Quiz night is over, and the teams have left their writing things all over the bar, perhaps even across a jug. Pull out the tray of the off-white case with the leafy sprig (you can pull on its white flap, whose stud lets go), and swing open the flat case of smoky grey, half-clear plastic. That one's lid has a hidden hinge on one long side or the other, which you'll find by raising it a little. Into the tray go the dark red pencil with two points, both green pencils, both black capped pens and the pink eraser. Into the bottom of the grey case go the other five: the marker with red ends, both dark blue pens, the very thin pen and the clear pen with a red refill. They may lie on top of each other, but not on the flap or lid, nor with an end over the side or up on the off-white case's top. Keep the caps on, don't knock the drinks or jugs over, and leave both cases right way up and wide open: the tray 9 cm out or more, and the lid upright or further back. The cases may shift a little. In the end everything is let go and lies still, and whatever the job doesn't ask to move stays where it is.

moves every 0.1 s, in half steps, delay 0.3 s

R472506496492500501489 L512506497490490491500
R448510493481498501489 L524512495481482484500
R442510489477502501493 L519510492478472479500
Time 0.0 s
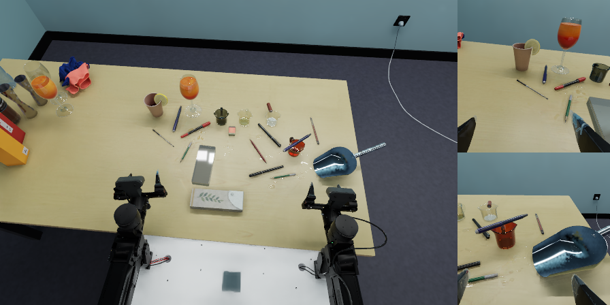C562 R579711331502516599599510496088 L429709338497513599600494504088

R449508491477508503500 L511510491478466477500
R449508491477510503500 L513510490477464475500
R449506491478508505500 L515512490477466475500
R446504490481508506500 L515512490479466474500
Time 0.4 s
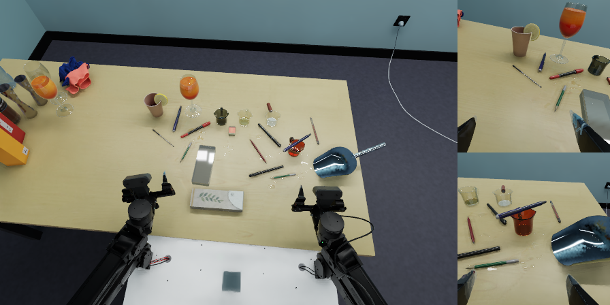C562 R567714329497529596600508500077 L435712338491527596598487512088

R444508490478508505500 L517514489478466477500
R442508491478506505500 L517514489478466477500
R442508491478506505500 L516514487478468477500
R442508491478506505500 L516514487478468477500
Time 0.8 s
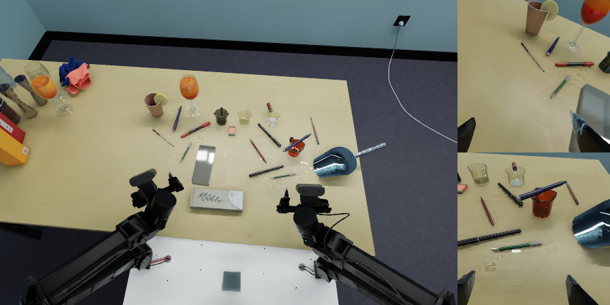C562 R555716327498544590600508499077 L440714336480545587592476533088

R442510491477506503500 L521516487476470477500
R442510489477504503500 L523516487476472477500
R439512488476502503500 L524516484474472478500
R436512487476502503500 L524516484475472480500
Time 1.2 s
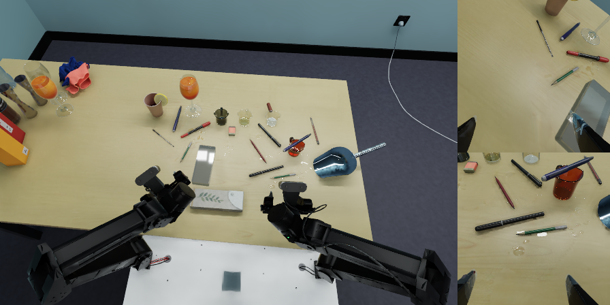C562 R542719326498558582600508497077 L445716335473561574579471553088

R436514487476502503500 L524518484475472480500
R438514486477500501500 L522516485475472480500
R439512488477500501500 L522516485473472481500
R438512486475500502500 L522514485473474481500
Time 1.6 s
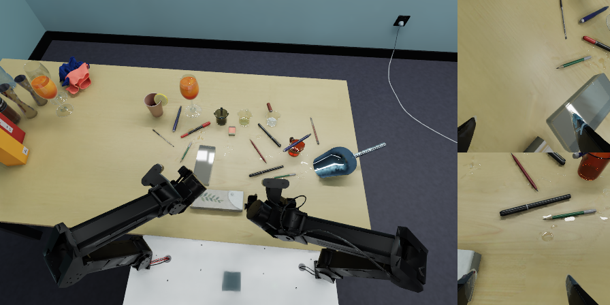C562 R529721324497570572599509495077 L452719334472576558564470570088

R438512486475502502500 L524516484473474481500
R440512485474500500500 L524514484473474481500
R445512488478500498500 L521514483475476482500
R466508490485500500500 L512508487482482488500
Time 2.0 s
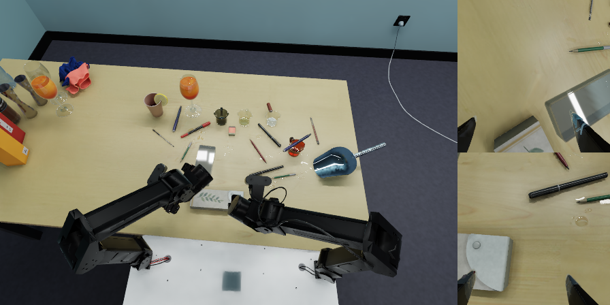C562 R516723322495580560599510495077 L457722332476588541547474584088

R489502494493502499500 L514510486480482489500
R503498497 L520512485477478486500
R504498498 L522512485474476483500
R504498500 L517510484477480486500
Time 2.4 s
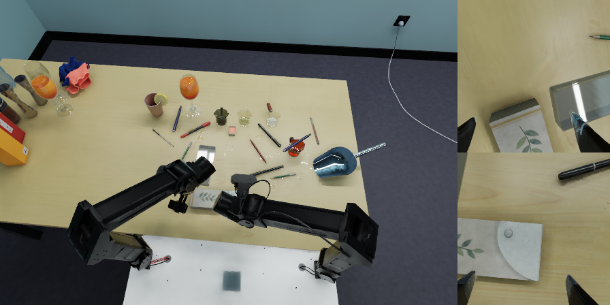C562 R506726321494587549599510494077 L462724331483595525533481593088

R504498500 L514508486480484489500
R504498500 L505504487487490495500
R503498501 L504504490490490496500
L504504490487490495500
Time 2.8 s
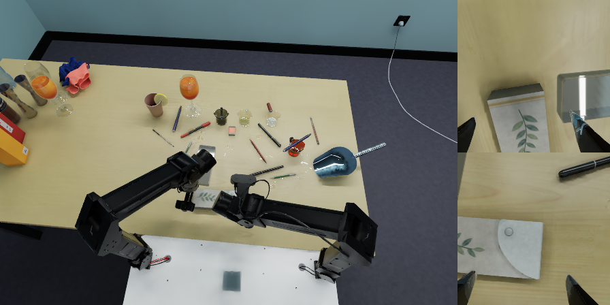C562 R506726320495587548599510494077 L467726330492599511519491598088

L507506491486488493500
L508504488486488493500
L506504489487490495500
L501502491493494499500
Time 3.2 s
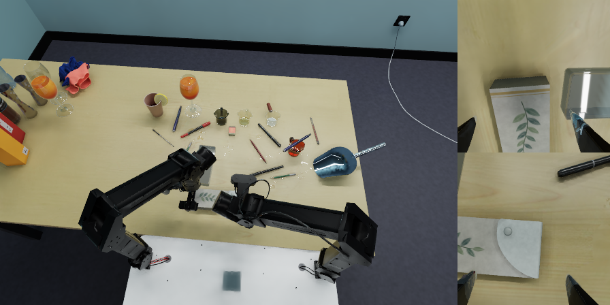C562 R507726320495588548599509493077 L469727329497600504512496599088

L495500493
L493500494
L493500494
L493500492
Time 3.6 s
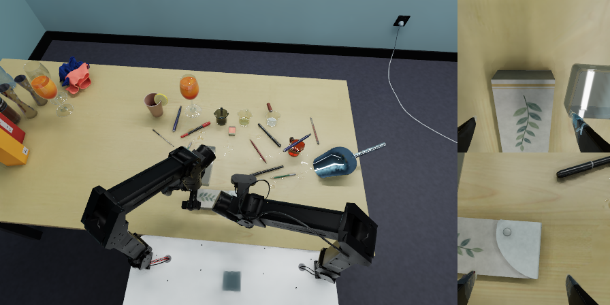C562 R507726320496587549599509493077 L471728329502600500507500600088

L495500493
L496500495
hold
hold
hold
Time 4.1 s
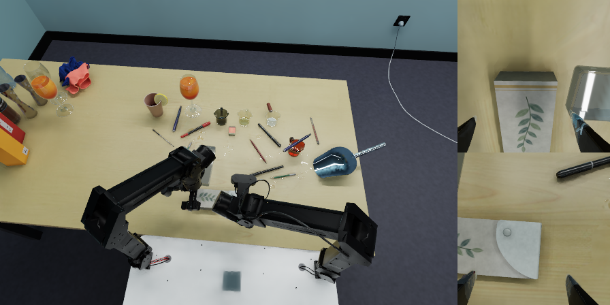C562 R507726320496587549599509493077 L471728328501600499507501600088

R494514517 L496518502
R489528532 L495534504
R487530538 L496538506500502500500
R486526529 L499530509
R487522521500498504500 L500524506
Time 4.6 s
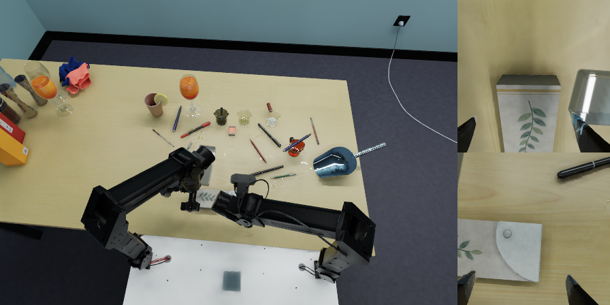C562 R506727322496587549599508492077 L470730327500600498506502600088

R488520513 L502520506
R491518510 L502516504
R494516507 L500512504
R495516504 L500512504
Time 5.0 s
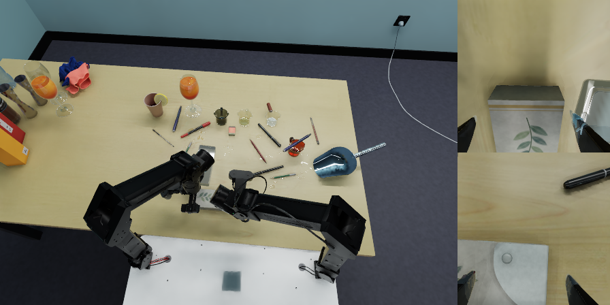C562 R505732327497587550599509492077 L469735328500600498507502600088

R496518502 L502516504
R497520499 L502518504
R497518497 L502516504
R497510497 L502510504
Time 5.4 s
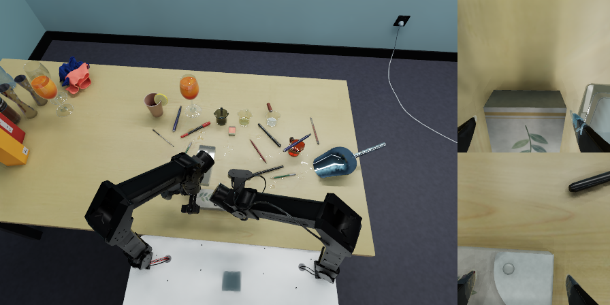C562 R504734329496587550599509492077 L469737328500600498507502600088

R499508498 L501506502
R501508497
R500506496
R500506496
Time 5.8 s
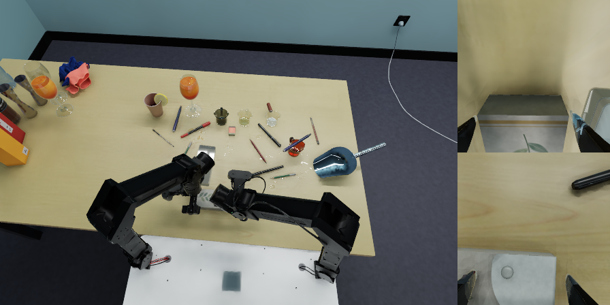C562 R504736329496586550599509492077 L469739328500600498507502600088

R500506496
R500506496
R500506496
R500506496
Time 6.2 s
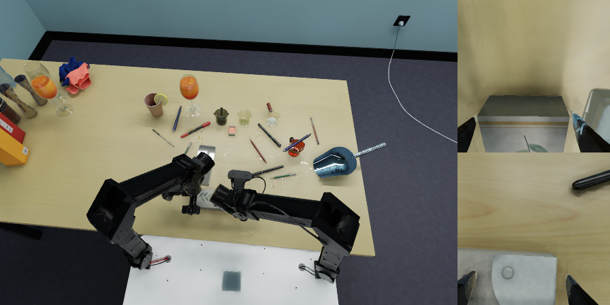C562 R504736329496586550599510492077 L469740328500600498507502600088

R500506496
R500502496496500500468 L500500500500502500474
R500498496496500500468 L500500500500500500474
R507500495497500497481 L500500500500500500485
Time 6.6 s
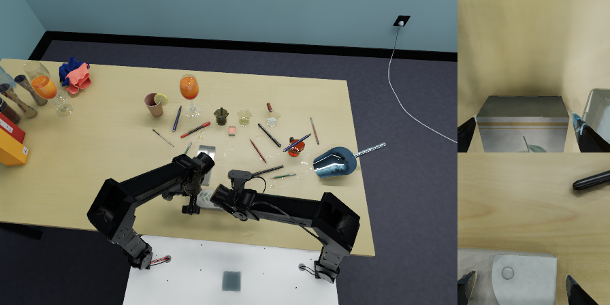C562 R504736329495586550599510492077 L469740328500600498507502600088

R504502494497500497490 L500500500499500498492
R519500492497500497490 L500500500499500498492
R532500494497500497490 L500500500500500500492
R544500491
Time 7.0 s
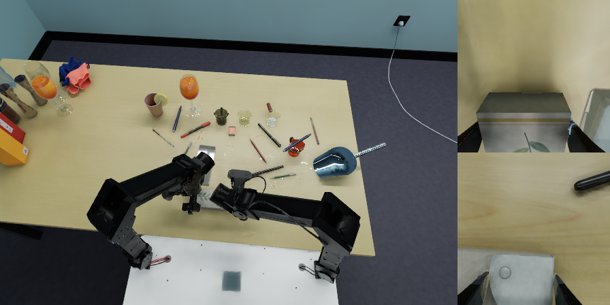C562 R504736329495587550599511492055 L469740328500600498508502600071

R551500492500498494490 L496500502
R572502490498498490490 L490500502
R591504489498498486490 L486500503500498506490
R582500490500498494490 L491500504
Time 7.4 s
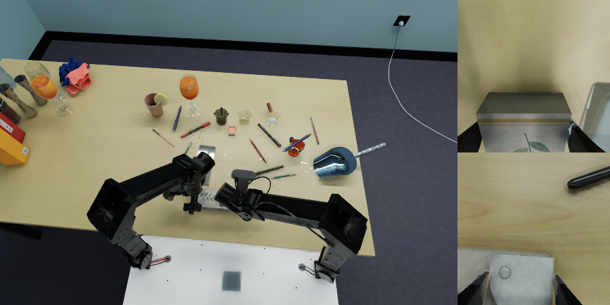C562 R506735329491587549598515491055 L471740328503600498508502600071

R577498493 L493500503
R573498494 L493500503
R566498493 L494500502
R543498495 L494500502
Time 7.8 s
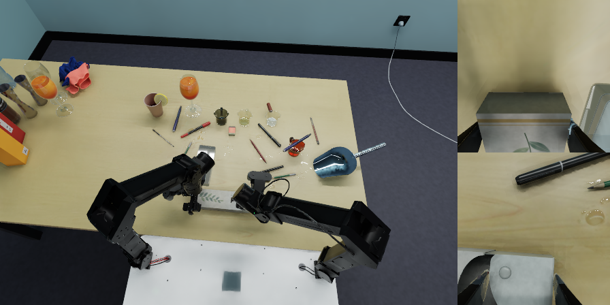C562 R522736327495587549599511491055 L470740328502600497509502600071

R535498496 L497500503
R535498496
R533500495
R526500496
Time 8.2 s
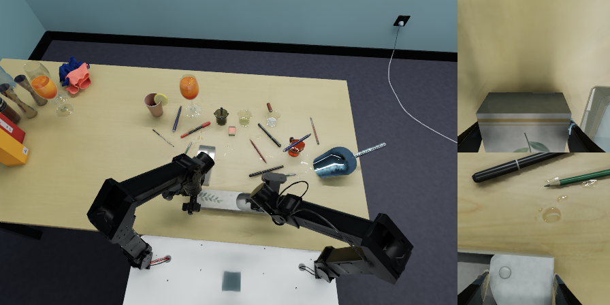C562 R533736326495587549599511491055 L470740328501600497509503600071

R520500496
R522500495
R524502495499498492490
R521504494498498490490
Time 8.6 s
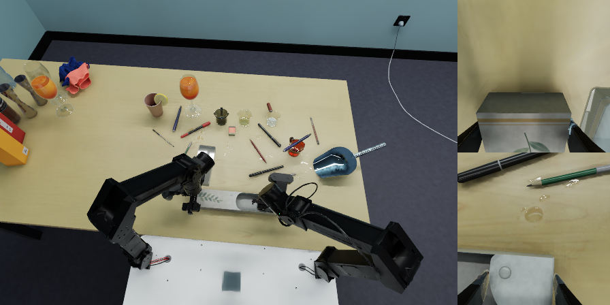C562 R537736326493587549599513491055 L470740328501600497509503600071

R520506492498498490490
R514506492497500488490
R508506493497500488490
R504506494497500488490
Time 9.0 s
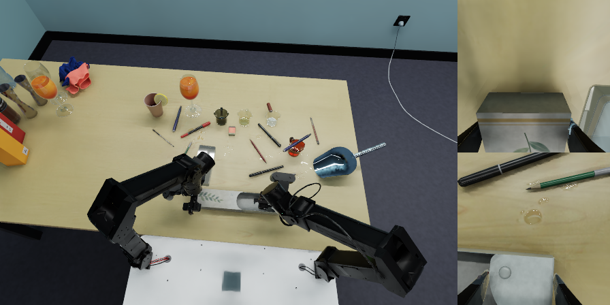C562 R538735327491586550599515492055 L470740329501600498508502600071

R506504493497500493490
R507502495498500494534
R509500494498500494534
R506500498500500496523 L506500498
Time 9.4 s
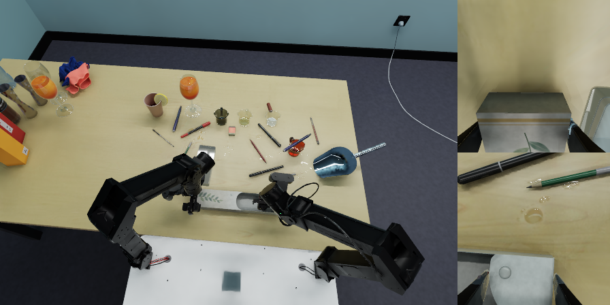C562 R538736326493587549599513492055 L470740328500600497508503600071

R501496502501500497505 L513500490498508494490
R500496504 L513500490498508494490
R500496504 L512500493498506494490
R499496503 L510500494498506494490
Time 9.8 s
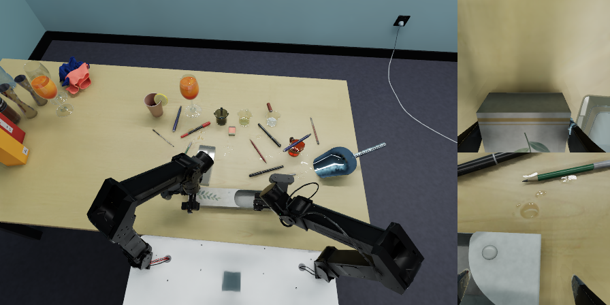C562 R539736325495588547599510492087 L468740330498600499505501600071

L510500492496504495490
L509500494
L509500494
L507500495
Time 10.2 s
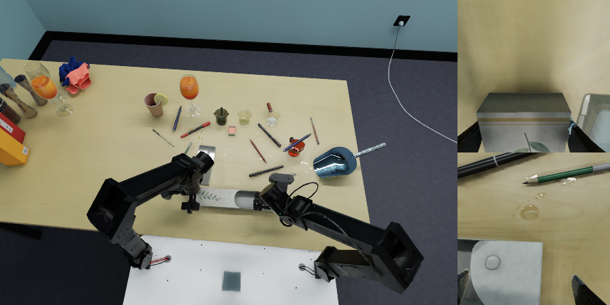C562 R539736326495588548599510492088 L468740329498600500507501600071

L504500498
hold
hold
hold
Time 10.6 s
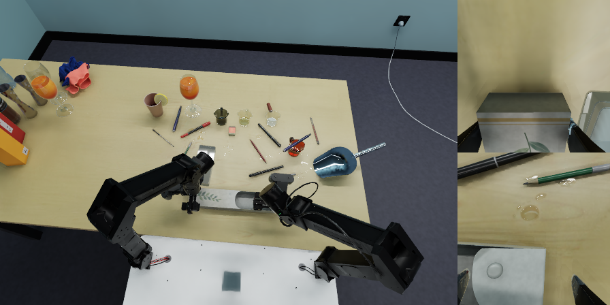C562 R538736326495588548599510492088 L469740329499600499508501600071

hold
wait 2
L502500499500500500515
R501500502 L502500499500500500515
R501470502 L497500503503500501511
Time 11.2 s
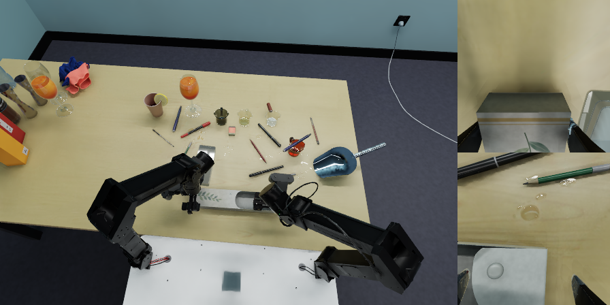C562 R538736326495588548599509492088 L469740329500600498507502600071

R501440502 L490500508506500504500
R503438501 L490500506504500505500
R508444525498494494500 L492468512503504503500
R510440552494486490500 L492440516503508501500
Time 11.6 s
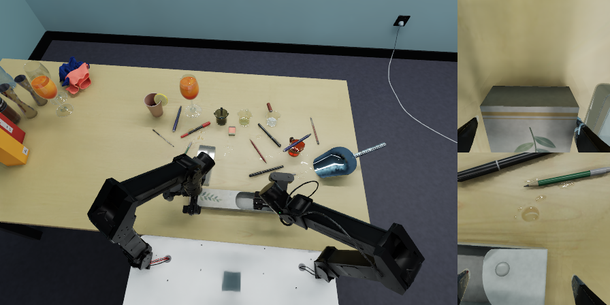C562 R538732326495587548599510492088 L470740328502600496508504600085

R506458569494480490500 L490450519501518502500
R504484568492476490500 L487480516499528503500
R502500558492476490500 L489496515499530503500
R500498563493474492460 L489498522499530503500
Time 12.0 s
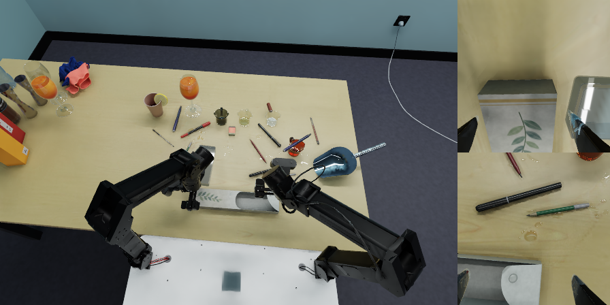C562 R539720334496588548600507495088 L470733331502600499511501599085

R500498569492472490460 L490498528499532503500
R502500568492472490460 L490500528501532502500
R501500566492472490474 L488500533501532502460
R502500568492474490486 L486500540500530500460
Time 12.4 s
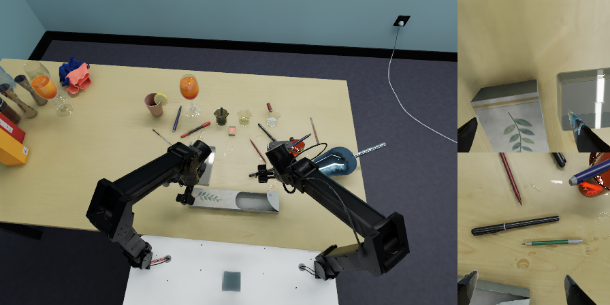C562 R540719345496590544600501506074 L468732334501600498525501597085

R501502571494474490500 L486500545500530500460
R499502541495482493500 L491500525498522501472
R499504541493482494500 L495500515498522501485
R501506556493478492500 L496500512498526501495
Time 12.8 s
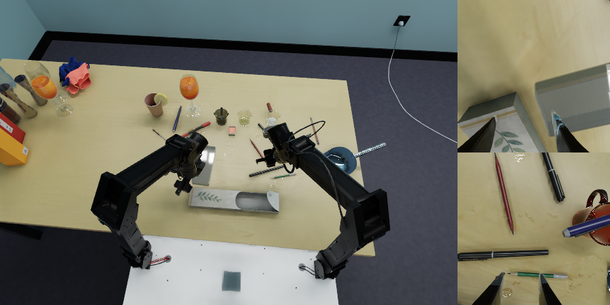C562 R541719361497592539597494523029 L466732342501600498544501590046

R504510569493474492500 L493502516500530500500
R503508540494482496500 L496500510500522500500
R501512539494482496500 L496500512500522500500
R498520553493478492500 L496500517500526500500
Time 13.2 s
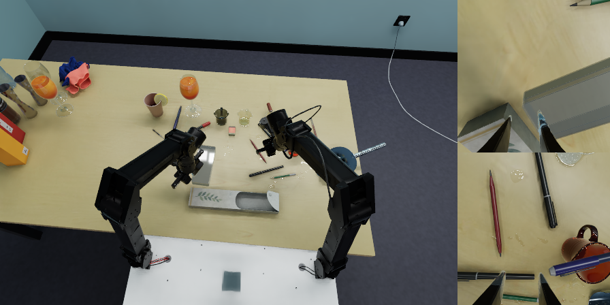C562 R541720372498594535593489534028 L465732345500600498557502582025

R500528563492474490500 L494500517500528500500
R505538554492476490500 L495500519500530500500
R503544550493476492500 L495500519500530500500
R501550551493476492500 L493502520500532500500
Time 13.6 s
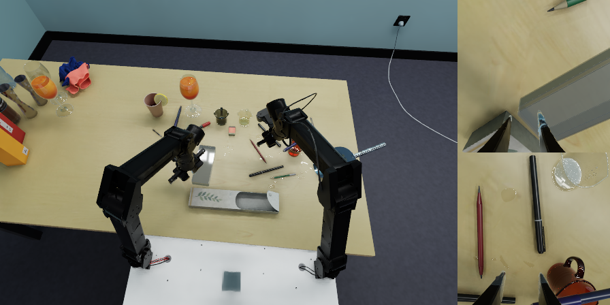C562 R542723383500595532588485545028 L464732348500600498568502573025

R499530530494484496500 L496500512500522500500
R499510507496492500500 L494500517498526501500
R497494499 L492500527498536501500
R496496500 L488500535500544500500
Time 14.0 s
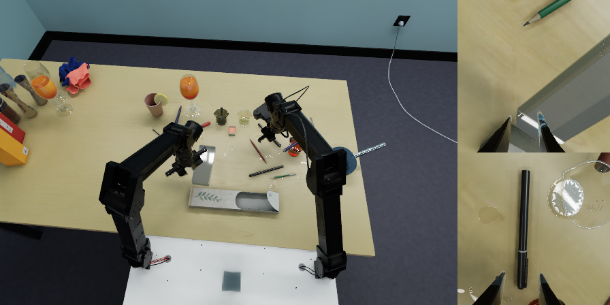C562 R543732393502596528580482557028 L463732351500600498580501560025

R497498497 L490500534500546500500
R497500497 L491500536500546500500
L489500537500546500500
L488500535500546500500
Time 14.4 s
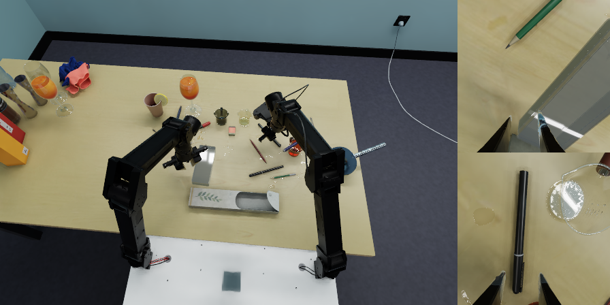C562 R543732394503596527579481558028 L462732356499600498589502545025

L489500537500548500500
L489500537498548501500
L489500537498546501500
L489500532500544500500
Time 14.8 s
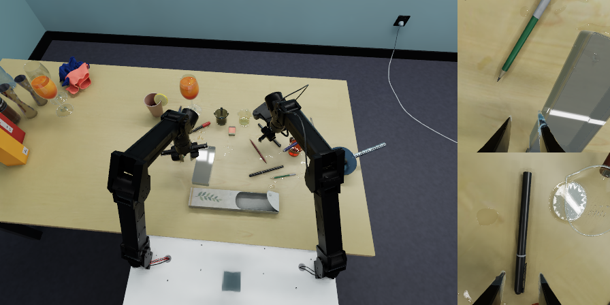C562 R543732394501596527579483559028 L460732364499600498599501515025

L490500528500538500500
L492500523500532500500
L495500513500520500500
L497500510500516500500
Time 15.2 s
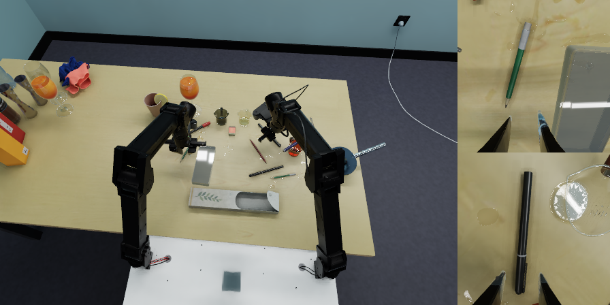C562 R543733394501596527579483559028 L458732370499600498599501489025

L497500514500516500500
L496500517500518500500
L495500515500518500500
L495500515500518500500
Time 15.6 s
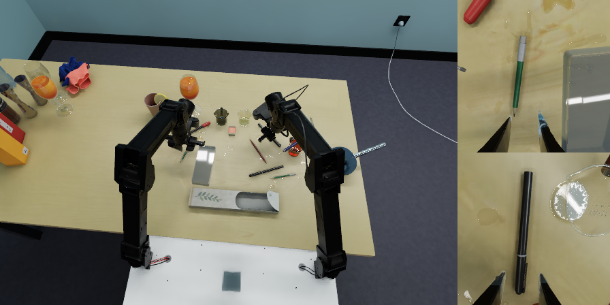C562 R543733394501596527579483559028 L457732373499600499597501476025

L496500510500512500500
L497500503500506500500
hold
hold
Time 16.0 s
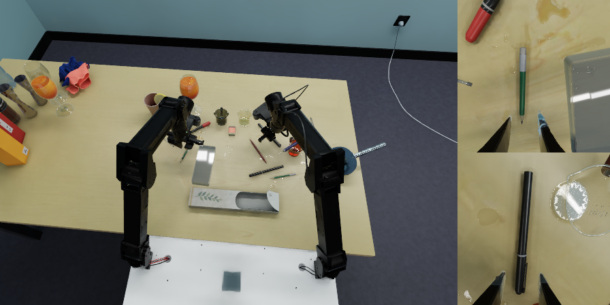C562 R543733394501596527579483559028 L456732376499600499594501467025

hold
L502516504500502500500
L500530504500504500500
L500538506
L500532506
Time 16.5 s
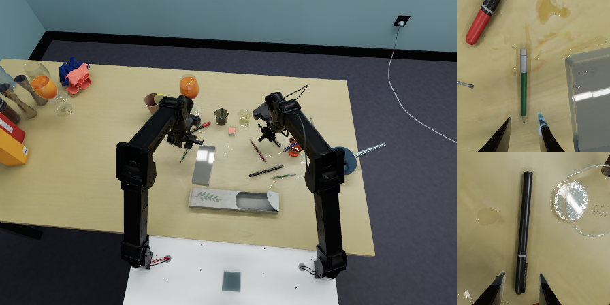C562 R543733394501596527579483559028 L456733376499600498594501465025

L499524509
L500514506
L500512504
L499514503
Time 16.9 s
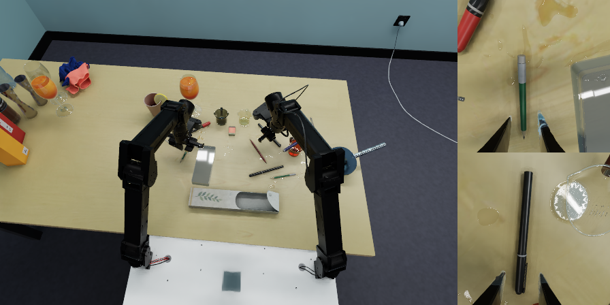C562 R543733394501596527579483559028 L456738376499600498593500463025

L501518502
L501520502
L499518503
L501510502
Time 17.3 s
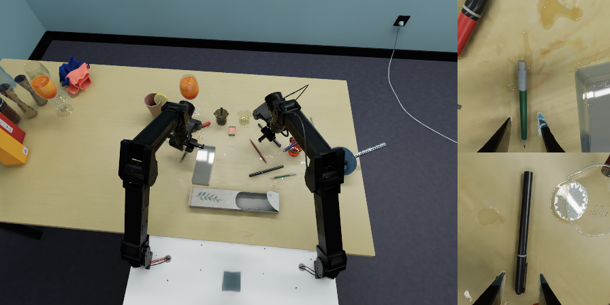C562 R543733394501596527579483559028 L456741377499600498593500463025

L501504502
L501506502
L501504502
L501504502
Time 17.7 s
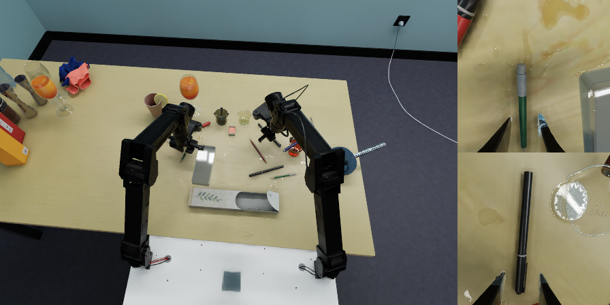C562 R543733394501596527579483559028 L456743377499600498593500463024

L501506502
L501504502
L501504502
L499504503
L499502503
L501502502500502500476
L501502502500502500476
L502502499499502498490
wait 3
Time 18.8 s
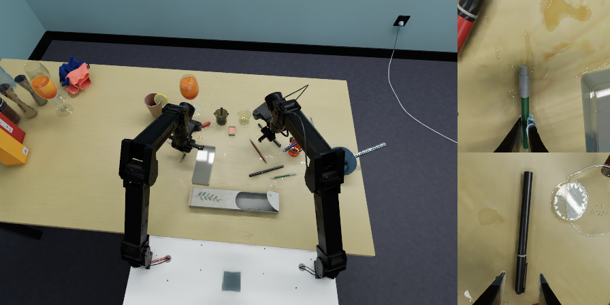C562 R543733394501596527579483559028 L455743377498600499593501463006

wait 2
L513474490500506500496
L526446479500514500496
L541444462498522501496
L555452456502526499496
L552470453500524500496
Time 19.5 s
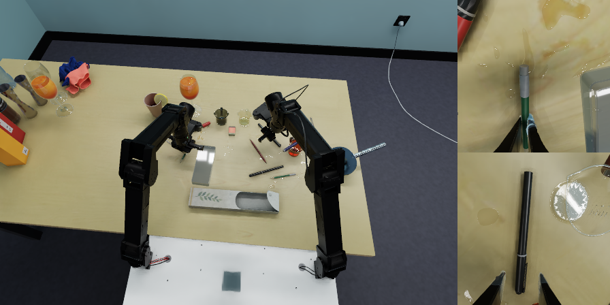C562 R543733394501596527579483559028 L456742376498600498592501461006

L551478451499528503496
L551480451501534502496
L552484448501538502496
L555486450503540501496
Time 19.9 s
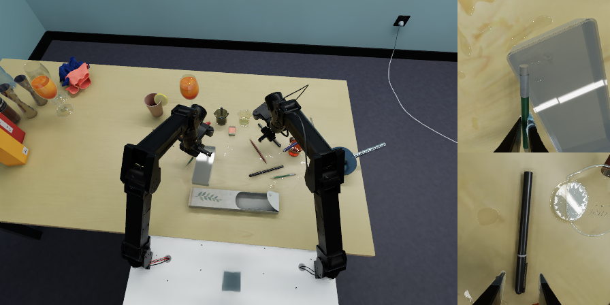C562 R543732394501596527579483559028 L466735368498600498584500446006

L535488470503526501496
L535488470503524501496
L541488464503528501496
L543488463503526501496
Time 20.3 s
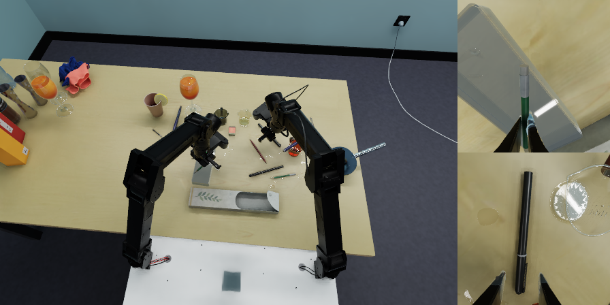C562 R543732394501596527579483559028 L477734358497600497570500428006

L549488461502528499496
L548490459503530501496
L541490464503526501496
L546490460503528501496
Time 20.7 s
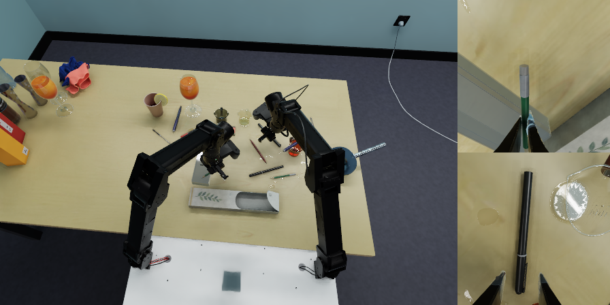C562 R543732394501596527579483559028 L484734351496600497557500418006

L547490457503528501496
L541488464502526499496
L544490460500528500496
L548490459501530502496
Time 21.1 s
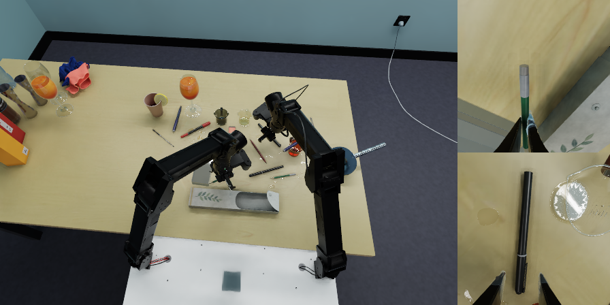C562 R543732394501596527579483559028 L492734344495600498543500410006

L541494464501524502496
L544494459501526502496
L542492461501526502496
L540492464501526502496
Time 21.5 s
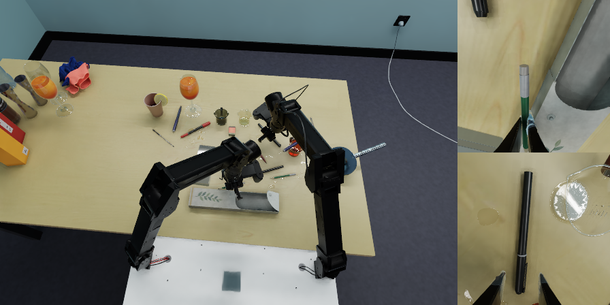C562 R543732394501596527579483559028 L502733335495600499523501403006

L523494476501516502496
L517494482501512502496
L517494484501512502496
L519494484501512502496
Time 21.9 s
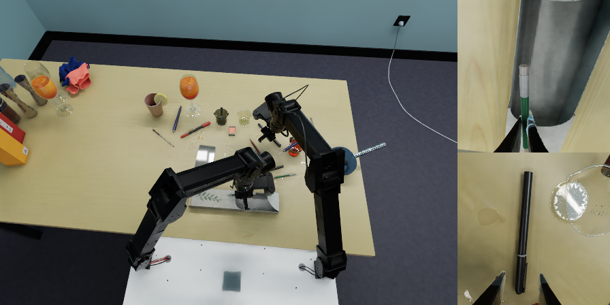C562 R543732394501596527579483559028 L511733328494600500507500400006

L517494482501512502496
L513492488501510502496
L510492492501508502496
L509494490501506502496
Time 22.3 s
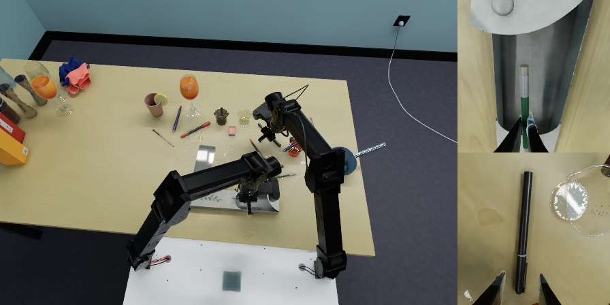C562 R543732394501596527579483559028 L514734325494600500500500400006

L509494490501506502496
L509492490500508500496
L506492493
L501494497
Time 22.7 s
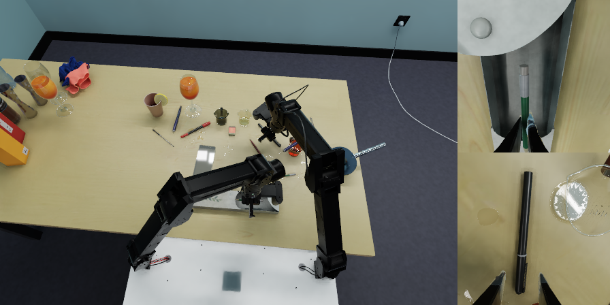C562 R543732394501596527579483559028 L517734323493600500496500400006

L500494500
L500494500
L500494500
L500492500
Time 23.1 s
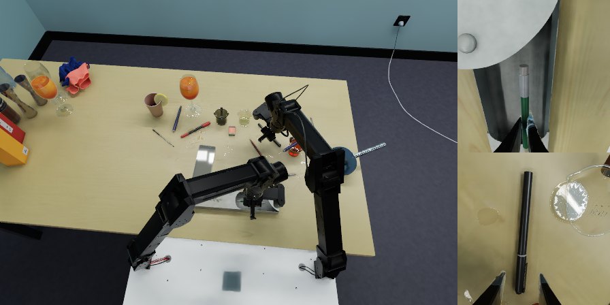C562 R543732394501596527579483559028 L518733321493600500492500400006

L499494498
L499496498
hold
hold
R499518509 L506514500501500502496
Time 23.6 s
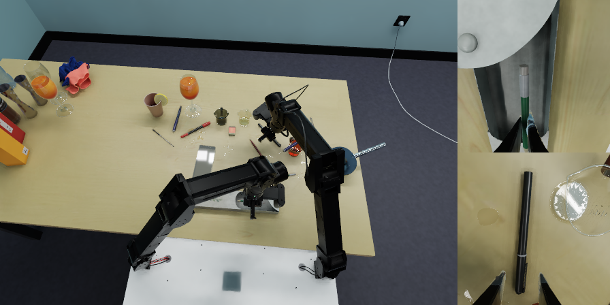C562 R543732394501596527579483559028 L518733321493600500492500400006

R499536518 L513532501
R498548520502502499500 L514536503
R499550518 L513530501503498497496
R499540513 L510522503501498493496
R500536506 L510520503501498493496
R501524502 L513516501501500491496
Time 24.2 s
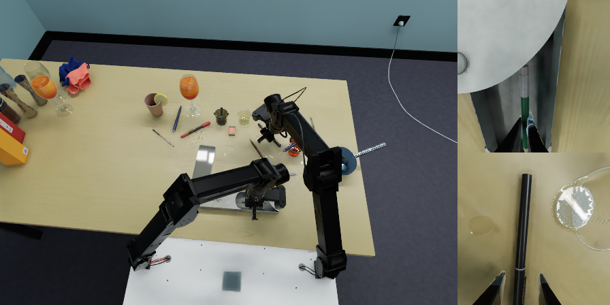C562 R543738396501596527579483559028 L519737322492600500492499400006

R502514504 L515516500501500491496
R502508504 L511508500499500492496
R501508502 L507502501
R501508502 L506502500500500496514
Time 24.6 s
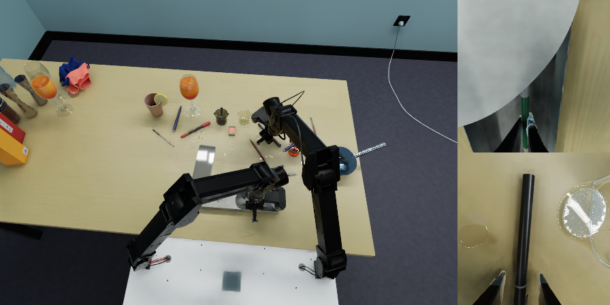C562 R542742397501596528579482559028 L520742321495600500492500400006

R501508502 L506502500501500497510
R501506502 L507500501501500497506
L503500503
hold
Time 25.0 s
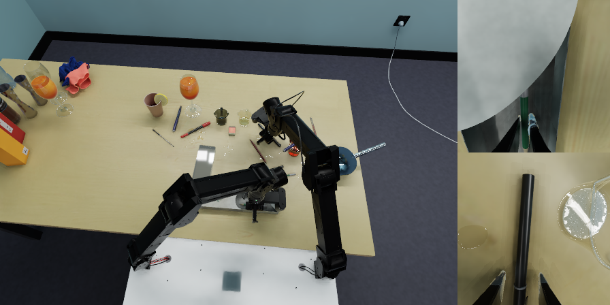C562 R542743397501596527579482558028 L521742321497600500492500400012

hold
hold
hold
L495472504502496499540
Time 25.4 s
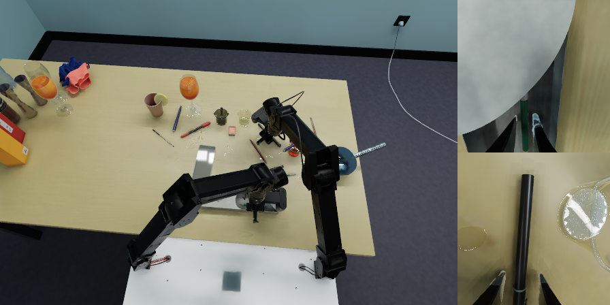C562 R542743397501596528579482558028 L522742321498600500492500400015

L492442507501494497540
L490440506501494497540
L481454512504482494540
L468468517506468493528
L457470533510460487512
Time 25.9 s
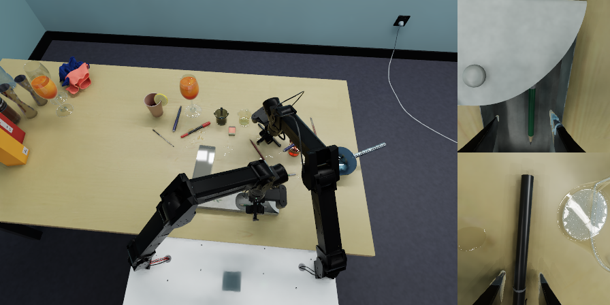C562 R542743397501596528579482558028 L521736322500600502493502400054

L452470541511458485500
L453478543511458485500
L456486541511458485500
L462492535513458484500
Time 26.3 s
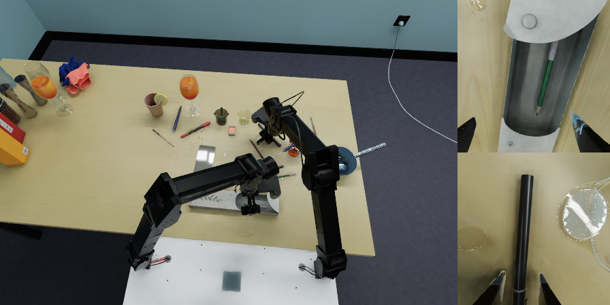C562 R542743397501596528579482558028 L515730326505600506512506401087

L468492532513460484500
L470492532513460484500
L469494534513458484500
L465496536513458484500
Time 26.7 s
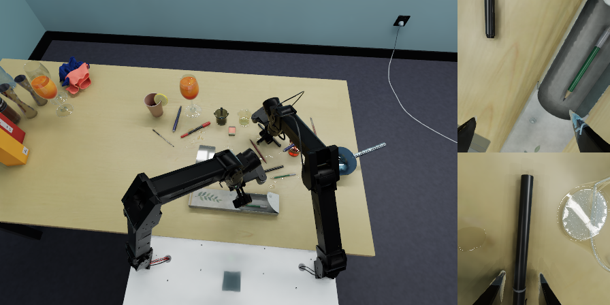C562 R542743397501596528579482558028 L505728333511598516538510408087

L462496539513458484500
L459494543513458484500
L459496543513458484500
L458496541513458484500
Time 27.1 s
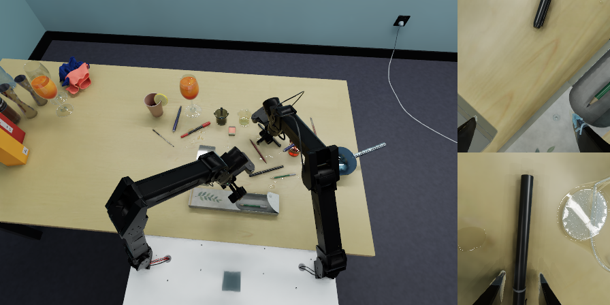C562 R542743397501596528579482558028 L498728338514595526561512422087

L458496541513458484500
L459494543515458483500
L457494543516458485500
L460494540514460486500
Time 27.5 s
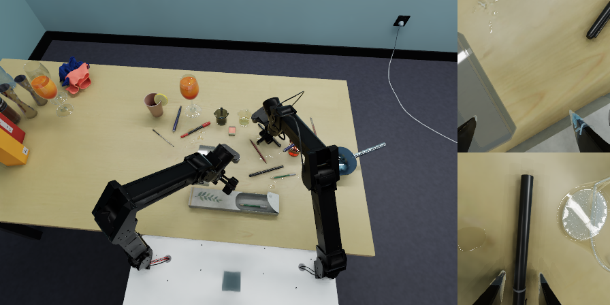C562 R542743397501596528579482558028 L490728345514592537580511441087

L466494533512466487500
L473496528509472490500
L486496519506484493500
L489496515507486495500
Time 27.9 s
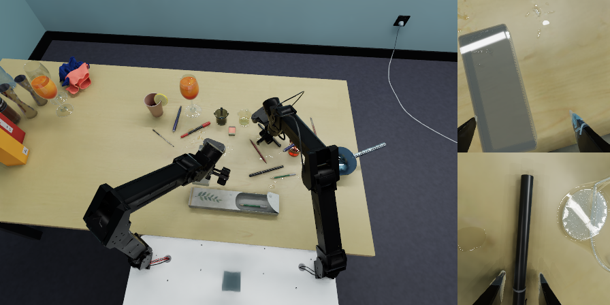C562 R542743397501596528579482558028 L482727352511588547593507464087

L486498514507486495500
L485496517507486495500
L487496516505486496500
L489496515505486496500
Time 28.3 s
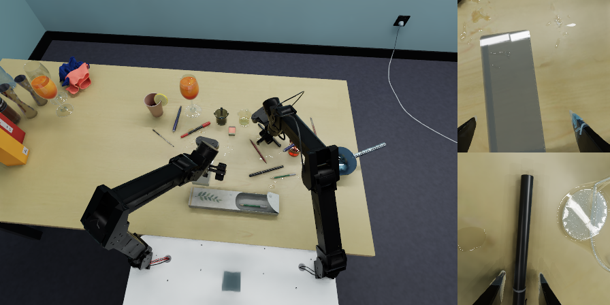C562 R542743397501596528579482558028 L479727355509586551597504475087

L486496514505486496500
L486498514505488496500
L491496510505492496500
L499496507
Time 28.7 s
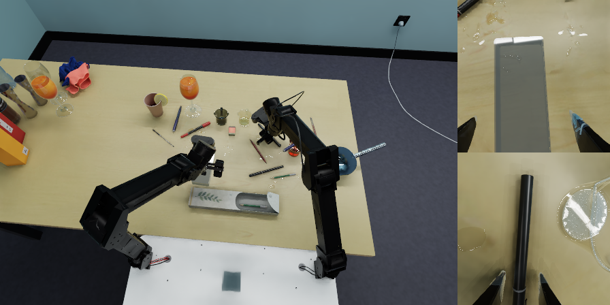C562 R542743397501596528579482558028 L476727357508584553598502482087

L500496506
L500498504
L500498504
L499498503
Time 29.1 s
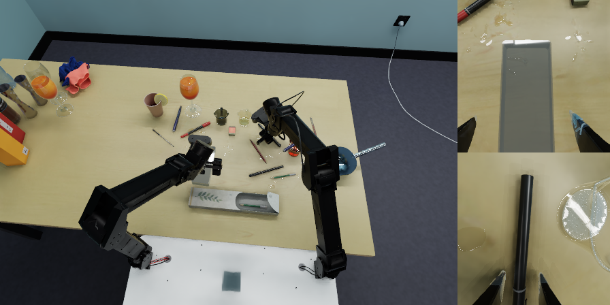C562 R542743397501596528579482558028 L475727358507583555599501486087

hold
hold
hold
hold
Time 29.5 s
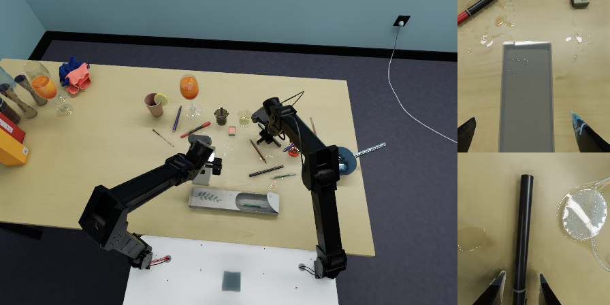C562 R542743397501596528579482558028 L475727358507583555599501487087

R500500500500500500472 L502518510
R500500500500500500472 L506536519
R501498497498500501486 L506546519
R501498497498500501491 L505544517
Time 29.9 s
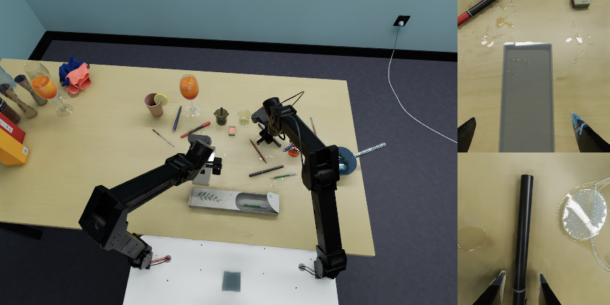C562 R542743397501596528579482558021 L475727359507583556599500487087

R497468493498498501491 L505534511
R493440488498496501491 L504528505
R489436489 L503518501
R471450471502488504491 L502510499
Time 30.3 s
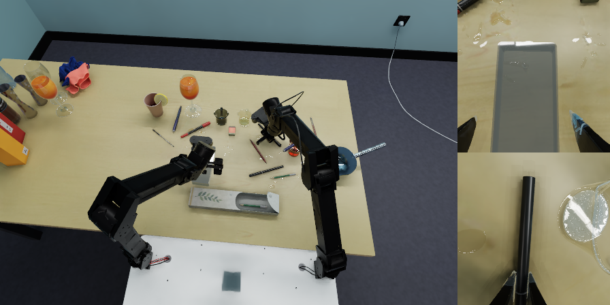C562 R542743397501596527579482558010 L475735362506583556599501488087

R454468450500480506491 L502506499
R441478440499474507491 L502506499
R456478466501480508491 L501506497
R459480467503480507491 L501506497
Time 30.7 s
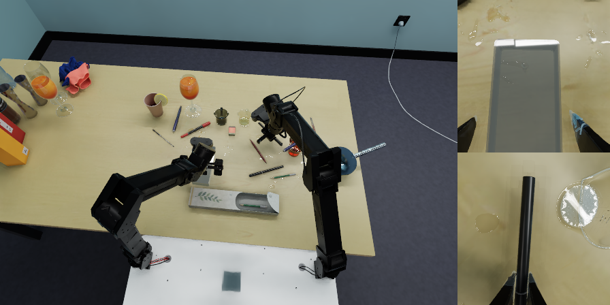C562 R541736392501597525577483561010 L475737362506582556599501488087

R456480455501478508491 L502504499
R444478443501474508491
R453480463501480508491
R461482462501482508491
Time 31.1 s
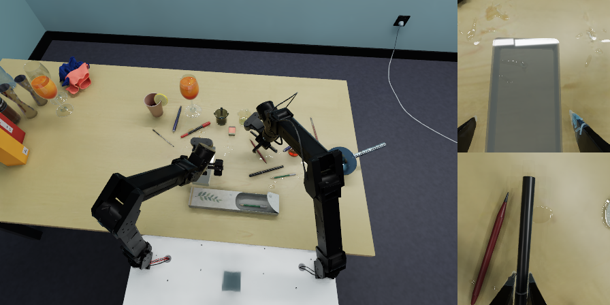C562 R534736383496597522570487570010 L475737362507583556599501487087

R464484450501480508491
R457480436499474509491
R460480460501480508491
R469484456501480508491
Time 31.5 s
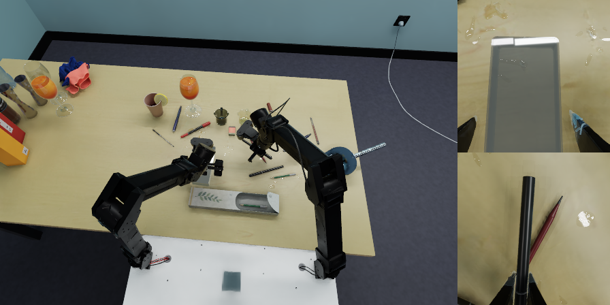C562 R527735374491598520561490578010 L476738362507583555599501487087

R472486442501478508491
R466484427497472510491
R469484454500480511491
R477486453499480509491
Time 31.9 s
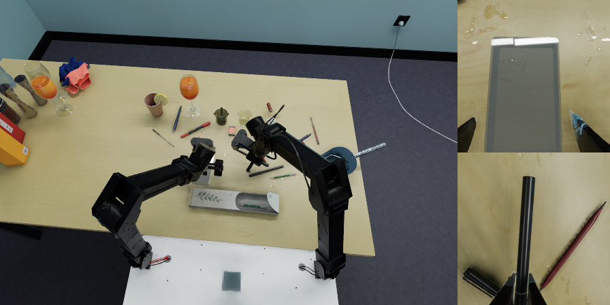C562 R523734363487598517552492585010 L476738362507583556599501487087

R478488442501478508491
R474486424499472509491
R478486451499480509491
R480488452499482509491
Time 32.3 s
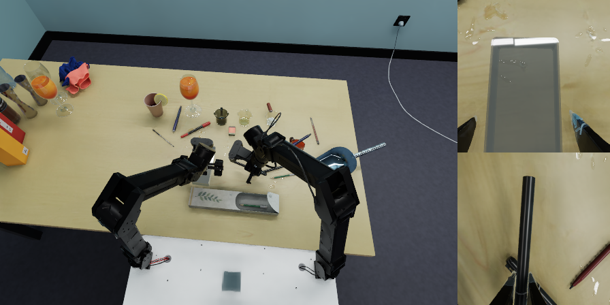C562 R519734352482598513541495591010 L476738362507583556599500487087

R483490438499478509491
R479488427497474510491
R480488450497480510491
R483488459499484509491
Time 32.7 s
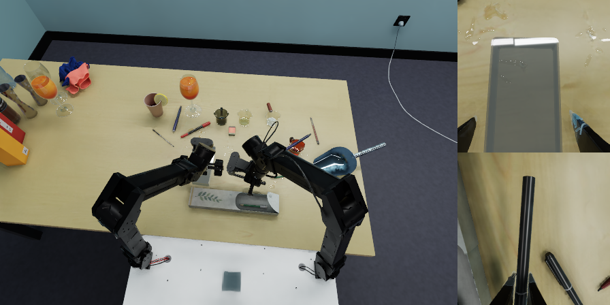C562 R517733341479597509530498595010 L476738362507583556599500487087

R486490460499486507491
R483488459499486507491
R486490467499488507491
R489490472499490507491
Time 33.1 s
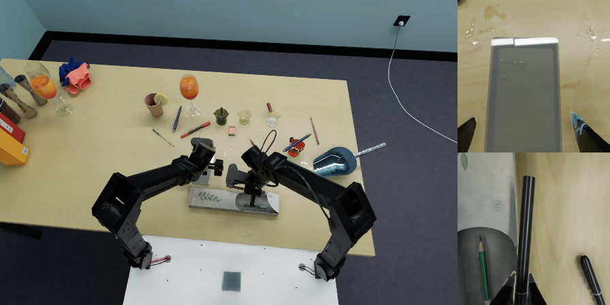C562 R516733332476597505521500598010 L476738362507583556599500487087

R488492477499490507491
R487492479500490506491
R488490481500492506491
R488490481500492506491
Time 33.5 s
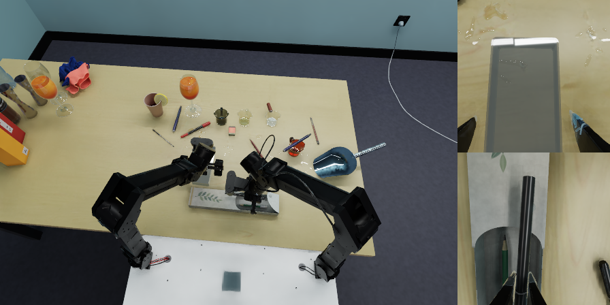C562 R515732326475597503515501599010 L476738362507583556599500487087

R488490481499492507491
R490492485499494507491
R490492491500496504491
R491490495500496504491
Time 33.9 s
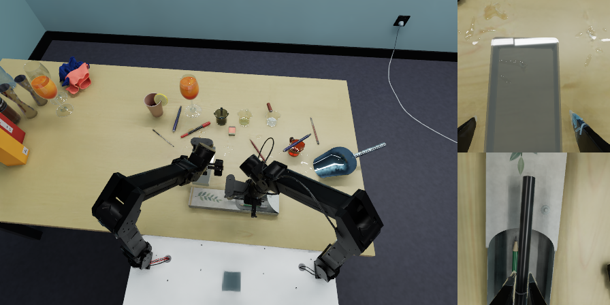C562 R515732323474597502511501599010 L476738362507583556599500487087

R492490497500496504491
R492490497
R492490497
R495492498
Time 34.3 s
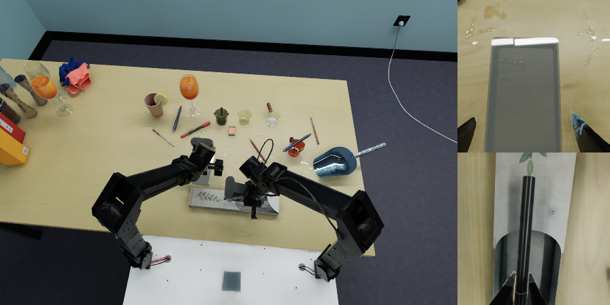C562 R514732322473596501510502600010 L476738362507583556599500487087

R497496497
hold
hold
hold
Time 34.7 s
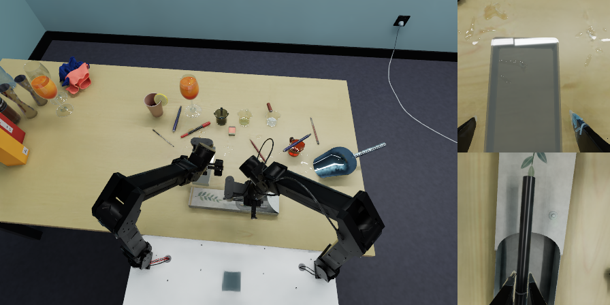C562 R514731321472596501509502600010 L476738362507583556599500487087

hold
R518510497502502504491 L499500498499500503476
R537520496500504506491 L499500498498500501476
R543524500500506506491 L500500500500500500487
R538520502502504506491
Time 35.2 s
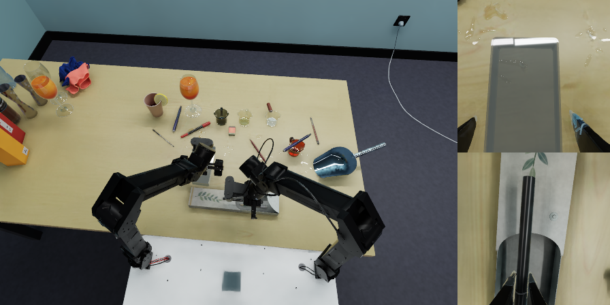C562 R514732321471596501508502600010 L476738362507583555599501487082

R533514502502502506491 L500486500
R532510500 L499474498
R523514499501500497491 L499476498500502500506
R514518498501498491491 L503484501
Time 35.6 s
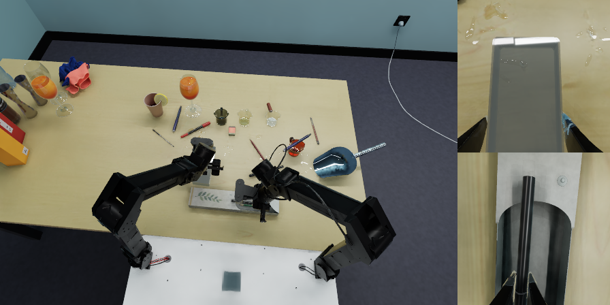C562 R522735320468595501511503599010 L476738362506583555599501487068

R508520499500500485491 L503494501
R506522498498500479491 L501494502
R503518492498502484491 L501494502
R501514487499504492491 L501494502
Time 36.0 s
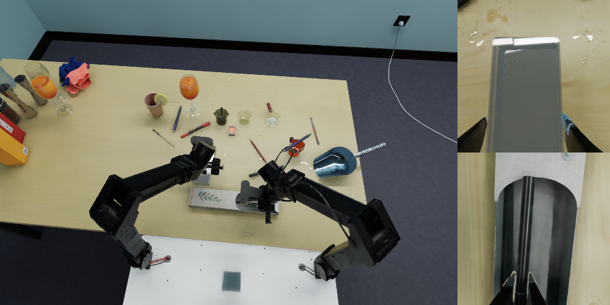C562 R525737319470595501510502599010 L475735362506584555599501486068

R503510490 L501494502
R503506497 L501496502
R502504506502502499514
R503504507501502497510
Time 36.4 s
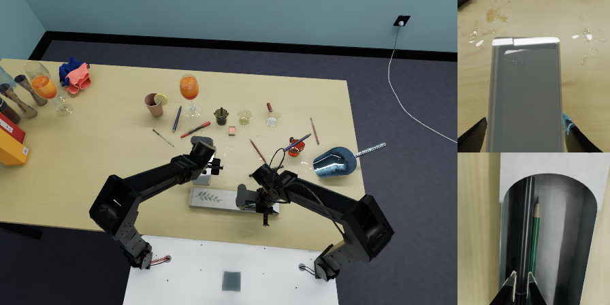C562 R525740317477597500510503599010 L475735362507584555599501486068

R503504507501502497507
R504504505
R506474504
R506444504
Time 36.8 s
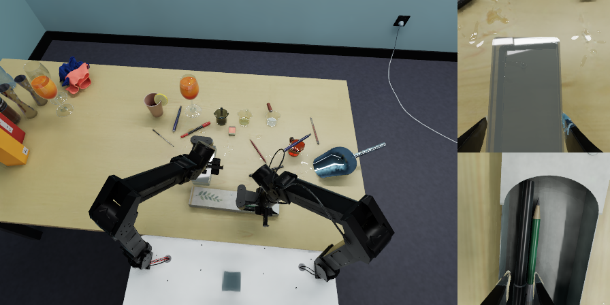C562 R525740317477597500510502599020 L476735362507583555599501486068

R506444504
R518468527498494496500
R527482551498486496500
R526488554499484498500
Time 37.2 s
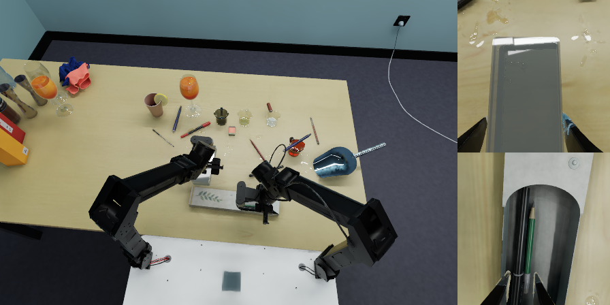C562 R524733318476597501510502599020 L476735362507583555599501486068

R524498553499480498500
R524508559497478497500
R524510559499480498500
R526512559499476498508
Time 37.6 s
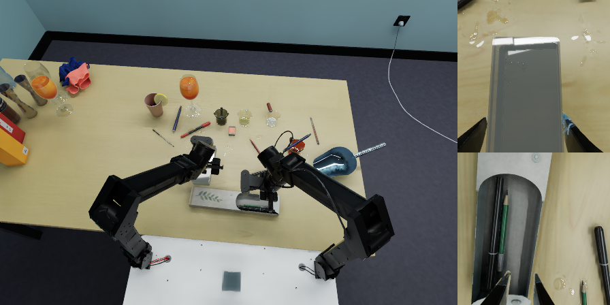C562 R528728327477597500504501600020 L476735362507583555599501486068

R525510561497474499508
R524512559497474499505
R518510534497482499500
R514508524497486499500
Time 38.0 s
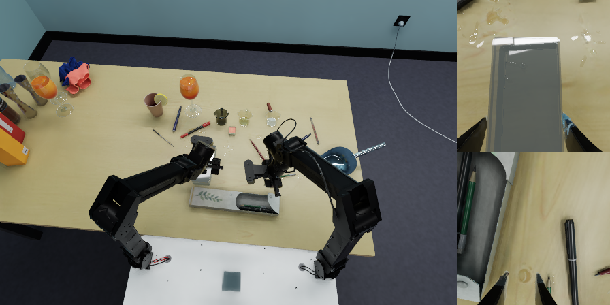C562 R532729340477597497491501600025 L476735362507583555599501486068

R512506525497488499500
R514508529498490501500
R513510523497490499500
R509508518497492499500
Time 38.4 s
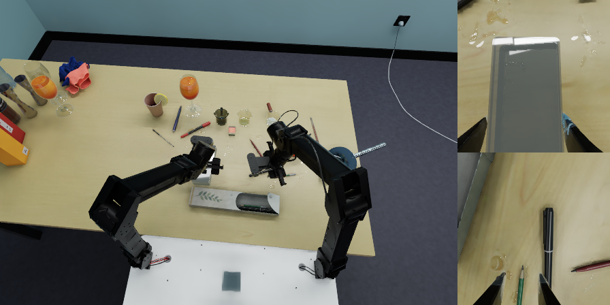C562 R535730348478597494479501598028 L476735362507583555599501486068

R510506513497494499500
R508506510497494499500
R508506510
R509508511497496499500
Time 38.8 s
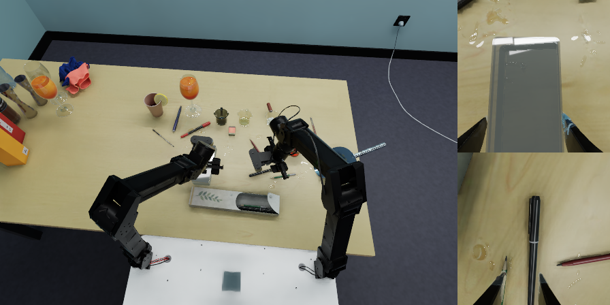C562 R537731353478597493474501597028 L476735362507583555599501486068

R508508510
R506506504
R504504498
R504504498
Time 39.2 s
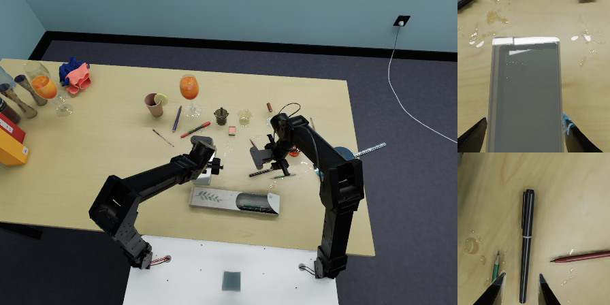C562 R538731356478597492471501596028 L476735362507583555599501486068

R504504498
R503506497
R503504497
hold
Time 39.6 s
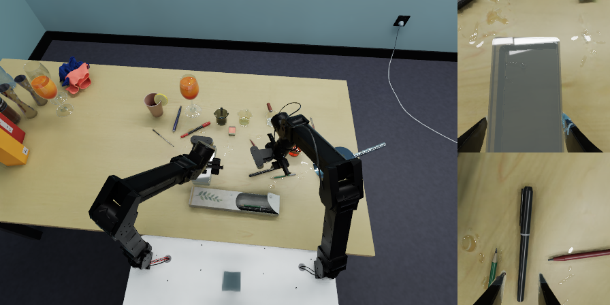C562 R538731356478597492471501596028 L476735362507583555599501486068

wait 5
R496518500
R491532499
R489534500
R488526503
R489520505
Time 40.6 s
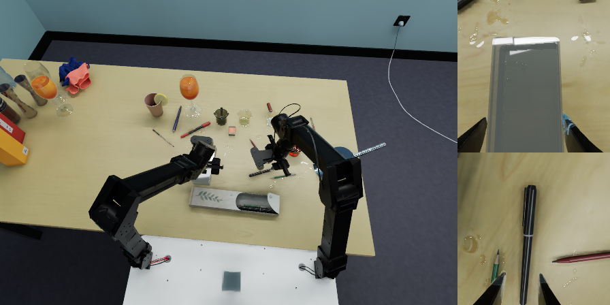C562 R539734355479597490471503596028 L476734362507583555599501486068

R493512503
R494510502
R495512504
R495514504
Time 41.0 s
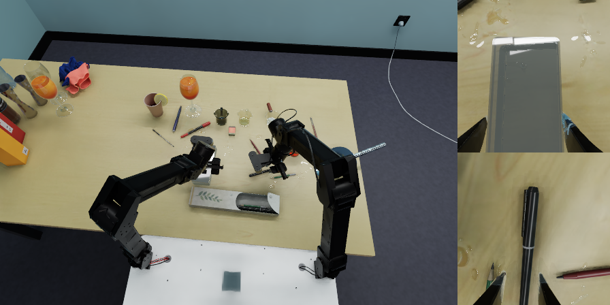C562 R538739355479597490471503596028 L476734362507583555599501486068

R495516504
R494514502
R497508503
R497502503
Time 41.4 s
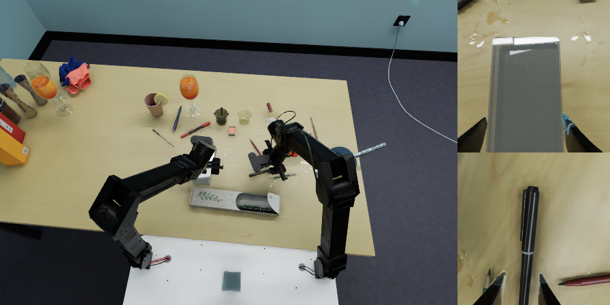C562 R537742355479597490471503596028 L476734362507583555599501486068

R497500503
R497500503
R497500503
hold
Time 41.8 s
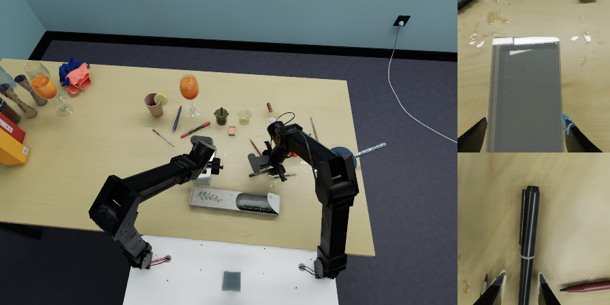C562 R537743355479597491471503596028 L476734362507583555599501486068

hold
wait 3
R500500500498500501473
R500500500498500501473
R499500498498500501487
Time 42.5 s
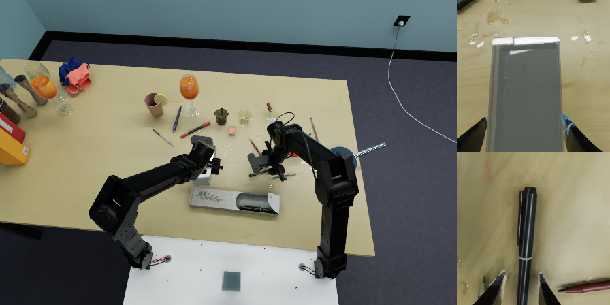C562 R537743355479597491471502596028 L476734362507583555599501486068

R501500497500500500492
R501500497500500500492
R501500497498500501492
hold
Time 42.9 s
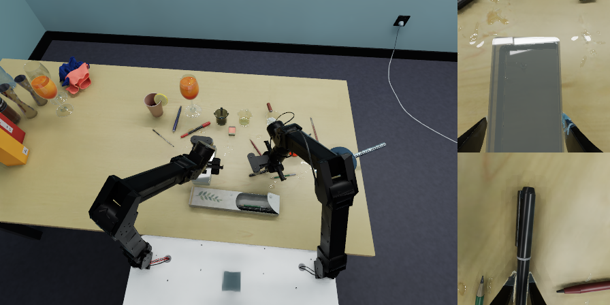C562 R537743356478597491471502596010 L476734362507583555599501486068

hold
R495466498
R491432495
R466438486501510502492
R443462471502518504492
R437484467499520503492
R441486466502522504492
R442486463504524505492
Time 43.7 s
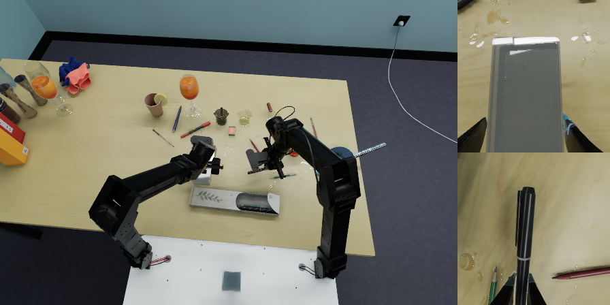C562 R533735353478597491474503596010 L476734362507583555599501486068

R445488466504522505492
R453490459504524505492
R463490452504526505492
R469490454503524503492
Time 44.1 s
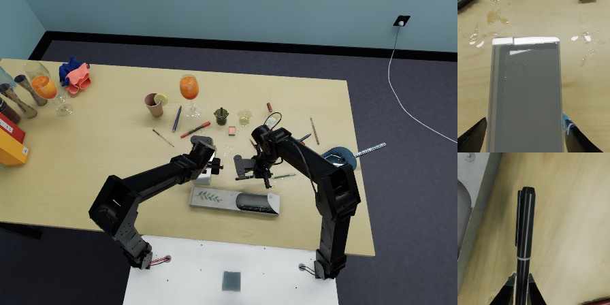C562 R522733344476597492485504599010 L476734362507583555599501486068

R478492479505518502492
R487494484505516502492
R491494482505514502492
R490494480505512502492
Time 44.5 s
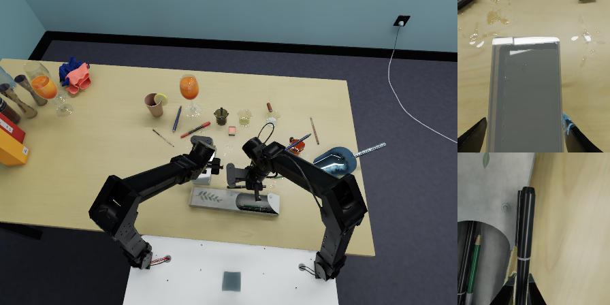C562 R515732334473596494497505600010 L476734362507583555599501486068

R490494485505510502492
R492494490507508501492
R493494494507508501492
R494496496505508502492
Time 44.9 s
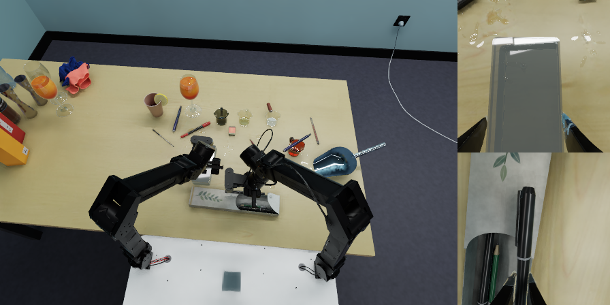C562 R514732328472596496505505600010 L476734362507583555599501486068

R493496499505506502492
R492494497505506502492
R493494499507506501492
R495494504506504500492
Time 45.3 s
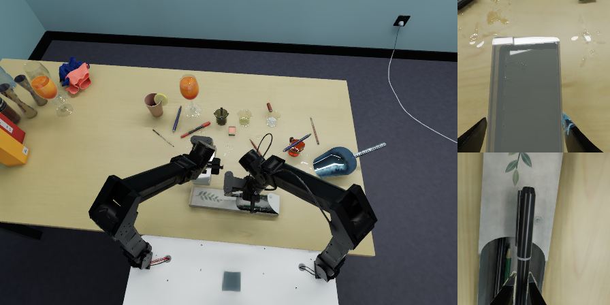C562 R513732325472596498508505600010 L476734362507583555599501486068

R497496510504502500492
R497496510
R497494510
R496496510
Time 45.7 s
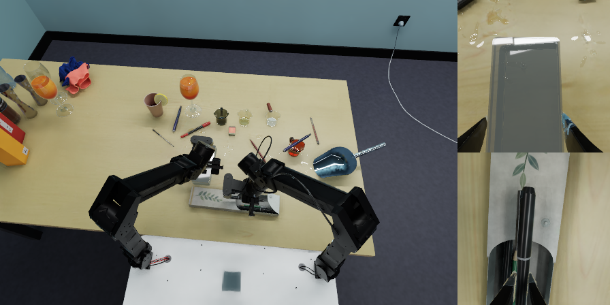C562 R512732323472596499510504599010 L476734362507583555599501486068

R497496510
R499498507
R499498503
hold
hold
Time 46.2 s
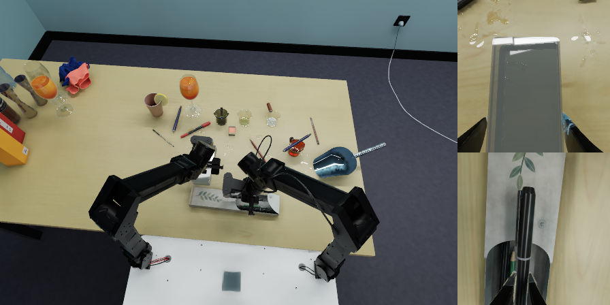C562 R512732324472596500510503599010 L476734362507583555599501486068

hold
R519510499502502504492
R539522495502504506492
R547524494500504506492
R538520493501500508492
R532514494501498508492
R531510492500498506492
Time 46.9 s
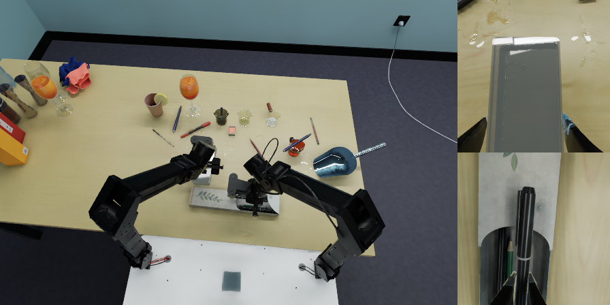C562 R517734324470595502513502599010 L476734362507583555599501486068

R519512494498496496492
R511518495497496488492
R506522498497498482492
R506522500496498480492
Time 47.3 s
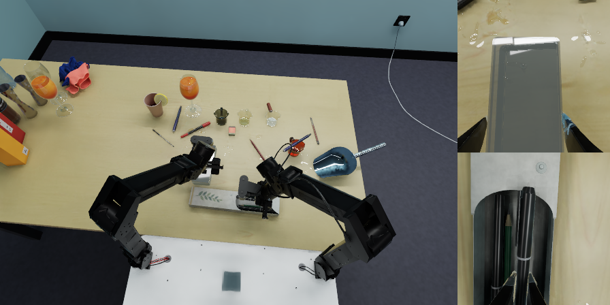C562 R524737324468595503515501599010 L476734362507583555599501486068

R502520506497500488492
R504518509496500495492
R502512506
R501506502
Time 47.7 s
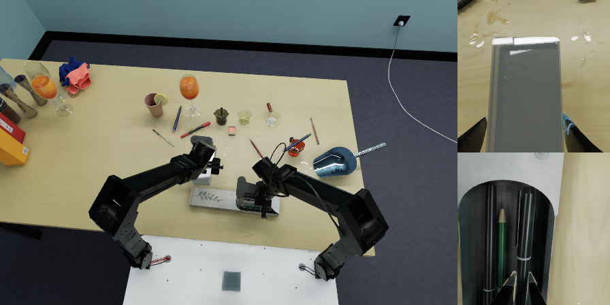C562 R524740324476597502513501599010 L476734362507583555599501486068

R500504494497498499514
R499504492497498499510
R501504493497498499507
R501504493
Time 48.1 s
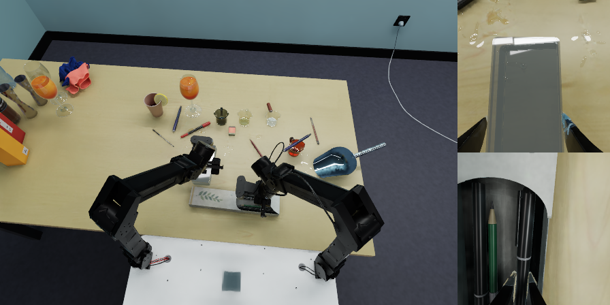C562 R525741326477597502514501599011 L476734362507583555599501486068

R503474497497502499500
R506444500498504501500
R506444500
R513462499497518503500
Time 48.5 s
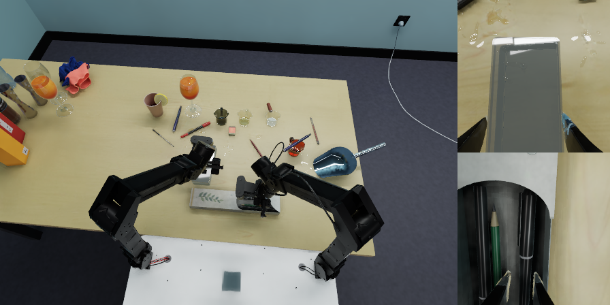C562 R525741326477597502514502599019 L476734362507583555599501486068

R516472502495532504500
R517470510497542508500
R519470514496544510500
R520470518497544510505
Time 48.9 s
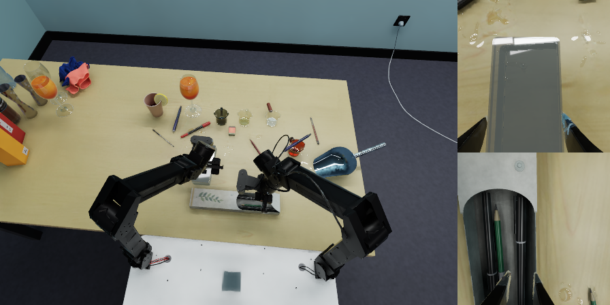C562 R525731327475597505521501598019 L476734362507583555599501486068

R521472520496544510505
R523474525496544510500
R527476530497544510500
R527482528498542512500
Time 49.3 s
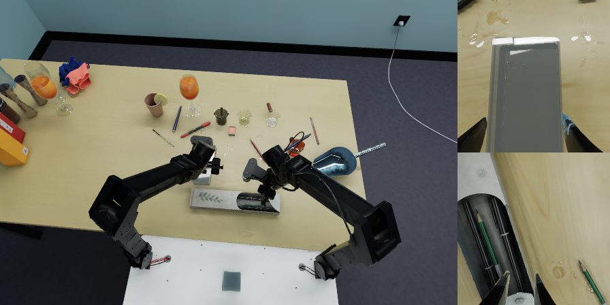C562 R528725331472595512546503589022 L476734362507583555599501486068

R527486530498542512500
R522490528500544511500 L500500500502498516500
R519494525500544511500 L502500499504498531500
R519496525500544511500 L502502499506500541500
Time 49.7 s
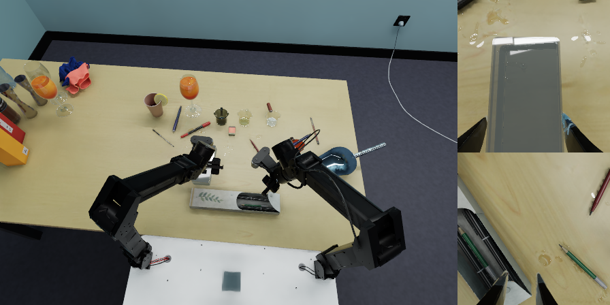C562 R533721338471594519569506572024 L476734362507583555599501486068

R522498528498544512500 L497504497505498543500
R522498528500544511500 L495500498505498545500
R522498528500544511500 L493498499505498545500
R525498529500546511500 L493496499505496545500
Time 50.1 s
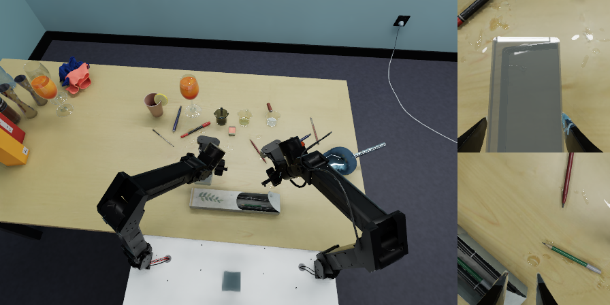C562 R537720343471592528585511551024 L477734362493581558597519486068

R528498532500546511500 L495496498505496545500
R529500534499544509500 L494494496505496545500
R529502534499544509500 L494492496505498545500
R528502536502544510500 L494490496505498545500
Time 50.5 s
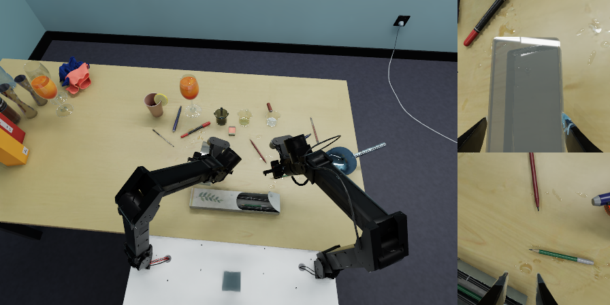C562 R541719349474590535595518526024 L479734362472574561589544487068

R528500538502546510500 L494490496506498547500
R528500538502546510500 L494492496506498547500
R528500536502546510500 L494492496506498547500
R527500534502542510500 L491494495504498531500
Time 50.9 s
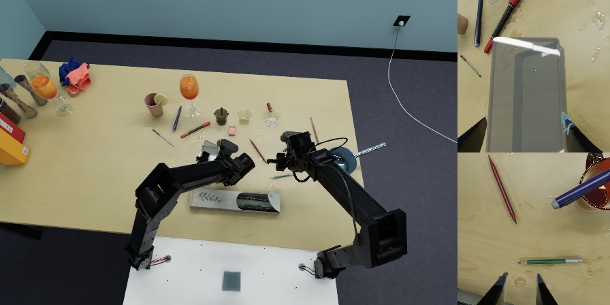C562 R546719354479589541597522502024 L480733362456564563577563489068

R524500531501536508500 L489498494502498516500
R521500526500530506500 L490500497500498506500
R512502514501518502500 L491500499
R512502513501514502500 L491500499500500504521
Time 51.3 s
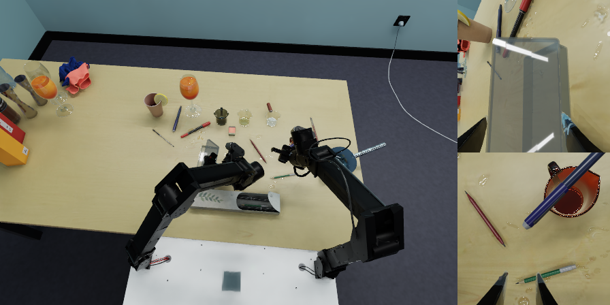C562 R551719361486587547592529473024 L482732362443549565559580492068

R510500515501516502500 L491500499500500504521
R513500516502518504500 L493498499500500504513
R513500516501518502500 L496498500
R515502516501518502500
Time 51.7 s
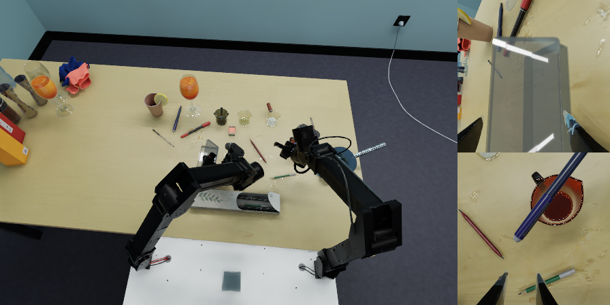C562 R554719364489587548587531463024 L481732362442549565559581492081

R511502511501514502500
R509502505502508499500
R504500505
R504500505
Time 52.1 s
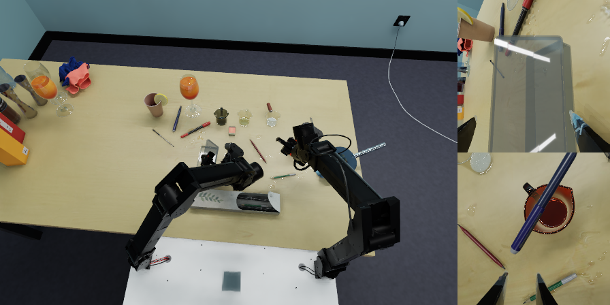C562 R555719367492587549583533455024 L481732362441548565558581492087

R503502503
hold
hold
hold
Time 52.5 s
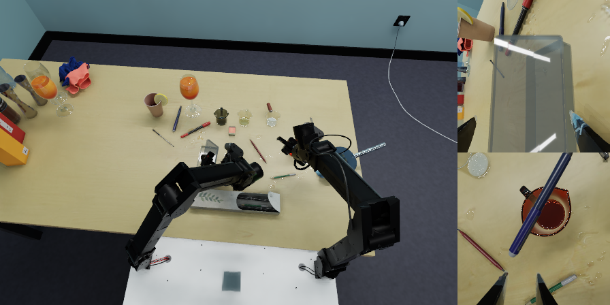C562 R556719367493587549581534453024 L480732362441548565557582492087

hold
hold
R512500513500516504500 L498504501493492488500
R523502525499532507500 L496508500485486474500
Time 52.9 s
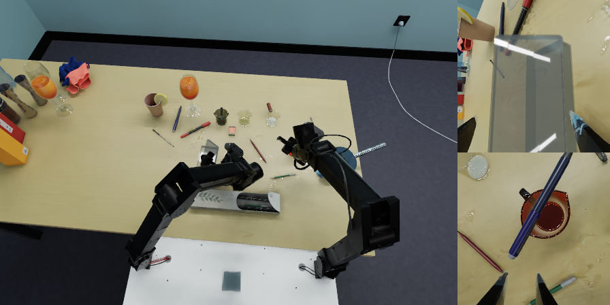C562 R556719368494586550581533452024 L480732362441548565557582492087

R531498533499542509500 L496512500479482463500
R528498527499540509500 L499508498478484462500
R519498516500528506500 L503506497484490472500
R516500513500524506500 L505508496487492477500
R514498514500522504500 L507508497487494477500
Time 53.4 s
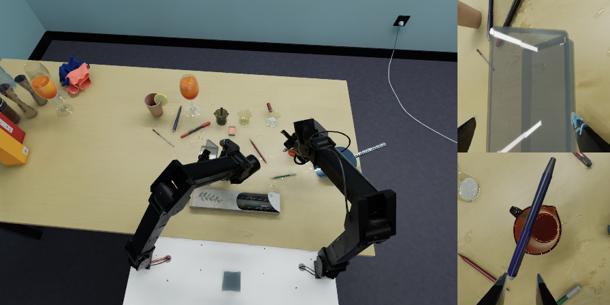C562 R560719372500586551570536438024 L479733362443561555568572490087

R514498514500520504500 L507506497487494477500
R513498510500518504500 L506502500490494480500
R512500508499514503500 L508502499492496481500
R508500503498508501500 L508504499485494474495
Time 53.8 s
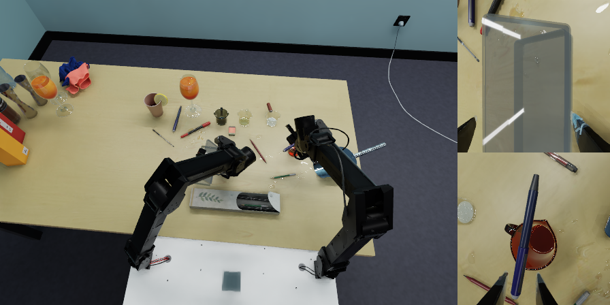C562 R563719376505586551558539429024 L478735362448572546577563489087

R504498500 L508508499479492465495
R503498497 L509510501475492459492
L514508498474492457494
L516504498483496470500
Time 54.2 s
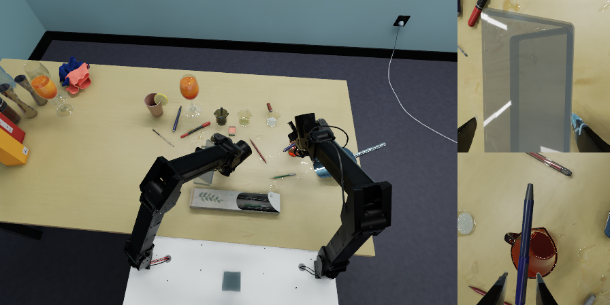C562 R565719377507586550552540425024 L477735362455581538584552488085

L516498498493500483500
L514496498499502492500
L514496498500502494500
L513496501500502494500
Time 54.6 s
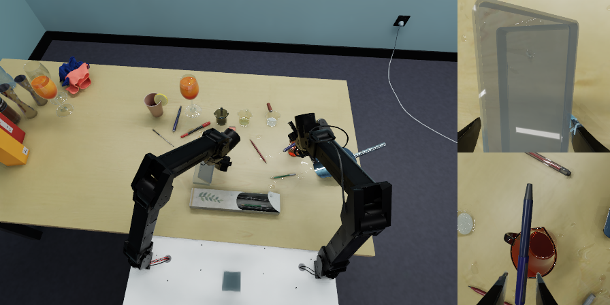C562 R565719377507586550552540424024 L476737362469592525593534488078

L513496501500502494500
L511496500
L506498500
hold
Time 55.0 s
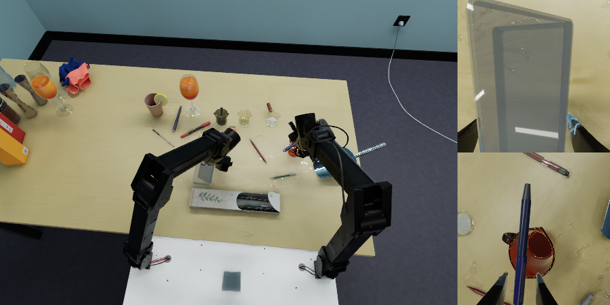C562 R565720377507587549552539424024 L477737362471592525594533488078

hold
hold
hold
L503504501490498487494
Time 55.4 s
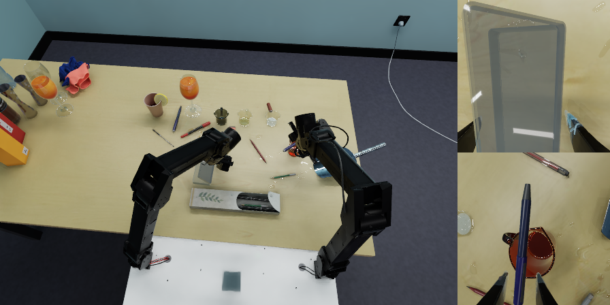C562 R565719377507587550552539424024 L478736362472593525594532487078

R498498501 L503508501479496474494
L504510500473494466488
L506512498470496465491
L510512492469500465486
L510512492468502468490
L511510491478502479481
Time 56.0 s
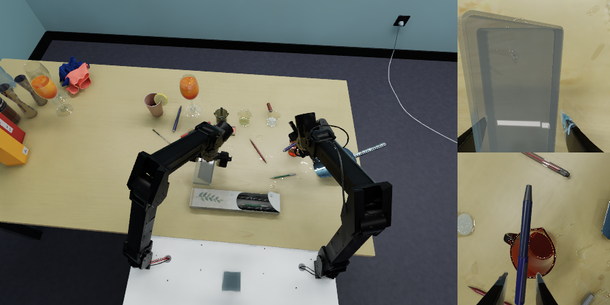C562 R565719377507586550552539424024 L479737363488598514598514488067

L513508490488502486485
L516504491495502493478
L517502493497502497484
L517498495499500507479
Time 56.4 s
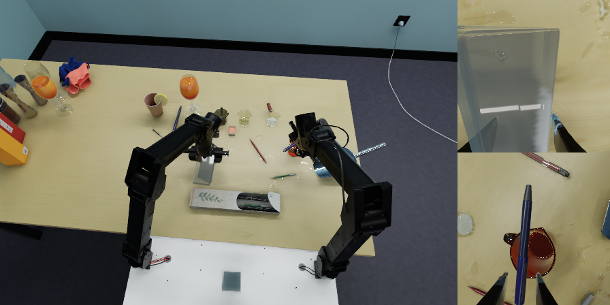C562 R565719377507586550552539424024 L480737363506600499599494488046

L517498493498500516486
L510496492499498530493
L503492492501498540500
L501480493503496544500
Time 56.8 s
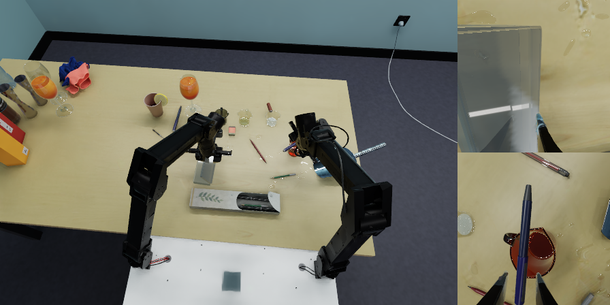C562 R565719377507586550552539424024 L484736363506600499599494486018

L503472490504496546500
L504472490501496528500
L505476487497496510500
L520486490495496493500
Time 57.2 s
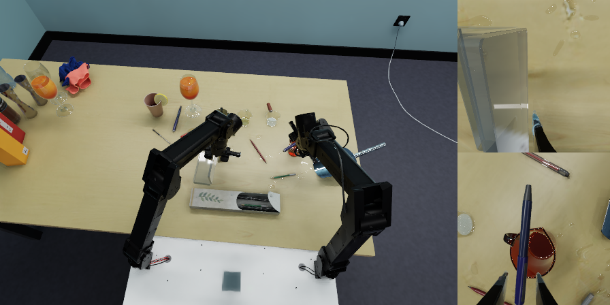C562 R565719377507586550552539424024 L488732363484599502598516486015

L535498490494498485500
L547508487492498486504
L551512488493498488500
L540514488495498493500
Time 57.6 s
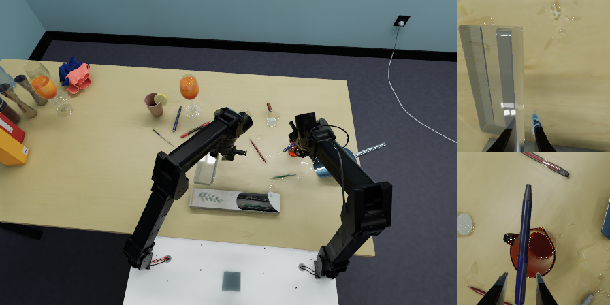C562 R565719377507586550552539424024 L492727362481598503597519486015

L526512489
L492486490499492503500
L463462489502486504500
L462462492503486503500
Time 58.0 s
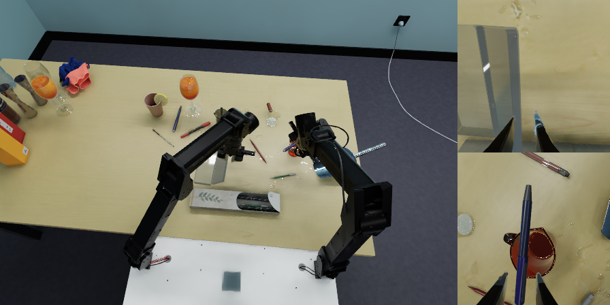C562 R565719377507586550552539424024 L501728360489599501598512486018

L448480504505484502500
L431500506506480504500
L419502513510478503500
L450498514509484501500
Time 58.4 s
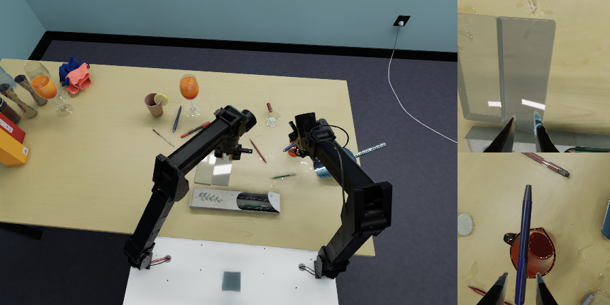C562 R565719377507586550552539424024 L496723359488599502599512492018

L454500521511480500500
L443504523512472502500
L444500523512474504500
L439498531512474504500
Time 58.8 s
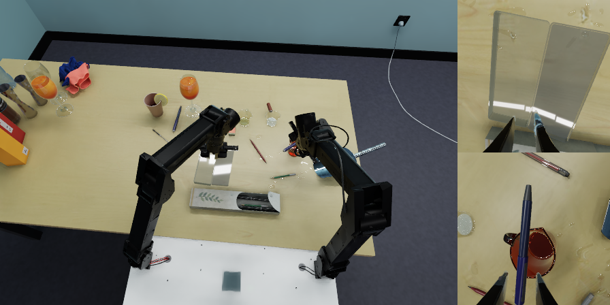C562 R565719377507586550552539424024 L485722360487599504599513503018

L437500532512472502500
L431500532512472502500
L424500537512470504500
L428500536512472504500
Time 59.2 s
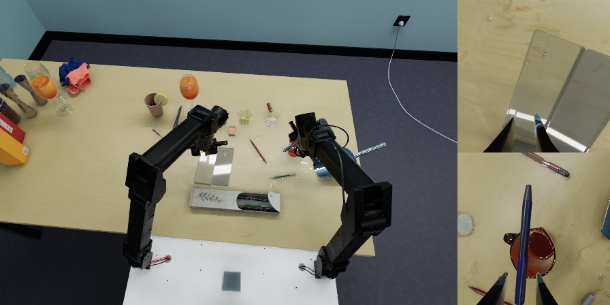C562 R565719377507586550552539424024 L474723365485599509597513520018

L426500536512472504500
L451500524508482503500
L452504526508480503500
L446506531510476503500
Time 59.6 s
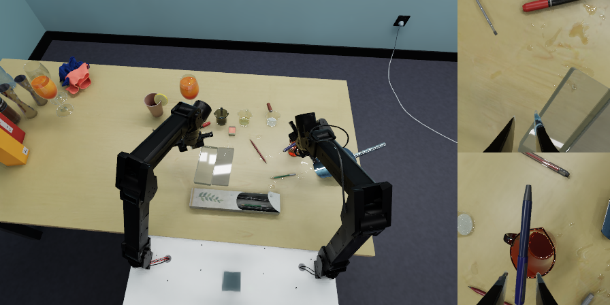C562 R565719377507586550552539424024 L461723371483598513592511538018

L434508535512472502500
L430514541512470504500
L438522545512470504500
L443524545510472503500
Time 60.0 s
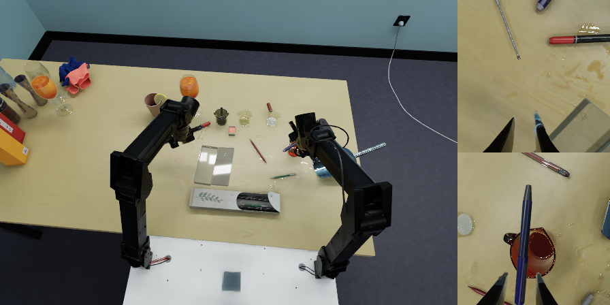C562 R565719377507586550552539424024 L451723377481597516586509551018

L463516530505482502500
L474516526505486502500
L476520527506486504500
L476522527505486502500
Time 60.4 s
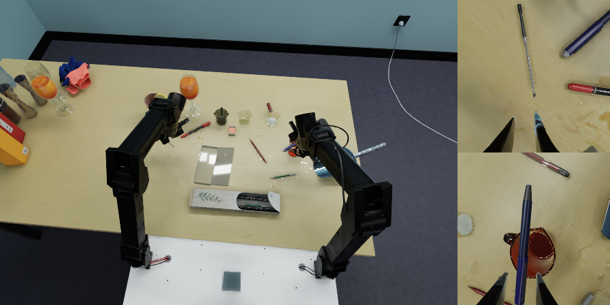C562 R565719377507586550552539424024 L440726384477596519576505565018

L475518523505486502500
L478514520503488503500
L485512517503490503500
L486512514502492504500
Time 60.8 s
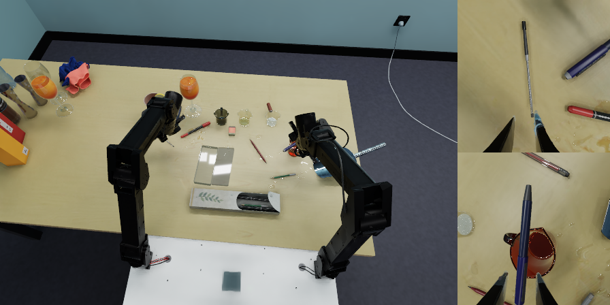C562 R565719377507586550552539424024 L437728389475595520571503571018

L486512512502492504500
L483512511502492504500
L483512511503492503500
L487510510503494503500
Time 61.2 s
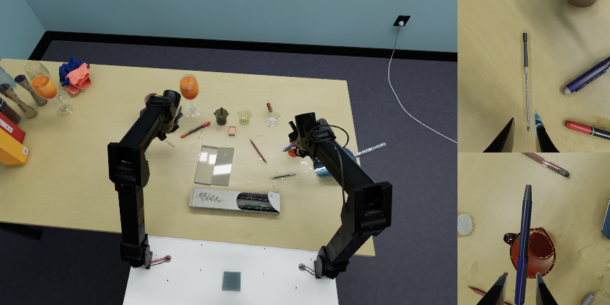C562 R565719377507586550552539424024 L435730392474594521567502574018

L491508506
L494508500
L493508499
L493508499
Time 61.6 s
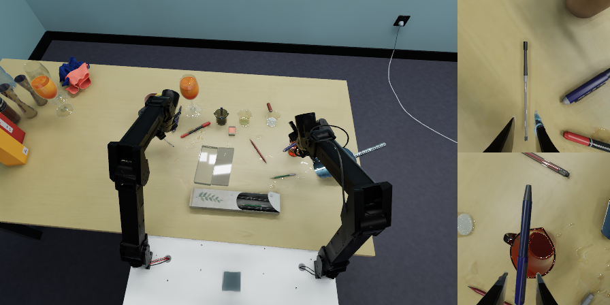C562 R565719377507586550552539424024 L434730394473594522565501576018

L496506500
L497504499
hold
hold
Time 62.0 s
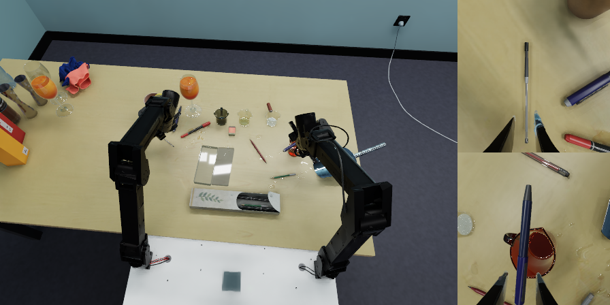C562 R565719377507586550552539424024 L433731394472594521565502576018

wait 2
L494516507
L489530511
L489530511497502499500
L493526509
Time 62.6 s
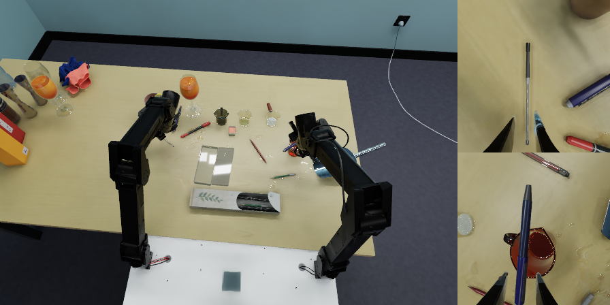C562 R565719377507586550552539424024 L433732394472594521564502577018

L497520510
L499518509
L500516506
L503512503
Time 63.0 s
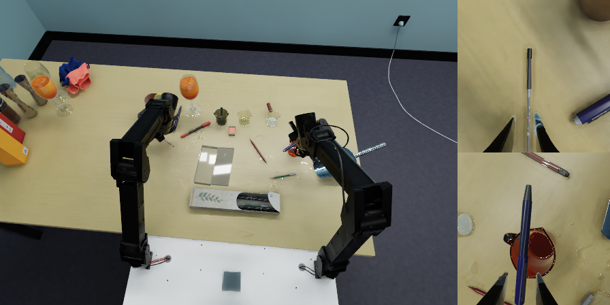C562 R565719377507586550552539424024 L430737395471594520564503577018

L504512500
L504516500
L504518500
L504514500
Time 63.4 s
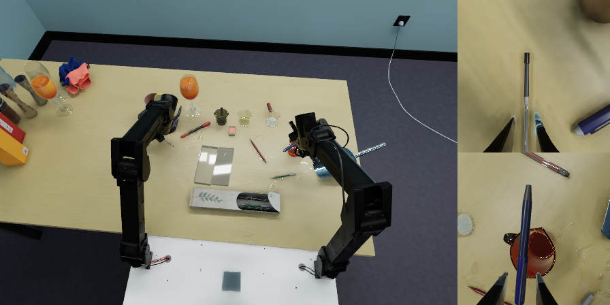C562 R565719377507586550552539424024 L430740396471594521564503577018

L504506500
L504502500
L504502500
L504502500
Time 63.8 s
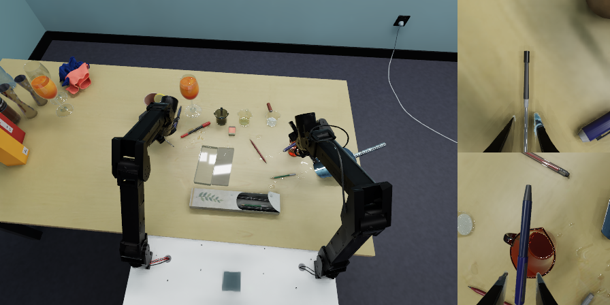C562 R565719377507586550552539424024 L430742396471594521564503577018

L504502500
L504502500
hold
hold
R502524516500504500500 L503502501
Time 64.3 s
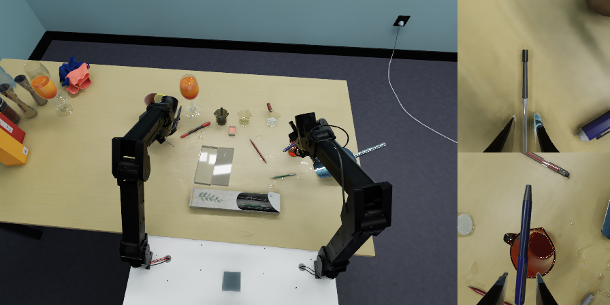C562 R565719377507586550552539424024 L430742396472594520564503576018

R505548533 L503504501
R505550533 L502504499500500500483
R504534526 L500504500500500500483
R500514517 L498504496498500501494
R499506507 L498504496
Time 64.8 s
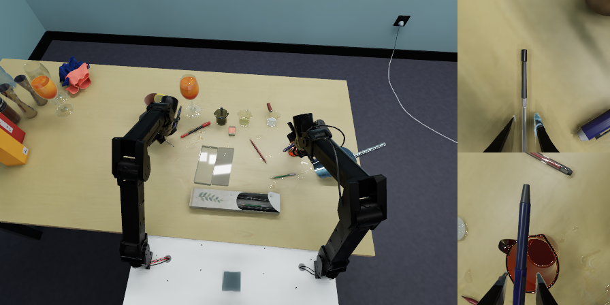C562 R565725380508587548551538423024 L430742396472594521565502576012

L511478489498506501500
L520450481498514501500
L517454482500512500498
L535460479503518501498
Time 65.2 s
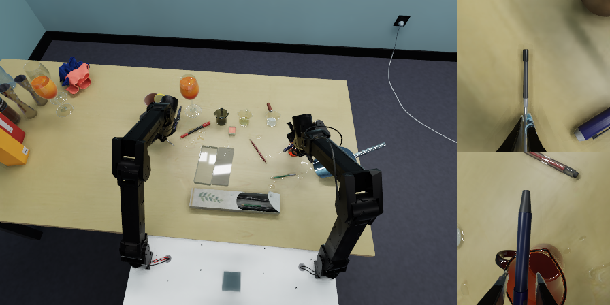C562 R566728382509587549550539423024 L430742397473594521565502576003

L551474466500526500498
L550472469502524499498
L556474473504530498498
L558482468504534500498
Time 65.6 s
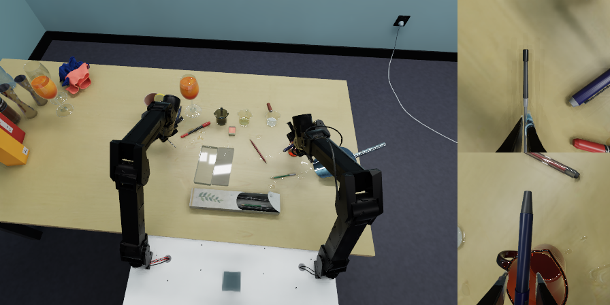C562 R566728383509586550550539423024 L435737392475594522572503569003

L559486465504538500498
L561484469504540498498
L565486469504542498498
L566488465504542498498
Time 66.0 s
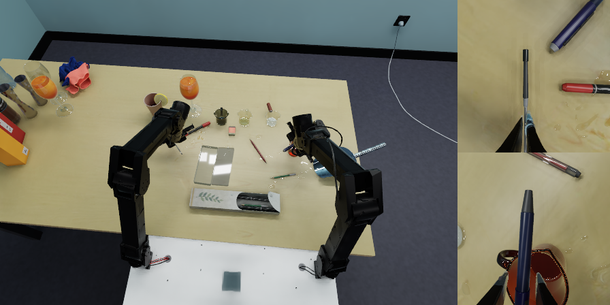C562 R566728383508586550550539423024 L446734384480594526584504553003

L543490478504526498498
L546490479504526498498
L553490472504530500498
L548490474504526498498
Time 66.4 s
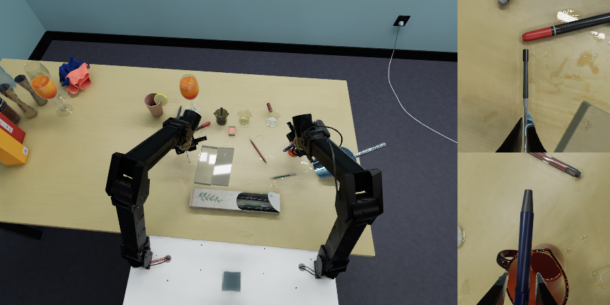C562 R566728383508586550550539423024 L458733376488595530595503530003

L547490477506526498498
L540490477504524498498
L545490477504526498498
L531490487504516498498
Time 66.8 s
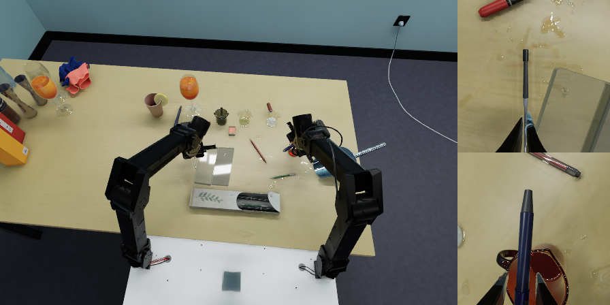C562 R566728383508586550550539423024 L466733371493595532599503514003

L524492490504512498498
L520492492504512498498
L522490491504514498498
L522490491504512498498
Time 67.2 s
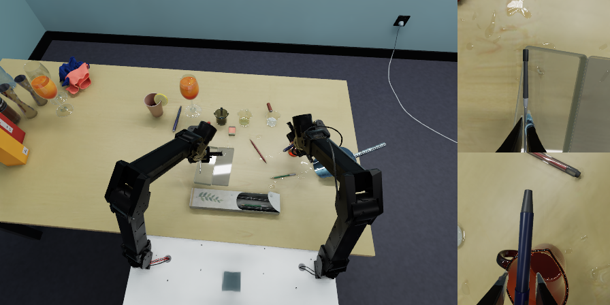C562 R566728383508586550550539423024 L473733366498595532600502500003

L519490492504510498498
L517492495503508497498
L517492495503508497498
L517490495504508498498
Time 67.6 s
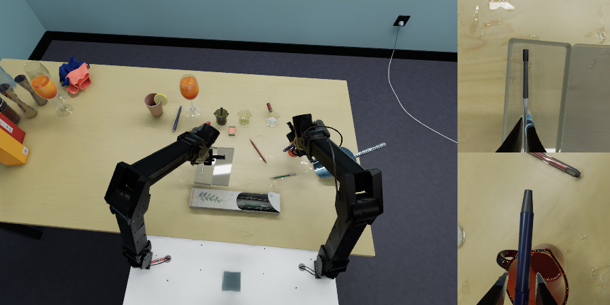C562 R566728383508586550550539423024 L476733364500595532600503493003

L514490497504506498498
L508490499
L503492503
L502492504
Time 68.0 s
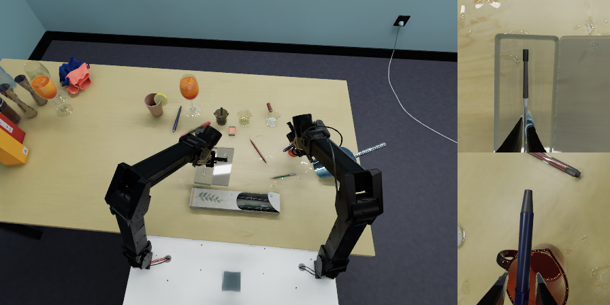C562 R566728383508586550550539423024 L478733362502595532599502488003

L502492504
L502492504
L502492504
L501496502
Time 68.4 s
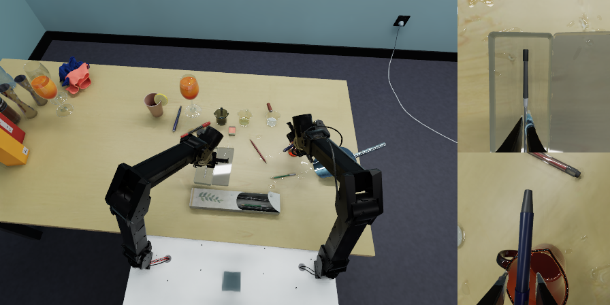C562 R566728383508586550550539423024 L479733362502595532599502487003

hold
hold
hold
L503516503
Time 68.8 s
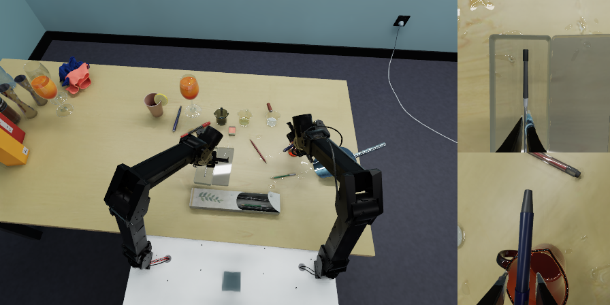C562 R566728383508586550550539423024 L479732362503594533599502487003

L506534504500502500498
R501502502 L505544502
L504544500498504501498
R501502502500502500477 L505532502
R501502502500502500477 L504526500
R501502502500502500489 L504516498
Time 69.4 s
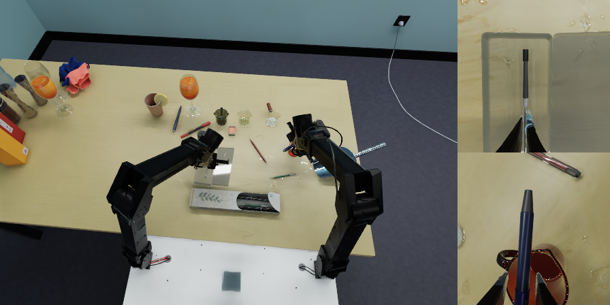C562 R566728383508586550550539423024 L480737363503594534599502486003

R501502502500502500490 L504510498
R498472501500502500490 L504508498500500500514
R495442498 L501508497498500501508
R495432498 L501506497
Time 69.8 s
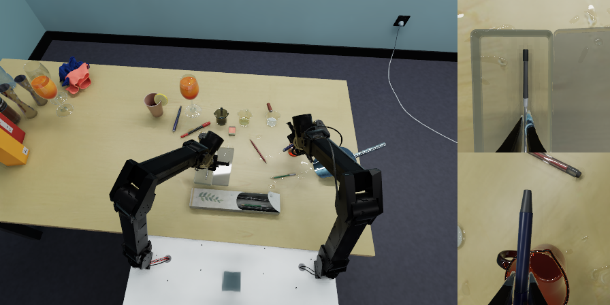C562 R566728383508586550550540423011 L480740363504594534599501485003

R466454490499494498490 L501506497
R441484483497486497490 L501504497
R423496480497482497490
R450492488499490498490
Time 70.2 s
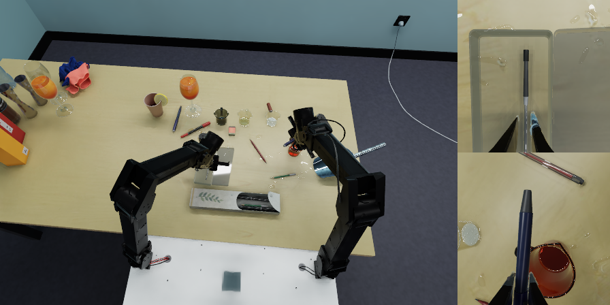C562 R564720384508586550550540423011 L480741363504594534599501485011

R453498491498488496490 L497480503500502500500
R445506488498486494490 L495460509502504499500
R427510484498480494490 L496444512502506499500
R448506489498486496490 L496456510
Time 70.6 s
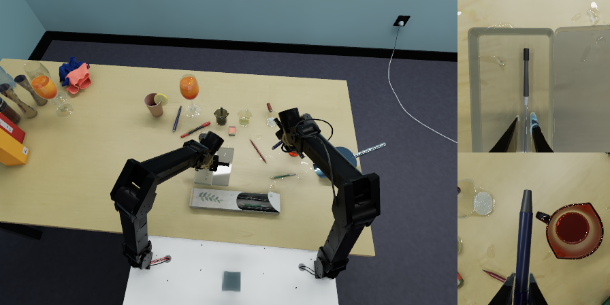C562 R552719381503587549558539428011 L480741363503594533599502485011

R453506491498486496490 L488476518503514501500
R444508490500484496490 L482488529503522503500
R427510484498480494490 L480486541508526503500
R446506490500484496490 L489490532507522501500
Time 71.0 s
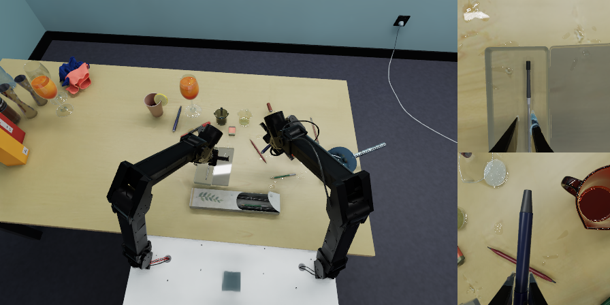C562 R540720378500588548566537434011 L480734365505594534598502482011

R451506492500486496490 L490494534505522502500
R442508491500484496490 L486494545505524502500
R427510486498482496490 L478494552507526501500
R448506489498486496490 L484496539507520501500
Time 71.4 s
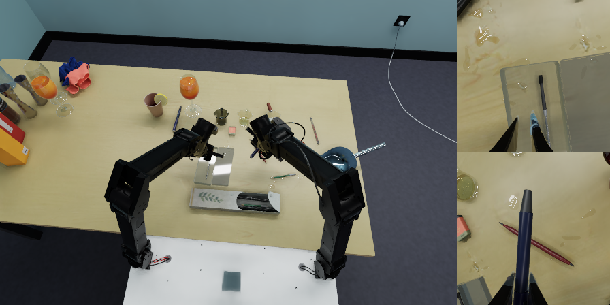C562 R529723376496588547573535441011 L476732371508593536595504470011

R451508490498486496490 L491498532507522501516
R441510487500484496490 L491496532507526501516
R427512484500480496490 L493496535507530501509
R448506489498486496490 L490496528507520501500
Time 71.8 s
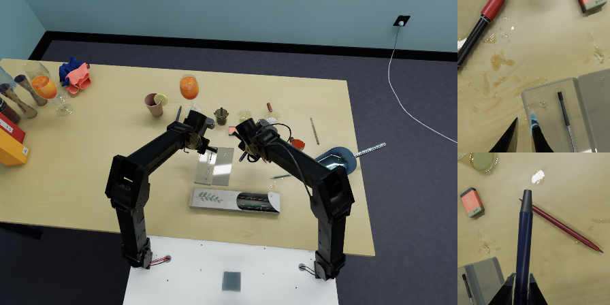C562 R517725374492589546579533449011 L472732379510592538591507459015

R451506492498486496490 L492496529507522501500
R441508487498484494490 L492496533507526501500
R425512481498480494490 L486496540509528501500
R448508482498484496490 L491496530506520500500
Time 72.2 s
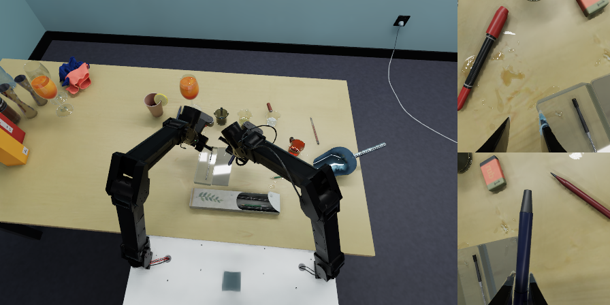C562 R505727372489589544584532457011 L469732384514591539584509447026

R453508487498486496490 L491496532506522500500
R442508489498484496490 L490496539507526501500
R430512483498480496490 L486498540507528501500
R448510482498484496490 L487500527505522502500
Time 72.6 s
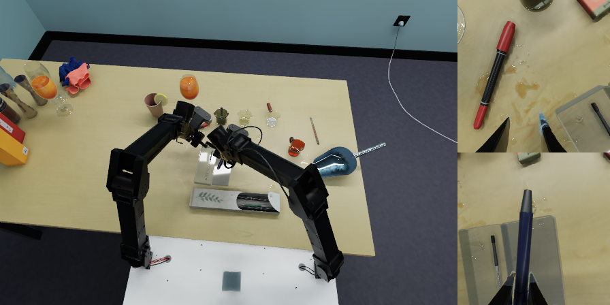C562 R493729370486590542589530466011 L466732390519590540576512436026

R459506489498488496490 L494498522504520500500
R462504492498488496490 L496498521504518500500
R466504490498490496490 L495498519504516498500
R471504486497490497490 L495498515502514499500
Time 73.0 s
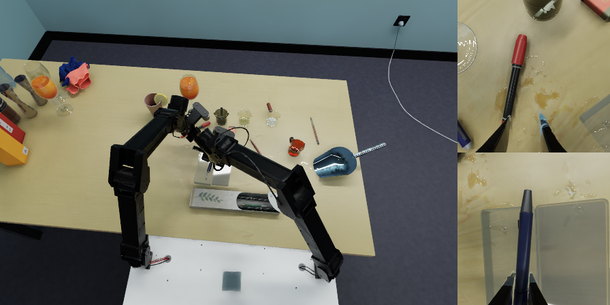C562 R482732368483590540592528474011 L463732396523589540567516427026

R477502490497492499490 L497496514502512499500
R482502492499494498490 L500498511502510499500
R484502492499494498490 L499498509502508499500
R484502492499494498490 L499498507501508497500
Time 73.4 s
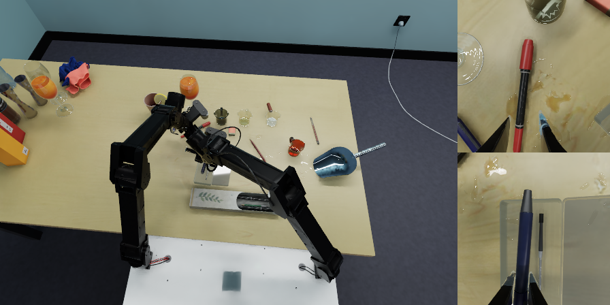C562 R476733367482591539594527479011 L462732400525588539560518422026

R484500493499494498490 L499496509503508497500
R484500493499494498490 L499496509503508497500
R489500494 L500496506502506499500
R493498494 L503496503
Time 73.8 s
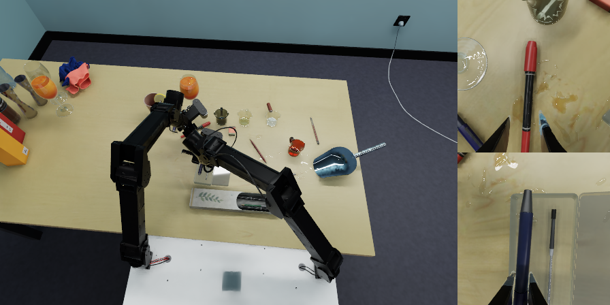C562 R473733366482591538595527482011 L461732402526588539557518420026

R498498496 L503498501
R498498496 L504498500
R498498496 L503498501
R498498496 L503498501
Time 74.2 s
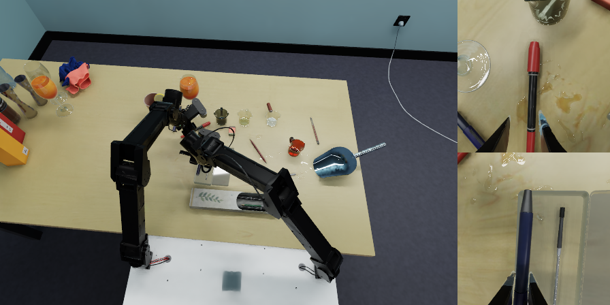C562 R471734366482591538595526483011 L461732402527588539555519419026

L504498500
hold
hold
hold
hold
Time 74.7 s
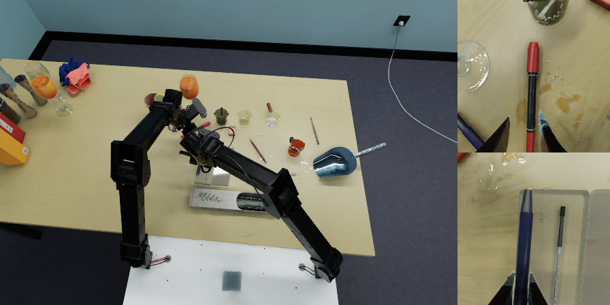C562 R471734365482591537595526484011 L461732402528588539555519418026

R500516500 L510526509501504497500
R499534498 L519554516501508497500
R499542498 L516558513
R496538500 L507546506
R494528502 L503520503
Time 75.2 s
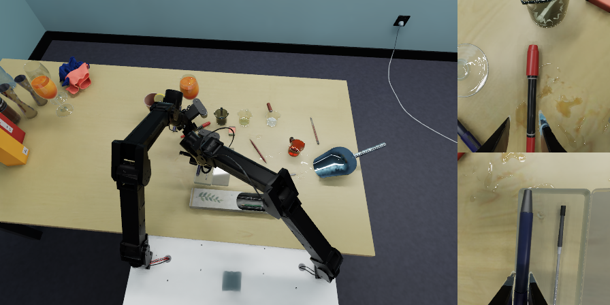C562 R471735365482591537595526484011 L462734404529587539554519418026

R496520502 L503508501
R499512503
R499506503
R504506500498502501514
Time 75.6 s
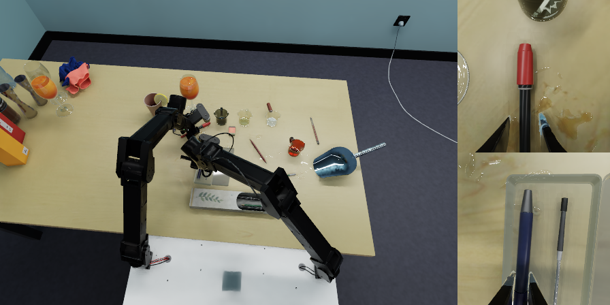C562 R471742364482591537595525484011 L464742405530587538552518417026

R506508500498502501508
R508508499500502500505 L499504498
R507510497
R514480498497500497500
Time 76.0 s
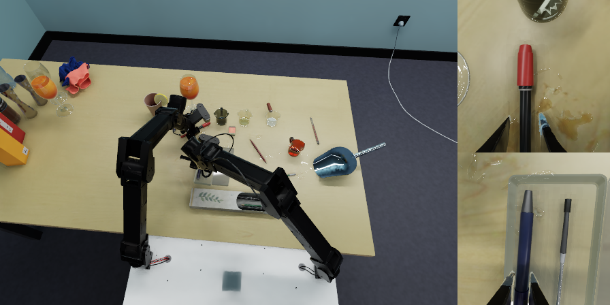C562 R470742365481591537595527484013 L464742405530587538552519417026

R522450502
R520450502498498496500
R539458512501490497500
R563476517499482492500
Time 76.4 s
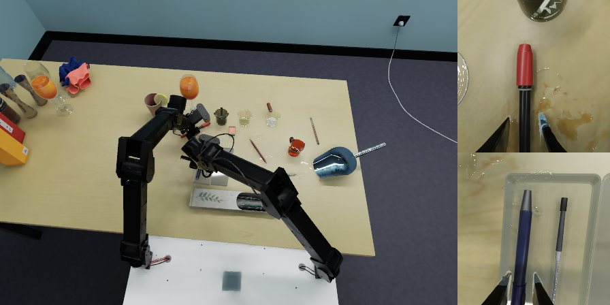C562 R471741364481591537595526484019 L464742405530587538552519417026

R567484520499480492500
R569486522499480492500
R570488517499476492500
R551490514500480494500
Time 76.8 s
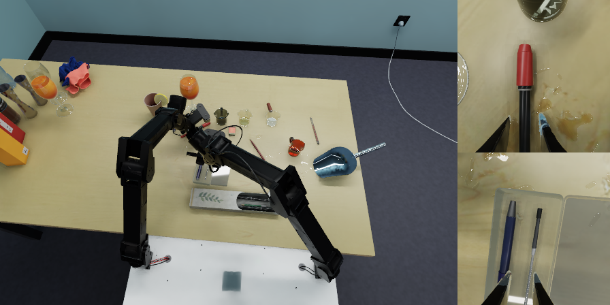C562 R479735366482592534597522491019 L464742405530587538552519417026

R554492515500478494505
R564494515498472490505
R555494514499474492500
R562494516501476491500
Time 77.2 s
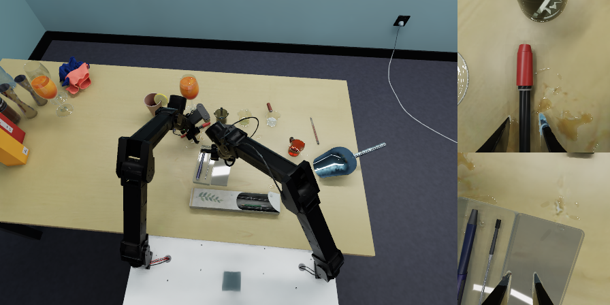C562 R491733369483594530599517503020 L464742405530587538552519417026

R565496512498474490500
R568494513498476490500
R574494517498476490500
R573496514498474490500
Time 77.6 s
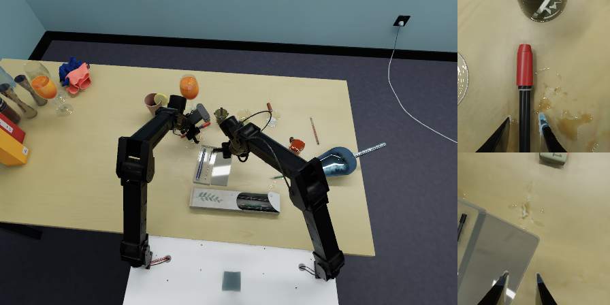C562 R502733372484595526598512518023 L464742405530587538552519417026

R565498512496474491500
R542496507498482494500
R534496504498486496500
R530494505500488496500
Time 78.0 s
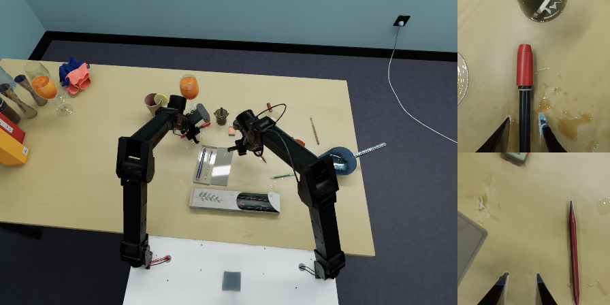C562 R516733375486597522595506532023 L464742405530587538552519417026

R535494505498488496500
R532496504498490496500
R523496504499492498500
R517494504499494498500
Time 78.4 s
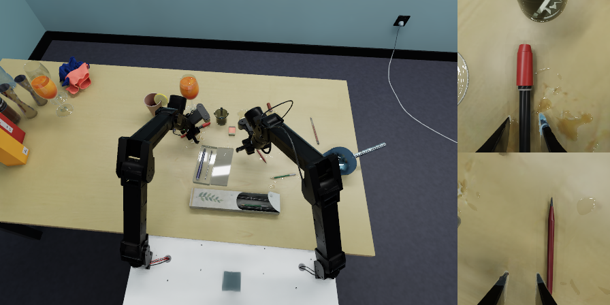C562 R522733376488597520591504541023 L464742405530587538552519417026

R516494502499494498500
R516496502
R518498501499494498500
R516496502
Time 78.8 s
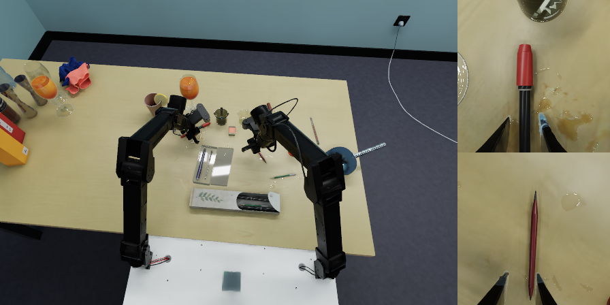C562 R527733377489598518589502545023 L464742405530587538552519417026

R511496500
R504496498
R501496497
hold
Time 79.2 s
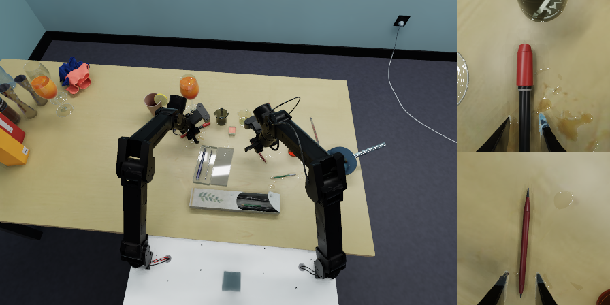C562 R529733378490598518588501548023 L464742405530587538552519417026

R500496500
hold
hold
hold
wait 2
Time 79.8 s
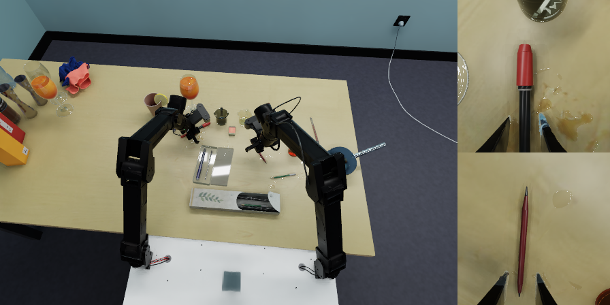C562 R530733378489598518588501548023 L464742405530587538552519417026

hold
R496516506
R494530511
R493534514
R495536509
R495530509
R497528508500502500500
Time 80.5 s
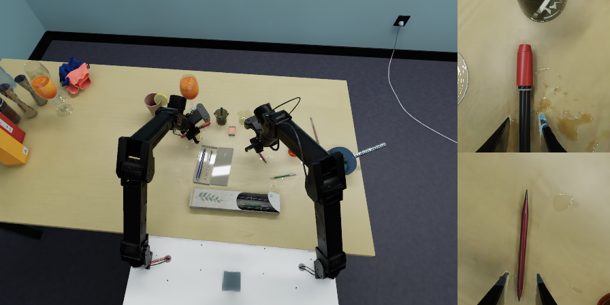C562 R529735379489598518588501548023 L464742405530587538552519417026

R496528506
R497520503
R498520501
R500524500
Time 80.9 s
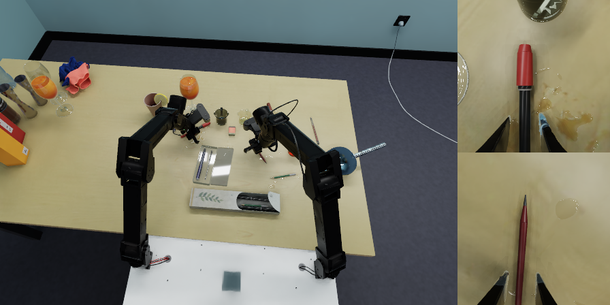C562 R528739380489598518588501548023 L464742405530587538552519417026

R498526501
R498522501
R498516501
R500512500
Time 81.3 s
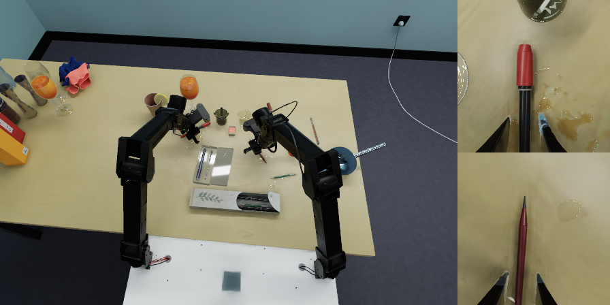C562 R528741380489598518588501547023 L464742405530587538552519417026

R500512500
R500512500
R500508500
R500504500
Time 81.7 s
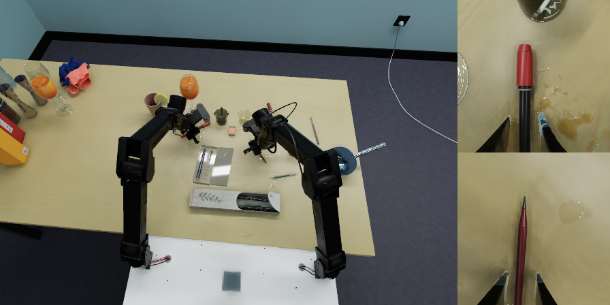C562 R528742380489598518588501547023 L464742405530587538552519417026

hold
hold
hold
hold
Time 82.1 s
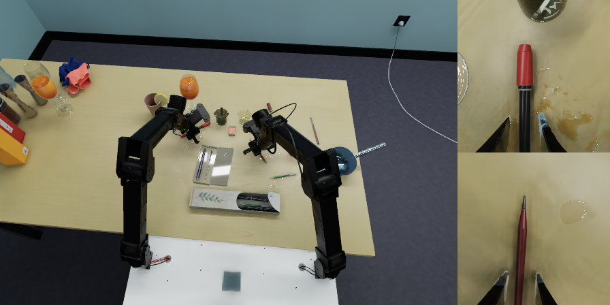C562 R528743380489598518588501547023 L464742405530587538552519417026

R500502500
R500504500
R500504500500500500477
R500504500500500500477
R498504496498500501490
R498504496498500501495
R498504496498500501495
R498504496498500501495
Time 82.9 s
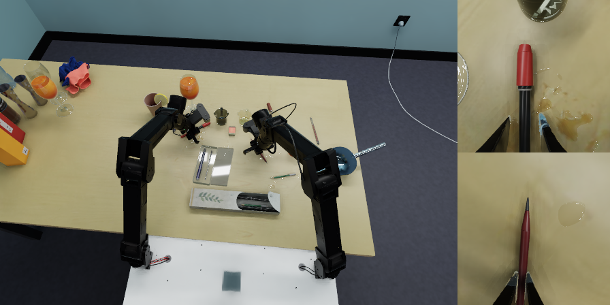C562 R528743381489598519588501547006 L464742405530587538552519417026

R498504496 L500500500500500500474
R498504496 L500500500500500500474
R498502496 L499498503503500501488
R498504496 L499498503503498501489
R498504496 L500496504501498502489
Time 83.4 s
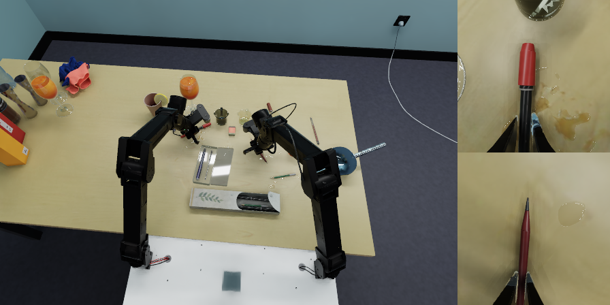C562 R528743381489598519588501547006 L464742404531587538552518416013

R499502498 L497498503
R497476486498494501495 L499498503
R493448473498488501495 L502498504
R495450476500488500495 L502498504
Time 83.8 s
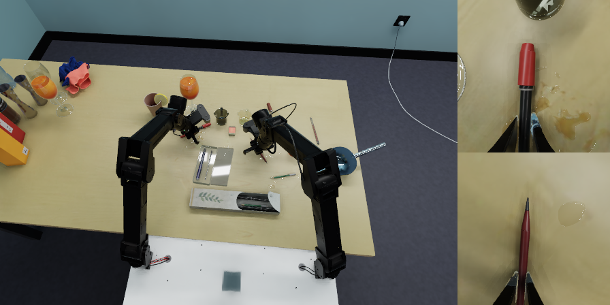C562 R528743381489598519588501547006 L464742404530588538552519416013

R489454468505480502495 L506476493501494497490
R488464449504474500495 L510456481500490496490
R482464451505474502495 L511450480500490496490
R479466454508472503495 L523454467501482493490
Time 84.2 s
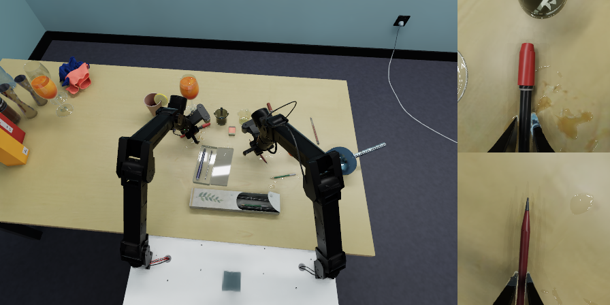C562 R527738376488598516586502551006 L463742404529588538553519417013

R482476451508470503495 L534470445499472492490
R486480460505476502495 L533476454499476492490
R484480461506472504495 L531476459503472490490
R483482453508466503495 L528478452503466490490
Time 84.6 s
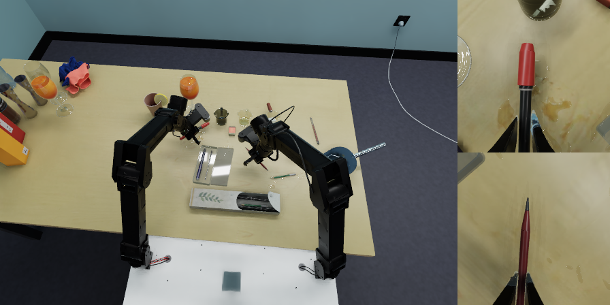C562 R525735365484598514576503564006 L464737398525589539561516423013

R479482437508460503495 L528480447500460489490
R474484435509458505495 L535480453501460487490
R482486462506472504495 L523484476503472490490
R484488461506472504495 L517486474503472492490
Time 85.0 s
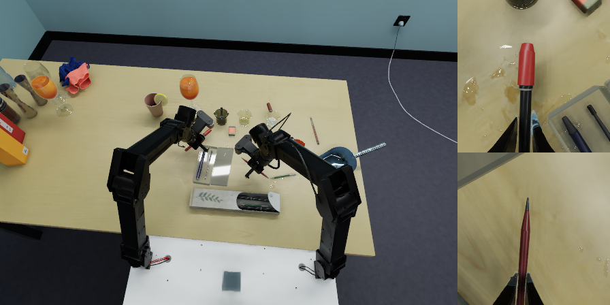C562 R522733354480597511563504577006 L469735387520589541575513435013

R483488447506468504495 L521486461501468491490
R482488456506474504495 L524486469501474491490
R482488460506474504495 L525488466501474491490
R483490459506474504495 L517490463500472494490
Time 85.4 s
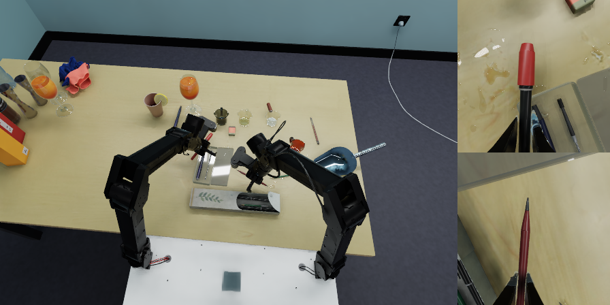C562 R519733343477597508547504588006 L473735379515589543587509452013

R484488455506474504495 L519488462501472493490
R488488475505482502495 L515490479501484493490
R491490484505486502495 L510490483502486495490
R492490481505486502495 L508490484500486496490
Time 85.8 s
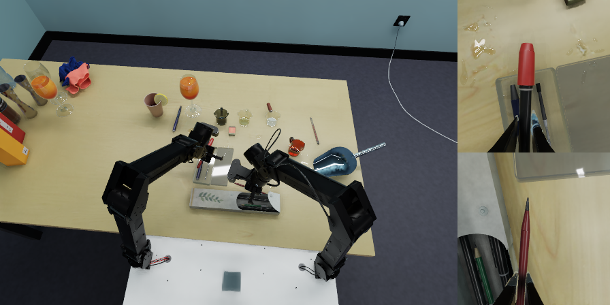C562 R517733333474597504532504595006 L477734371510589544594506466013

R492490480503486503495 L512490482501486497490
R490490485503488503495 L513492484500488496490
R493492488503490503495 L507492486503490497490
R493492488503490503495 L508492488503492497490
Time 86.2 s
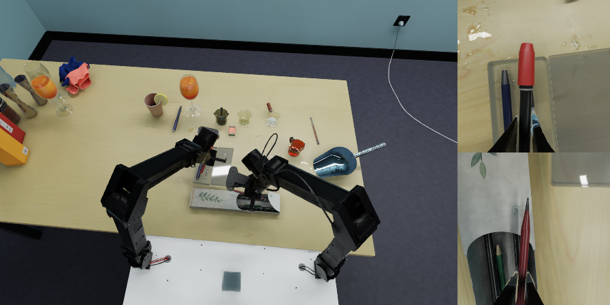C562 R515732328473596503523504597006 L479734367508589544597503475013

R494490490503492503495 L507490491503492497490
R492490490505492502495 L509490490501492497490
R493490492505492502495 L505492491501494497490
R495492498503494503495 L503492497
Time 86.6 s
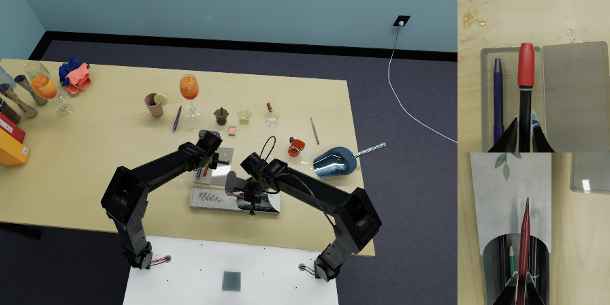C562 R514732324473596501518504598006 L481734364507590544598502481013

R497492503 L504490500
R498492505 L503490503
R498492505 L503490503
R498490505 L503494501
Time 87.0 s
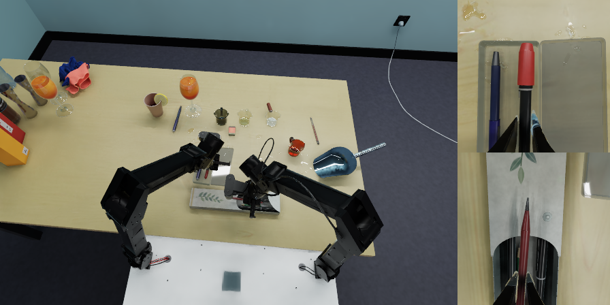C562 R514732322472596501514504599006 L481734362506590543599501484013

R498492505 L503496501
R498492505 L503496501
R497494503
R499496503
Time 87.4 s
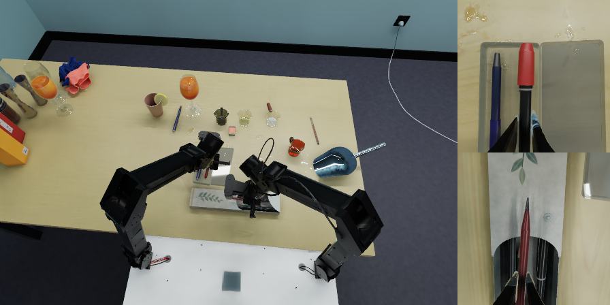C562 R514732322472596501514503599006 L481733363506590544599501484013

hold
hold
hold
R518508501501498502495 L501522502
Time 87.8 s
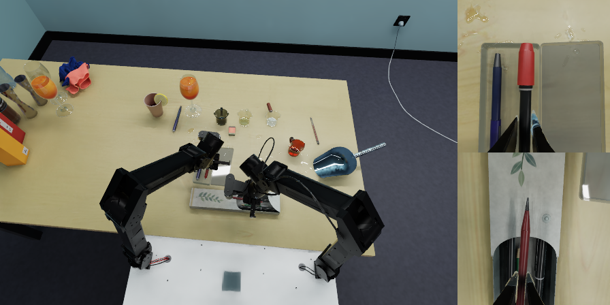C562 R513731323471596501513503599006 L481733363506589544599501484013

R537518500502494506495 L503546503
R549526497502494504495 L502550499
R543524495502494504495 L499538498
R535520496500494504495 L501518502
R531516496500496504495 L500510500
R519520494498498496495 L497508497498502501514
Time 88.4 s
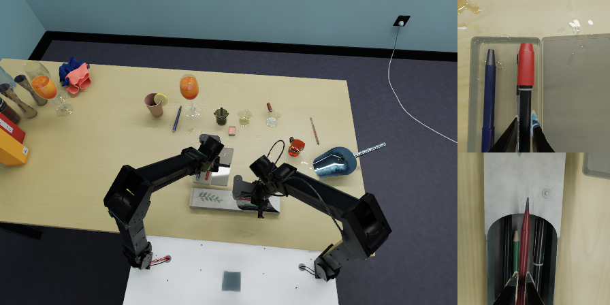C562 R520734323469595502511502599006 L482739363506589545599501484013

R509522494500498489495 L495508498499502503508
R503526497499500481495 L497508497498502501505
R504528498498500479495 L497506497
R506520498498502484495 L490480506
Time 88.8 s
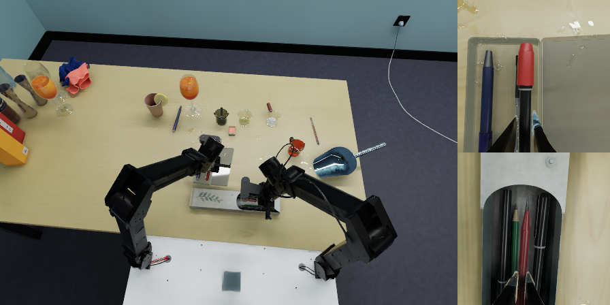C562 R525737322468595501510502600006 L482739363507589546599501484018

R507510497496502491495 L483450516503502501500
R507506497498502494495 L483446516
R505506496498502496514 L473474528503502501500
R507506495498502496509 L456502541503500501500
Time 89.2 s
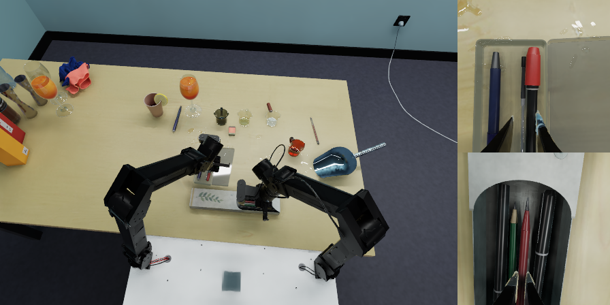C562 R525740323476597501508501600006 L481737364507589546599501484021

R507506495498502496505 L449508555504500500500
R505506496 L471506540
R503504497 L473504541508506499500
R503504497 L468506548512506497500
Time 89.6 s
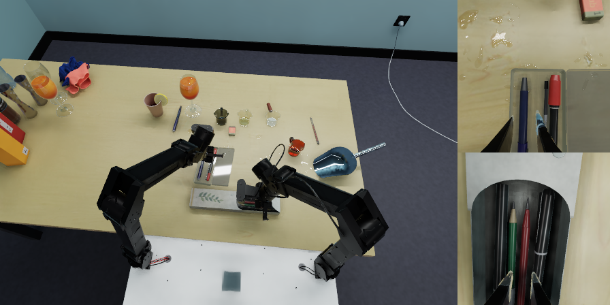C562 R525740323477597501509501600015 L474731372506586550599501486021

R504502498 L457508559514504497500
L469508541508502499500
R502476499 L473506541508504499507
R502452499 L466506550508504499507
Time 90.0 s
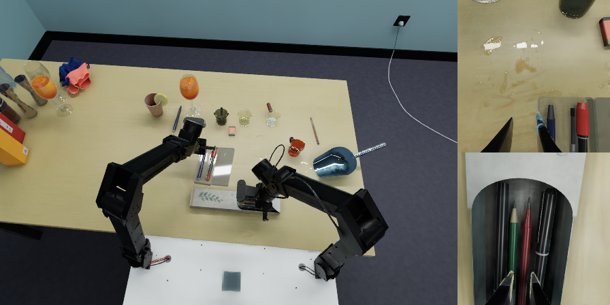C562 R525741322477597501509501600015 L467731381507583556599501486021

R498434501 L456504561512502497500
R498452501 L471504544510502498500
R513464510498496501500 L476504542507504497500
R525466524498492501500 L469504551509506496500
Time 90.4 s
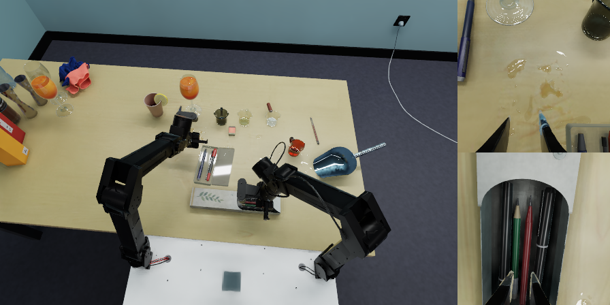C562 R526736322478598500510502600015 L459732390507579561599501487027

R530460535501490502500 L456504561512504497500
R519474520501490502500 L468504543508502499500
R526492526499488503500 L475502545510504498500
R537502539499486503500 L470502553512506497500
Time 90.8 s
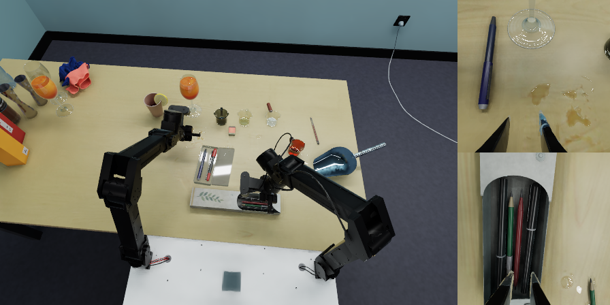C562 R529728325479598500509502600015 L452732399508575566599501487027

R549504551502486504500 L458504562512504497500
R531502535502486504500 L468502543508502499500
R530504535502484504509 L492502518504504498500
R537506543500480504509 L506502504501506497500
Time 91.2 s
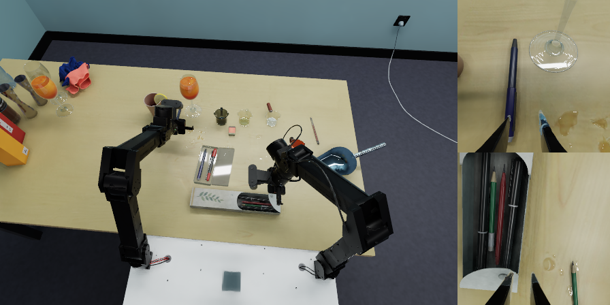C562 R536727332479598498504503600015 L445733409508571570599501488027

R546508550502480504506 L510504503501506497500
R529504534502484504500 L508504503
R521502526502486504500 L507504501
R519502525500488504500 L504506500
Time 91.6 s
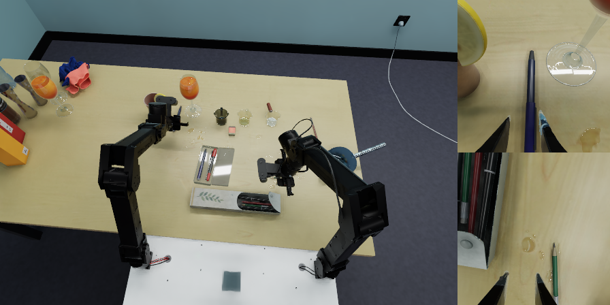C562 R544729340479598496496503600023 L441732412508569572599501488027

R521504526500490504500 L504504500
R517502521502490504500
R511500517502492504500
R508498514502492504500
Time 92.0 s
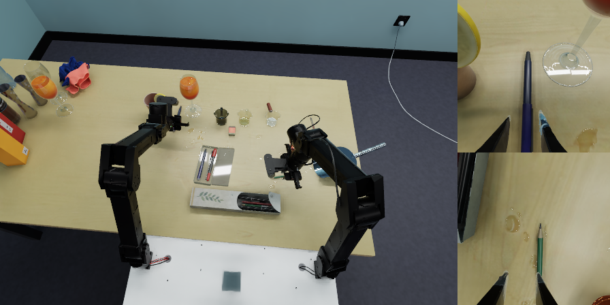C562 R550731345479598495489503599024 L442733412509568572599500487027

R507498512502494504500
R507498512502494504500
R507498512500494504500
R506500510500494504500
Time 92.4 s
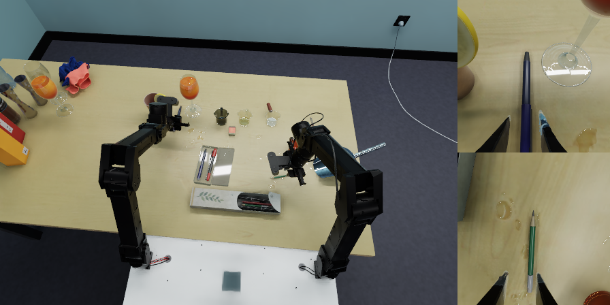C562 R553732348479598494486503599024 L442733413510568572599500486027

R501498508
R497496503
R494494502
R496494502
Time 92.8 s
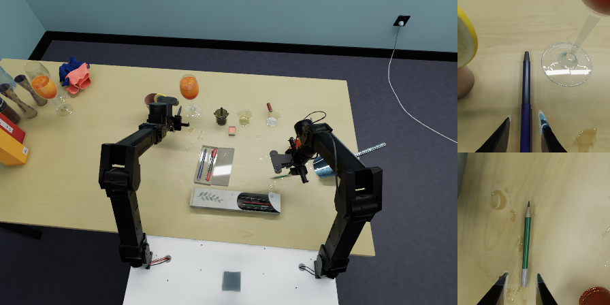C562 R555733350479598494483503599024 L442733413510568572599500486027

R494494502
R494496502
R496496502
hold
hold
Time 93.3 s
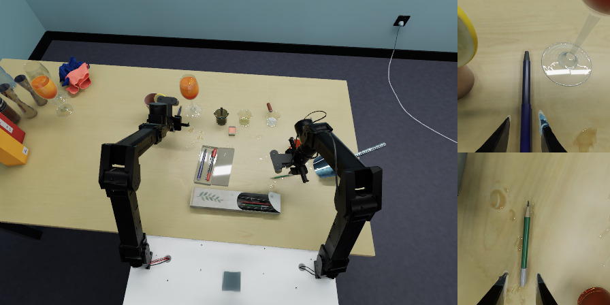C562 R555732351478597493483503598024 L442733413510568572599500486027

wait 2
R496516500 L502512510
R491530499500502500500 L503524518500498500500
R489538500 L503526523
R489532500 L502516521
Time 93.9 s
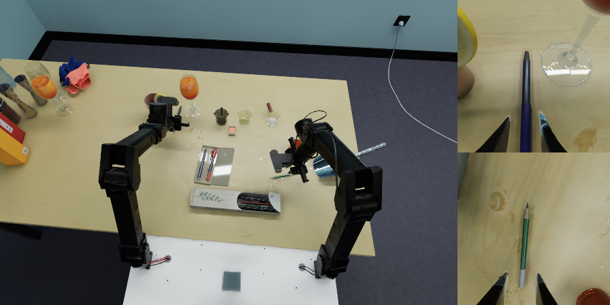C562 R555732351477597493482502598024 L442733413510568572599500486027

R492524501 L501508519503496501500
R494514502 L499502513
R496514502 L497504508
R496518500 L497506508
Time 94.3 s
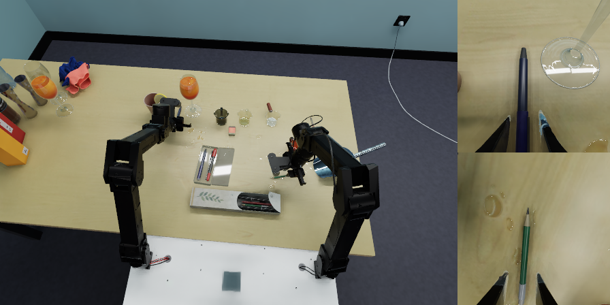C562 R554738350477597493482503598024 L443739416510569572599500486027

R497520499 L496510506
R497520499 L498510505
R498518501 L498508505
R498512501 L497504503
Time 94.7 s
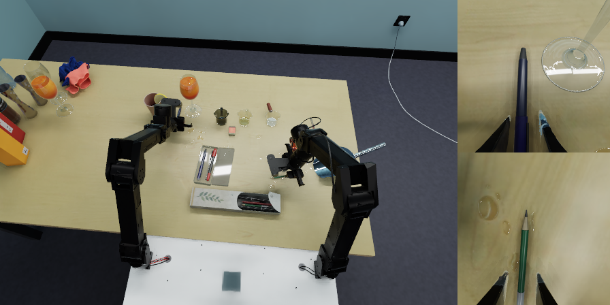C562 R553740350477597493482503598024 L443741417509569572599501487027

R498506501 L496500502
R497504499 L496500502
R497504499 L496500502
L496500502
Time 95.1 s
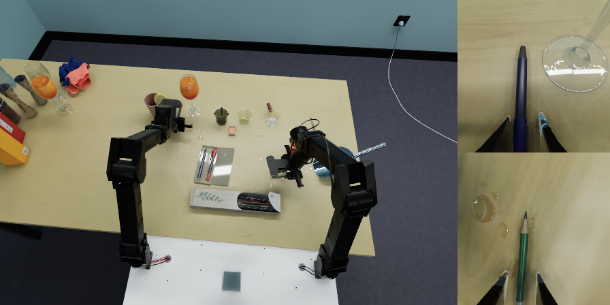C562 R553742350477597494482502598024 L443742417509569572599501487027

L496500500
hold
hold
hold
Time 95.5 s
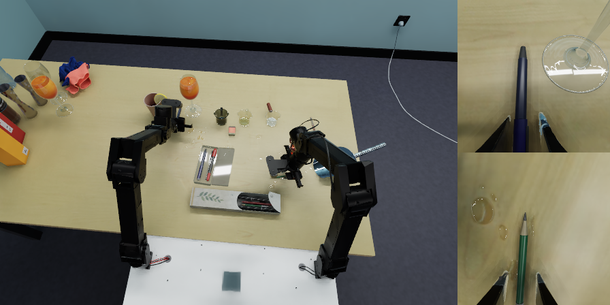C562 R553743350477597494483502599024 L443742417509568572599501487027

R500502500 L498500501500500500474
R502504499 L498500501500500500474
R501502502500500500477 L500500500500500500487
R502502499500500500477 L502500499500500500490
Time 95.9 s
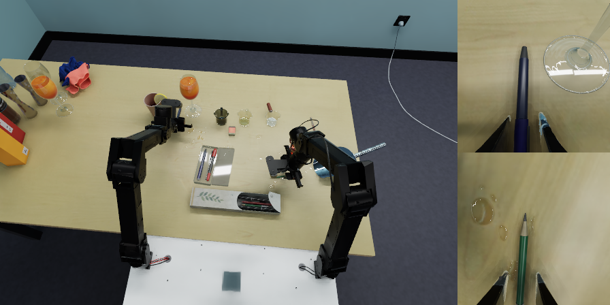C562 R553743350477597494483502599024 L443742417509568572599501488020

R503502497499500498490 L500500500500500500490
R503502497 L500500500500500500490
R503502497
R503502497
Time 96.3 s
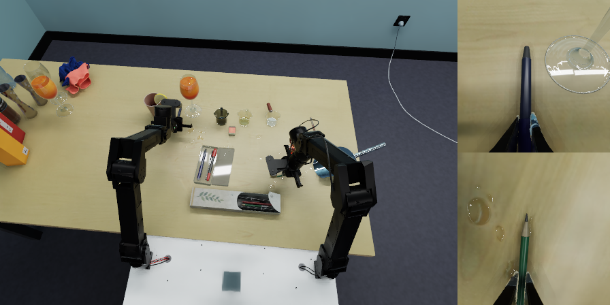C562 R552743351477597494483502599006 L443742417508568572599501488011

R501502497 L510478483
L521454466
L522448465
R497480497 L533458459
R491458495500502500496 L537482442
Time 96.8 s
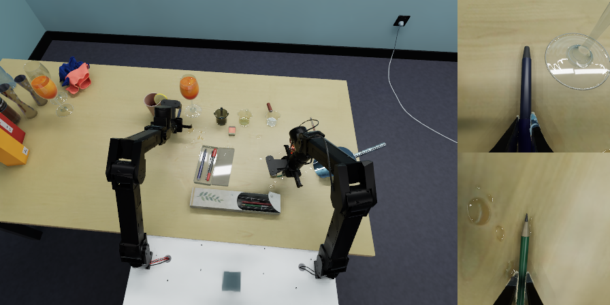C562 R552743351477597494483502599006 L443741415508569572599501488011

R485440495 L539486437500500500490
R484448504 L527482461
R462468498502506504496 L527482461
R440482490502510504496 L532488450504500498490
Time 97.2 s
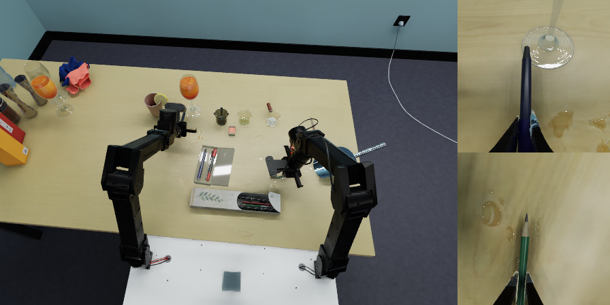C562 R552741349478597492483504598006 L449736407508570571599501487011

R422482489502512506496 L536488440
R443484497504510505496 L531486459
R445486497504512505496 L529488460
R437486493504514505496 L530490451502500499490
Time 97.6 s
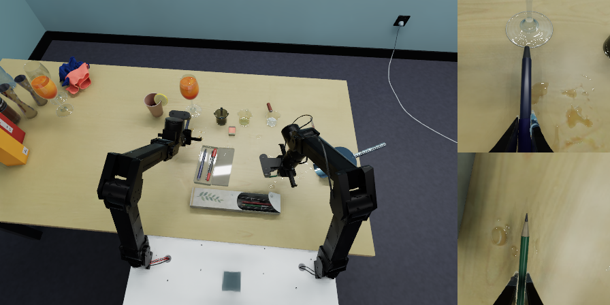C562 R544735347478597493486504599006 L456735395509570571599501487011

R424484488505514507496 L538492439
R446484494505510507496 L528492458
R455486484504512505496 L526492457
R451486470504514505496 L529492449
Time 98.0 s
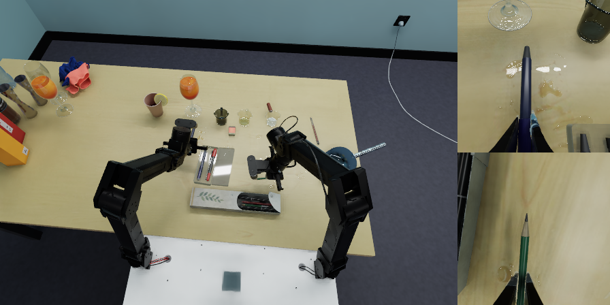C562 R533735344477597494492504600006 L462734385510569571599501485011

R441484461505514507496 L539494441
R455484475505512507496 L528496456502500499490
R474488478505512507496 L519496462
R484490476505510507496 L514496466
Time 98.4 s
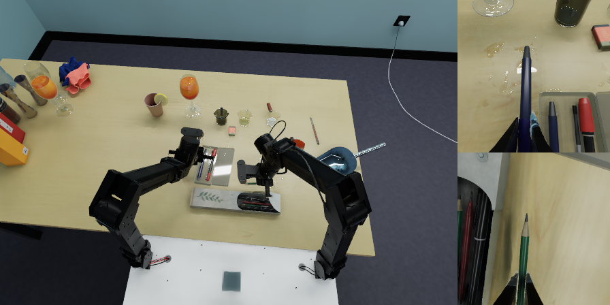C562 R526734339477597495498504600006 L468733377510569572599501485011

R486488476505508507496 L517496467
R484488483505506507496 L513498473
R487488488504506505496 L507498480
R488488492504504505496 L505498485
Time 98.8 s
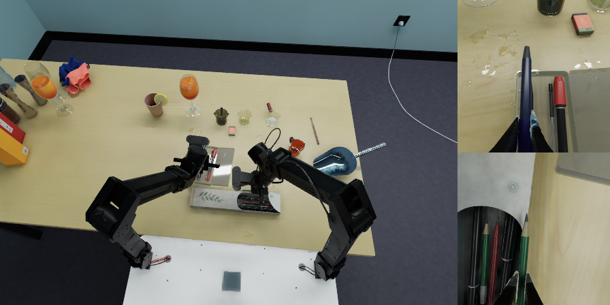C562 R521734331475597497505504600006 L474733367512569572599501484011

R489488494504504505496 L505498485
R490490496506504504496 L505498485
R488490496506504504496 L503498486
R488490496505504507496 L504498488
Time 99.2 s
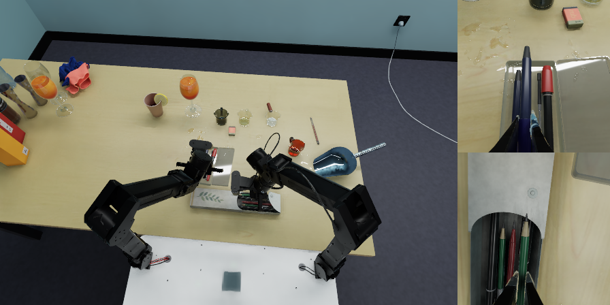C562 R520733327475597498507504600006 L476733364512568572599500484011

R488488498505502507496 L501498491
R489488505504500505496 L498498494
R490490508504500505496 L497498499
R490490508504500505496
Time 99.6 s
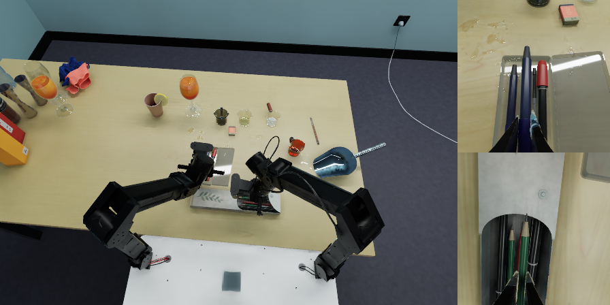C562 R520733324475597499509503600006 L478733361511568572599500484011

R490490508504500505496 L496498500
R490490508504500505496 L496498500
R492490507
R493492505
R495496504
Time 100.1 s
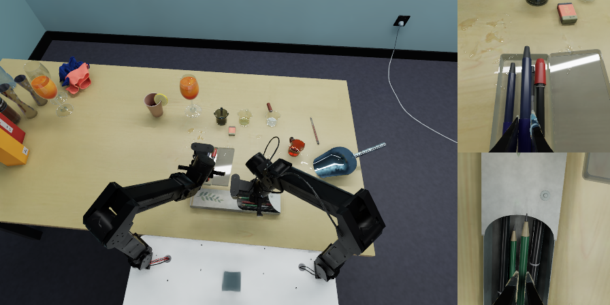C562 R519733324475597500509503600006 L478733361511568572599501484011

hold
hold
hold
hold
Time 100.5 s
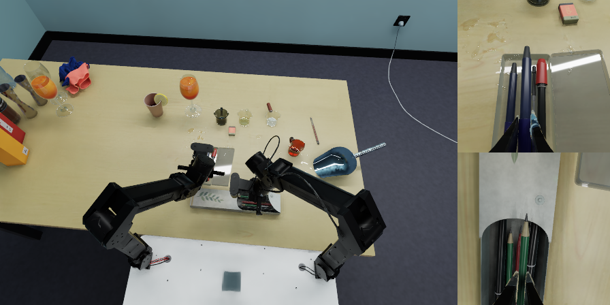C562 R518732325474596501509501600006 L478733361511568572599501484011

R514518497499502503496 L503518501
R526536496500502504496 L504536500
R528538495499502498496 L504538500
R517524500500500494496 L505526502
R513520501501498491496 L504510505
R519524499499498487496 L503504503
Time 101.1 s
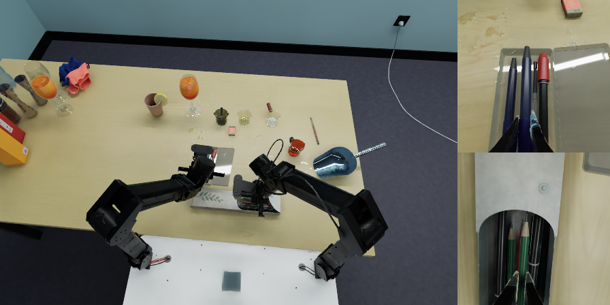C562 R521736324472596500511503599006 L477737360510569572599502485011

R514518498501498491496 L503500501502500499514
R510510498500500494496 L501502502500500500508
R506506500 L501502502500500500505
R506504498
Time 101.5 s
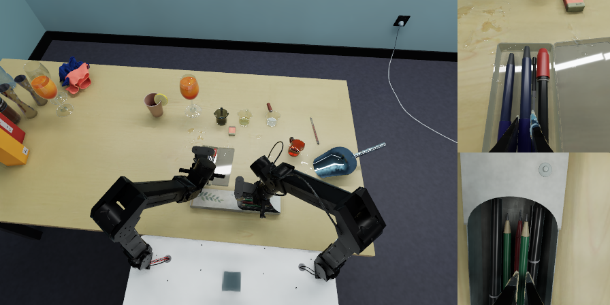C562 R523739324476597500511502599006 L478739361510569572599501485012

R506504498
R506504500
R504504498501498497514
R504502498499498498510
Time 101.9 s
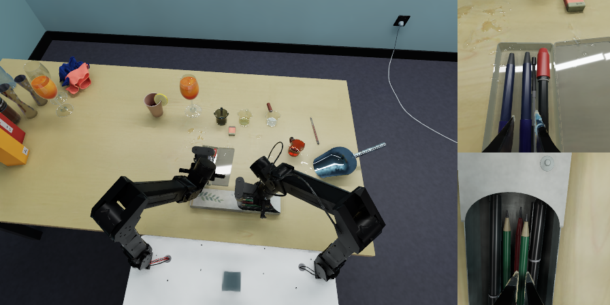C562 R523740324476597500511502599006 L478739361510569572599501485019

R503502497499500498506
hold
hold
hold
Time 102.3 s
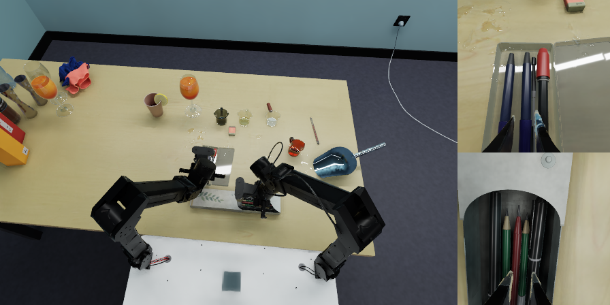C562 R524740324477597500511502599016 L478739361510568572599501485019

L506472509
L511444517498500501500
L510446513
R500476500 L517478526492500501500
R500450500 L526504543486498503500
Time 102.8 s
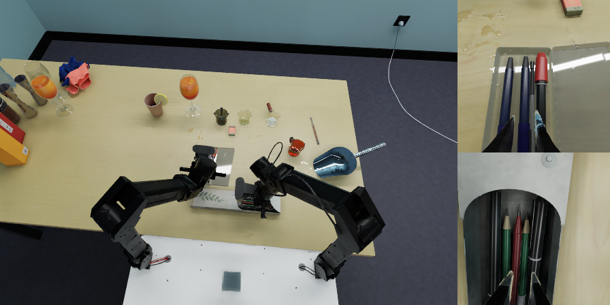C562 R524740324478597501511502599015 L479736362510568572599501485019

R498432501 L535506555488498503500
R505434511502504504500 L535508555486498503500
R516444519502510504500 L535508555486498502500
R521448526502512504500 L533508554484496502500
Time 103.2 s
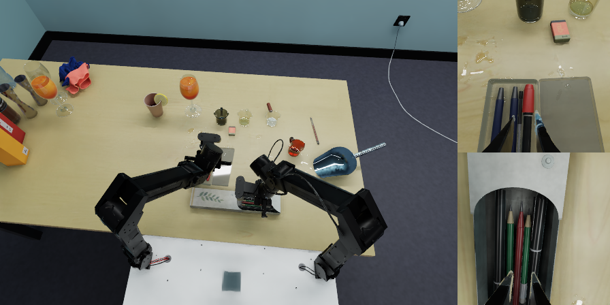C562 R524735324479598500511502599015 L485730370510570570599501485019

R530462537502516506500 L533508554484496504530
R540474551502522506500 L534510553484496504530
R544480555505524507500 L532510552484496502517
R536484552505522507510 L531510550484496502500
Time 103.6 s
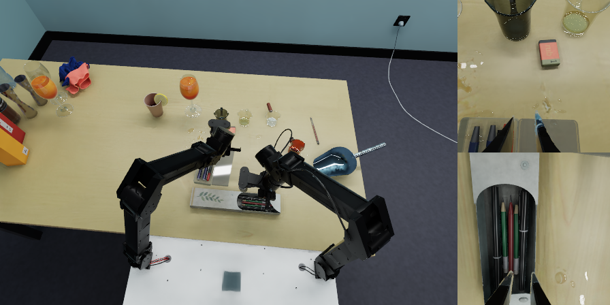C562 R528725328478598502517501599015 L493731383508575565599501487025

R533488549505522507510 L532508552484496504500
R531488550506522509506 L532510552484498504500
R536490557506526509500 L514508524488498503500
R541492563508530510500 L496508502493498503500
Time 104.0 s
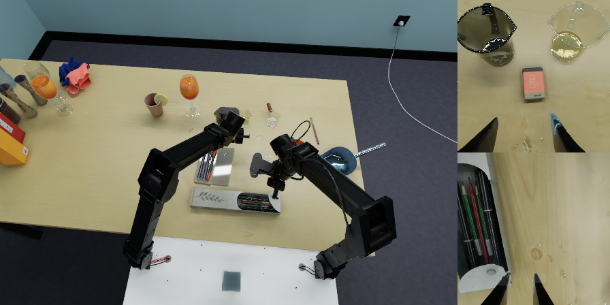C562 R537723337478597507532500595022 L501731395506580560599501489048

R531492554507526508500 L493502494
R531490554507524508500 L497500497
R537492560507526508500 L497500497
R543492563507528508500 L497500497
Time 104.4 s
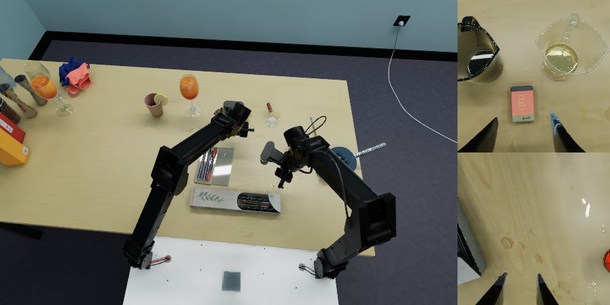C562 R544723345478597513546499589025 L504733400504583556599501490048

R541492563507528508500
R542492565507528508500
R540492561509526507500
R541490563509526507500
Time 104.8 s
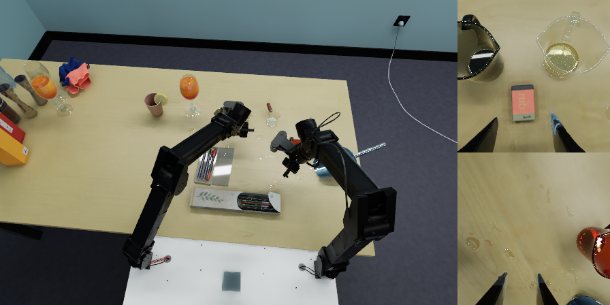C562 R553723356479596519562498578025 L504733400504583555600502490048

R544490566509528507500
R543492563509528507500
R545492562509528507500
R546492565509528507500
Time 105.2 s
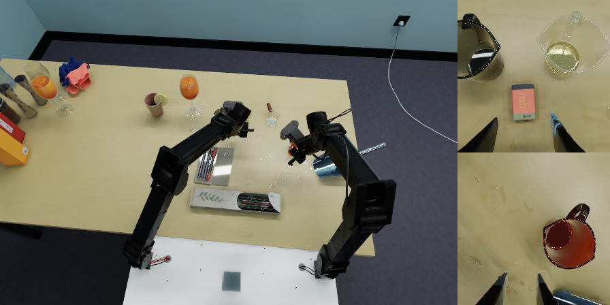C562 R561723366481595525575498566025 L504733400504583555600502490048

R545492562509526505500
R545498562509528505500
R548500565509532505500
R543500558509528505500
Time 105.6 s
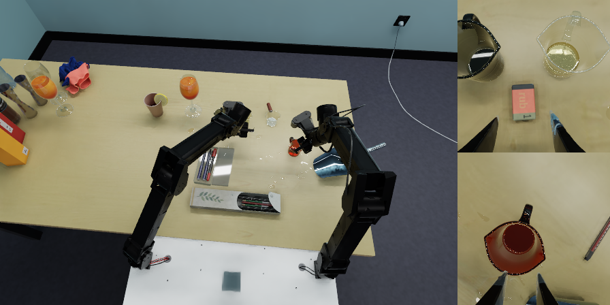C562 R570723377483594531586498551025 L504733400504583555600502490048

R545504557510528504500
R544510560510526504500
R541512559510526504500
R529502540508518503500
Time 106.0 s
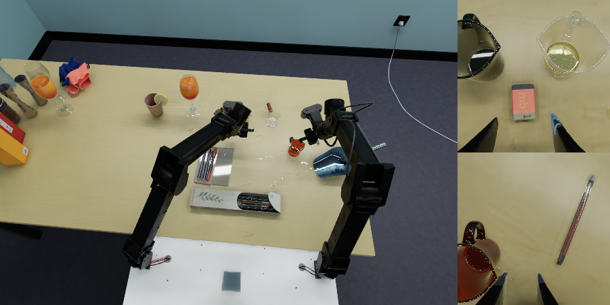C562 R579726386487593535594500535025 L504733400504583555600502490048

R522500534508514503500
R521502535509514501500
R520506533507514501500
R519502531507512501500
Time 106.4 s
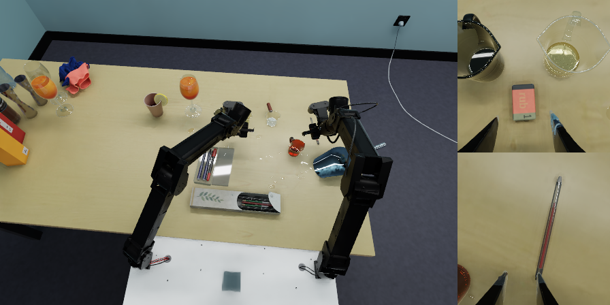C562 R585729394491592538598501522025 L504733400504583555600502490048

R518496527509510501500
R514496524509508501500
R513496523507506501500
R513496523507506501500
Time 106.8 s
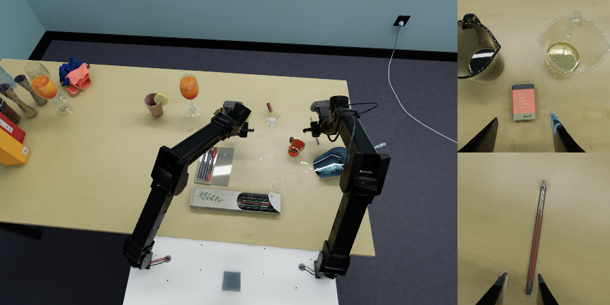C562 R588732397493592540599501515025 L504733400504583555600502490048

R513496523507508501500
R511494521507506501500
R508492519506504500500
R506488515506502500500
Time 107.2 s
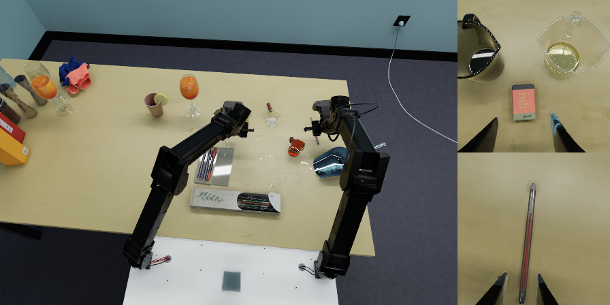C562 R590734399494591540599501511025 L504733400504583555600502490048

R503488512506500500500
R503488512506500500500
R503488512506500500500
R503488512506500500500
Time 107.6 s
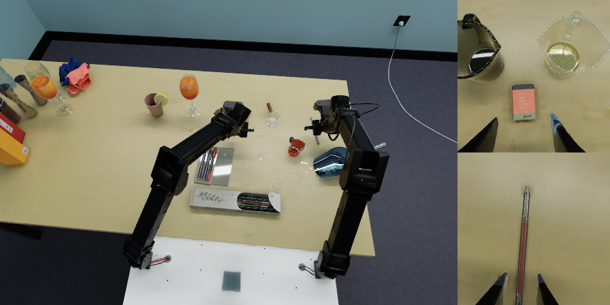C562 R591734401495591541600502509025 L504733400504583555600502490048

R502490510
R500492506
R502496504
R501496502
hold
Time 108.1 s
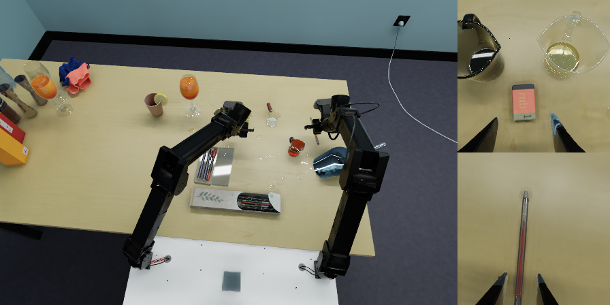C562 R591734402495590543600501509025 L504733400504583555600502490048

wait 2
L499516509500496500500
L500528517499492498500
L499536518500492500500
L497534514498492501500
L502524514500494500500
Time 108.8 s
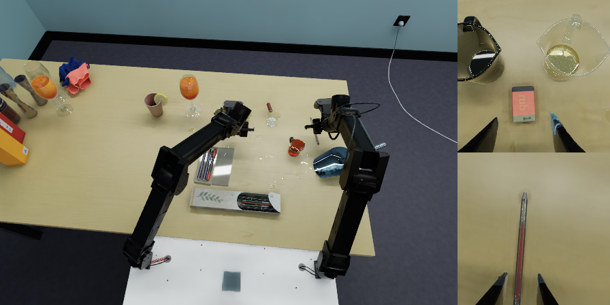C562 R591733402495590543600501509025 L504733401503583556600501492048

L501514508
L499516503
L498518501
L500522500
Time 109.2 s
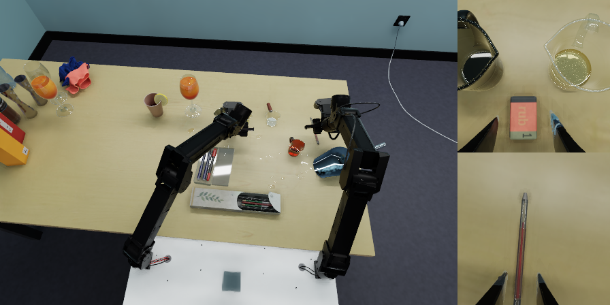C562 R591733402495590543600501509025 L504738404501583556600501496048

L501524502
L501524502
L500520500
L500514500
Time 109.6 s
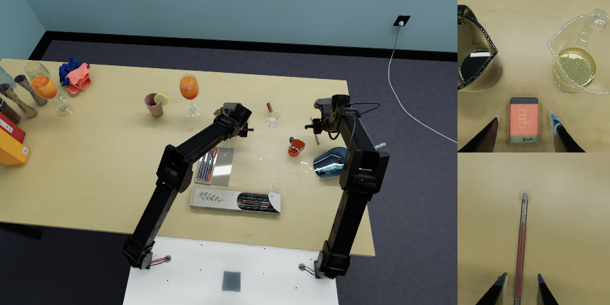C562 R591733402495590543600501509025 L504740404501583555600502496048

L500510500
L500510500
L500510500
L500508500
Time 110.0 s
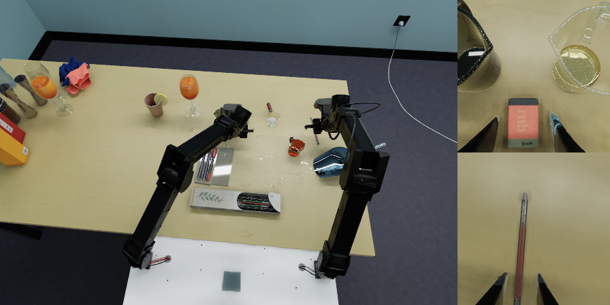C562 R591733402495590543600501509025 L504742404501583555600502496048

L497506499
L500504500
hold
hold
hold
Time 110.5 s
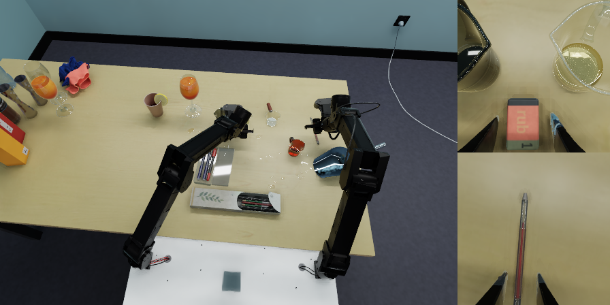C562 R591733402495590543600501509025 L504743404501583555600502496048

R495526513500502500500 L499502498500500500473
R492552527 L499502498500500500473
R494550522 L499502498500500500484
R496546506 L497502497498500501494
R502536504 L499500498498500501494
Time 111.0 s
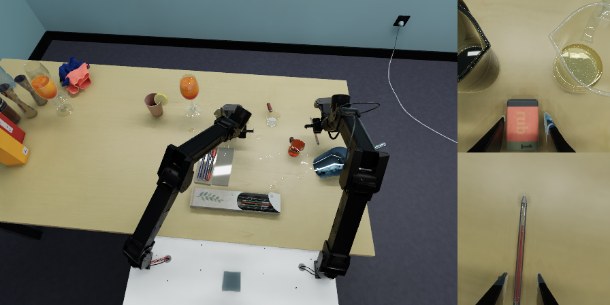C562 R591733403495590544600501509025 L504743404501583556600501496037

R503532501 L500474485498508501494
R502526495 L504448472500516500504
R502514495 L515446451501528497500
R502514495 L528450441505536496500
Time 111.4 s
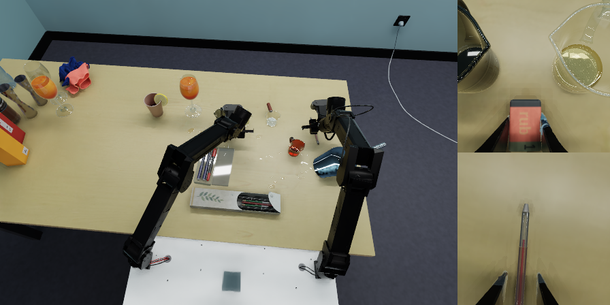C562 R590741406495589545600501509025 L504743404501583555600502496027

R500512496 L528470456503530497500
R501508497 L531476453505534496500
L528478441504540494500
L524476462504528494500
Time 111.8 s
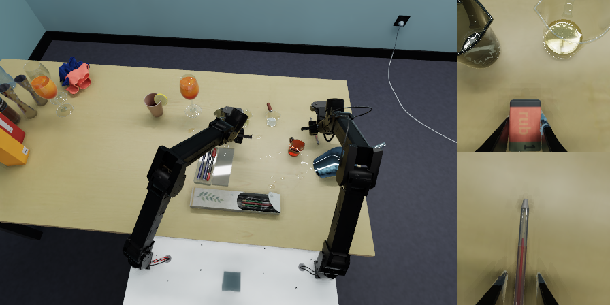C562 R590742406495590544600501508025 L503736394508585553598503482028

L527476470506530493500
L525482460505538496500
L528484446505546496500
L532480442506548493500
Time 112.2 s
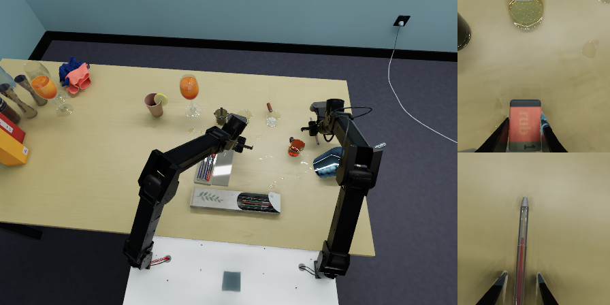C562 R590743406495590544600501508025 L506735384518585550593502464028

L534482434504550494500
L533482433504550494500
L532484431504548494500
L532484431504548494500
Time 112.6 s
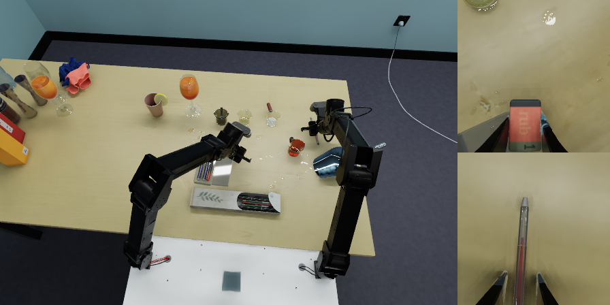C562 R590743406495590544600501508025 L508735373530585543581501441028

L532484429504548494500
L532484429504548494500
L531486427504548494500
L529486428504550494500
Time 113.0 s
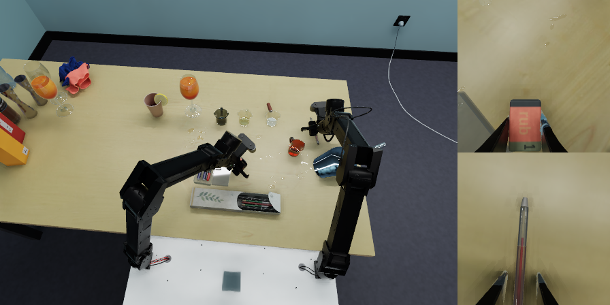C562 R590743406496590544600501508025 L511734359542585532561500421028

L528486426502550495500
L527488424502548495500
L519490451500532496500
L518490454500530494500
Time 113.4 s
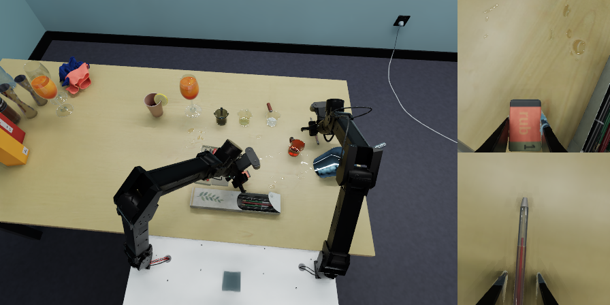C562 R590743406496590544600501508025 L514734346550584520536500407028

L518488454500530494500
L518488449500530494500
L516490465500522494500
L513490473500518496500
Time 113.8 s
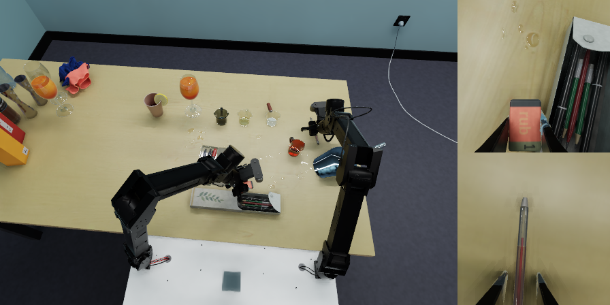C562 R590743406496590544600501508025 L516734336553584509517500401028

L513490473500518496500
L514490471500518496500
L515488472500516494500
L513488478498514494500
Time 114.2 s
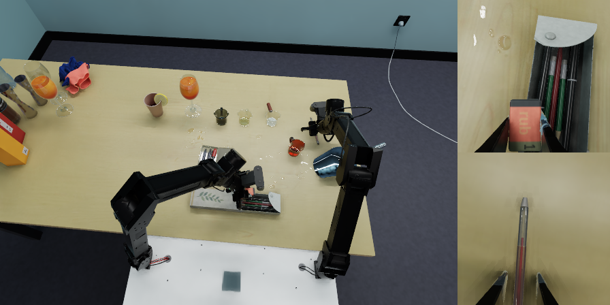C562 R590743406496590544600501508025 L518734331554584503505500400028

L511490478498514494500
L513490478498514494500
L513488479500512494500
L511488485500510494500
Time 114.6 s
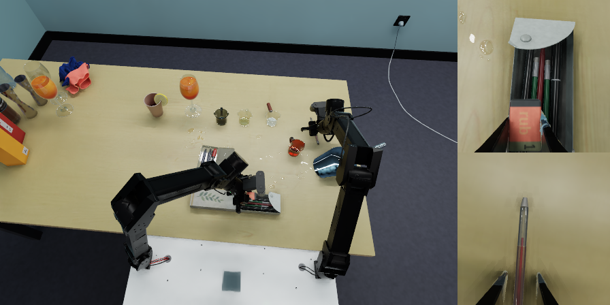C562 R590743406496590544600501508025 L518734327554584499497500400028

L511488489500506494500
L510490492498506494500
L509490494498504494500
L509490494498504494500
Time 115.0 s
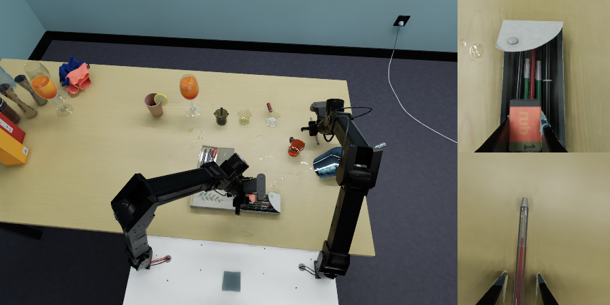C562 R590743406496590544600501508025 L519733325554584496493500400028

L509490496498504494500
L507490497
L506494498
L504496498
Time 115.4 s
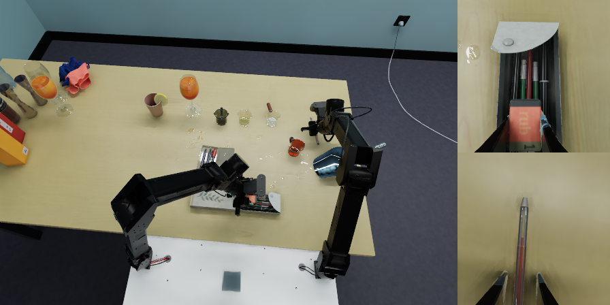C562 R590743406496590544600501508025 L519733324555584495492499400028

L503496501
hold
hold
hold
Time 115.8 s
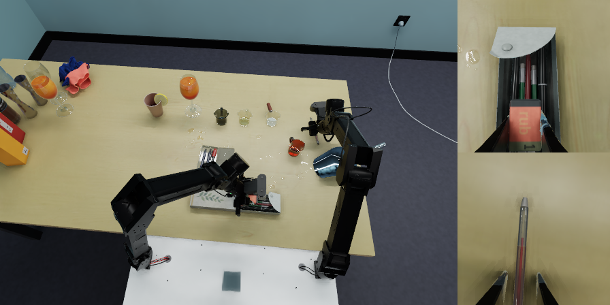C562 R590743406496590544600501508025 L520732324556583494491499400028

hold
R500500500500502500476 L510518494500498500500
R500500500500502500476 L520534490
R497500499501500502489 L517538493
R497500499501500502494 L507534497
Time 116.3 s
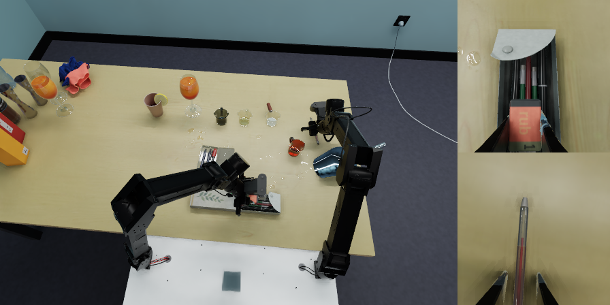C562 R591743406496590544600501507019 L520732324556583494491499400028

R497470499501500502494 L502518504
R497440499501500502494 L500512504
R496426502 L499508503
R476416503509500501494 L499508503502496504514
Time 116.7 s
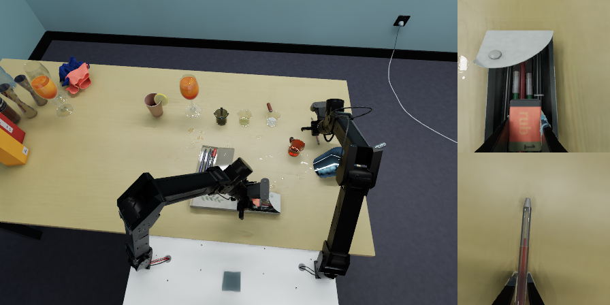C562 R591743406496590544600501507007 L523737322557582494490499400028

R454418499512502502494 L499508503502496504509
R439424493510502503494 L497508503
R433436490508504503494 L498506501
R435444488508506503494 L498504501
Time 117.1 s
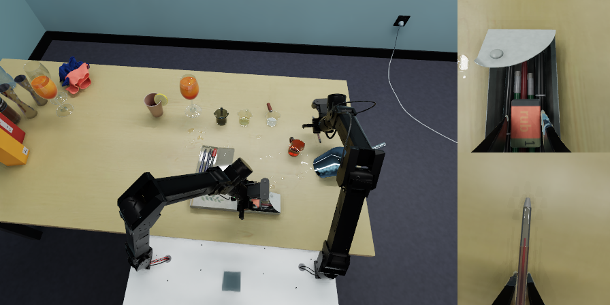C562 R589735403496591540600501506007 L523737322557582495491500400034

R432448487508506503494 L498504501
R453458495510504503494
R453464495510504503494 L496476500
R444466490510506503494 L489452500
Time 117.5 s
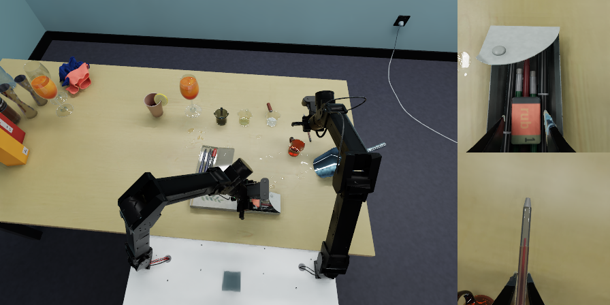C562 R576728399496591540600503505007 L523738323556583496492500400037

R426462489512506504494 L487432501
R444464499512504504494 L492448501
R451468501512506504494 L468460502
R446470496510508504494 L448460504
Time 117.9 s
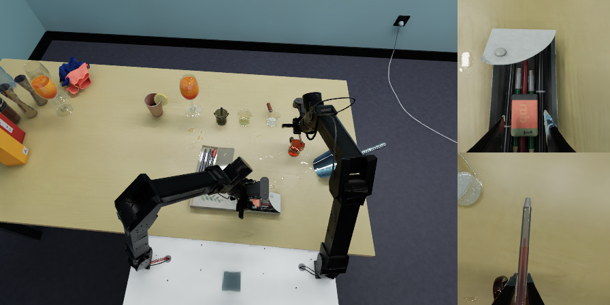C562 R565726395496592539600503502007 L522733322555583496493500400037

R427470491510506504494 L438450506
R442470496510502504494 L459466499
R448472495510504504494 L452480498
R443472493510508504494 L435486500
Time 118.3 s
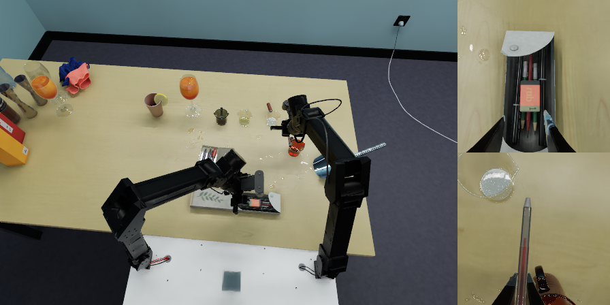C562 R555725391497592540600504500007 L516725324556583497494501400037

R426472489510506504494 L424482505
R443474493511504506494 L451486501
R450474494510506504494 L449492497
R444472495510508504494 L437494500
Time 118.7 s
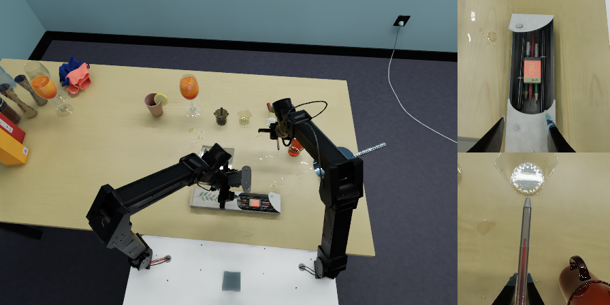C562 R543724388497591540600504498007 L505720326555583497494500400037

R425472490511506506494 L424494505
R442478496509504507494 L450494499
R448482495509506505494 L451496496498506496500
R441480494509508505494 L439496499498506496500
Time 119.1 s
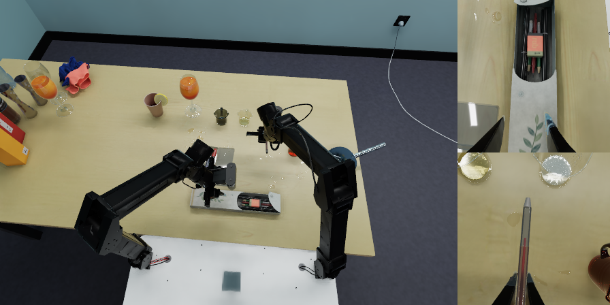C562 R532723384497591541600505496007 L493719328555583497494500400037

R424478488509506505494 L425496502
R443478493507504506494 L451496496
R448480493507506506494 L453494495497506497500
R441480492509508505494 L441494498498504496500
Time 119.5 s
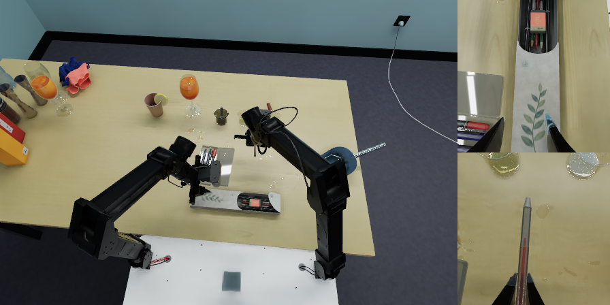C562 R521723380497591542600506494007 L482719330556583497494501400037

R422482484507506506494 L427494502
R442482489507504506494 L453494495498506496500
R448486495507506506494 L453494495497506497500
R442488496509508505494 L442494502498506494500
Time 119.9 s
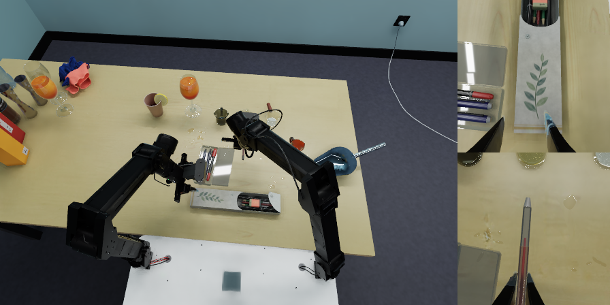C562 R510723376498590543599507492007 L470719331555583498495501400037

R425492485507506508494 L430496503
R443490488507504506494 L455494497498504496500
R448494493507506506494 L457494496498504496500
R444498495509508505494 L442494502498504496500
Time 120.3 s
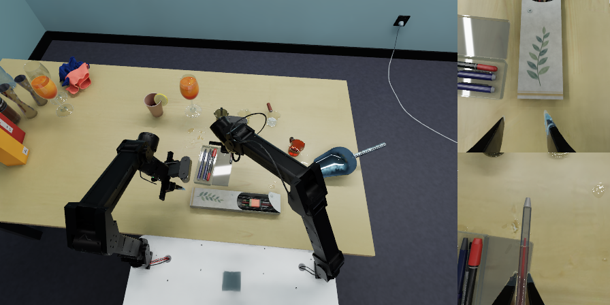C562 R501724374498590543599507489007 L460719333555583497494500400037

R433504488507506508494 L432496502
R443500488505504507494 L454496497498506496500
R458496498507506506494 L462496496498506496500
R466496501507506506494 L464494497
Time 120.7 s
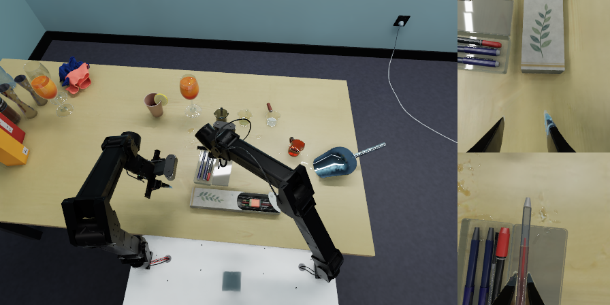C562 R489728369498590543599508487007 L447719335556583498494501400037

R466498501507504506494 L466496496
R465494499507502506494 L474496493
R470490501507504506494 L478496494
R478488505509504505494 L484496493
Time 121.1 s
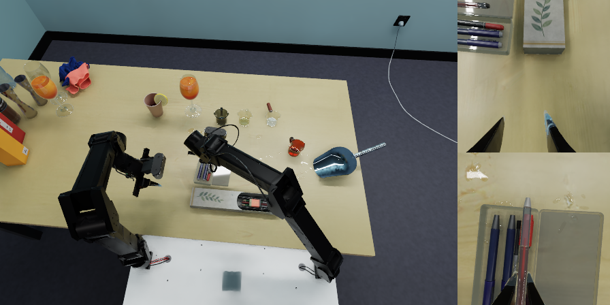C562 R481732367498590543599509485007 L438719336557582498493502400037

R481488506509502505494 L487496495
R481486506507502506494 L489496494
R477486507507502508494 L487496495
R476486505507502508494 L488494492
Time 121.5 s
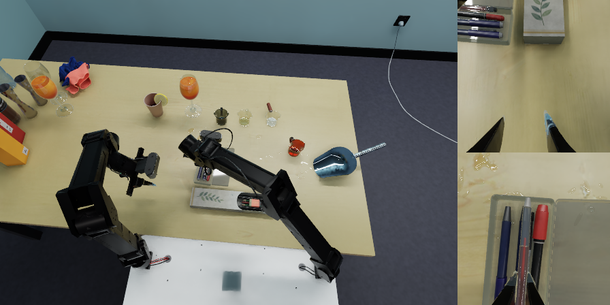C562 R478734365499590543598509484007 L434719336557582497493502400037

R481484506507502506494 L493494492
R487480510507502506494 L499496492
R491478510507502506494 L503496492
R492478512507502506494 L503496492
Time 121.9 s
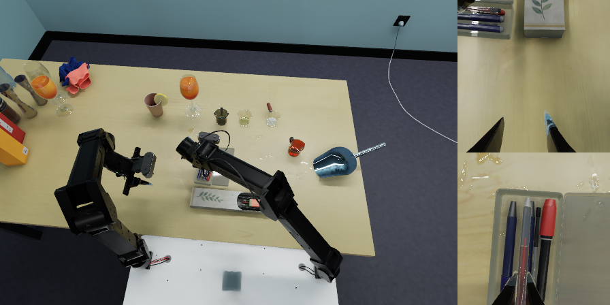C562 R475736364498590543598510484007 L431719337556582497492502400037

R492478512507502506494 L503496492
R494478511507500506494 L503496492
R495484509506500504494 L502496495
R496486506 L501498497
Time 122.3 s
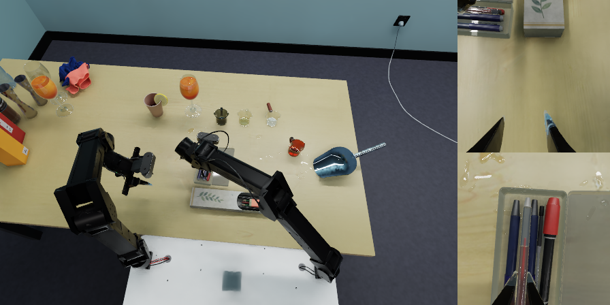C562 R475736364498590543598510484007 L431719337557582497492502400037

R497486503
R497490503
R498494501
hold
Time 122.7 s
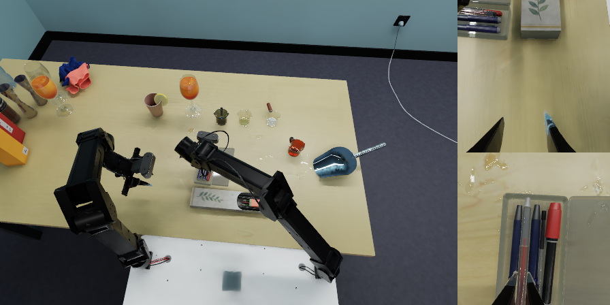C562 R474735365497589545598511483007 L431718336557582496492501400037

hold
hold
hold
hold
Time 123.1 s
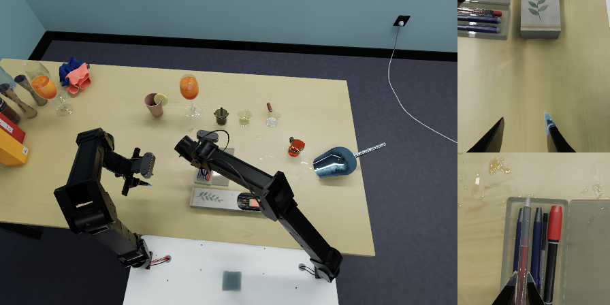C562 R474733366496589546598513484007 L431718336557582496492501400037

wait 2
R497522499500502500494
R495542498
R494544496
R495538498
R497524499
R500514500
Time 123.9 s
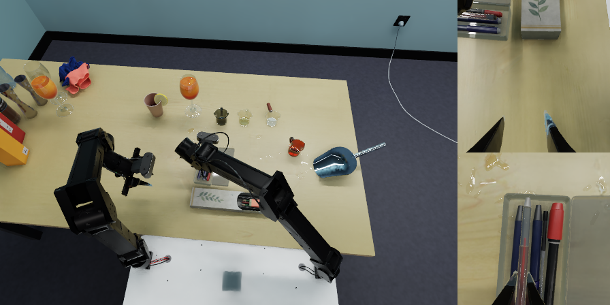C562 R474737365496589546598513483007 L431718336557582496492501400037

R500512500499502498514
R500510500499502498510
R502510499499502498506
R501510497
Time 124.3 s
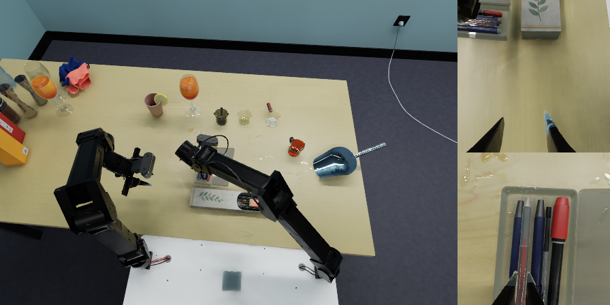C562 R473739365496588547598513484008 L431718336557582496492501400037

R501508497
R501508497
R503508497
R503506497
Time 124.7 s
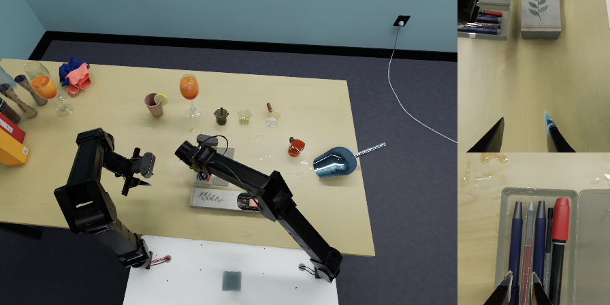C562 R473740365497588547598513483017 L431718336557582496492501400037

R505464496
R508422493
R523398478
R538394461
R525428472
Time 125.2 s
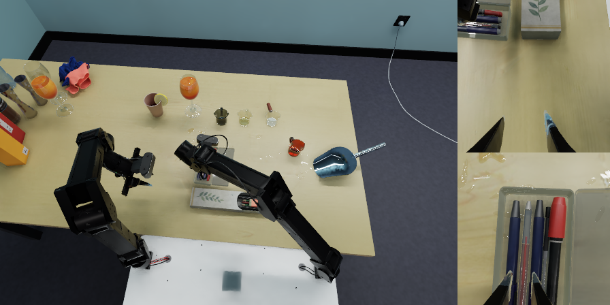C562 R474737365498589546598511482016 L431718336557582496492501400037

R507466491
R500494500
R499494503
R497492503
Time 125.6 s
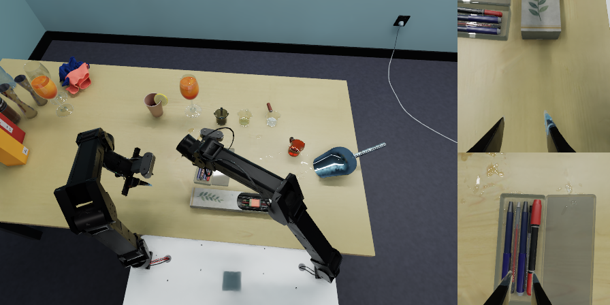C562 R479722360498589546598511483016 L431718336557582496492501400037

R497492503
R497492503
R497494503
R499494503
R498494501
R500496500
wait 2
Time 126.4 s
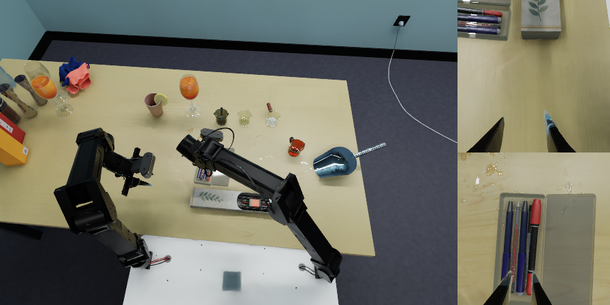C562 R479722360498589546598512483016 L431718336557582496492501400037

hold
hold
hold
hold
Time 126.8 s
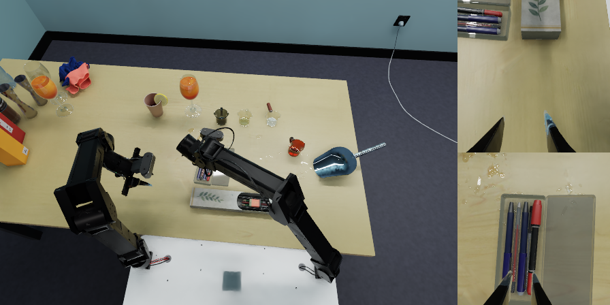C562 R479722360497589546598512483016 L431718336557582496492501400037

hold
hold
hold
hold
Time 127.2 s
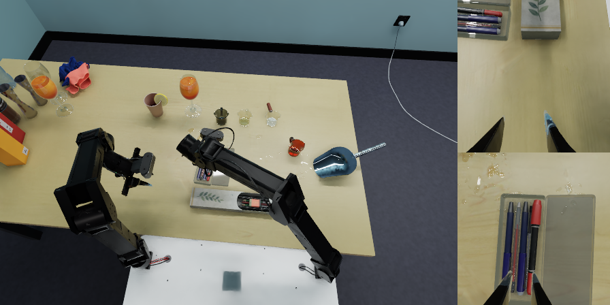C562 R479722360497589546598512483016 L431718336557582496492501400037

hold
hold
hold
hold
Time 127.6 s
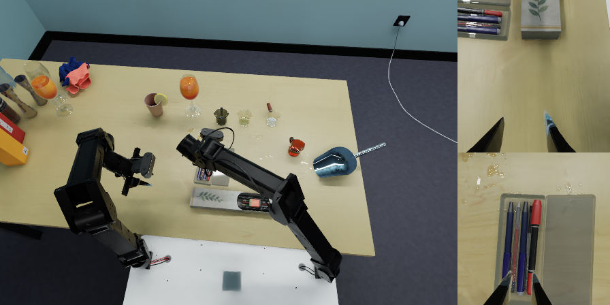C562 R479722360497589546598512483016 L431718336557582496492501400037

done
